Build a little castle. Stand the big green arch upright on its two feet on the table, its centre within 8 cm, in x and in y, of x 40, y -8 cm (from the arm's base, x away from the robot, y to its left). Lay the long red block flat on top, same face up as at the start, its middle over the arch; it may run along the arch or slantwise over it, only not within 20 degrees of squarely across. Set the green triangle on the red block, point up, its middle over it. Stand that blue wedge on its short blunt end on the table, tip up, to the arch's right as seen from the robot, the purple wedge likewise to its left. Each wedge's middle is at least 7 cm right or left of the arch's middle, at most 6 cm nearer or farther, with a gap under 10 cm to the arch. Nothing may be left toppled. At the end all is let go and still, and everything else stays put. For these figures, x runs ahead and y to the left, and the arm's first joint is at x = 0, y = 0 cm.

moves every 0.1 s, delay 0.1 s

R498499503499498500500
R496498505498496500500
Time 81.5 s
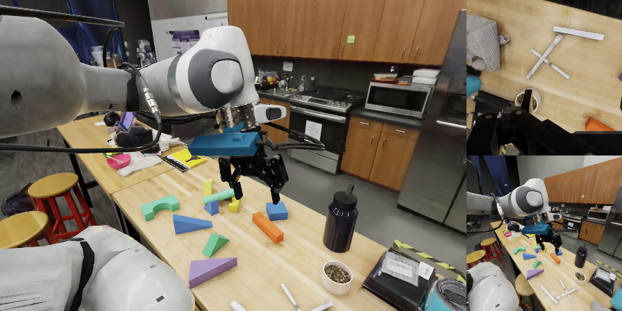C526 R510581362519597486419524553089e423516278

R492500510496491500500
R489501515494488500500
R484505522492483500500
R480508527490480500500
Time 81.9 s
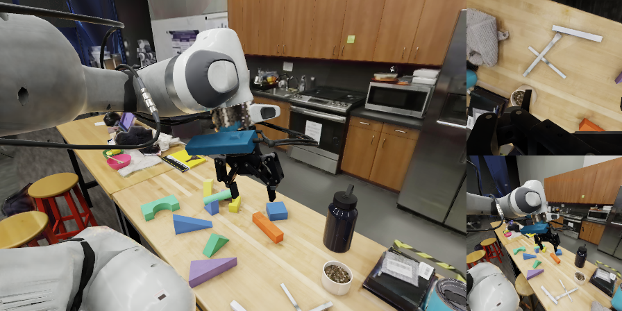C526 R507582366521596484414526544089e425515278

R477512532490480500500
R476514535490480500500
R479514535491482500500
R479515537492483500500
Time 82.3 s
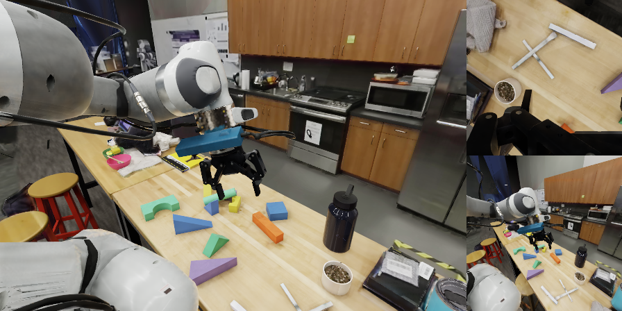C526 R498587375526594478407531522089e431511282

R479515539493484501500
R477516542493484501500
R483511533495488502500
R482512534496489502500
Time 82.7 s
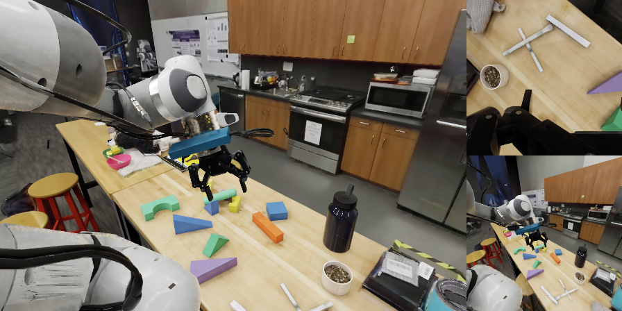C526 R492592383530592475406533508089e435507288

R480513536496489502500
R476515540495487502500
R480511533496490502500
R479513535496490502500
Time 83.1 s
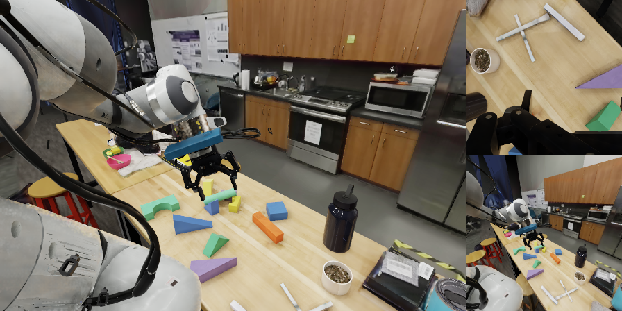C526 R486596391533591474406533496089e438504296

R479515537496490502500
R475517541496489501500
R481513533497491501500
R480514535496491500500
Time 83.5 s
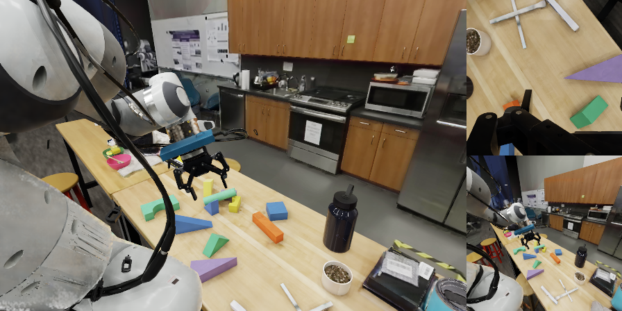C526 R478602400534590473406531484089e442501306

R481515537496491500500
R478517541496490499500
R483513534497493499500
R483515535497493499500
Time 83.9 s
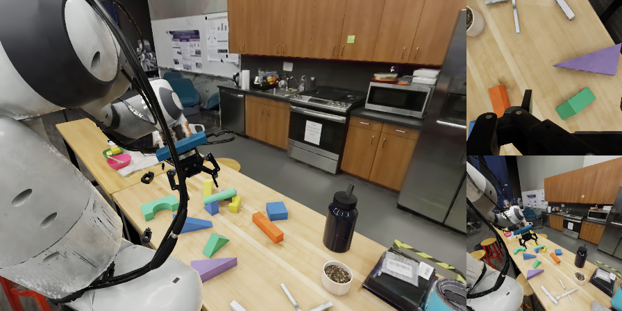C526 R472606407536589472408529474089e445500315

R482516538497492499500
R478518542497491499500
R482514535498493499500
R481516536497493499500
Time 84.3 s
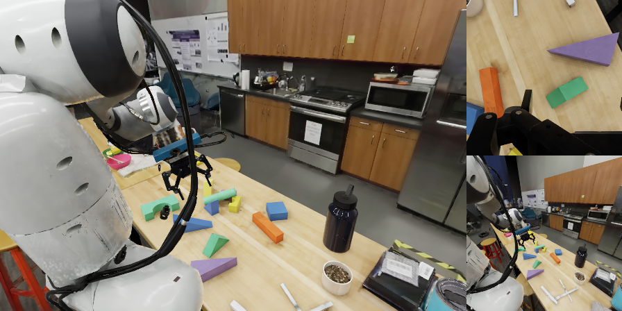C526 R466611415538588472411528465089e448500326

R481517538497492499500
R478519541497491498500
R482515534497494498500
R480516534497494499500
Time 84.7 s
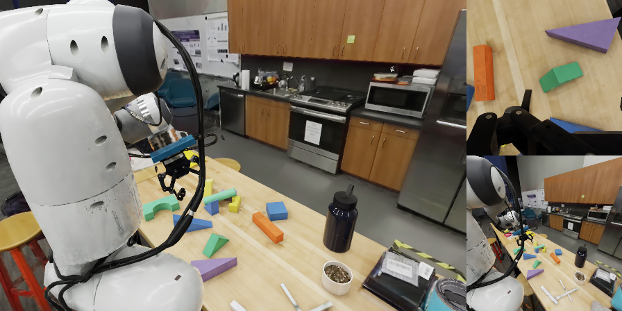C526 R460617424541587473414527456089e451502338

R480516535496493499500
R478517538495492498500
R482512530496494498500
R481514532496494498500
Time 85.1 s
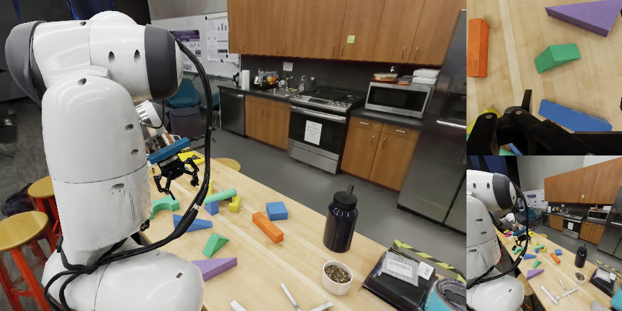C526 R453623433543586474419524447089e453506351

R481515534495493497500
R478516538495492497500
R482513530496494498500
R481514532495493498500
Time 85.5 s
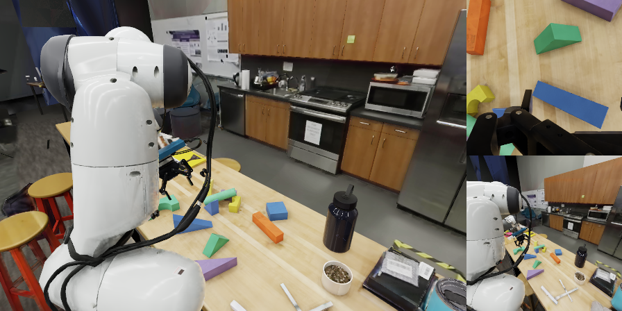C526 R447628440546585474424523440089e454511360

R481515534495492498500
R478517538494490498500
R483513531495492498500
R482514532494491499500
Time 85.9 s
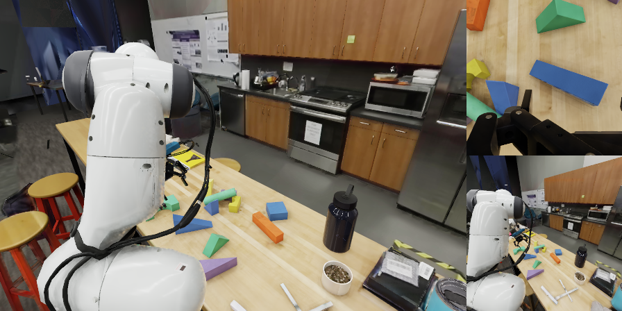C526 R441634448549584475429521433089e452519370

R482515534494490499500
R480517539493488498500
R485513532494491498500
R484515533494490498500
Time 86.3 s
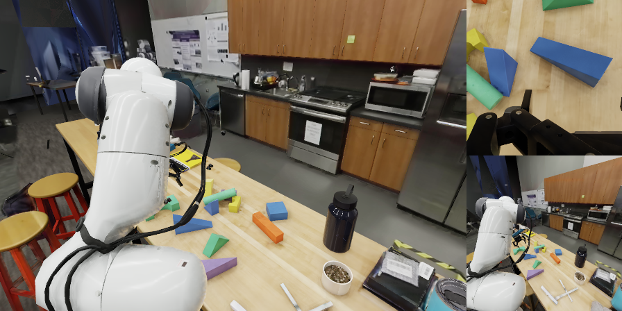C526 R435639456551583476436518425089e450527379

R483517535493489498500
R481518539493487498500
R485514532494490498500
R484516533494488498500
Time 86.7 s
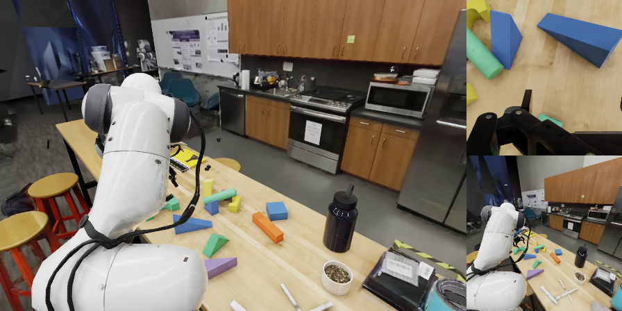C526 R428646464554581478446514417089e444539386

R484517535493486498500
R483517536492485498500
R483517534492485498500
R485515530492486498500
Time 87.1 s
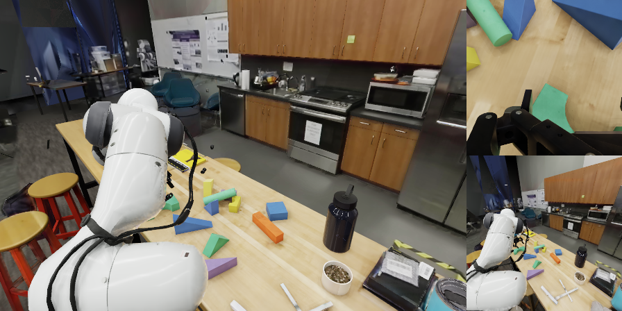C526 R422652472558579481459508409089e439549391

R489512527493488498500
R494507521495491498500
R496504518496492498500
R497502516497493498500
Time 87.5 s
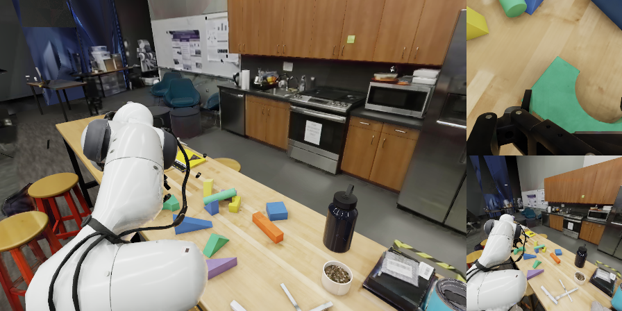C526 R419656477560578483468503405089e434558393

R498501514497494498500
R498500513497494498500
R499499511497495498500
R500500510498496498500
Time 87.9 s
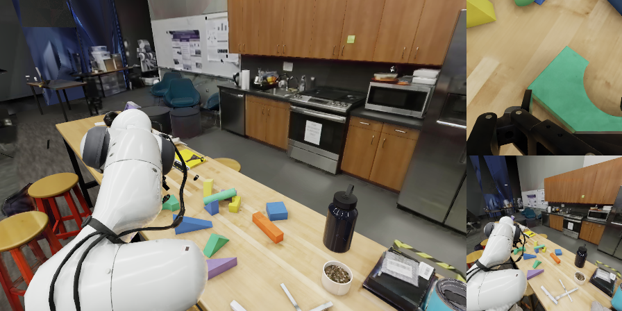C526 R418658479560578484473501404089e432562394

R500501509498496498500
R500501509498496497500
R501499507499497497500
R501497506499498497500
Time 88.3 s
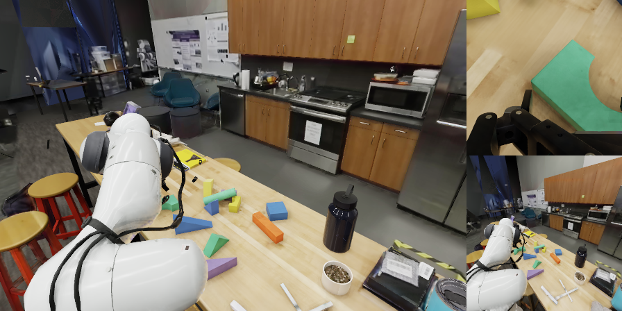C526 R417660480561578484475500403089e431565394

R502495505499498498500
R503494505
R504493505
R503494505
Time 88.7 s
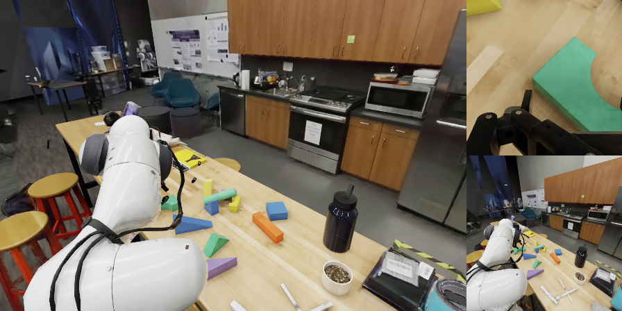C526 R417659480561578484476499403089e430566394

R502495504
R501497502
hold
hold
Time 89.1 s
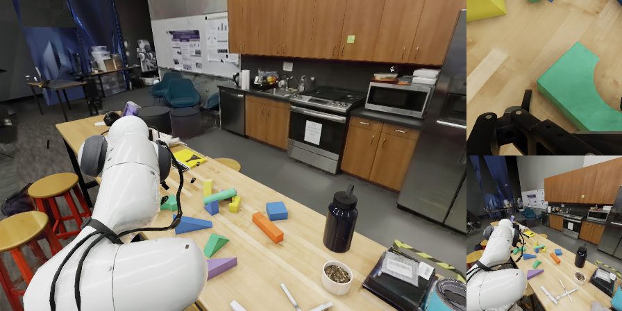C526 R417658481562577484476499403089e429567394

hold
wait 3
R507506500
R512511500
R515513500
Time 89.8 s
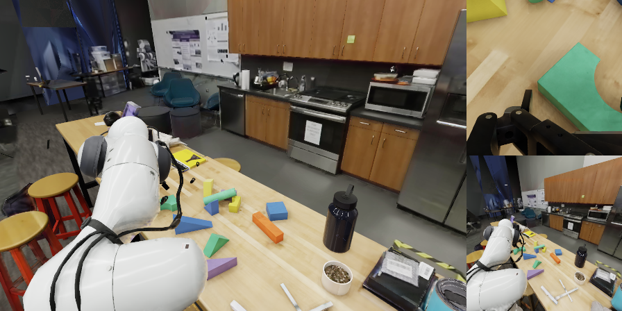C526 R419659481563576484476499403089e430567394

R514516499
R512516499
R509515499
R507513499502498502500
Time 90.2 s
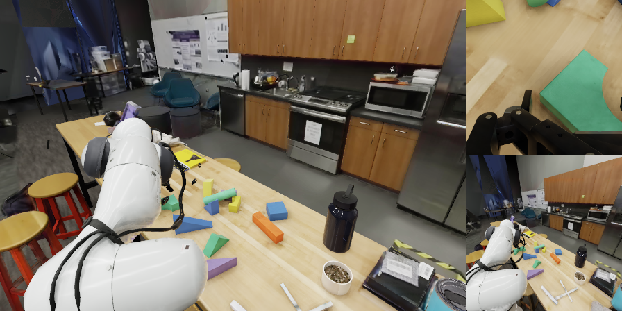C526 R423662481563575483476498403089e431568394

R505511499502498502500
R505510499
R506510498
R505508498
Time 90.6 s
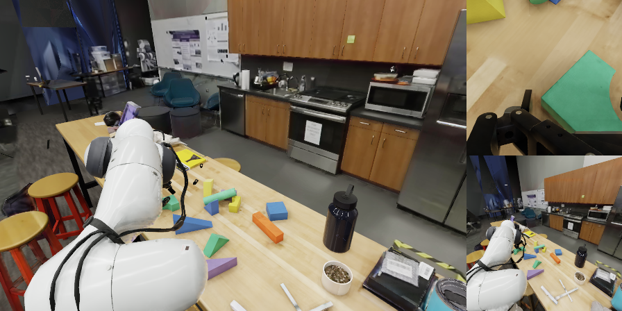C526 R424665481564575483477498403089e432568395

R504506499
R502504499
R500502499
R500502499
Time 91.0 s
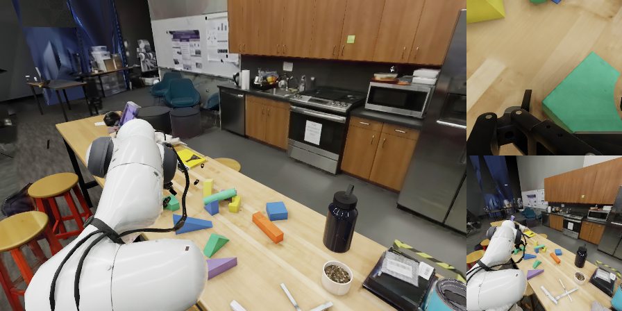C526 R425666481563576484477498403089e433568395

R499502499
R500501497
R501501495
R500501494
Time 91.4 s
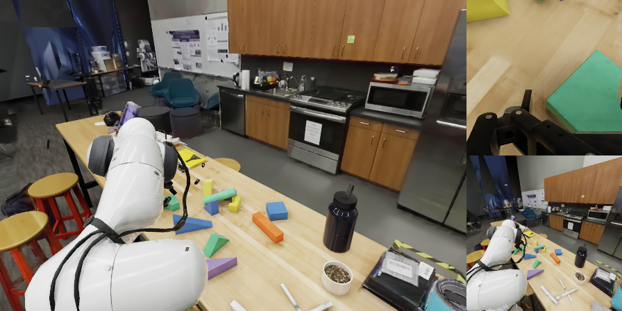C526 R425666482562577485477500403089e433567395

R499502494
R499502496
R499502498
hold
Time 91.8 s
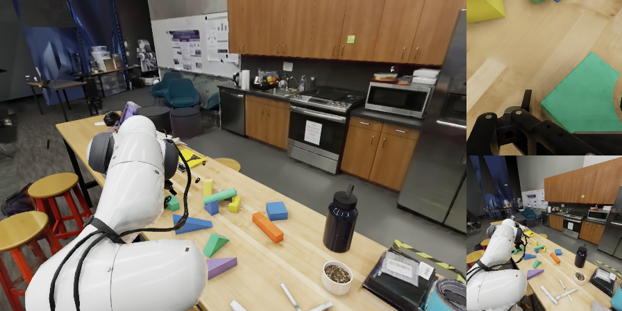C526 R425666480563577485477500403089e434565395

hold
hold
hold
R499500501500501500460
R499500501500500500460
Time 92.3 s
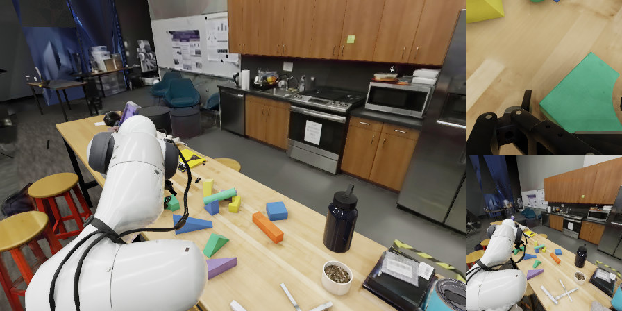C526 R426666480563577485477500403085e434565395

R498500501500500500460
R498500501500500500460
R499501501500500500460
R499501501500500500460
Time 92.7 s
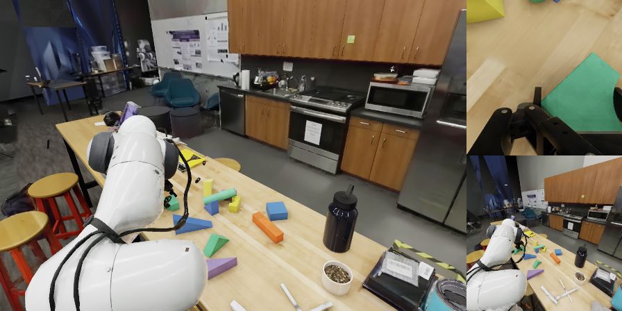C526 R426666481563577485477500403071e434565395

R499501501500500500460
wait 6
R499494500
R500487500
R500473499
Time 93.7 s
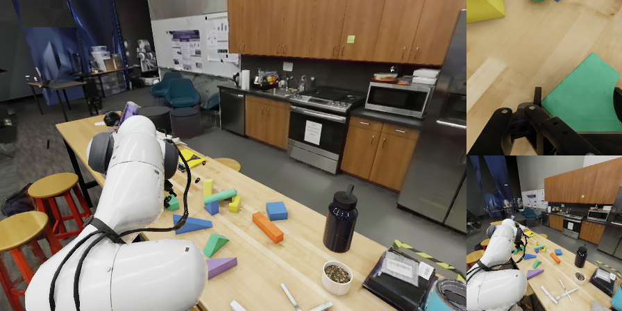C526 R425666481562577486477501403071e434564395

R502459498
R506444493504504499490
R510433487507506498490
R517434478512510498490
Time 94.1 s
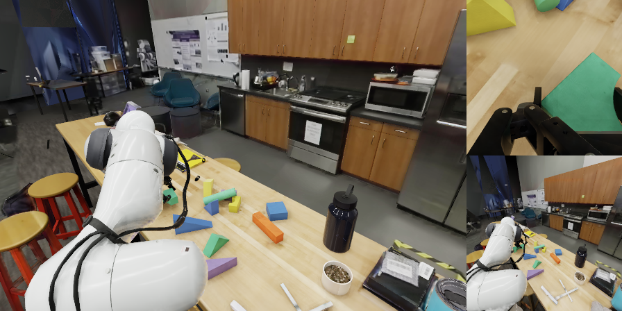C526 R425652484562578490474508404071e436556392

R523438470516513497490
R530447463519514497490
R534455459521514497490
R539463453521514497490
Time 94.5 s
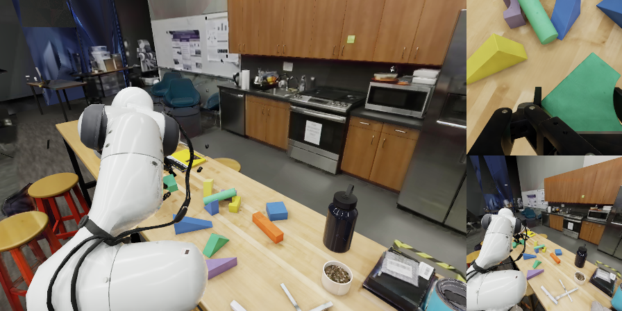C526 R430637481563578497461527412071e441539386

R543467449522514497490
R546472447521513497490
R548475446521512497490
R543480453517509497490
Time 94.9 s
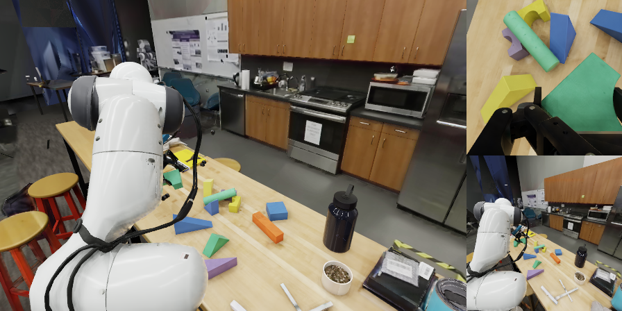C526 R440630472563578504450544426071e446524375

R543483454516508496490
R543485454517508496490
R540487458516508497490
R542489456516508497490
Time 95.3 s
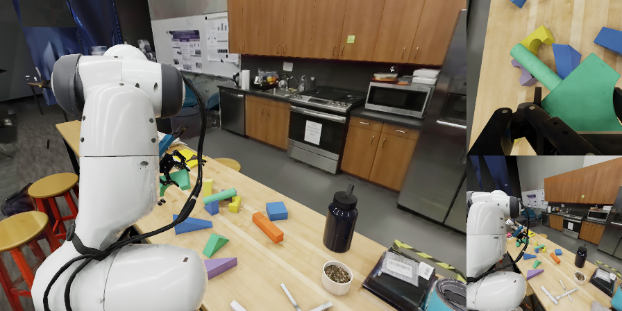C526 R450626463565575510444556439071e449515364

R544489455517509497490
R542491456516508497490
R543492455516508497490
R544494454516508498490
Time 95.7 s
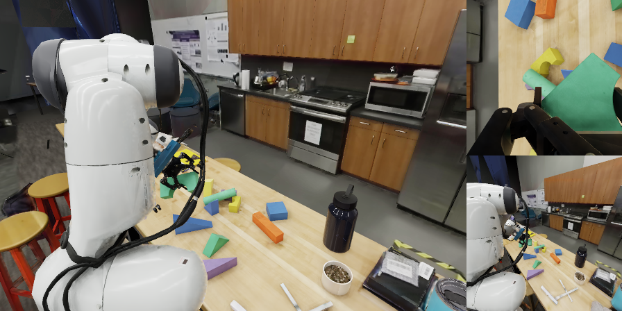C526 R459625456568572514441565452071e450509356

R543495455516508498490
R544496454516508498490
R543497453516509498490
R542498453516509498490
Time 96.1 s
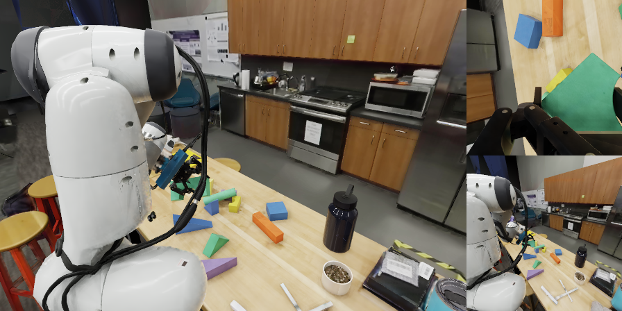C526 R472625446571568519438573471071e452505347

R542500453516509498490
R542501453516508498490
R541502454516508499490
R541504454516508499490
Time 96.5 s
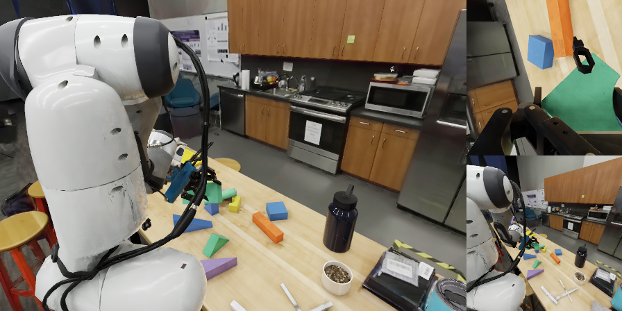C526 R484626437574563523438578489071e453502340

R540505454517509499490
R538505455516509499490
R538507455516509499490
R538508455516509499490
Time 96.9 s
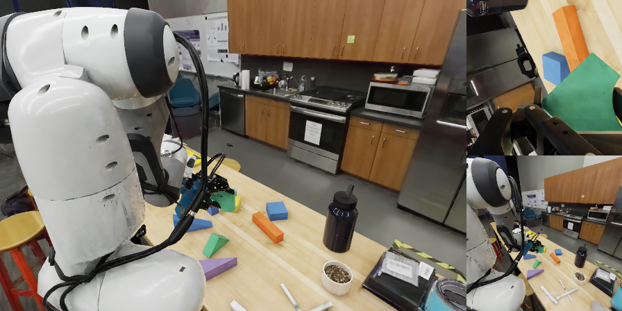C526 R494629429578558526439579505071e454501337

R536508457516508500490
R535510457516509500490
R535511457516509500490
R532510460515509500490
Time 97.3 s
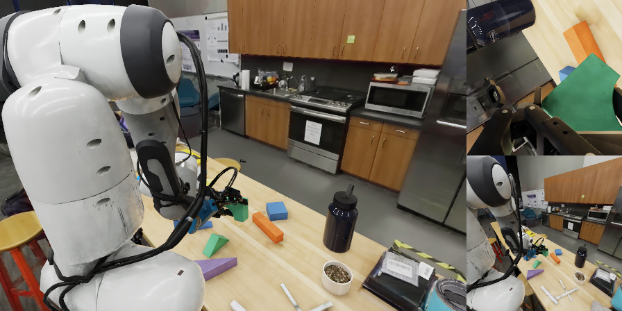C526 R505632420580553528441577524071e456501336

R533511460514509499490
R534513459514509498490
R535515459513509498490
R535520459509507498490
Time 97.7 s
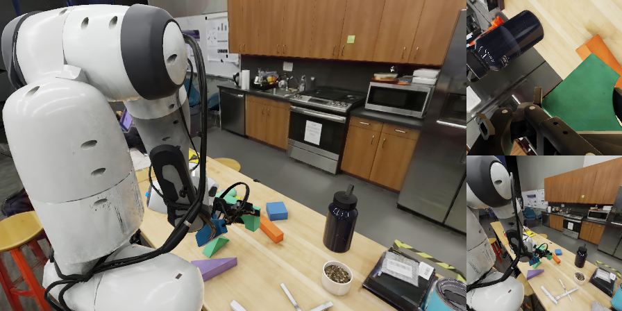C526 R514636412583548529444572541071e458502337

R535522460506504498490
R536524461503503499490
R527519468
R525522469
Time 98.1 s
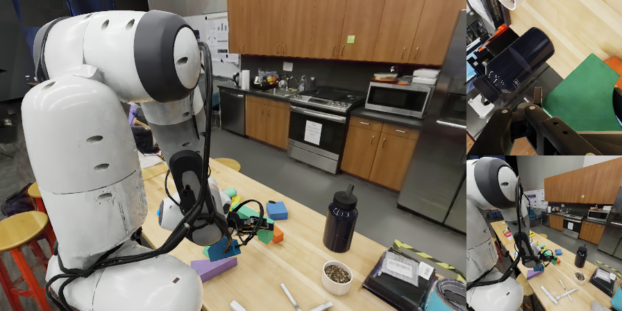C526 R525642403584547528445570547071e463503342

R523525471
R522526472
R518529475
R513528480
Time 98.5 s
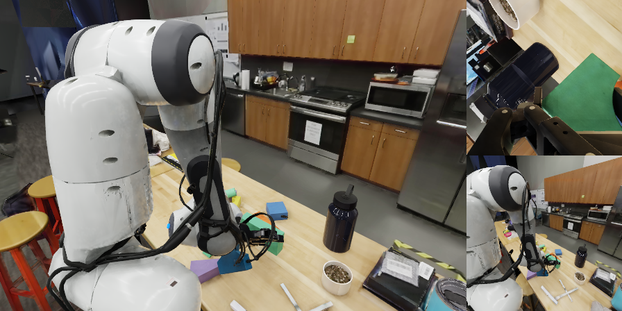C526 R531649398584546528446570547071e468506348

R509526486
R507519490
R506516491
R505514492
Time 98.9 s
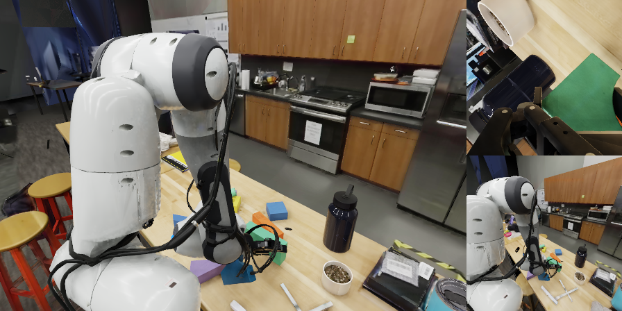C526 R532655397584547528446570547071e471510353

R504511492
R504511492
R503510492
R503509492
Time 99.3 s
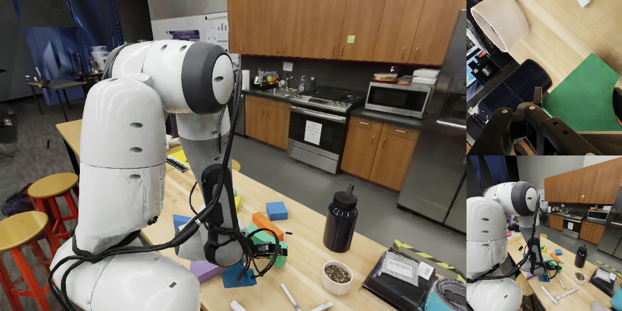C526 R532658396584547528446570547071e473512357

R502509492
R502508493
R502506493
R502503493
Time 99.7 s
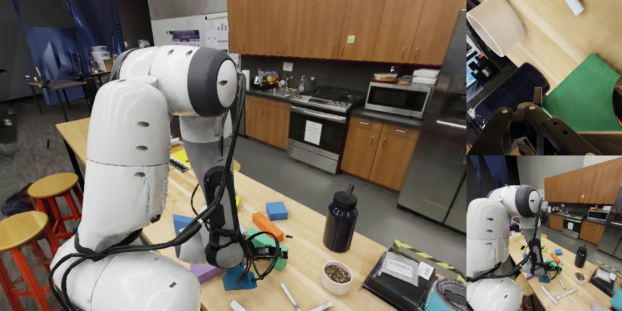C526 R533661396584547527446570547071e474513359

R501501493
R501501493
R500501493
R500501493
R500501493
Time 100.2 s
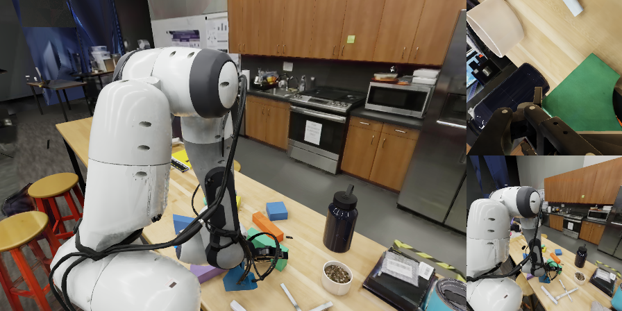C526 R533661396584546528446570547071e474514359

R500501493
R500501493
R499501494
R499501495
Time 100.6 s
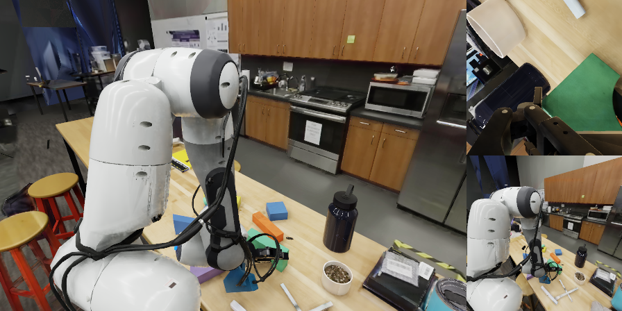C526 R533661396584546528447570547071e474514360

R499501496
R499501496
R499501497
R499501497
R499501497500500500518
R499500498500500500518
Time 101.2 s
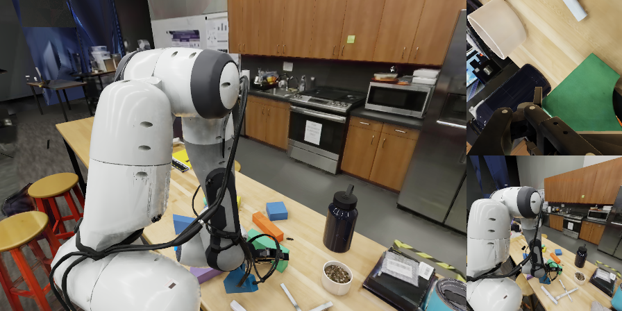C526 R533661395585545528447570547071e475514360

R499501498500500500518
R500499502500500500511
R501497506
R501496507
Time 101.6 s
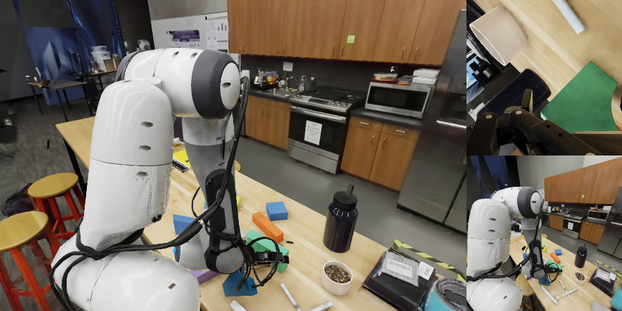C526 R532662393584546527446570547089e475514360

R501496507
R502496506
R501497504
R501498502
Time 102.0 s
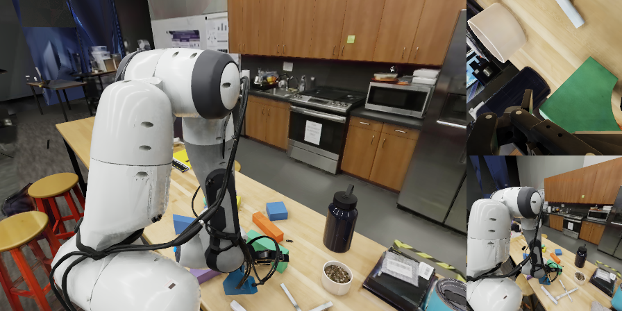C526 R533661394584546528447570547089e475514360

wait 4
R493496497
R487494493
R479485489
R473475486
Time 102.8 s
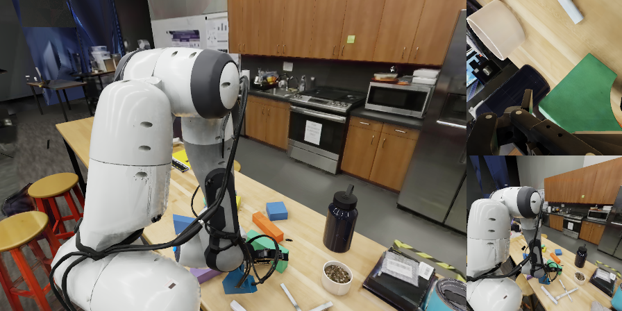C526 R531661394584546528446570547089e473513358

R467460494
R463447503
R462451511499505507500
R463458514498509514500
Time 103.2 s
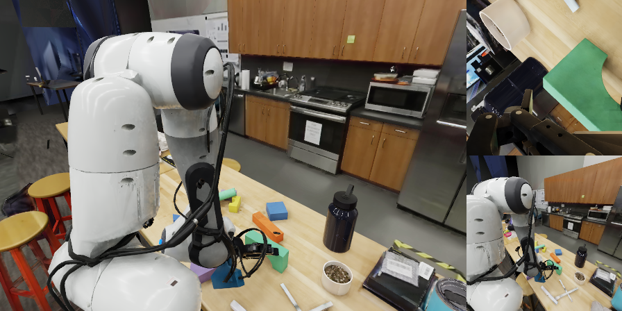C526 R522651395584547526447570548089e466507348

R468469515498512520500
R472478516498513522500
R474485519498513523500
R475492520497513524500
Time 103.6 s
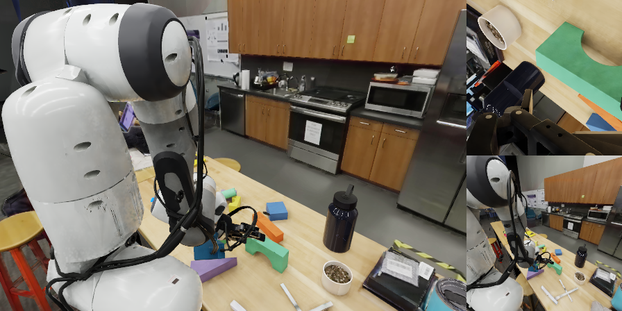C526 R512643400576564514440559555089e458501334

R475496522497514524500
R476499523497514524500
R475501525497514524500
R474503526497514524500
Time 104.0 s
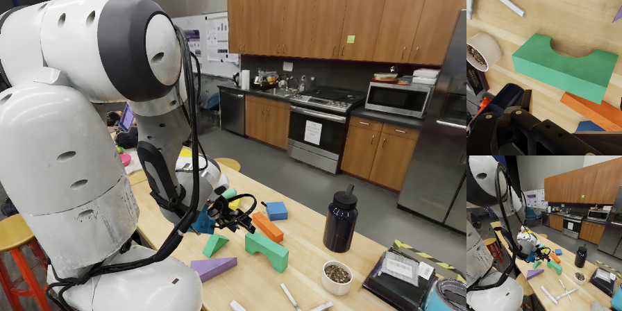C526 R502640407557582500437544564089e457500330

R472505527497514525500
R472508528496514525500
R472512529496514525500
R473514529495514524500
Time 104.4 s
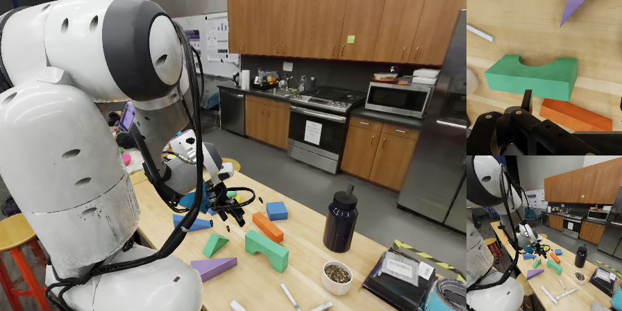C526 R493639415533594492438528573089e458501334

R474516528494514524500
R473516528493514524500
R473516528493514524500
R472516528493514524500
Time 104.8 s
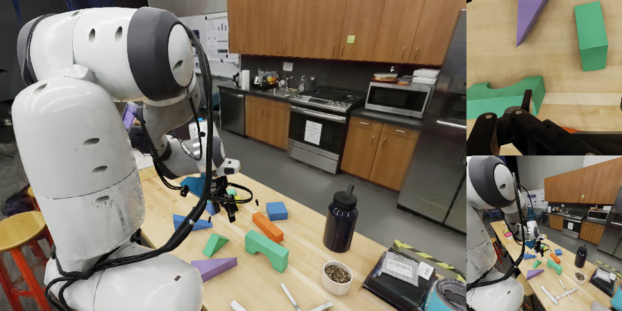C526 R486641422511599488443517580089e460503340

R471516528493514525500
R471517527493514525500
R472517527493514526500
R474517526493515526500
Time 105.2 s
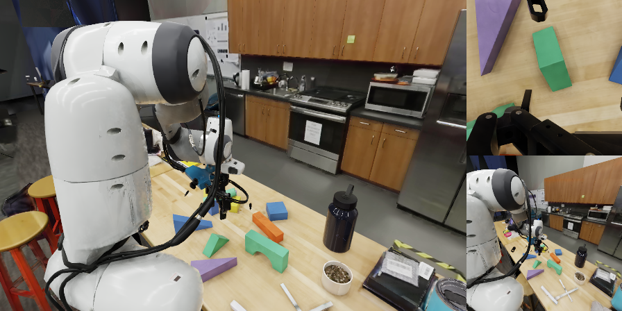C526 R477643430486598484453507588089e463506349

R475517526493515526500
R476516525494515527500
R476516524494513526500
R477516523495512524500
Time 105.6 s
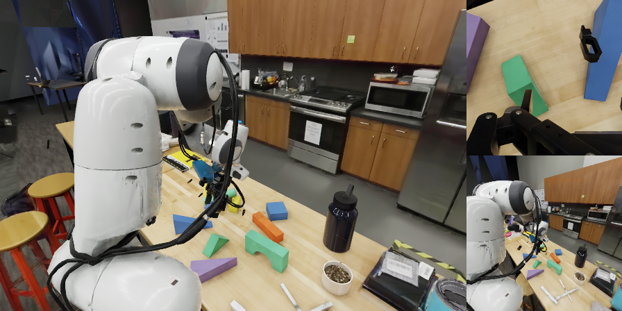C526 R470646437459590485467501594089e469512358

R479516521495509518500
R481515519496506513500
R482513516496503509500
R483510513497502508500
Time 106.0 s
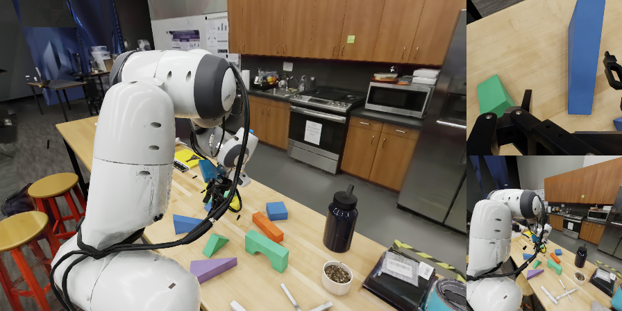C526 R466649442450585486472499596089e473516363

R486509510497502507500
R489507506497502506500
R491508504496502505500
R490509504496502504500
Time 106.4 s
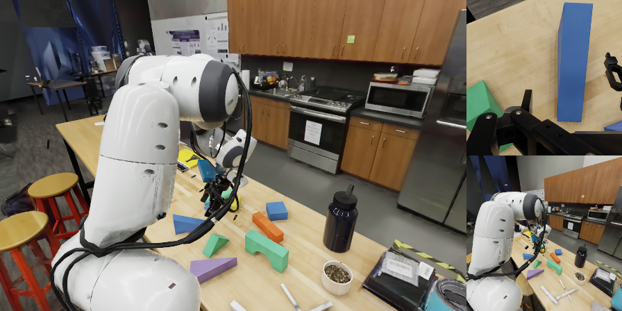C526 R464650444448584487472498596089e473518365

R489511504496502504500
R489511504496502504500
R491510503496502504500
R493508503496502503500
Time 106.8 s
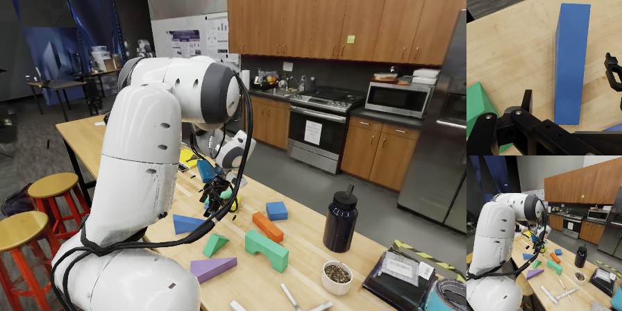C526 R463651445447584486472498596089e474518366

R493507502497502503500
R493506501497502503500
R493506500496502503500
R494506500496502503500
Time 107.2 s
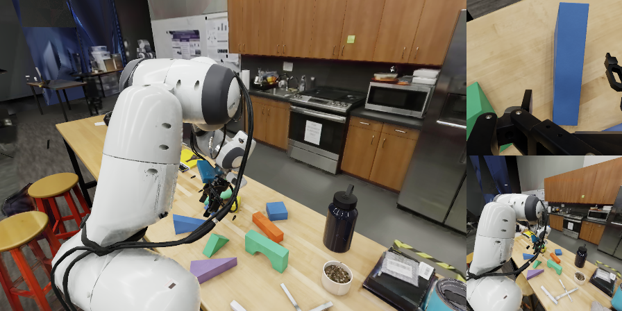C526 R462652445446583486472498596089e474519367

R494506500497502503500
R496504501497502502500
R498502500
hold
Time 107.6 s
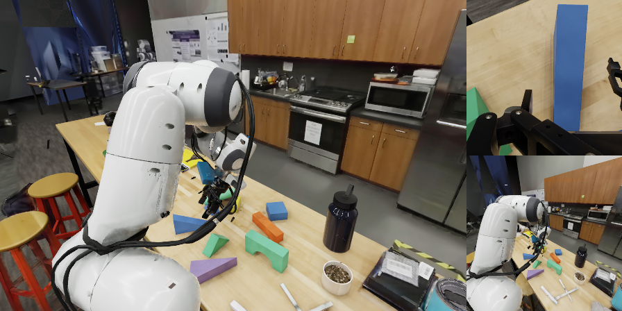C526 R461653446444582485474500596089e475521368

hold
hold
hold
hold
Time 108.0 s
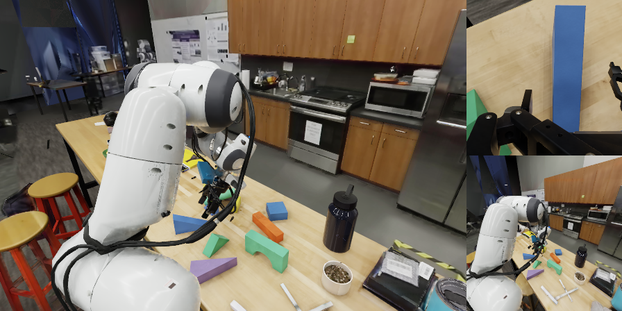C526 R461653446444582485474501597089e475521369

hold
hold
hold
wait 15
R492512499501500500476
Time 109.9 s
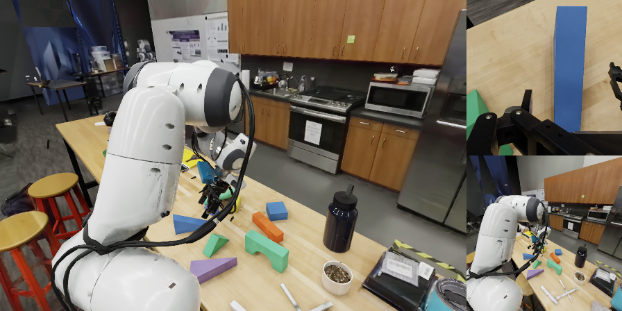C526 R461653445444582484474501597089e474521368

R486521497501500500476
R483525498501500499479
R483528501502501499489
R484527504
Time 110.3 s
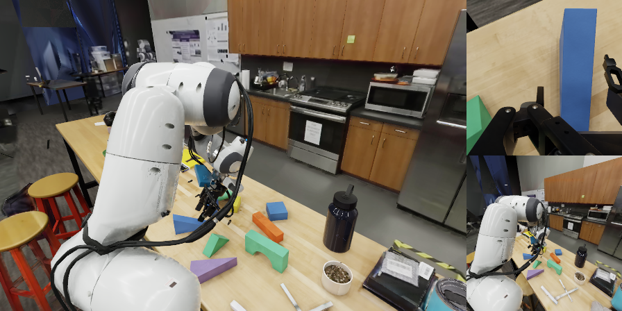C526 R457657442445582483473502596064e474521369

R486525505
R489522506502502501500
R491519507503501501500
R493516508503501501500
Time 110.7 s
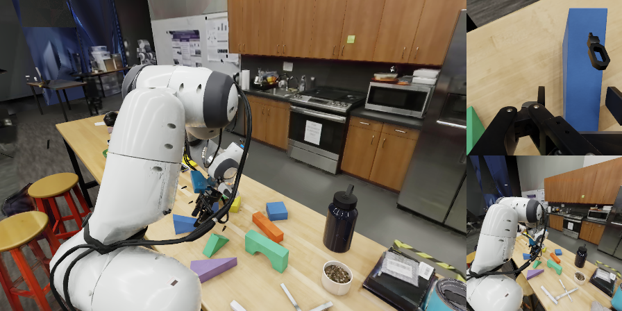C526 R454662441445582482474503596065e473522371

R493515508503501501500
R493515508503501501500
R492516508503501501500
R492516508503501501500
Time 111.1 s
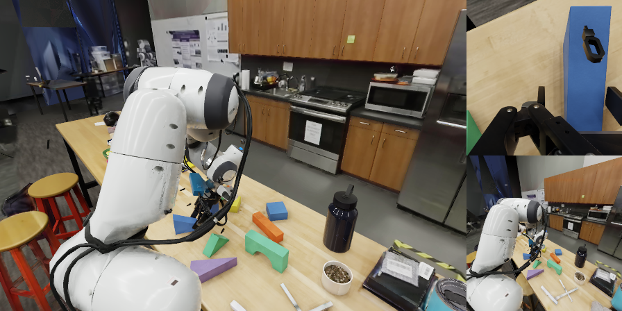C526 R453663441445582482474503596065e473523372

R493514508503501501500
R495512508503501501500
R497510508504501501500
R497509509504501501500
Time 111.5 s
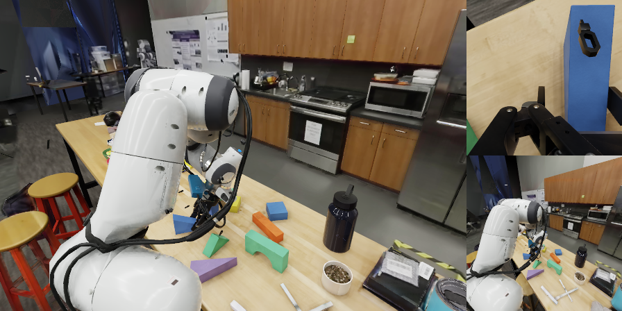C526 R452665441445582483474502597065e473524373

R498507507503500501500
R499505504
R500502503
R501500503
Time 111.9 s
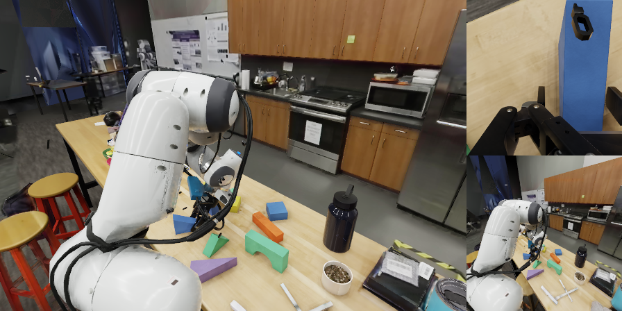C526 R451667442445582485474501597065e474525374

R502499503
R501498503
R500499502
hold
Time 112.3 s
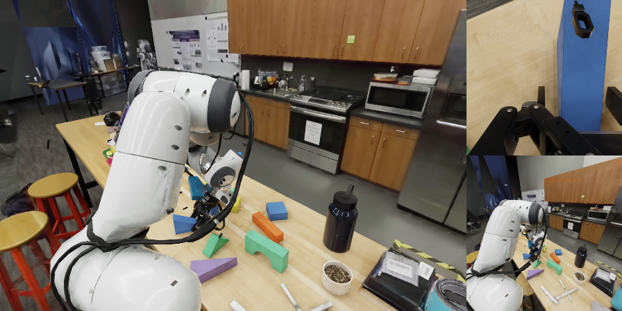C526 R452667443445582486475500597065e474525374

hold
hold
hold
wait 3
R500499499499500500460
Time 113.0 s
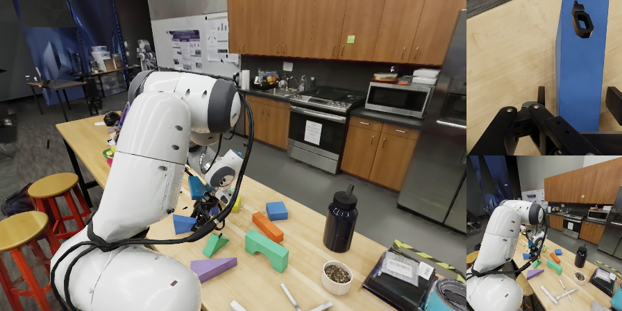C526 R451667443445582486474500597063e474526374

R500499499499500500460
R500499499499500500460
R500499499499500500460
R500499499499500500460
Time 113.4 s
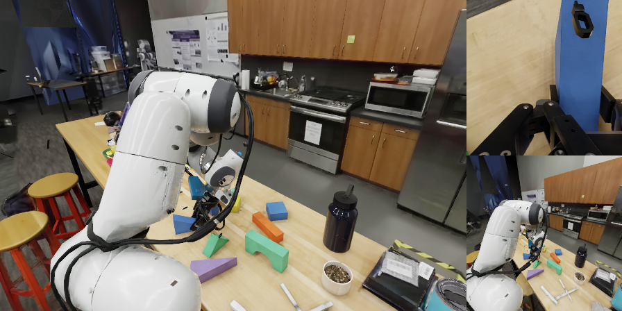C526 R451667443444582486474500597037e474526374

R500500499499500500463
R500500499499500500463
R501500499500500500463
hold
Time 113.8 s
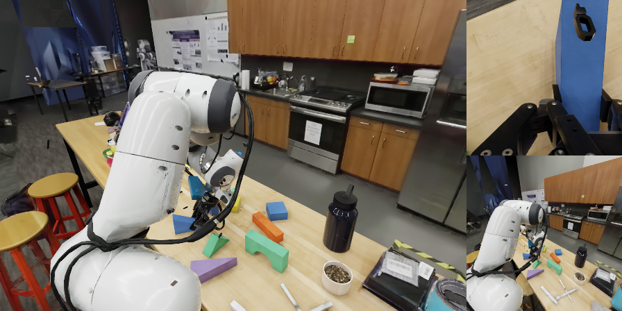C526 R451666443444582485474500597037e474524373

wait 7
R500493500
R500486500
R501472499499501499490
R502459498497501498490
R506455495492505495490
R510456492487507492490
R514462489483510488461
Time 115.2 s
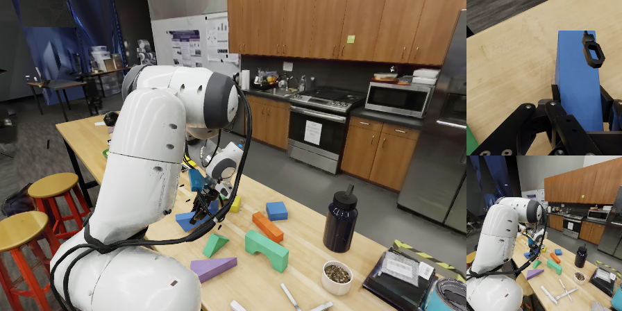C526 R453657443445582482478506597039e472521370

R516467488481511487461
R518470487480512485461
R521471486480512485490
R525471485480512484462
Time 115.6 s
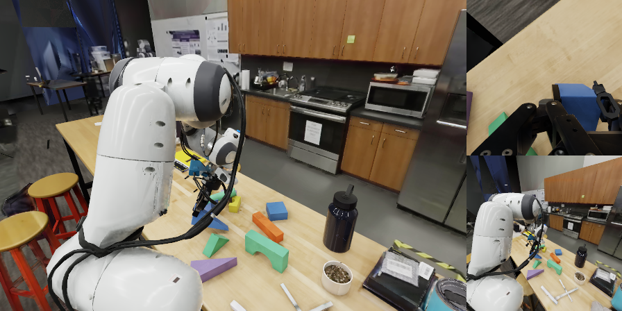C526 R458648440453584472491527596037e469518367

R528470484481513484463
R531470483482513483463
R532470482482513482490
R534470481483512482490
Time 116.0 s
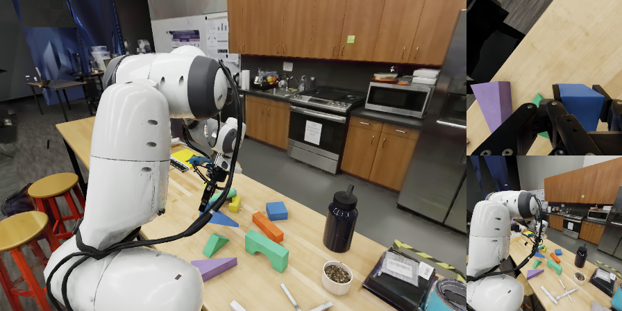C526 R469639434463584460511547588037e468516365

R534471481484512481490
R536472481485512481490
R536473480485512481490
R526480486489508485490
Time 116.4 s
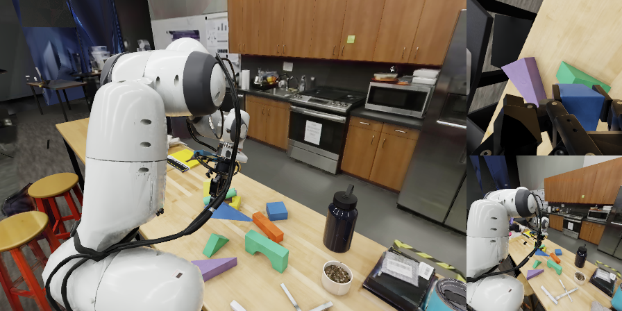C526 R479632429472583451529555578037e468515363

R526481486490508485490
R529481485490508484490
R523484488492507487490
R526483486492507485490
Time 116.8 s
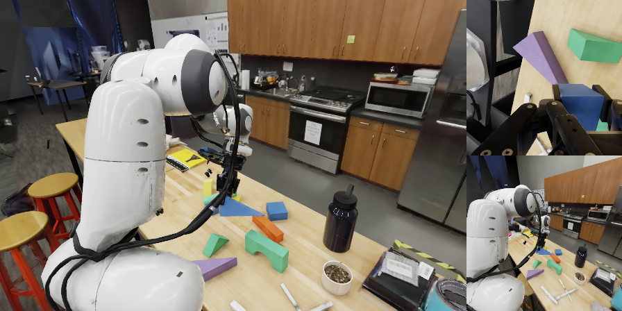C526 R490627424480581445545558568037e468514363

R530482484491508483490
R524485487492506486490
R527485486492507485490
R531484484492507483490
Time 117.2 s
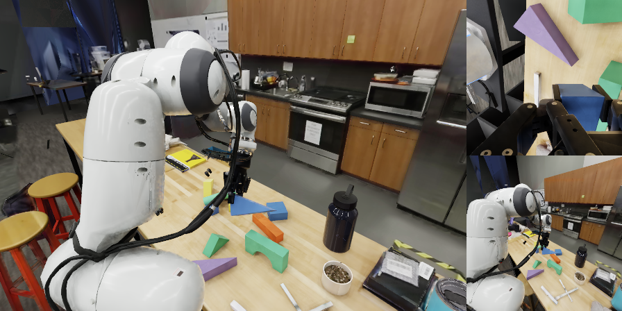C526 R497624420486579440557556560037e468514362

R525487487493506486490
R527488486493506484490
R531488485493507482490
R524490489494505485490
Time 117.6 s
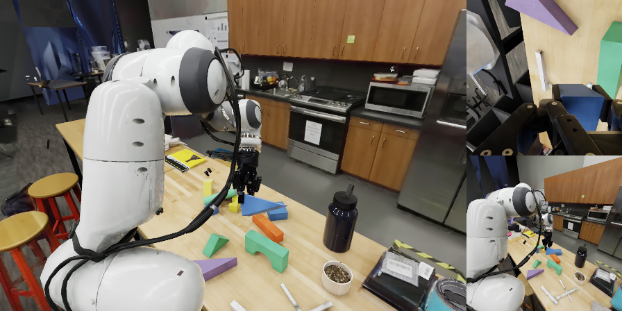C526 R509620414495575434571549550037e469514362

R527491487494506484490
R531491485493506482490
R524494489495505485490
R527496489494505484490
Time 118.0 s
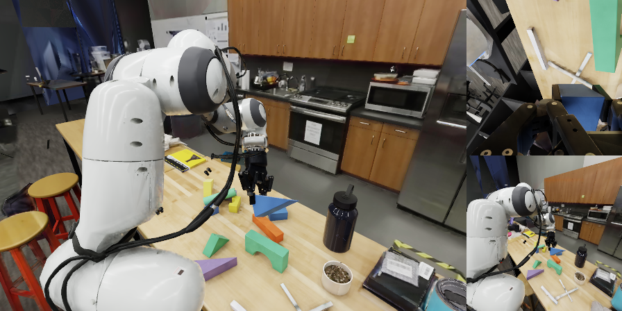C526 R517618410501572430581541543037e469514362

R531498487494506481490
R536500484493506478490
R538503483493507476490
R537507483493507475490
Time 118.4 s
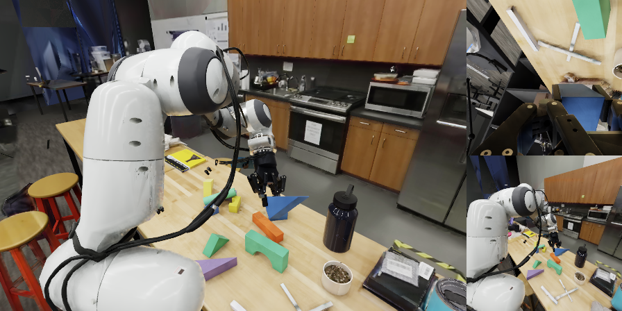C526 R529616404511565425592523533037e470516364

R537510483494506475490
R537517484496504480490
R537524485498501485490
R537528485499500488490
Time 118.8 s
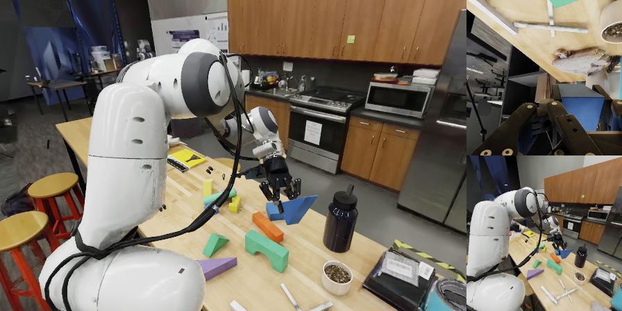C526 R539619398518558421596506526037e471518366

R534535487500499493490
R530541489501498496490
R528546490502498498490
R520536494502498499490
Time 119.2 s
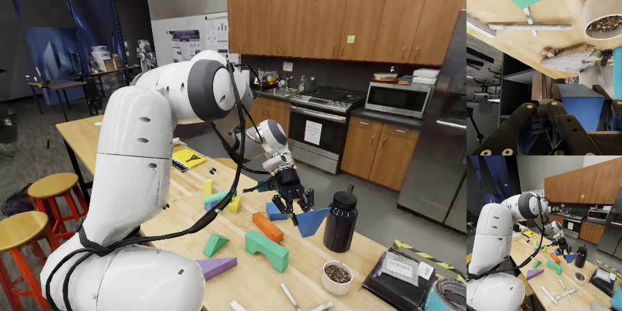C526 R549628394520556420597501525037e474522370

R515539497502497500490
R511541500502497500490
R509541502502497500490
R507541502502497500490
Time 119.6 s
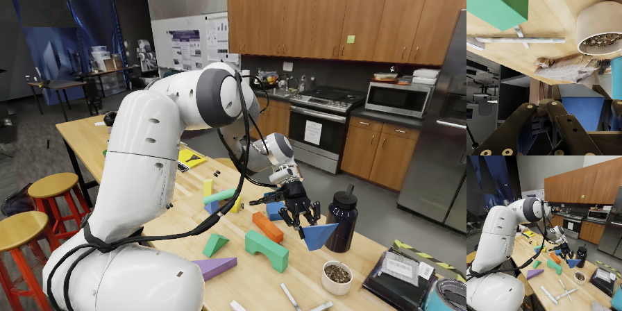C526 R552638391520556419597501525037e477526373

R505538504502498500490
R504533505503498500490
R503525507503498500490
R502521508503498500490
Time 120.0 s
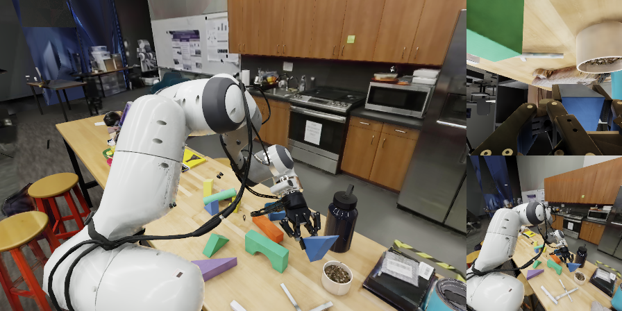C526 R553646390521555419597501526037e478530376

R502519508503498500490
R502518508504498501490
R501519508504499501490
R501519508503499501490e500508507
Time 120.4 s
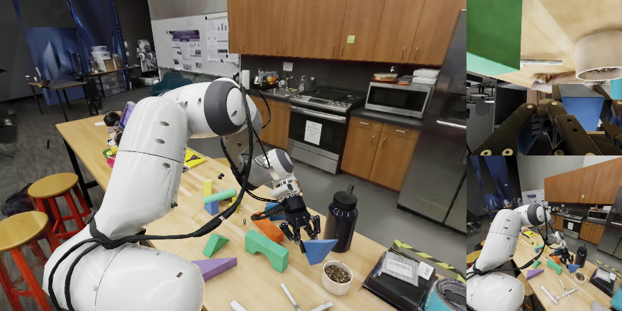C526 R554649390522555419596500526037e479532378

R501518508503499501490e499509507
R500518508503499501490
R499518508503499501490
R499515508503499501490
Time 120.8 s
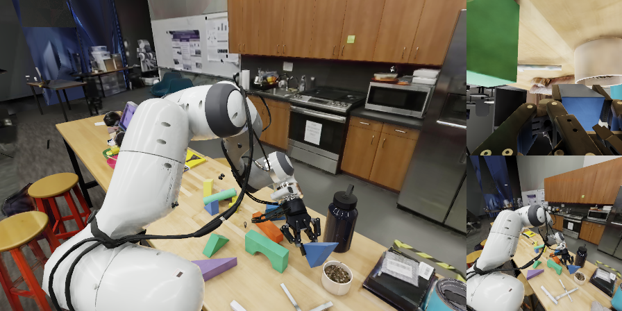C526 R554651390522555419597500526037e479534379

R499512508503499501490
R499510508503499501490
R499509508504499501490
R499507506503499501490
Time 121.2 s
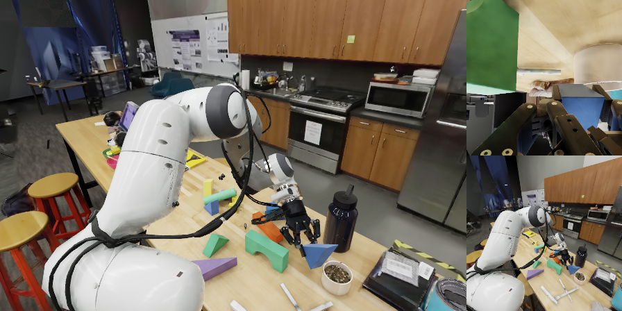C526 R554654392522556420596500526037e479535380

R499505504
R499503501
hold
hold
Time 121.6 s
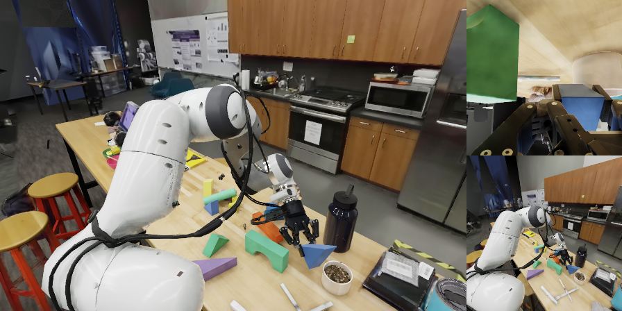C526 R554655392522557421596500527037e479535380

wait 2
R498494503
R496488507
R494475513
R491463517500499502490
R485457517503495506490
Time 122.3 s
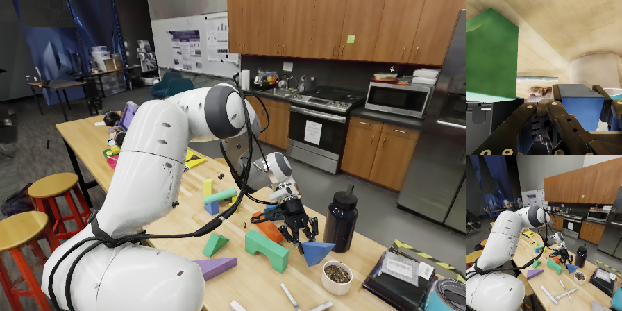C526 R553651397524558422596500529037e477532379

R480455515506491510490
R472459513509487514490
R465465510510485516490
R457472511512483517490
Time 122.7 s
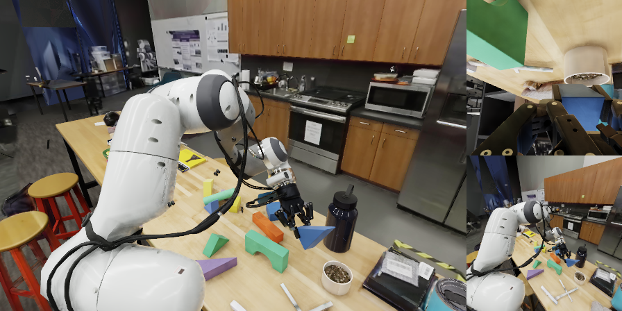C526 R548641404525567430591508541037e474525373

R453477513513482517490
R462484507510486513490
R461486508509487512490
R460488510510487513490
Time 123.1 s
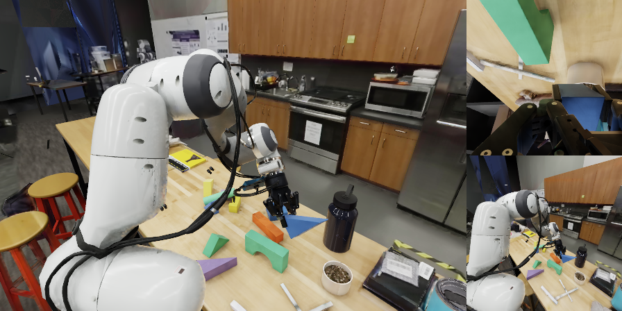C526 R539637408525576440583515553037e471517365

R464491509508488511490
R461490511509488511490
R458491513509487512490
R460492512509488511490
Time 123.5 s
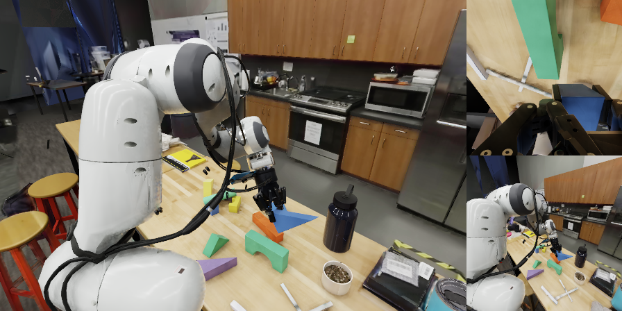C526 R528636414522583449574519564037e468512359

R458492513509487511490
R457493514509487511490
R459494513509487511490
R457496514509487511490
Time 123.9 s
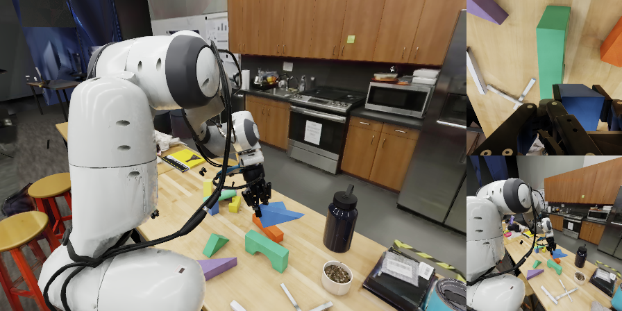C526 R515635421518590460562521576037e466509355

R456497515509486511490
R459498513508487510490
R458499513509487511490
R457501514509487511490
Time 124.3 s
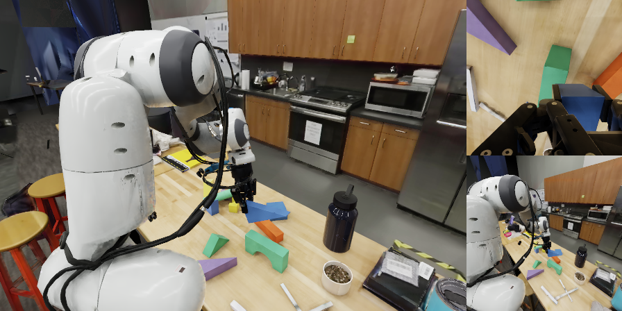C526 R503636427511595470549521585037e464508352

R461501512508488510490
R460503512509487511490
R459505514510486512490
R465504510508487510490
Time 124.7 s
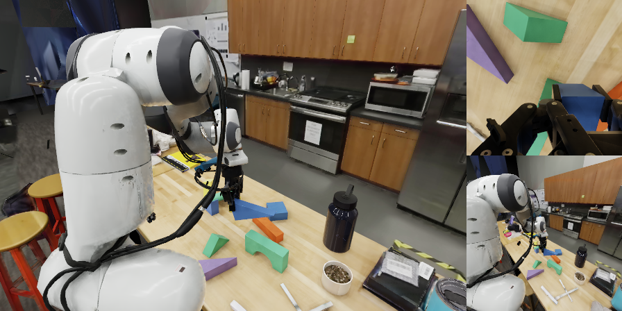C526 R493638433504598479537518591037e463507351

R464507510509486511490
R462510512510485512490
R470508507508488509490
R472512507508487510490
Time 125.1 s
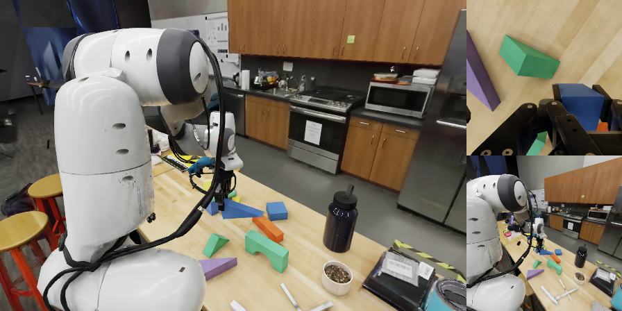C526 R482641438495599488523513597037e462507352

R472517508509485512490
R474522509510484513490
R477527508510484513490
R484530504507488510490
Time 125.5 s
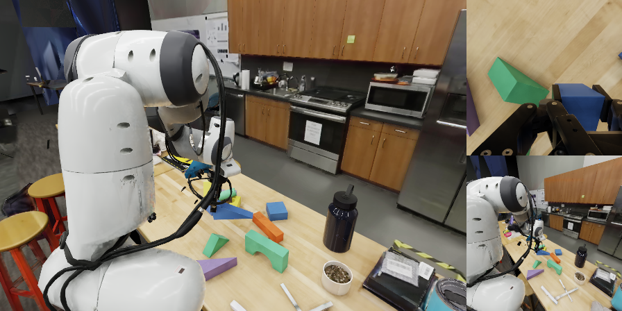C526 R474647441482598497505504600037e463509355

R490529502505491507490
R493526500503494504490
R494517500502496503490
R494513500501498502490
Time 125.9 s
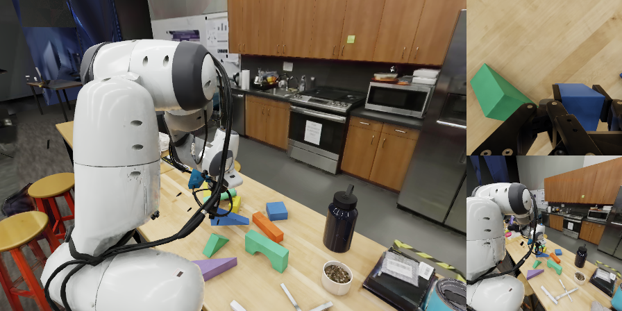C526 R473654442478597499500501600037e465511359

R495510500
R495508500
R496509500
R496509500
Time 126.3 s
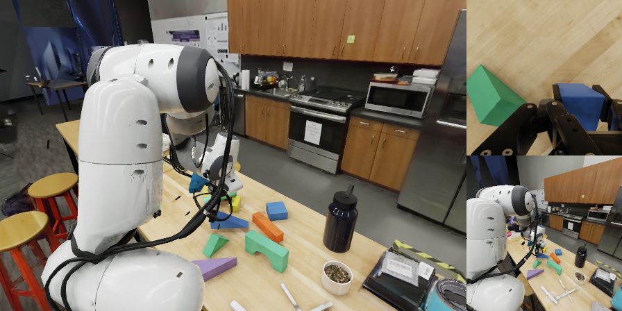C526 R473658441477597499500501600037e465513361

R496509500
R496508500
R496507501
R496505501
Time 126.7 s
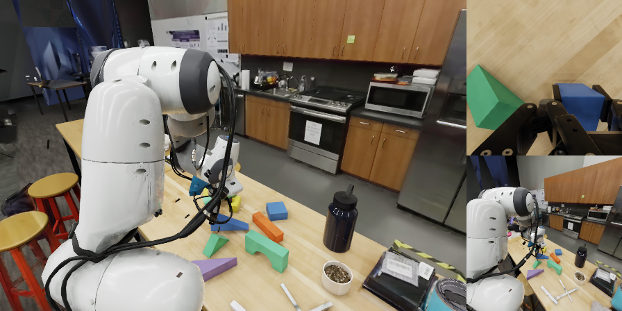C526 R473660441477597499500501600037e466514362

R496503501
R496501502
R496500502
R496499502
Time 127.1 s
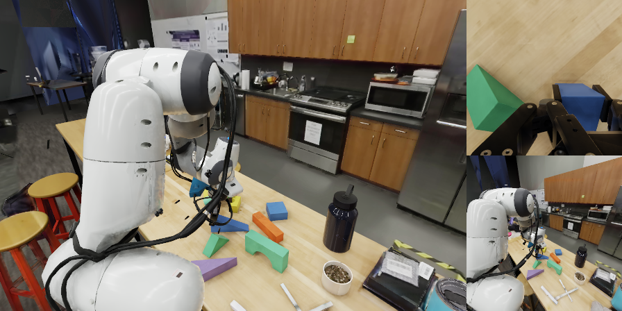C526 R472660441477597499499501600037e466514363

R496500501
R498500501
hold
hold
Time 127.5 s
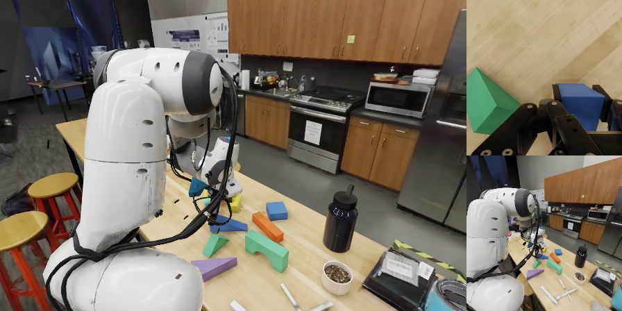C526 R472660442476597500499500600037e466514363

hold
hold
hold
R500500500500500500527
R500500500500500500527
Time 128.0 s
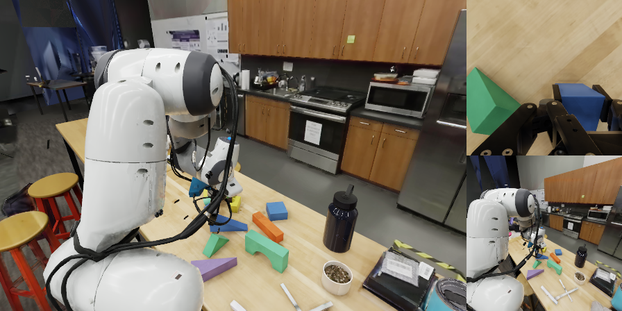C526 R472660442476597500499500600037e467514363

R499500499500500500527
R499500499500500500519
R500500499500500500511
hold
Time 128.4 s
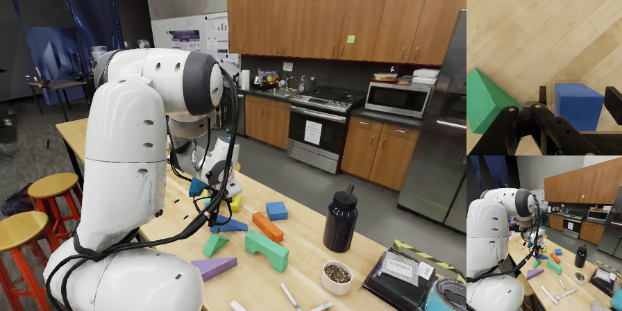C526 R472660442476597500499500600064e467514363

hold
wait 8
R503500499500500503500
R506500499500500507500
R513501499500500513500
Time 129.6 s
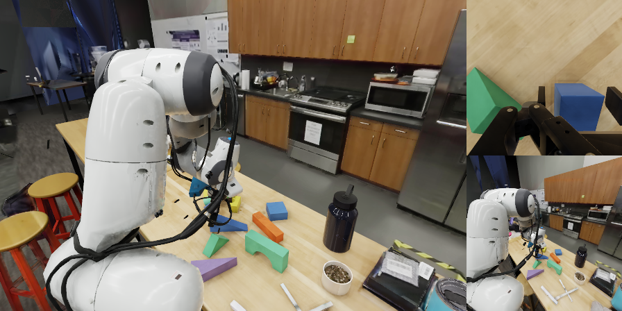C526 R472661442475597500499499600064e468515363

R517501499499499519500
R521502502499499523500
R522505505500499524500
R519508507500500524500
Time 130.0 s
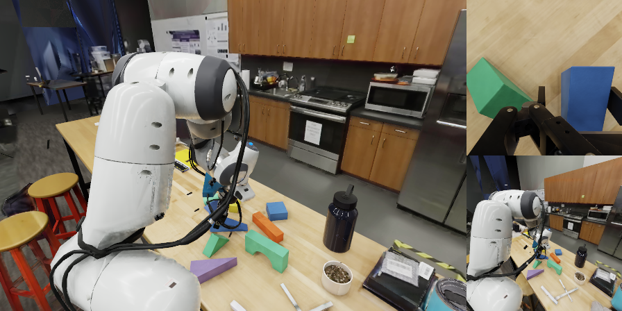C526 R480661439454589500500500600064e477518364

R515510508500499522500
R510510509500499518500
R507509509499499515500
R504507508499499513500
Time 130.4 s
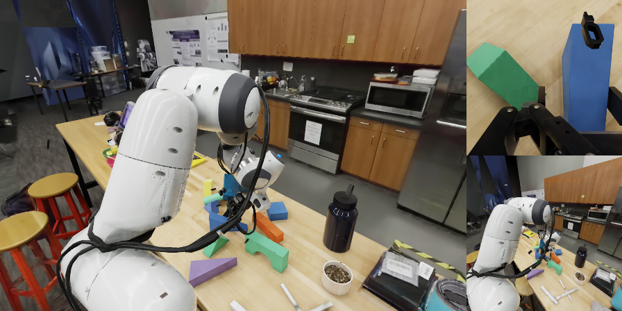C526 R484664440440580500500500600064e486525367

R503505508499499511500
R504504506499499511500
R503502505499499508500
R503502504499500508500
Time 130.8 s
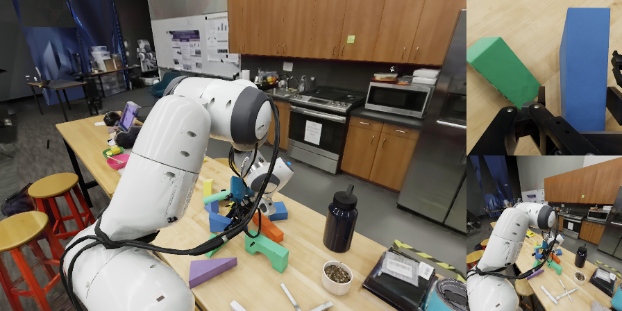C526 R486666440434575500499500600064e490529369

R503502504499500508500
R502500504499500506500
R501500503499499505500
R499498503499499503500
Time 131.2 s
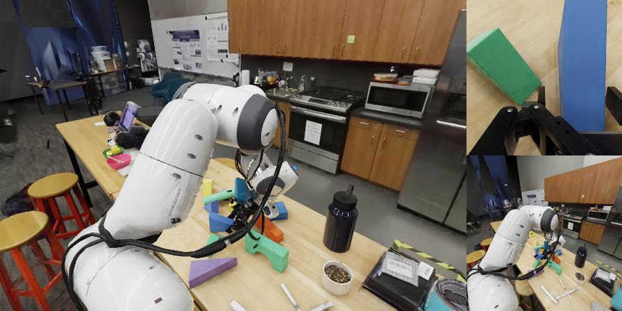C526 R487667441431572500500499600064e493532370

R498497502499499503500
R498497502
R498497501
R499498501
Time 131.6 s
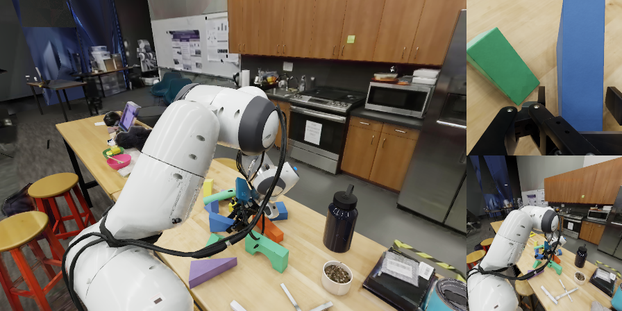C526 R487667441430571500499499600064e493533370

hold
hold
hold
hold
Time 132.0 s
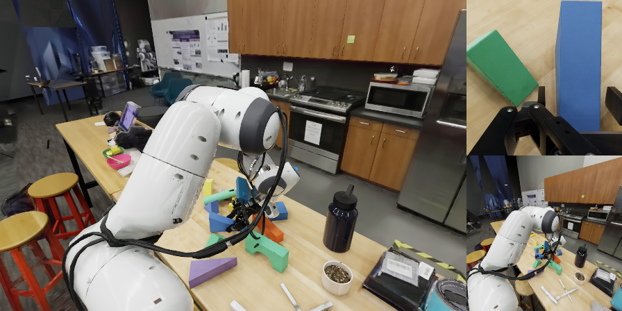C526 R487667442429570500499499600064e494533370

hold
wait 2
R501500499499500499460
R501500499499500499460
R501500499499500499460
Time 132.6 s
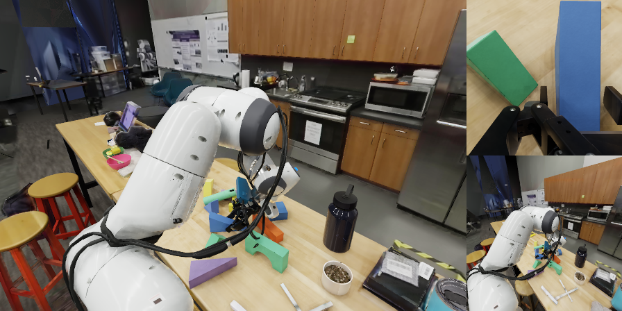C526 R487667442429570499499500600047e494533370

R501500499499500499460
R500500499500500499460
R500500499500500500463
R500500499500500500463
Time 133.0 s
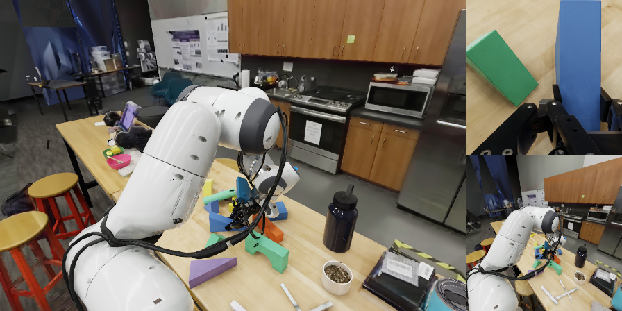C526 R487667442429570499499500600037e494533370

R500500499500500500463
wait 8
R500493499
R500486499
R500472498500500499490
R501459498499500498490
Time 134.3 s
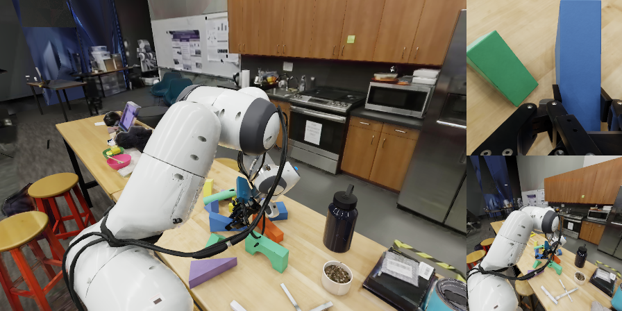C526 R487665442429570499499500600037e493531369

R505450494497503492490
R509447489495505487490
R513447482492507482490
R517450478491509478490
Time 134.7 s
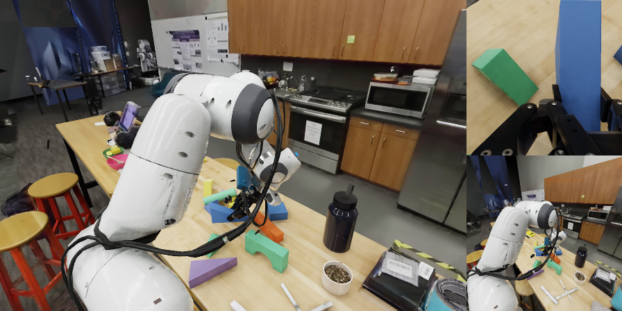C526 R491650441437578497504506600037e487522363

R522454476491510476490
R526456474492510475490
R530458471492510475490
R534459470492510475490
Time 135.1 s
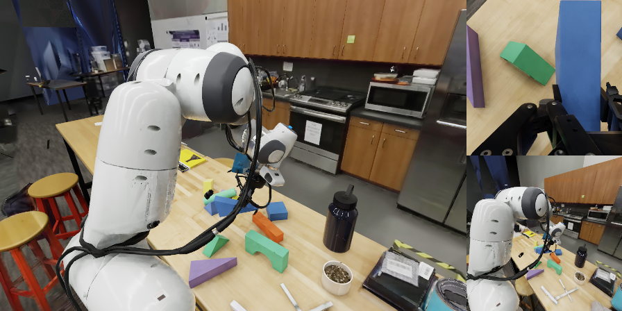C526 R499638435454589494513514598037e478513354

R537461469493511475490
R538463469493510475490
R536468471494510477490
R534473473495509479490
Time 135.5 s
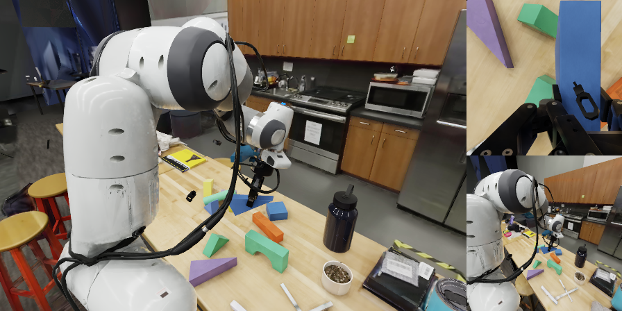C526 R514626424479597487529519594037e471506344

R527480479496507483490
R527483479496506483490
R529485479496506483490
R525488483497505485490
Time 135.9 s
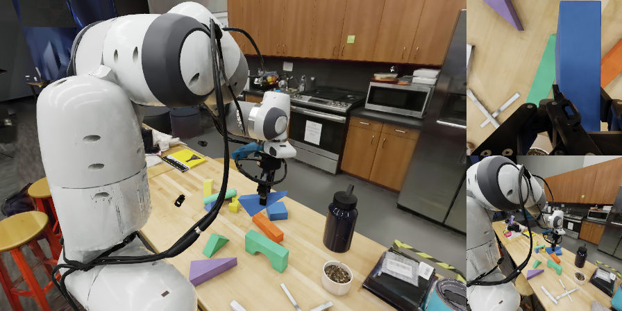C526 R523621417494598481537520591037e468503340

R527489482497506484490
R530491480496506483490
R524493484498505485490
R526497484497505484490
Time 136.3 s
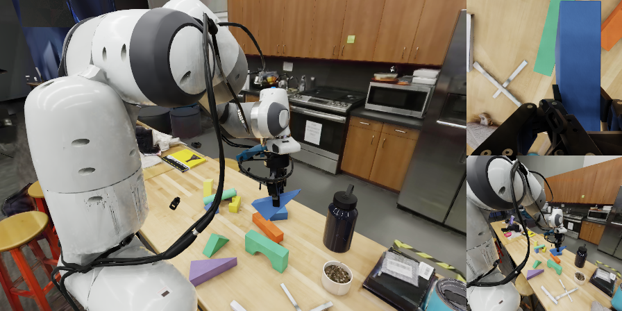C526 R533618410509596475547519586037e467503337

R528500482496506483490
R521502487498504486490
R522508487497504485490
R525513485496505483490
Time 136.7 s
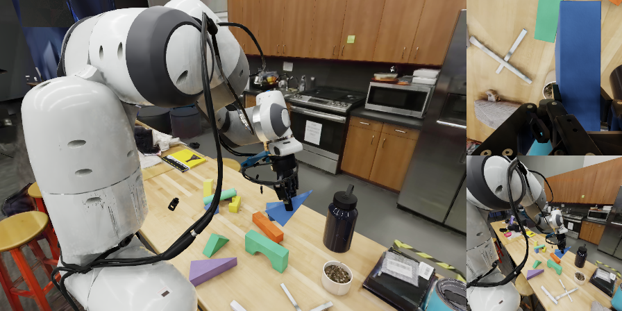C526 R542618404523592468555515582037e468503337

R528522484495506481490
R528532485494507480490
R518528494496505486490
R514535498496504487490
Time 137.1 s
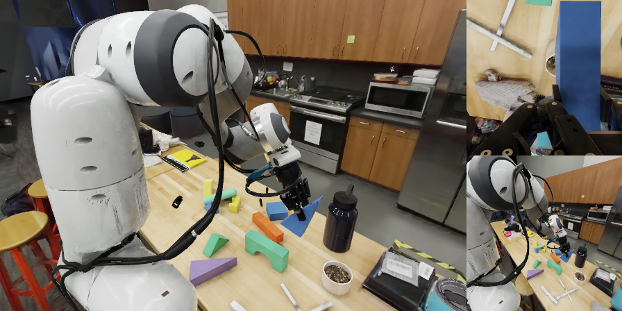C526 R551623396538582458564509576037e470504340

R513538500496504487490
R512536502497503488490
R510543503497503490490
R508545505498502492490
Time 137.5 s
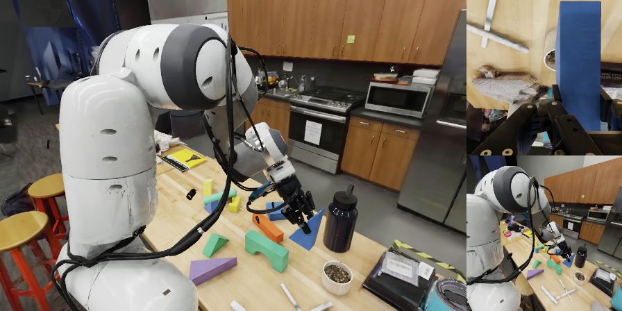C526 R554634393547574451569503572037e474508348

R508542507499501494490
R507540509500500496490
R506535510
R505530511
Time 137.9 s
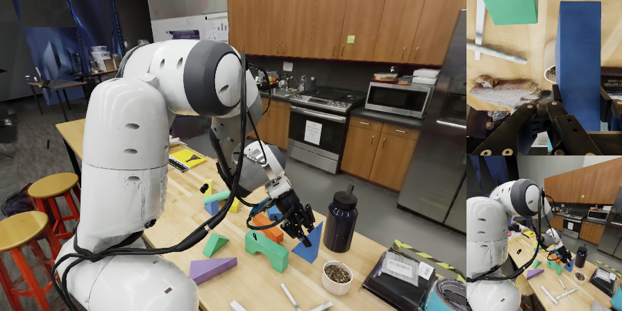C526 R555645392550570449571501570037e478512355

R504521511
R503518511
R502516511
R502514510
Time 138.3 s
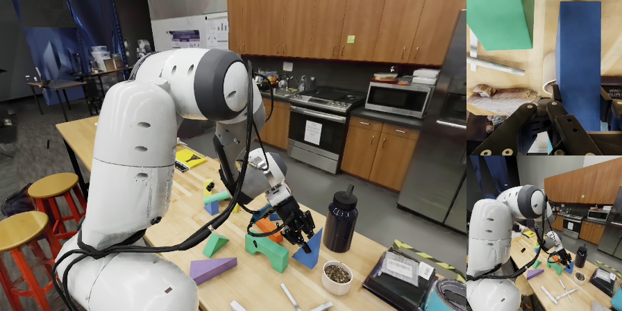C526 R556649393550570449571500570037e480515358

R502514510
R502515509
R502514509
R501515509
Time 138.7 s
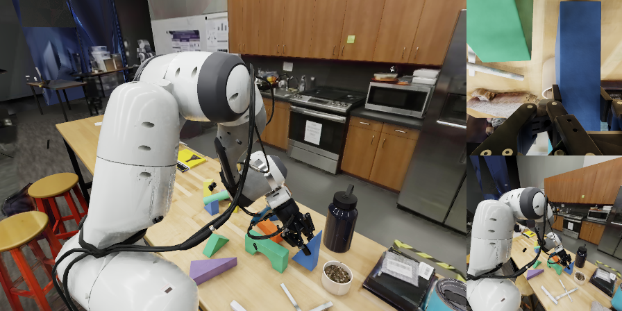C526 R556651393550570449571500570037e481516359

R501514510
R501512510
R502509510
R502507510
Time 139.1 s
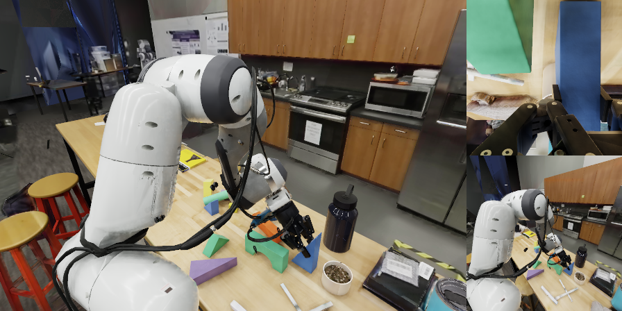C526 R556653393550570449571500570037e481517360

R502506509
R501506509
R501506509
R501505507
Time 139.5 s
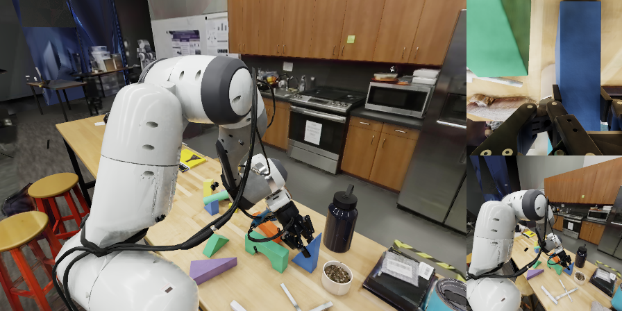C526 R556654394550571450571500571037e481517361

R501504505
R500502503
R500502502
R500502501
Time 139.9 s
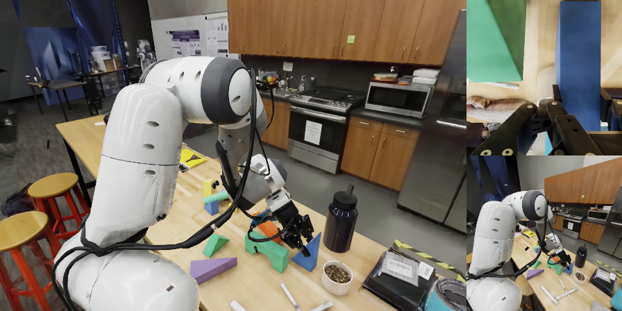C526 R556654395551571451570499571037e481518362

R500502501
R499502501
R499502501499500501527
R499502501499500501527
R499502500500500501527
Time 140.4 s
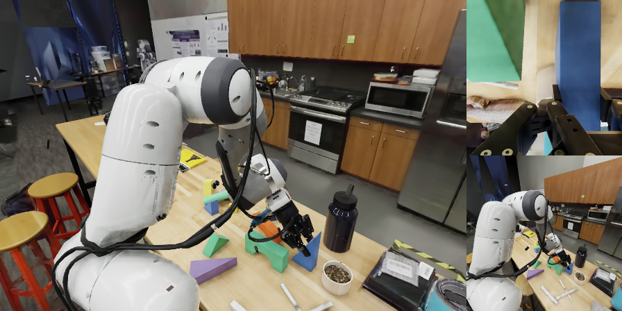C526 R556655395551571451570500572049e481518362

R499500499499501500519
R499497498499501500511
R499496498
R499495497
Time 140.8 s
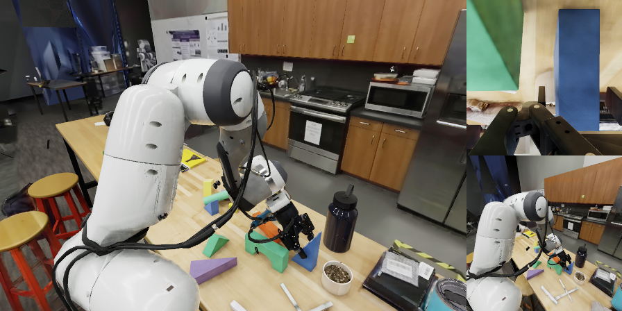C526 R556656396551571451570500572064e482519363

R499496497
R499496497
R499496497
R499496497
R499496498
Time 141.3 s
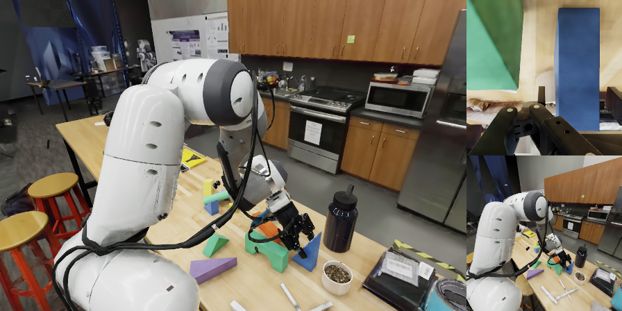C526 R556655395550571450570500571064e482519362

R499497499
R499497499
R498498500
R495495503
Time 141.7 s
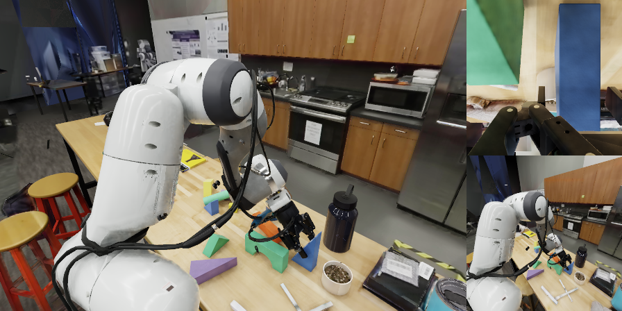C526 R557655395550571450570500571064e481518362

R492491506
R486482512
R483475516502500501500
R481473521507502504500
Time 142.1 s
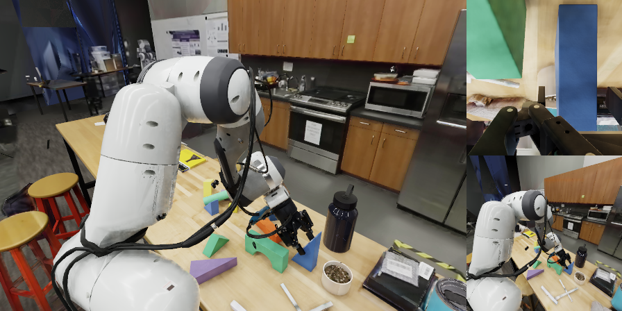C526 R554651398550571450570501571064e479516361

R481473522511503508500
R481478526514505511500
R480484529517506513500
R479493536519506513500
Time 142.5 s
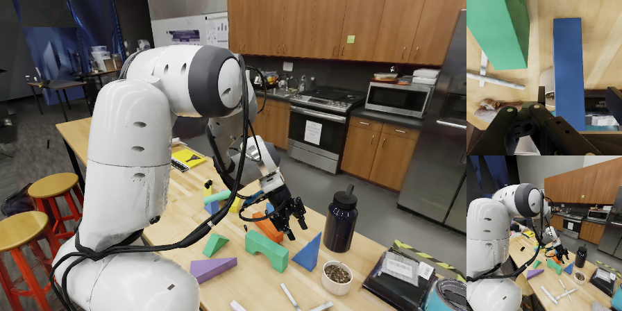C526 R546643405540581456574500567064e476512356

R479500541520506513500
R487503531515504509500
R488507532515504509500
R486511536517505510500
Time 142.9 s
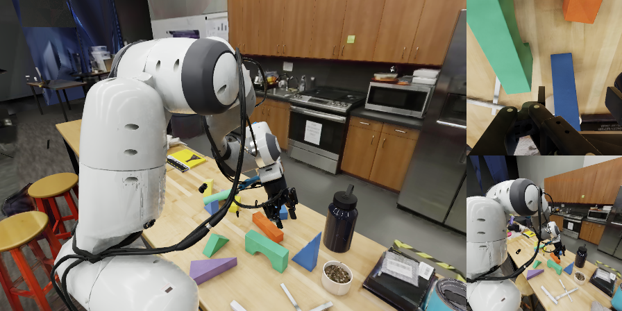C526 R538642416525592469578500562064e475510353

R491510529513504508500
R492511529514504508500
R493514529514505508500
R494515527513505507500
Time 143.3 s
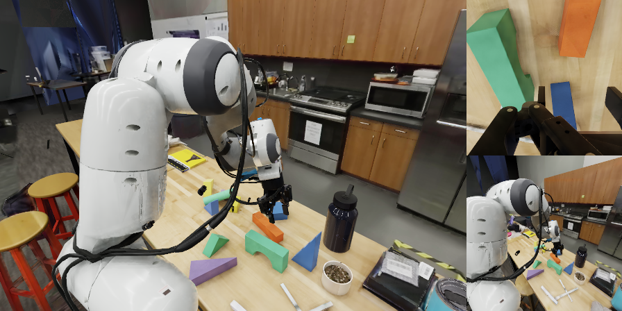C526 R533643423516596479581500559064e476511353

R496517524512505507500
R497518521512504507500
R498518519511504506500
R501516514509503504500
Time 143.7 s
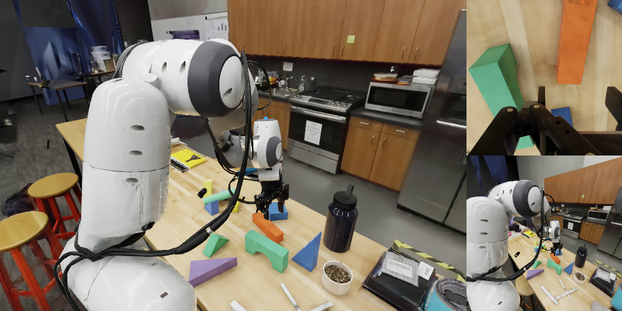C526 R530645429507599489583500556064e478511353

R501516511508503504500
R501516509508503504500
R501515508508504504500
R502516506507503503500
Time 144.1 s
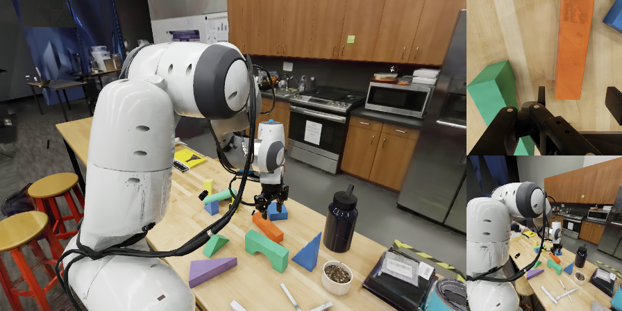C526 R529648431502600495584501554064e479512354

R503517505506503502500
R503516504505503502500
R503513504504502501500
R504511503503502500500
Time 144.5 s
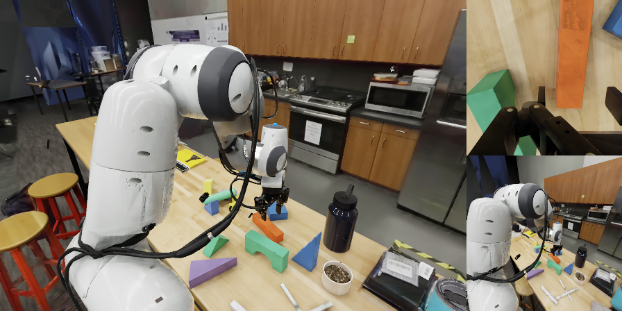C526 R529650432499600498585502553064e481513354

R504509503
R504508503
R504508502
R503508501
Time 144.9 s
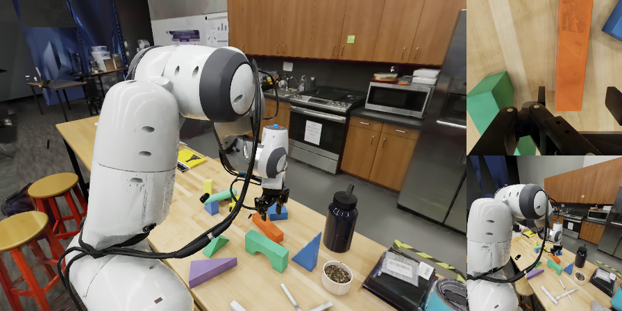C526 R529651433500600499585501553064e481513354

R502506500
R501503500
hold
hold
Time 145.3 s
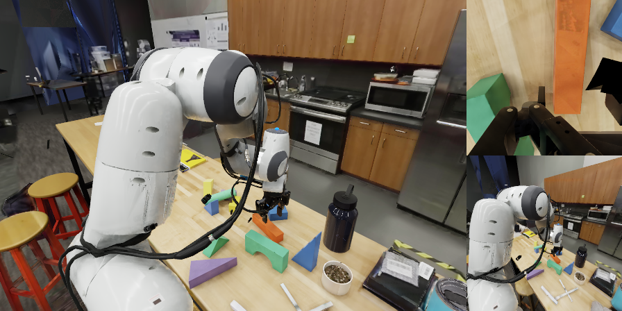C526 R530653433500600500585500552064e482514355

R500498501
hold
hold
hold
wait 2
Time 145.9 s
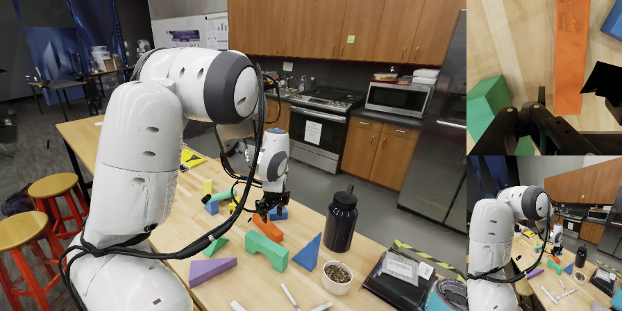C526 R530652433499600500586500552064e482514355

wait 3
R500510499
R499520499
R499526499
R500530499
R500530499
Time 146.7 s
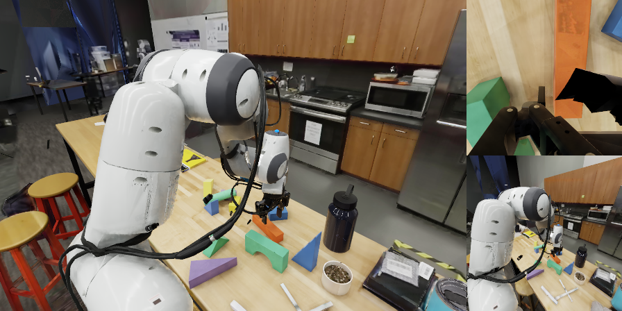C526 R529657433499600501586501551064e484516357

R501527499
R502523499
R503519499
R504515499
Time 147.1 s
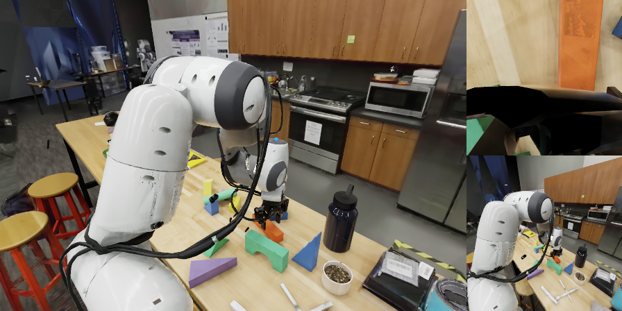C526 R529662433498600501586501551064e486518358

R504514499
R504514500
R504516500
R504515500
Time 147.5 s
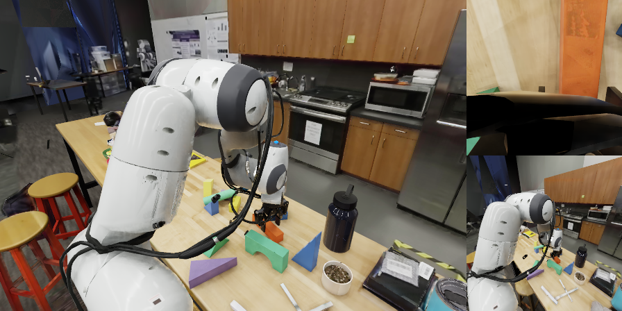C526 R529664433498600501586501551064e487519360

R504512500
R505510500
R505508501
R505507501
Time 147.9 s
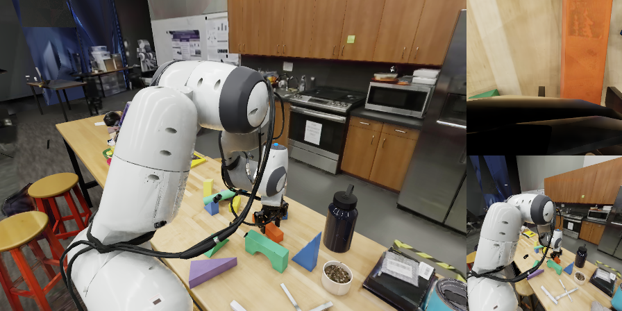C526 R529665432498600501586501551064e487520360

R505507501
R503507501
R502505501
R501503501
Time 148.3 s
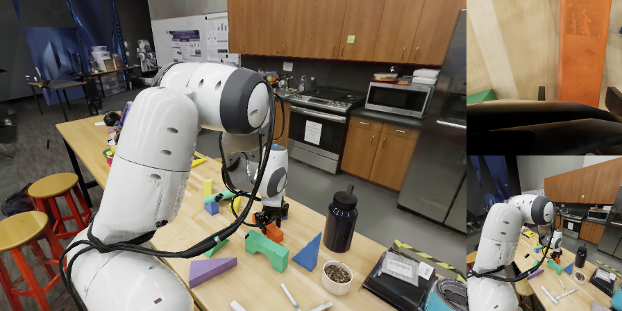C526 R529667433500600500586500552064e487520361

hold
hold
hold
hold
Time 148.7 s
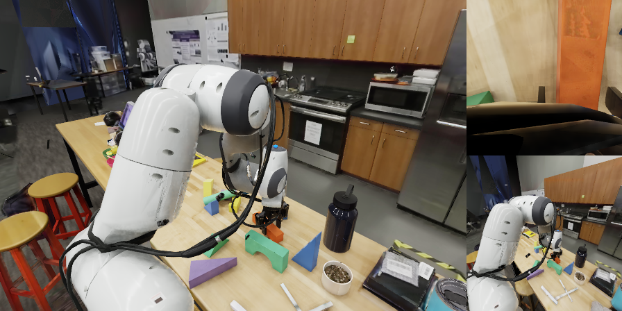C526 R530667433500600500586500552064e487521362

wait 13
R499499499499499500460
R499499499499499500460
R499499499499500500460
R499499499500500500460
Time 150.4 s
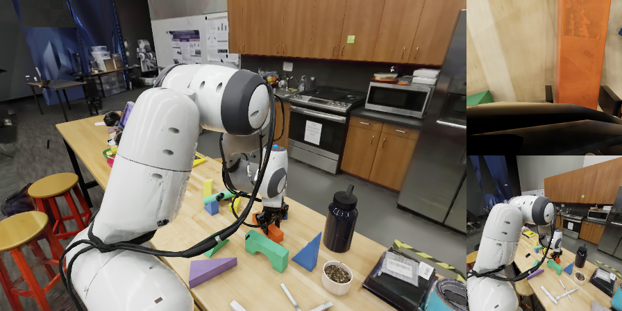C526 R530667433500600500585500552038e487521362

R499499499500500500460
R499500498499500500466
R499500498499500500466
R499500498499500500466
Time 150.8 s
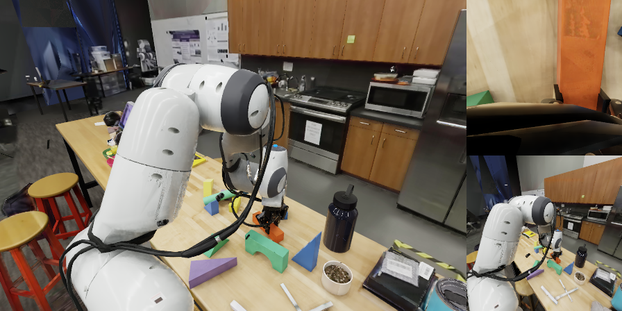C526 R530667433500600500585500552034e487521362

R499500498
hold
hold
hold
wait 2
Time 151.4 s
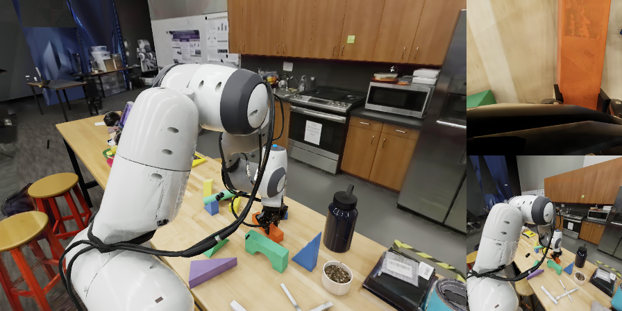C526 R530667433500600499585500552034e487521361

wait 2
R500493500
R500487500
R500474500
R500463500501499500490
R498452490501496501490
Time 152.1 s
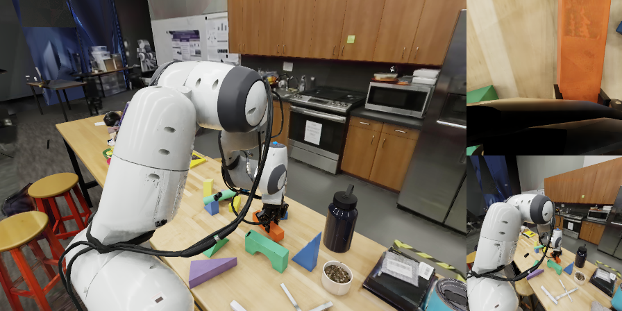C526 R530660432501600498585500552034e484517358

R495446481501492501490
R491445466501489502490
R489446455502487502490
R488456450502487502490
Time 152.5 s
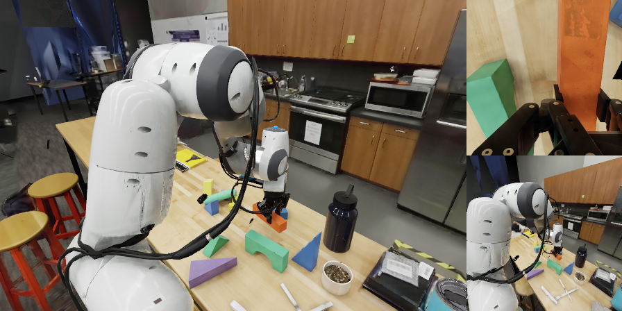C526 R530645424501600497581500559034e477509348

R487465450503487502490
R487473453503488502490
R487485454502487502490
R489494457502487502490
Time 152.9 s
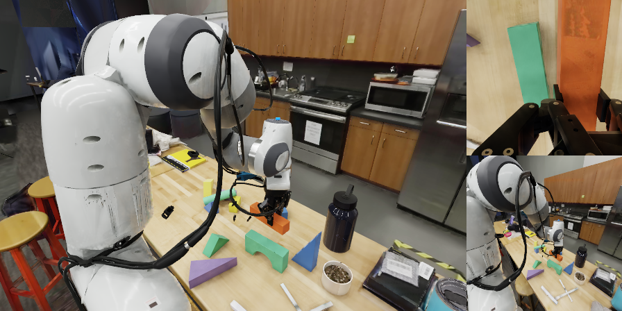C526 R527638409501600497574501567034e469503337

R491500465502488501490
R495509477503490501490
R499515489504492501490
R502518498505494500490
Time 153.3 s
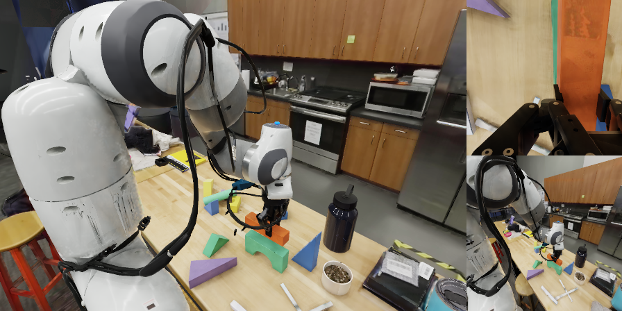C526 R525639400500600496569503573034e466501332

R504515503505496500490
R506515506504497500490
R508515507504497500490
R509514508504498500490
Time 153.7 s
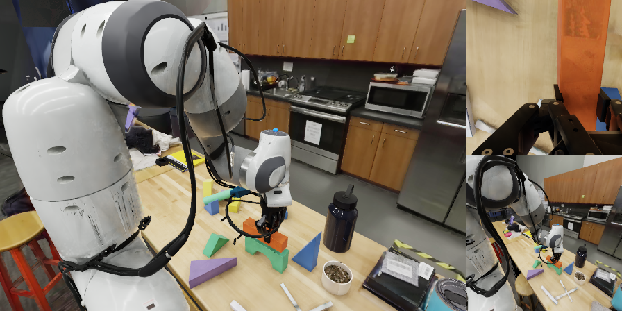C526 R524642398500600496567503574034e466501333

R509515508504498500490
R509515508504498500490
R508513508504498500490
R508511508504498500490
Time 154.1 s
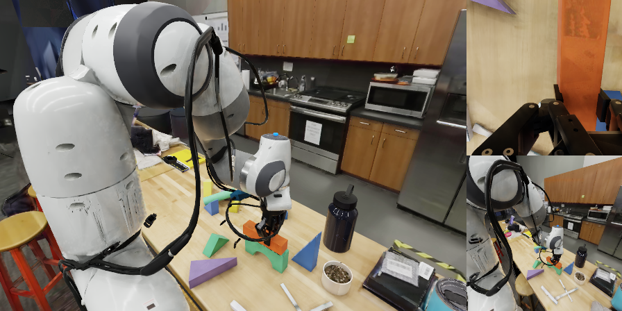C526 R524645398499600496567503574034e468502334

R509510508504498499490
R509509508504498499490
R509508508503498499490
R508507507503498500490
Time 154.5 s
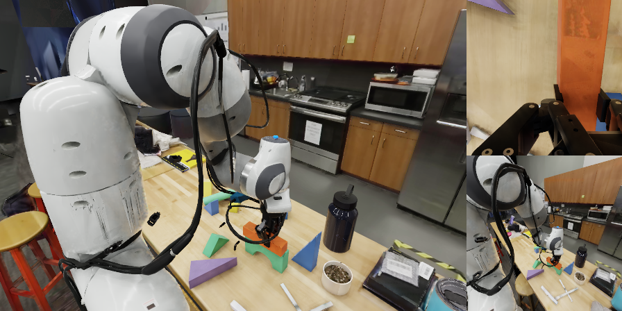C526 R524647399500600497567503574034e469502335

R509506508503498499490
R509505508503498499490
R509505508503498499490
R508505506503498500490
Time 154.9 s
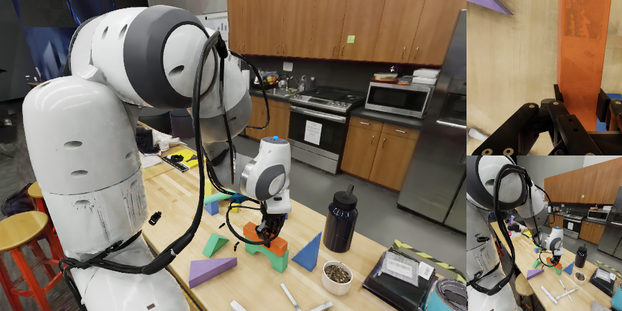C526 R525647399500600498567501575034e470503336

R506503505
R504502504
R502500504
R500499504
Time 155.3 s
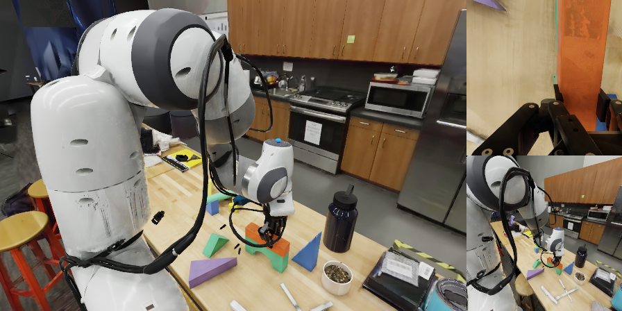C526 R526648400500600500566500575034e471503337

R499499503
R498499501
hold
hold
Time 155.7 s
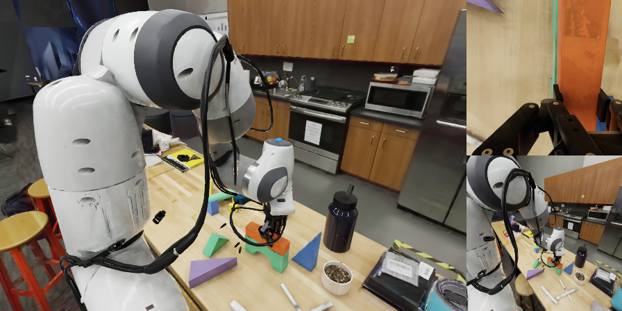C526 R526648401500600500566500575034e471503337

hold
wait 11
R499500499500500500530
R499500499500500500530
R499499499500500500530
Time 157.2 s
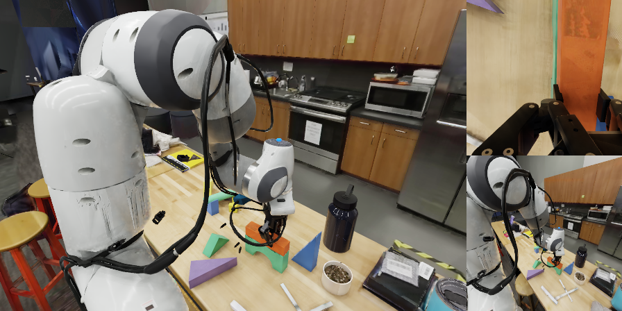C526 R526648401500600500566500575042e471503337

R499499499500500500521
R499499499500500500513
hold
hold
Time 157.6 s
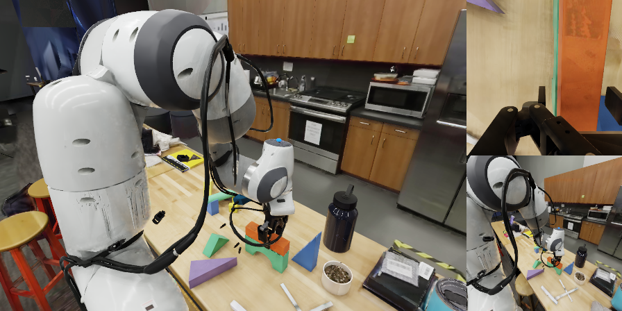C526 R526648400500600500566500575064e471503337

hold
hold
hold
hold
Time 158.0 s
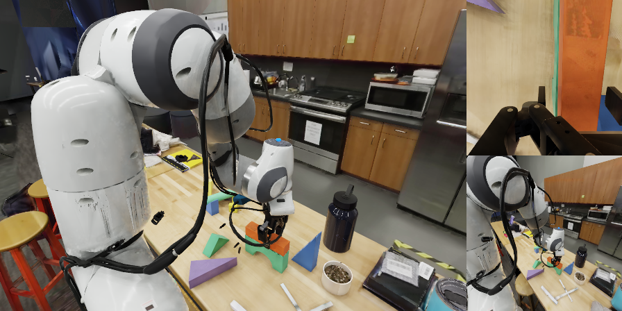C526 R526648400500600500566500575064e470503336

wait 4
R500493501
R500486501
R500473501500499500500
R500461502500498500500
R497458504500491499500
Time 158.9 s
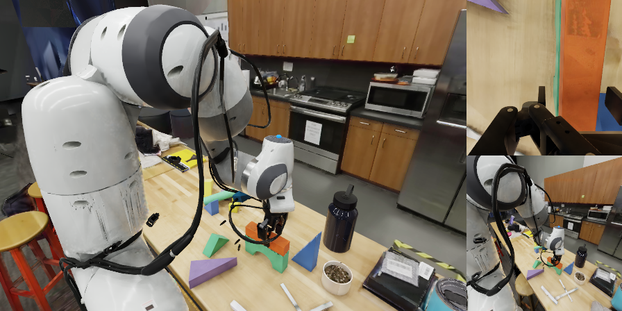C526 R525641400499600499565501576064e466502332

R493459506500484499500
R487467508500479499500
R483474510500476500500
R479481512500475500500
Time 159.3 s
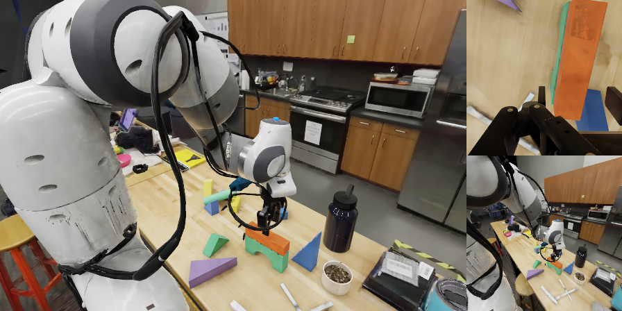C526 R522632401500600499550500586064e460500327

R476486513500474500500
R472492513500474500500
R469495513500474500500
R467499514501474500500
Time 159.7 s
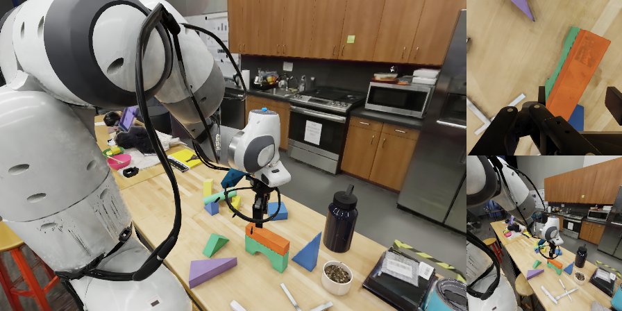C526 R514629405500600499525501597064e457499324

R466501514501474500500
R465505515501474500500
R465507515501474500500
R465511516501474500500
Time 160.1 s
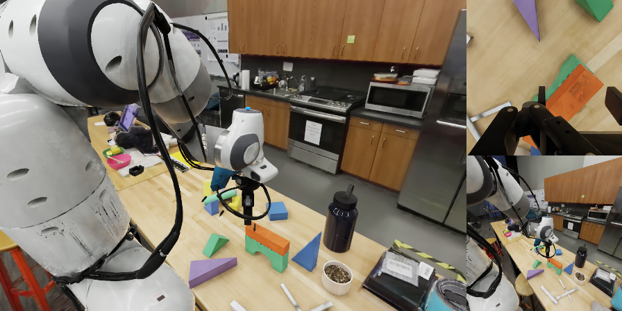C526 R503629408499600499498501600064e455499323

R466513518501474499500
R468517519502474499500
R469520520503473499500
R471524520503473499500
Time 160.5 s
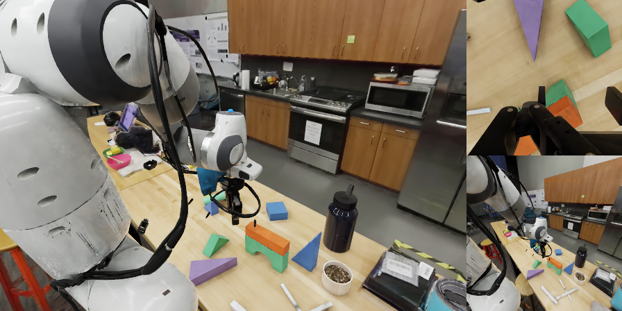C526 R491633412500600498467502594064e454499325

R472527520502474499500
R475529520502474500500
R478530520502474500500
R487524517502481499500
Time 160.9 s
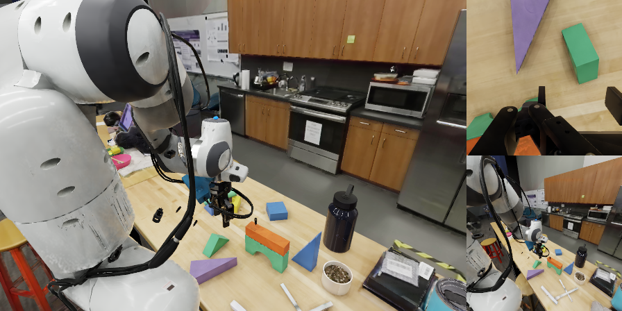C526 R482639415499600498444501583064e455500329

R490524515502483499500
R493522514502483499500
R495519513502486499500
R497518512502488498500
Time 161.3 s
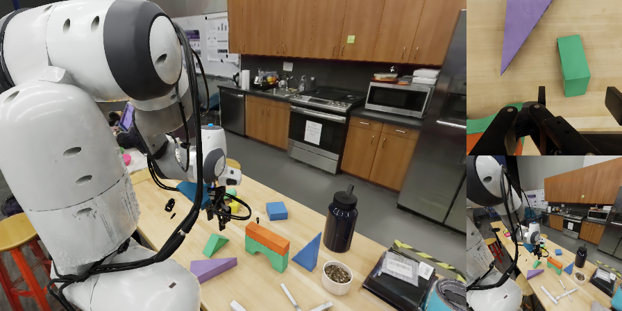C526 R479644416499600498432500573064e457501333

R498517511502490498500
R499517511502490498500
R499515511502492498500
R500515510502494498500
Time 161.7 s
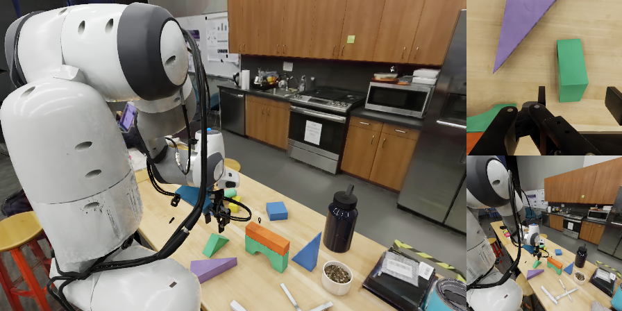C526 R478647416499600498427501568064e458501336

R500515510502495498500
R501515510502496499500
R501514510502497499500
R501511510502497499500
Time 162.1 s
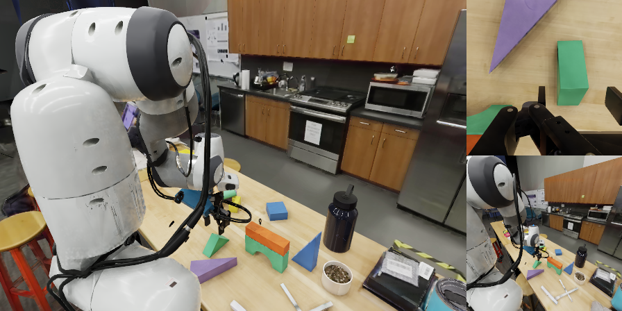C526 R477649416499600498425501566064e459502338

R502508510502498498500
R502506510502498498500
R502505511502499498500
R502505511502499498500
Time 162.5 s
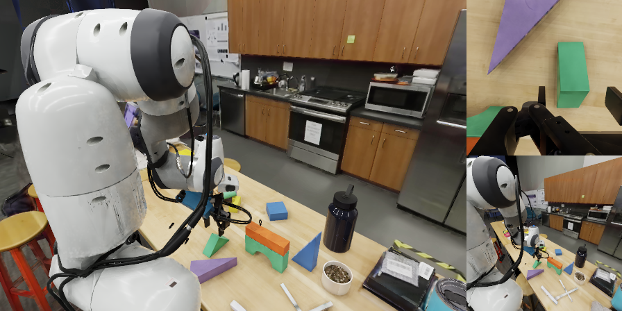C526 R478650417500600499424501564064e460502339

R501505509
R501505507
R501503504
R502501502
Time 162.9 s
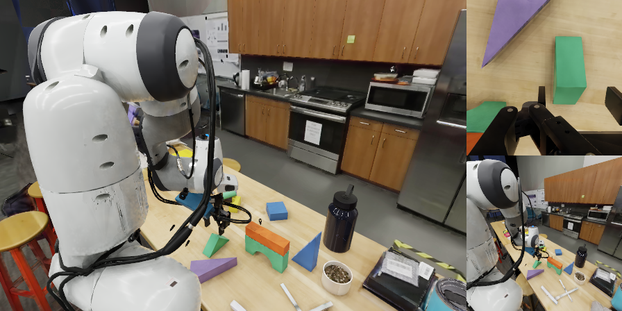C526 R478651419501600500423501564064e460503341

hold
hold
hold
hold
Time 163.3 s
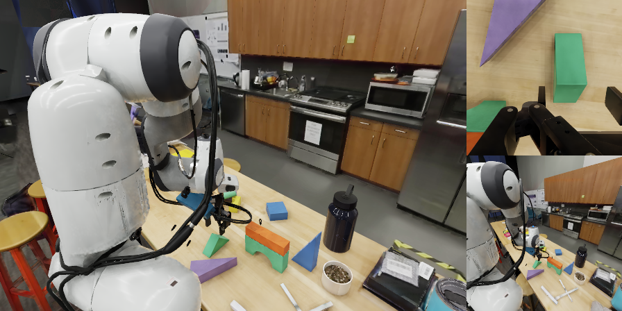C526 R478652419501600500424501565064e461503342

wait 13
R499500498
R499500498
hold
hold
hold
hold
R499512500
R499522500
R499527501
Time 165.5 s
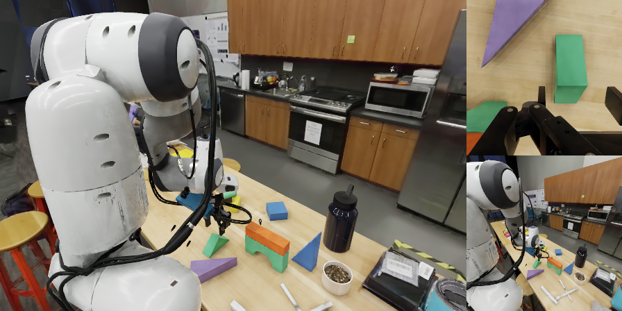C526 R478652418501600499423502564064e461503342

R500531504
R501530506
R501528507
R501524508
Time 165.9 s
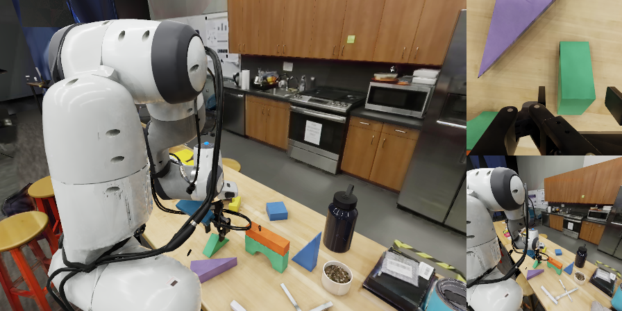C526 R478659416501600498423502564064e463505347

R501521509
R501516510
R501515510
R502515510
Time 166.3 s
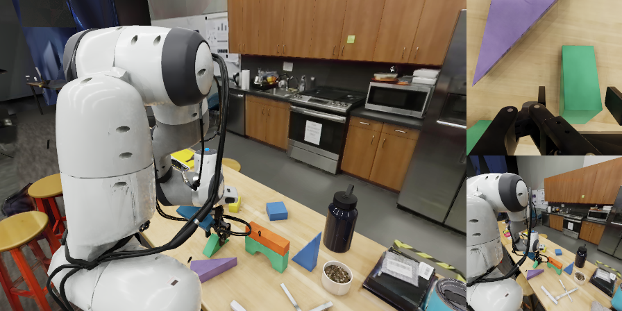C526 R477662416501600498423502564064e464507350

R502517510
R502516510
R502513511
R502511511
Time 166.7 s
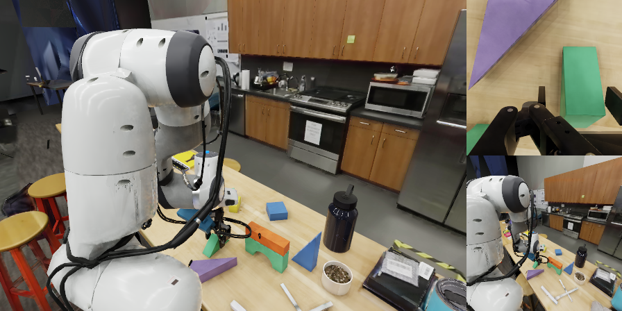C526 R477664416501600498423502564064e465507351

R502509511
R502508510
R501508510
R501507508
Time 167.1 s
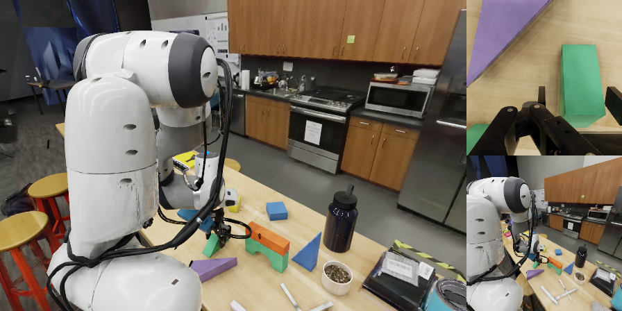C526 R478665418501600499424501564064e466508353

R501506505
R501503503
hold
hold
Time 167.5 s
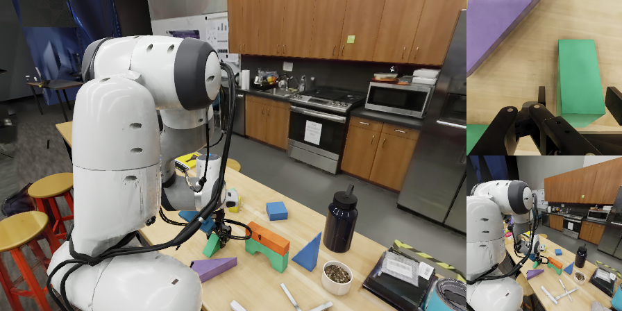C526 R478667419501600499424501565064e467509355

R500498499
R499498499
R499498499
R499498499
R500498498
R500498498
R500498498
R500498498
R500498498
R500498498
R500498498
R500499498
R499500498
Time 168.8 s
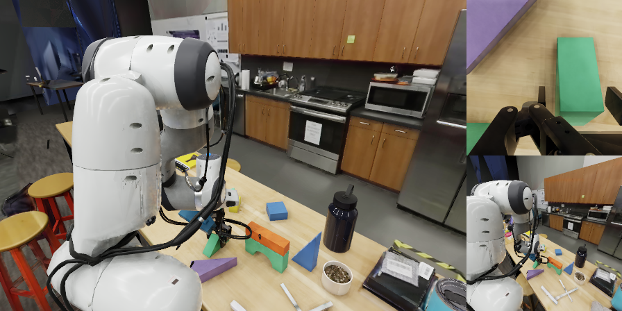C526 R478666419501600500424501565064e467509355

R499500498
hold
hold
hold
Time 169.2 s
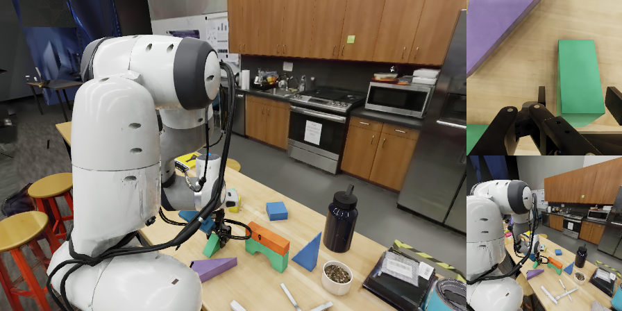C526 R478666419501600500424501565064e466509355

hold
R500500501500500501460
R500500501500500501460
R500500501500500501460
R500500500500500501460
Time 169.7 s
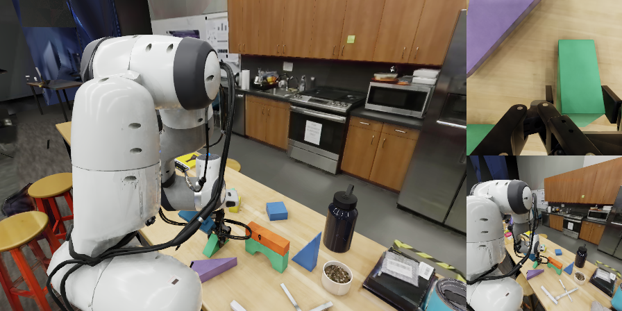C526 R478666419501600500424501565042e466509355

R500500500500500501460
R500500500500500501465
R500500500500500501465
R500500500500499500465
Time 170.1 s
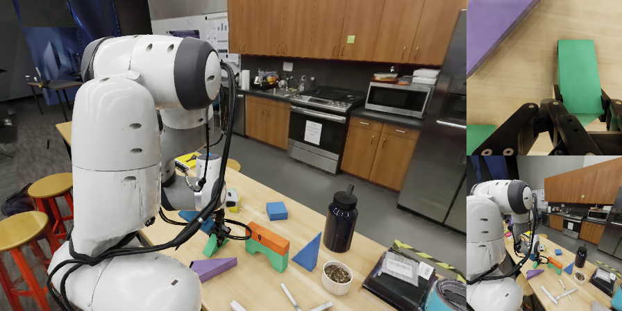C526 R478666419500600500424500565035e467509354

hold
hold
hold
hold
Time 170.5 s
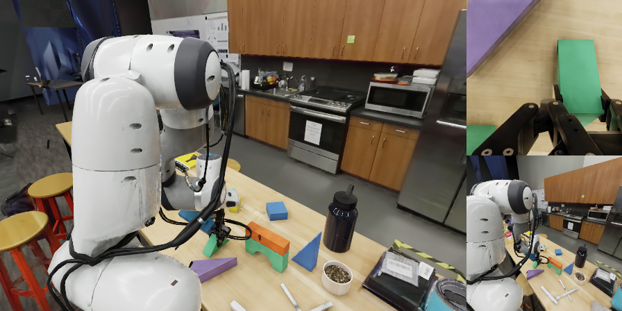C526 R478666419500600500424500565035e467509354

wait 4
R501493500
R501486500
R501471500
R500459498500502500490
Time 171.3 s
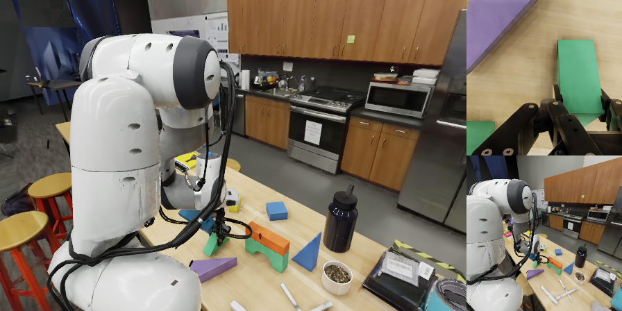C526 R478664419500600500423500564035e465508351

R502446496500508500490
R505439493500514500490
R511438489499520500490
R515440487499525500490
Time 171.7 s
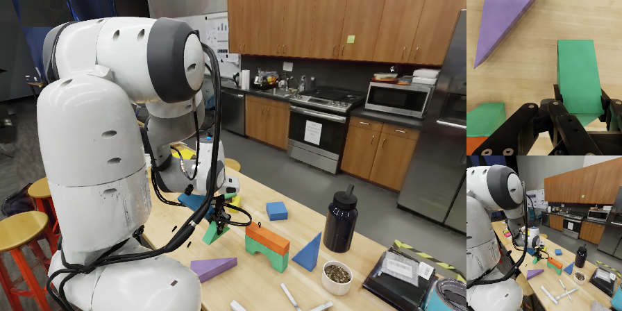C526 R479649420500600501430500571035e460503340

R519445485499528500490
R523449485499530500490
R527454485499531500490
R529458485499531500490
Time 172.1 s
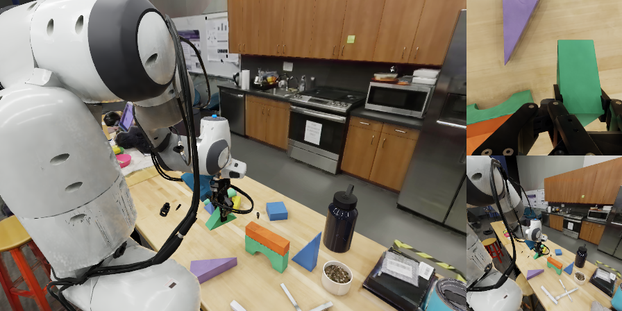C526 R487631416500600501454500589035e454500325

R532462487499531500490
R533465488499532500490
R535470489499532501490
R536474489499532501490
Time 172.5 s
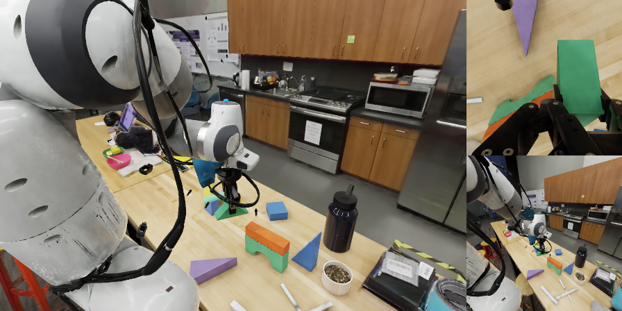C526 R497621412500600501482499598035e452499318

R536480489499531501490
R536484489499531501490
R535490489499531501490
R535494490498532500490
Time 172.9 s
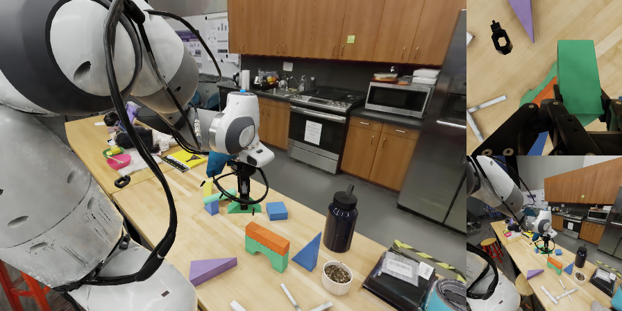C526 R507617409500600502510498599035e451499317

R533501491498532500490
R532506492498531500490
R530515493497531501490
R530522495497531500490
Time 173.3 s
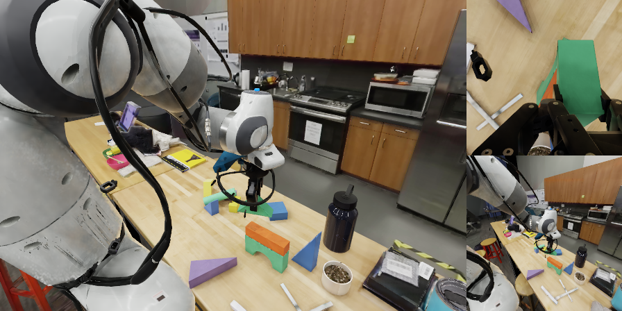C526 R514618405499600502539499592035e453499318

R527529498498529500490
R525535501498527499490
R520537503498521499490
R516536503499515499490
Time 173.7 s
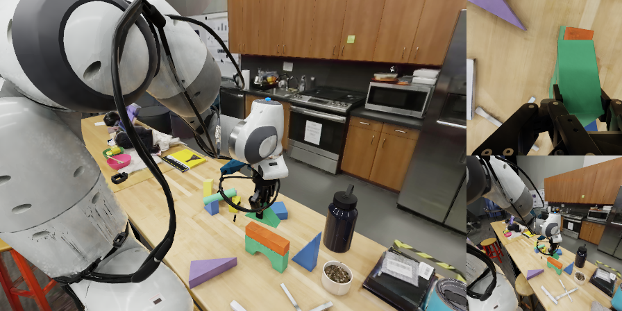C526 R518626404498600501559500581035e457499323

R513533503499510498490
R511525502499507498490
R509521502499505498490
R509518501499504498490
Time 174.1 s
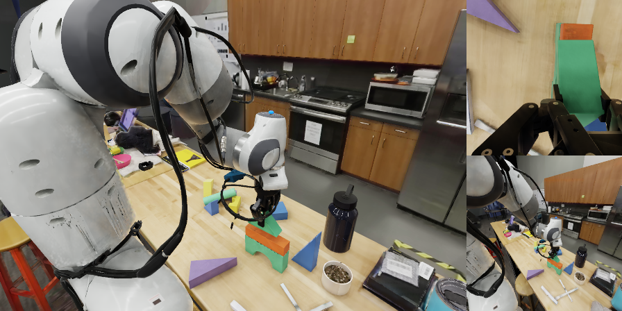C526 R519632405498600501562501578035e460500327

R508517501499504498490
R508517501499503498490
R508516501499503498490
R508514501499503498490
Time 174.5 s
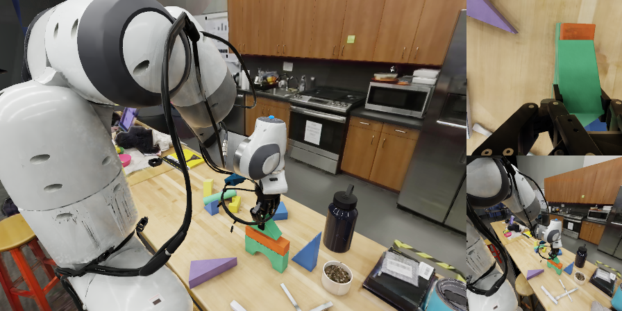C526 R520635405498600500563501578035e462500329

R508513500499503498490
R508512500500503498490
R508511500500503498490
R507510500500503498490
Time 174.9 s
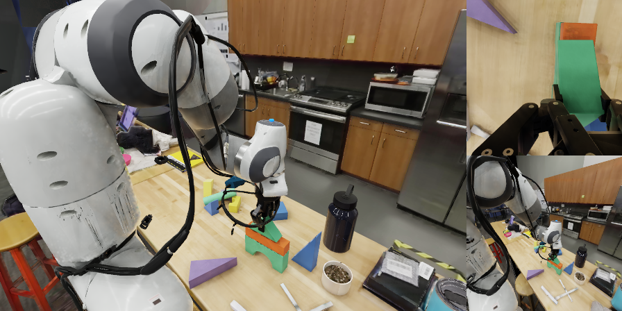C526 R520636405498600500563501578035e463501330

R507508501499503498490
R507507501499503498490
R507507501499503498490
R507507501499503498490
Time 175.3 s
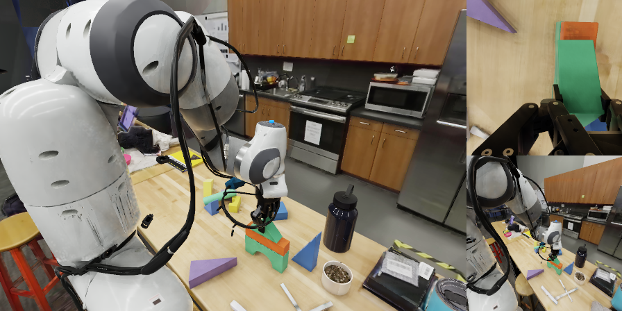C526 R520637404499600500564501577035e464501331

R506506501
R504504501
R503502502
R502500502
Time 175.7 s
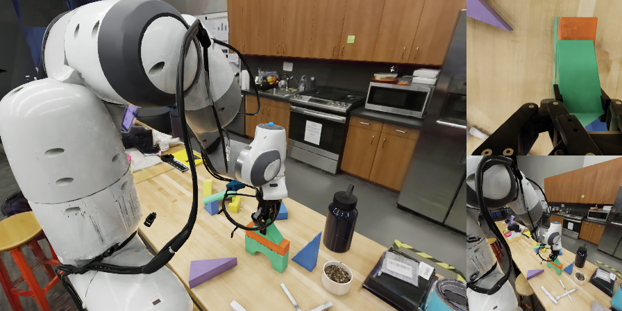C526 R521639404500600500565500576035e464501332

R501499502
R501499502
hold
hold
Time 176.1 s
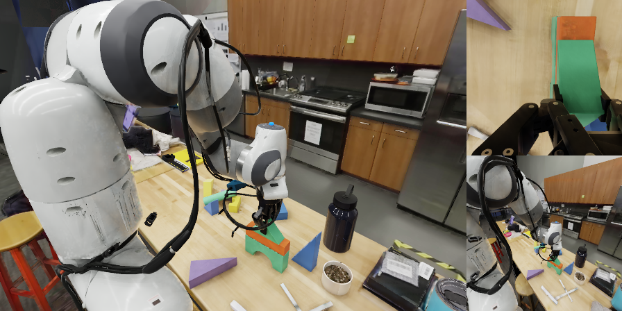C526 R522638405500600500565500576035e465501332

hold
hold
hold
R499500499500500500529
R499500499500500500529
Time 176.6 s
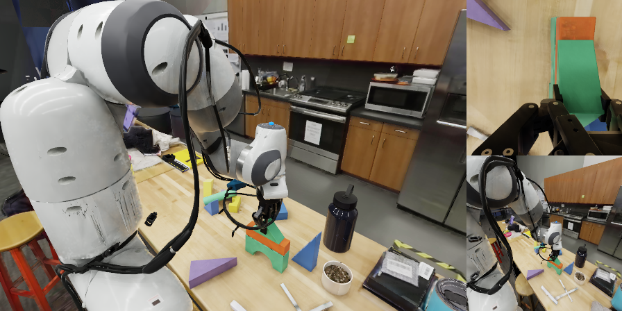C526 R522638405500600500565500576035e465501332

R499500499500500500529
R499500499500500500521
R499500499500500500513
hold
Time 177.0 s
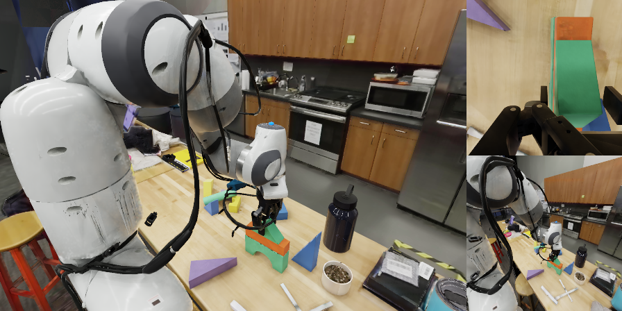C526 R522639405500600500565500576064e465501332

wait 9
R500493500
R500486500
R499473500501498501500
R498462499500497501500
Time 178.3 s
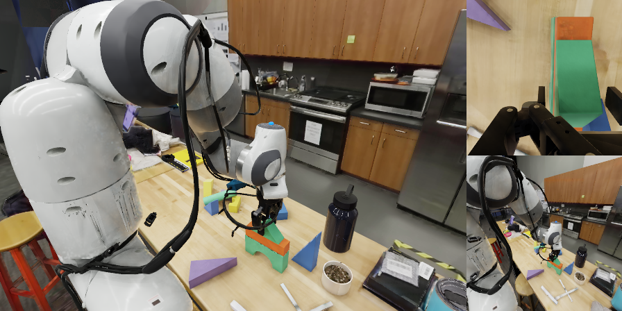C526 R522636405500600500565500576064e463501330

R492461498501491504500
R487464497502485507500
R478472495503480510500
R472478494503477512500
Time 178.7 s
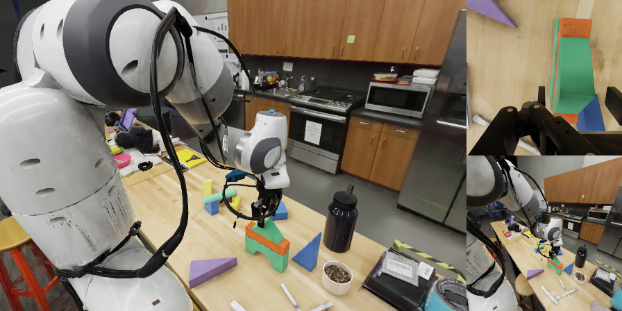C526 R519628403496600500555502584064e459500325

R465485493503476512500
R460489493504475512500
R455495491504475513500
R452499489504475513500
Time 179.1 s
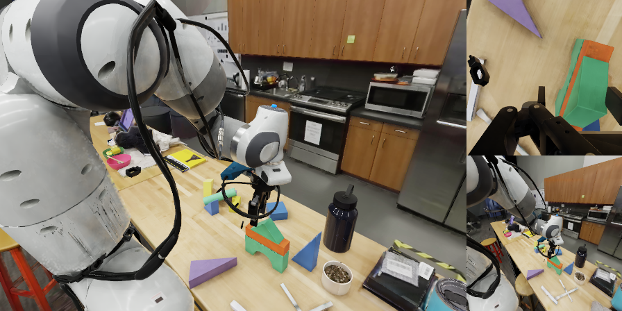C526 R510626401487599498537506593064e456499322

R451505488505475513500
R451509488505475513500
R452514488505475513500
R453518489505475513500
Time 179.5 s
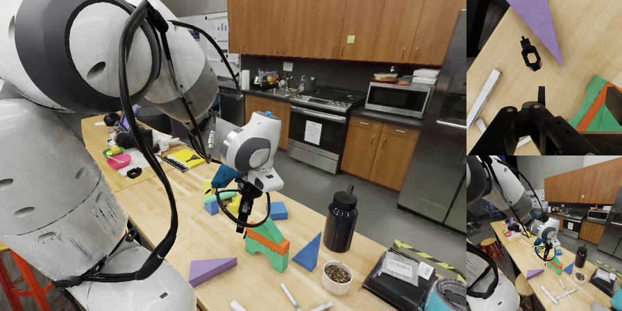C526 R497630397477597495513508599064e455499320

R466512493505482510500
R470517494505482510500
R472523496505481511500
R478520498504485509500
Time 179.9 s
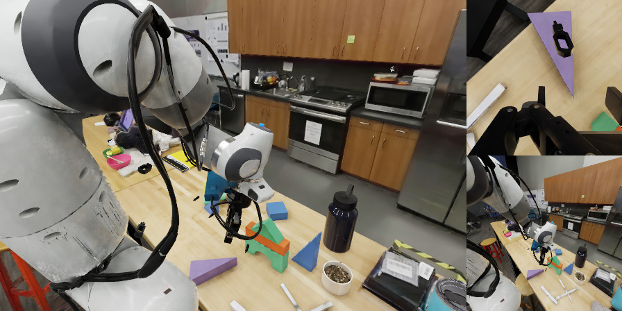C526 R488635393470595492493506600064e456499321

R482525500504486509500
R486527503504486508500
R489526504504487507500
R492526505504490506500
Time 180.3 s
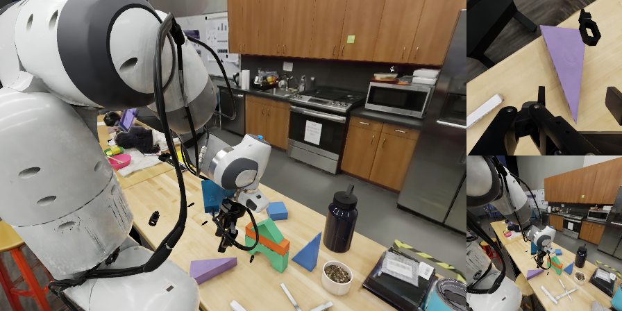C526 R482642391465593488479505598064e459500325

R495523506504493505500
R497519507504494504500
R499516508504495503500
R500513508504496502500
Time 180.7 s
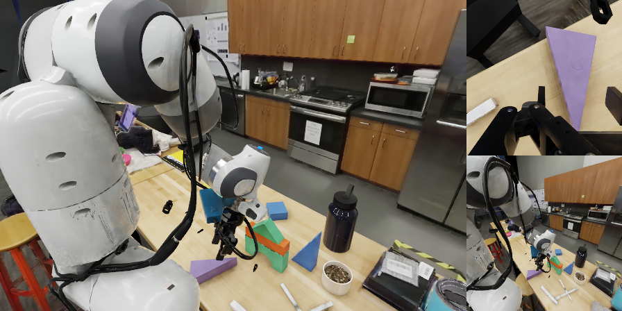C526 R480648390463592486473503596064e462501331

R501509509503497502500
R501508509503498502500
R501509510503499502500
R502510510504499502500
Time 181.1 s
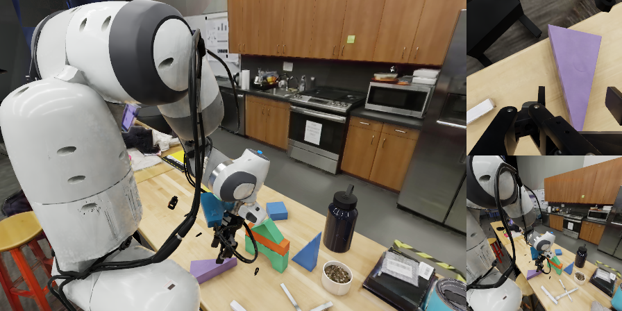C526 R480651390462591485471503596064e463501334

R502509510504499501500
R502507510503499501500
R502504510503499501500
R502502510503499501500
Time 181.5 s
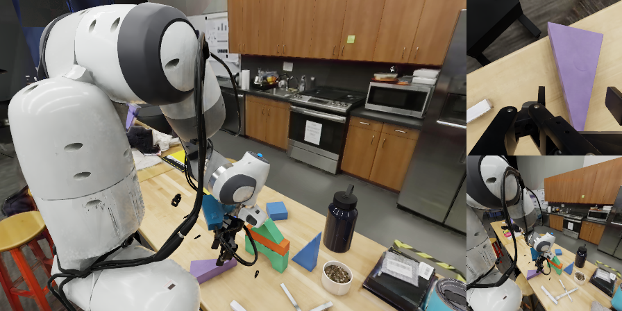C526 R480652390462591485471503596064e464502335

R502501510503499501500
R502501510503499501500
R502502508503499501500
R501502505
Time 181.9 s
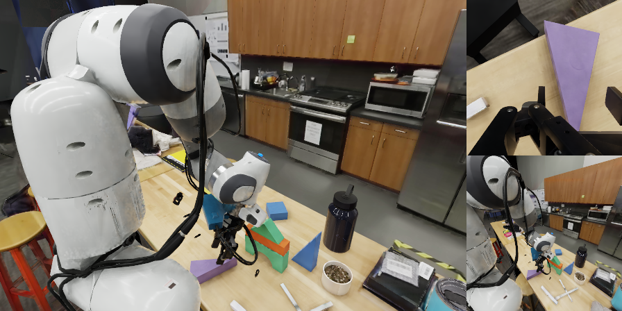C526 R480652392462591487470501596064e464502336

R501502502
hold
hold
hold
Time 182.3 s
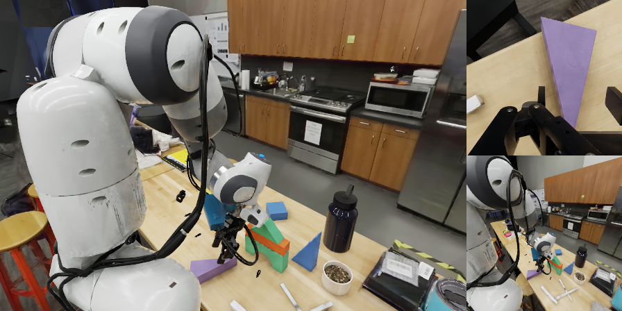C526 R481653393461591488470500595064e465502337

hold
hold
R495510499500501500511
R491519498500501500511
R489523496500500500508
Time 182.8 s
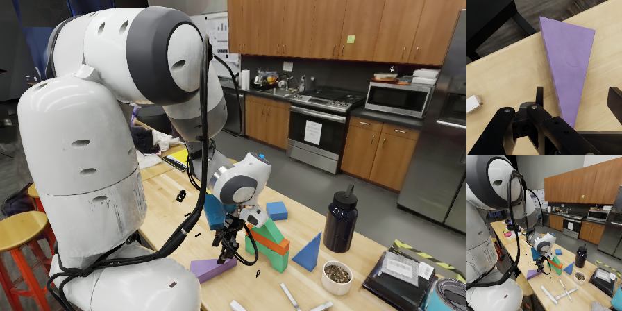C526 R480655393461591489471499596076e465503339

R488525494
R488523494
R490519494
R491516495
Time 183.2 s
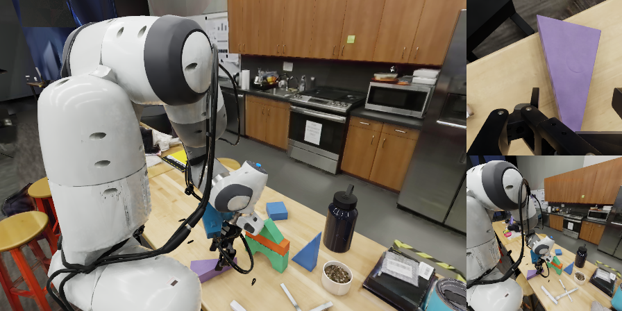C526 R477661392461591489471499596076e467505344

R492513495
R493509496
R493508496
R493508496
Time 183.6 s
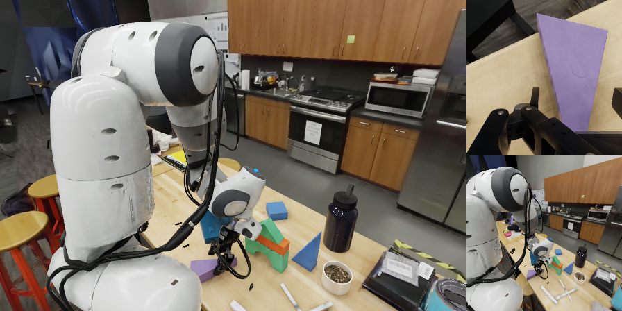C526 R476664392461591488471500596076e467506347

R493509496
R494508495
R495506496
R495503496
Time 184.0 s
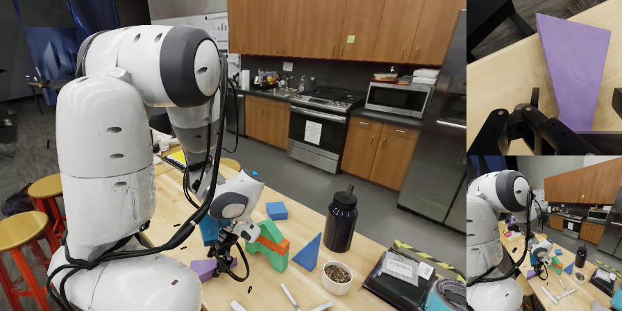C526 R476666392461591488471500596076e468506348

R496501497
R496500497
R496500497
R496500497
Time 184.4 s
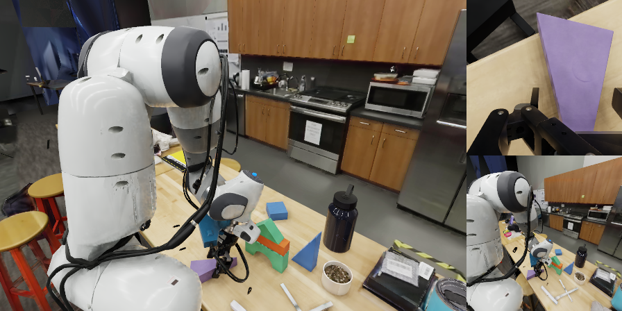C526 R475666391461591488470500596076e468507349

R498500497
R499499498
hold
R501498500
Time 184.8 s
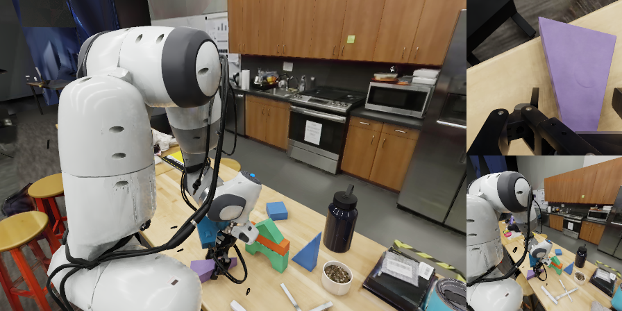C526 R474667391461591488470500595076e468507349

R501498500
R501498500
R501498500
hold
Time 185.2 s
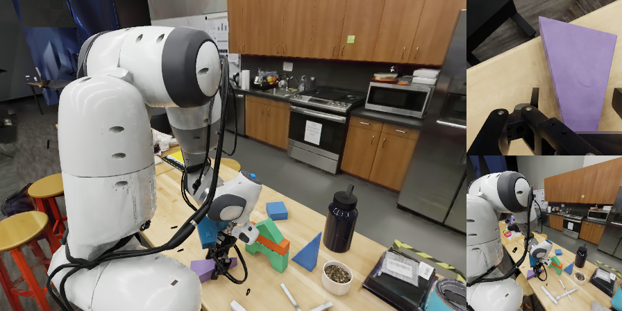C526 R475667391461591488471500596076e468507349

hold
hold
hold
hold
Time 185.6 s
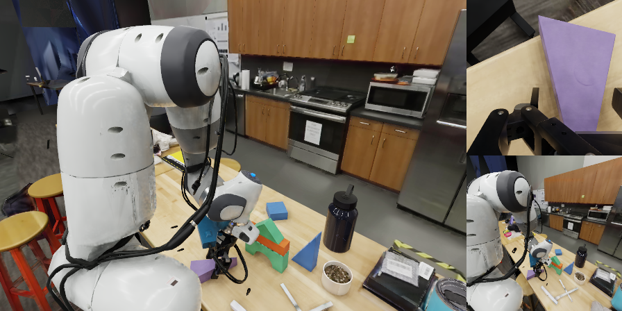C526 R475666391461592488471500596076e468506348

hold
hold
R500500500499500500460
R500500500499500500460
R500500500499500500460
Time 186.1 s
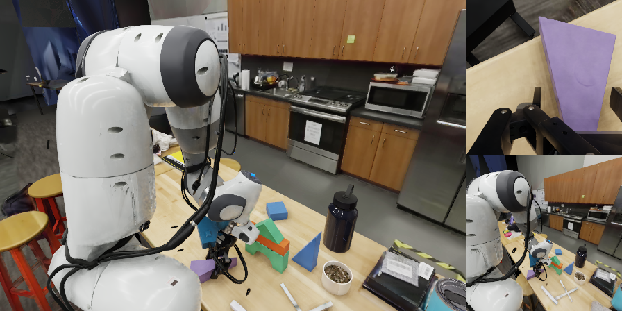C526 R475666391461592488471500596062e468506348

R500500500499500500460
R500500500499500500460
R500500500499500500460
R500500500499500500460
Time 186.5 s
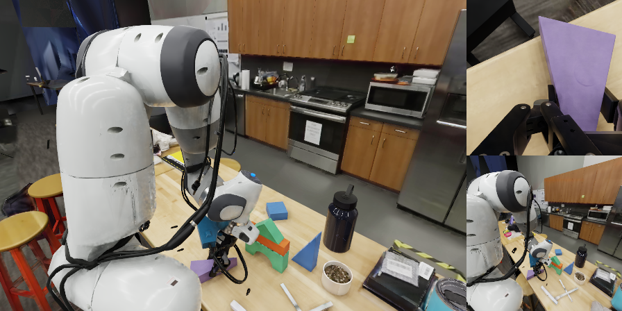C526 R475666391461592488471500596046e468506348

R500500500499500500460
hold
hold
hold
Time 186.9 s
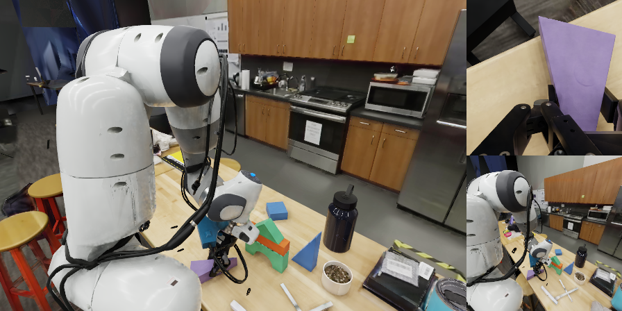C526 R475666391462592488470500595046e468506348

hold
hold
hold
hold
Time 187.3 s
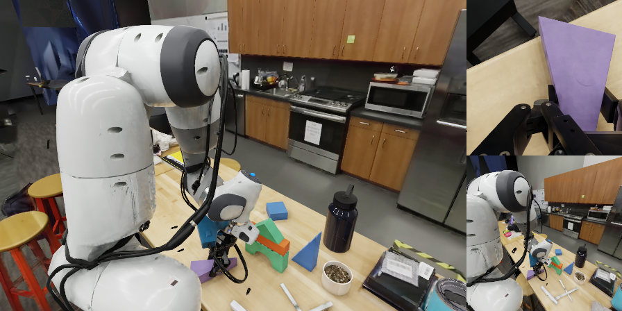C526 R475666391462592488471500596046e468506348

hold
R500493501
R500486501
R500471502
R501459502
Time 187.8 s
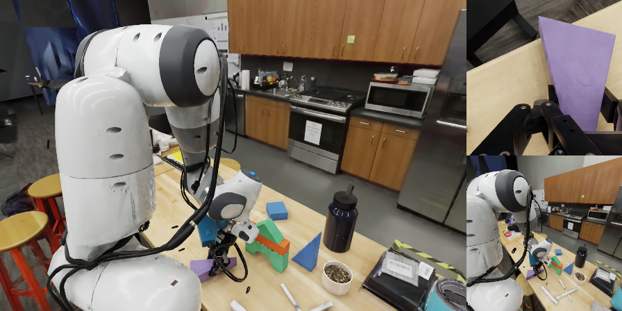C526 R474663391461591486470502595046e466505344

R505444508
R508435514
R511440519502502492490
R512450522501503484490
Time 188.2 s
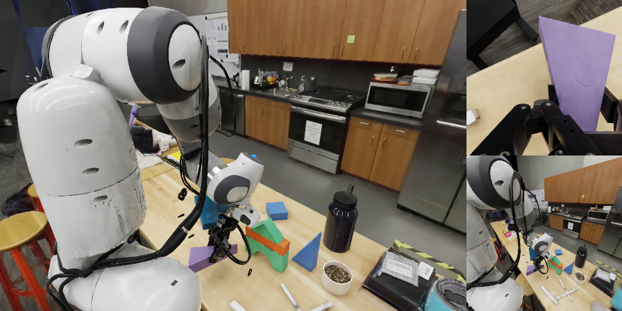C526 R478647395465593486471503596046e461501333

R511464520499504478490
R507474519498504476490
R506482521499504474490
R508486524500504473490
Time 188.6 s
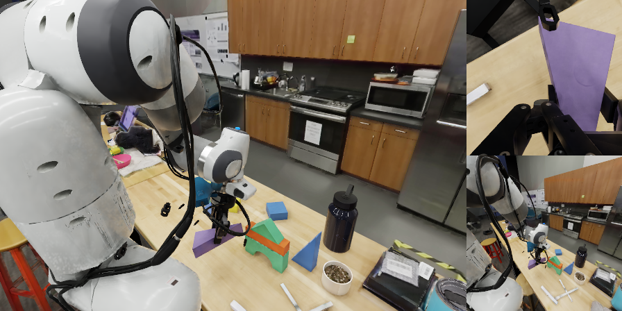C526 R481638400489598484477513596046e456499325

R509489526500504473490
R510491527500503474490
R511494528500503474490
R511496528500503475490
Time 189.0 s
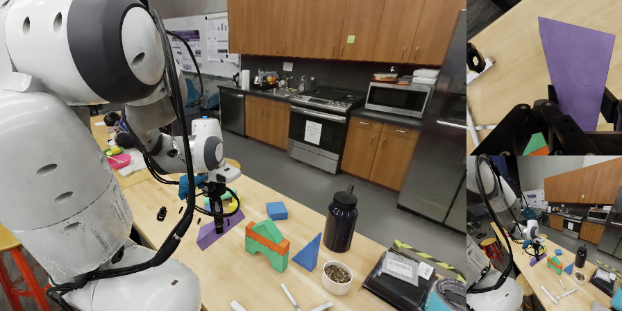C526 R484635405514597482484520597046e453499325

R511501528499504476490
R510504527498504476490
R509507527497504477490
R507510527496504477490
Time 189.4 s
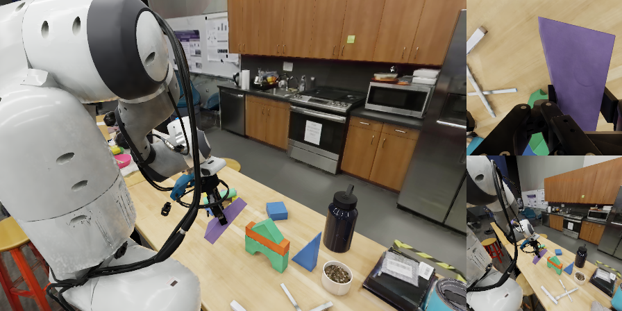C526 R489632412544588481496523597046e454501333

R506513526496504477490
R503516526496504477490
R501521525496504477490
R499524524495503477490
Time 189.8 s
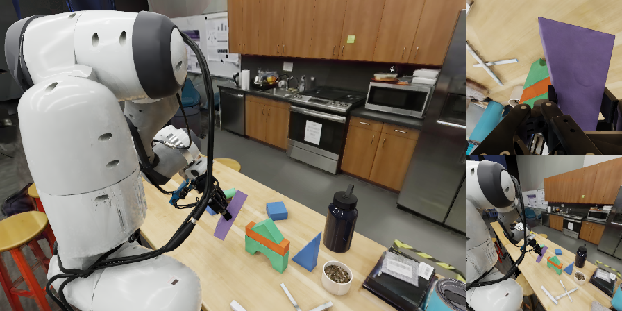C526 R493633417564574477507524597046e457504344

R497528522495503478490
R496531520494504478490
R495534516494504479490
R495536514494504481490
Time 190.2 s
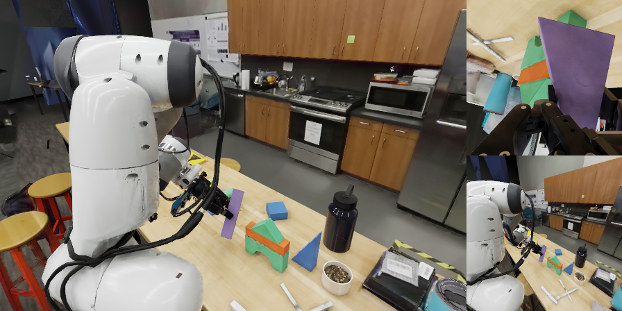C526 R495636422580553473518523596046e458512360

R495540510495503486490
R495540508495502491490
R495536505495501495490
R494531503496501498490
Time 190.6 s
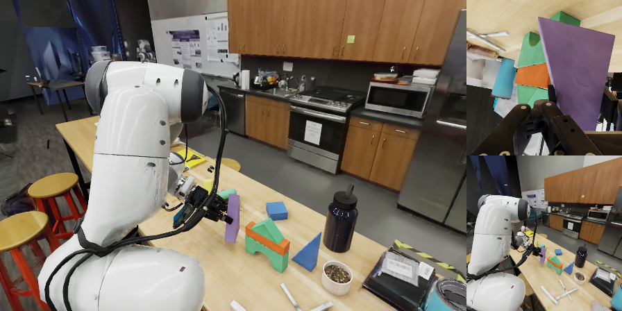C526 R496645424587540470524520595046e458522374

R493527501496500501490
R493523500496500502490
R493521499496499503490
R492520499496499503490
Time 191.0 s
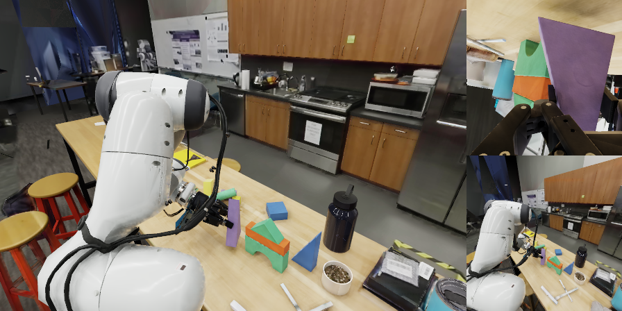C526 R496649425587539469525520595046e458526378

R492520498496499503490
R492520498496499503490
R492521498496499503490
R492519498496499503490
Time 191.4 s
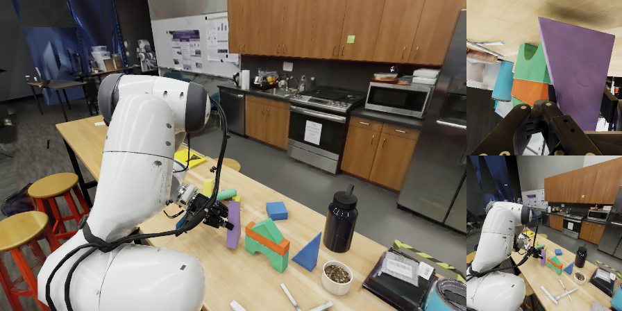C526 R496651425587538469525520595046e458528379

R492517498496499503490
R492514498496499503490
R492513498497499503490
R492511498497499503490
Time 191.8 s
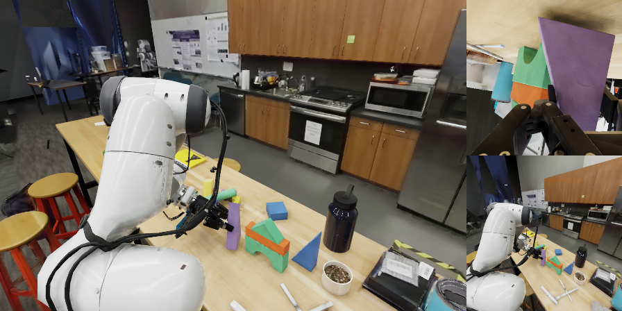C526 R495653425587538469525521595046e458529380

R494508498497500503490
R497505499498500503490
R498503499499501503490
R499502499499501503490
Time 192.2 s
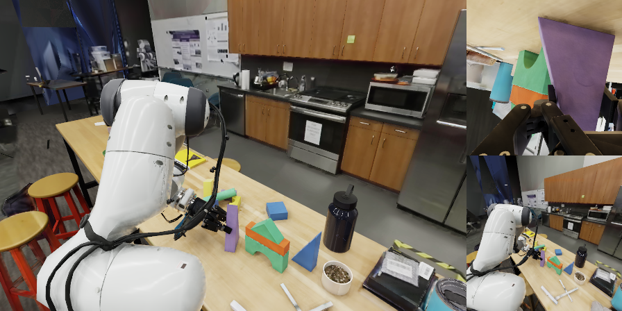C526 R494655425587538469524523594046e458530381

R498502499
R498502498
R498501498
R498501498
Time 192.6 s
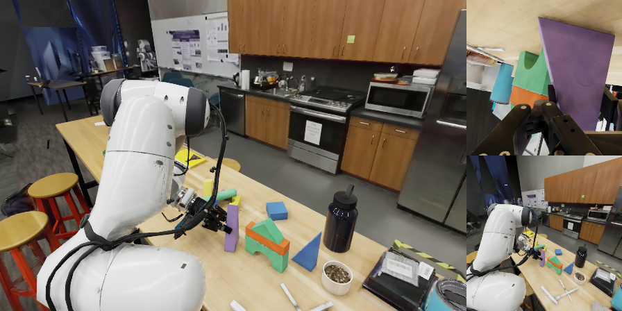C526 R494655425587539468524524594046e458530381

R499501498
R499501498501500501530
R499501499501500501530
R499501499501500501530
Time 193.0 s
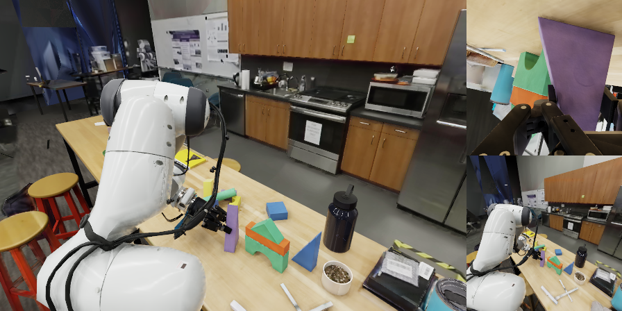C526 R493656425586541468524524594058e458530381

R502497498500500499522
R503496498500500498513
R503496498
R503495498
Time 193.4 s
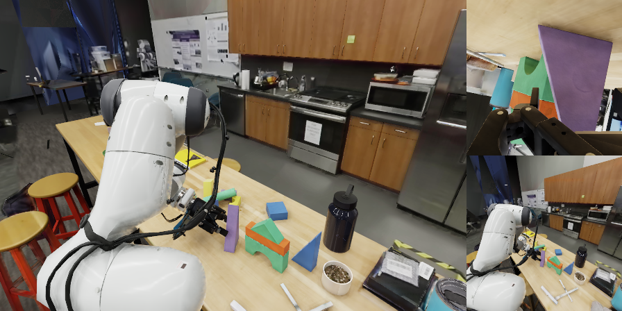C526 R493656424585541468524524594076e458530381

R503495499
R503495500
R502495500
R501496500
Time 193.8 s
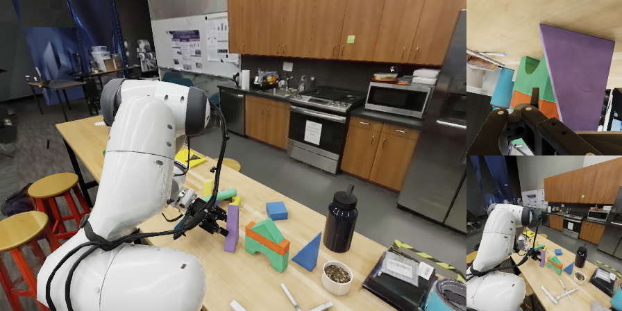C526 R494656424586541468524524594076e458530381

R501497500
hold
hold
hold
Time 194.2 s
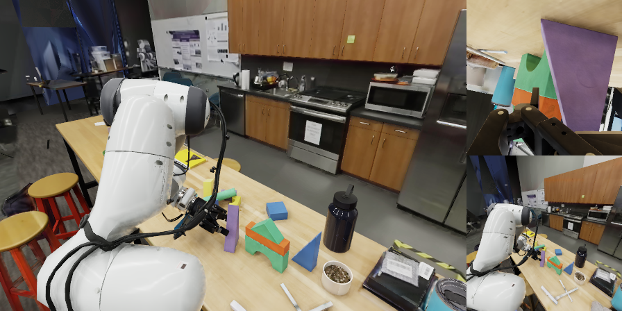C526 R494655424586540468524524594076e458530381

R493498504
R487495506
R477489510
R469484513
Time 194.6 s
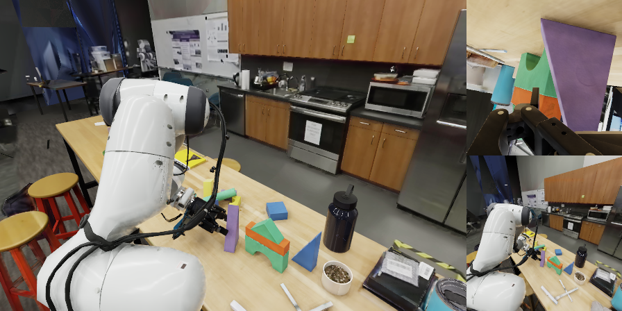C526 R491653425587539469523523595076e456529380

R465472514
R464463513
R471460511499502502500
R478461508498502503500
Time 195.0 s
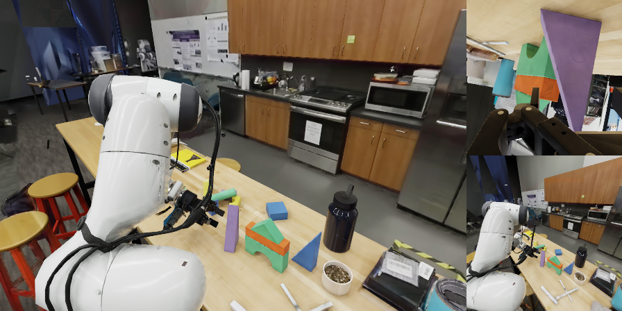C526 R482643429588538471523520595076e453526377

R486469505497502503500
R491477503496502503500
R494488501496502503500
R495496500496502503500
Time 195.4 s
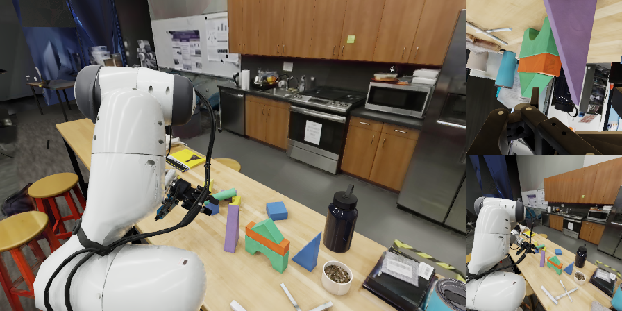C526 R480635430588538471523520595076e452523374

R495501500496502503500
R495502500496502503500
R494502500496502503500
R495502501497501503500
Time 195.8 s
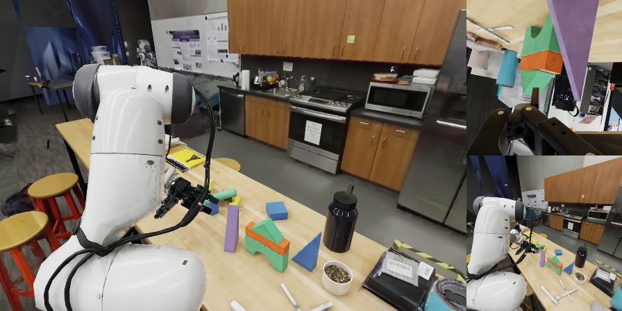C526 R479635429587539469524522595076e452522374

R497502502
R499502502
R500502501
R501503501
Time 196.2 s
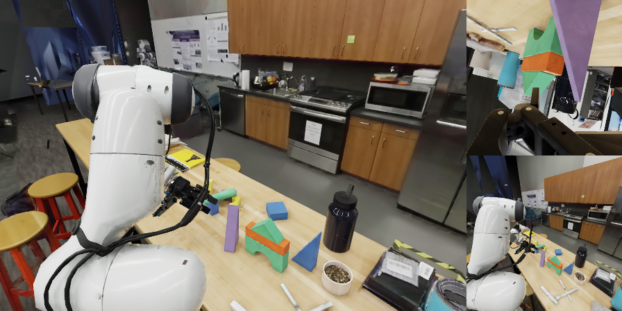C526 R478635430586540469523524594076e451522374

R501503501
R500502500
R500502500
hold
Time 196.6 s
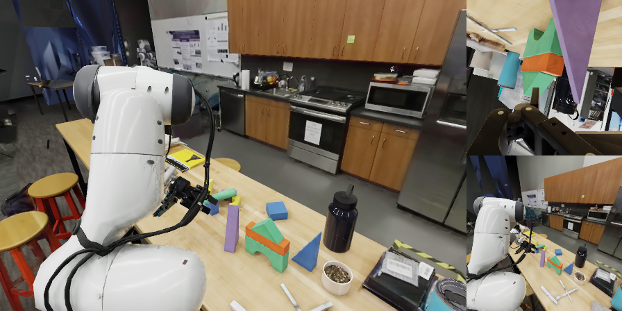C526 R479636430586540468524524594076e451523374

hold
hold
hold
hold
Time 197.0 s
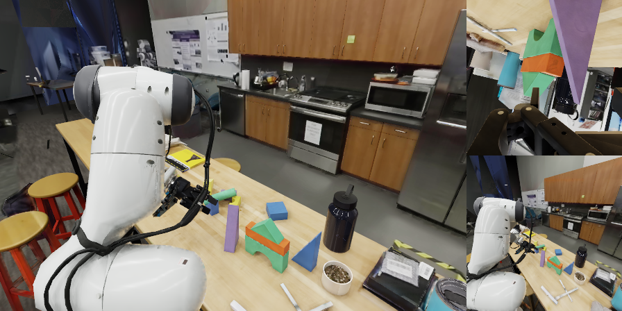C526 R479636430586540468524524594076e451523374

hold
hold
hold
hold
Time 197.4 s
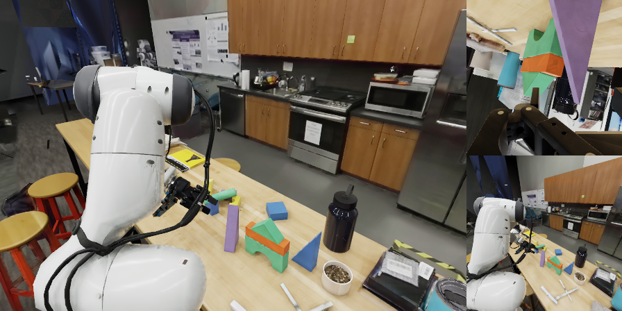C526 R479636430586540468524524594076e451523374

hold
hold
hold
hold
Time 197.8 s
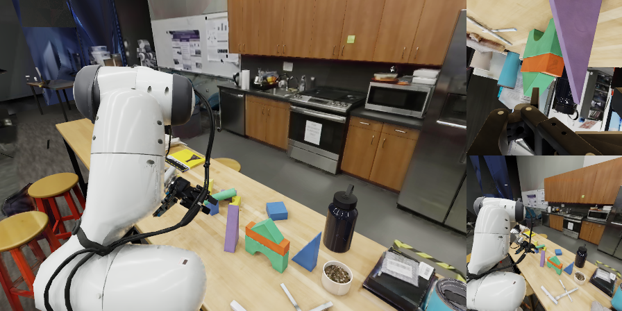C526 R479636430586540468524524594076e451523374

done
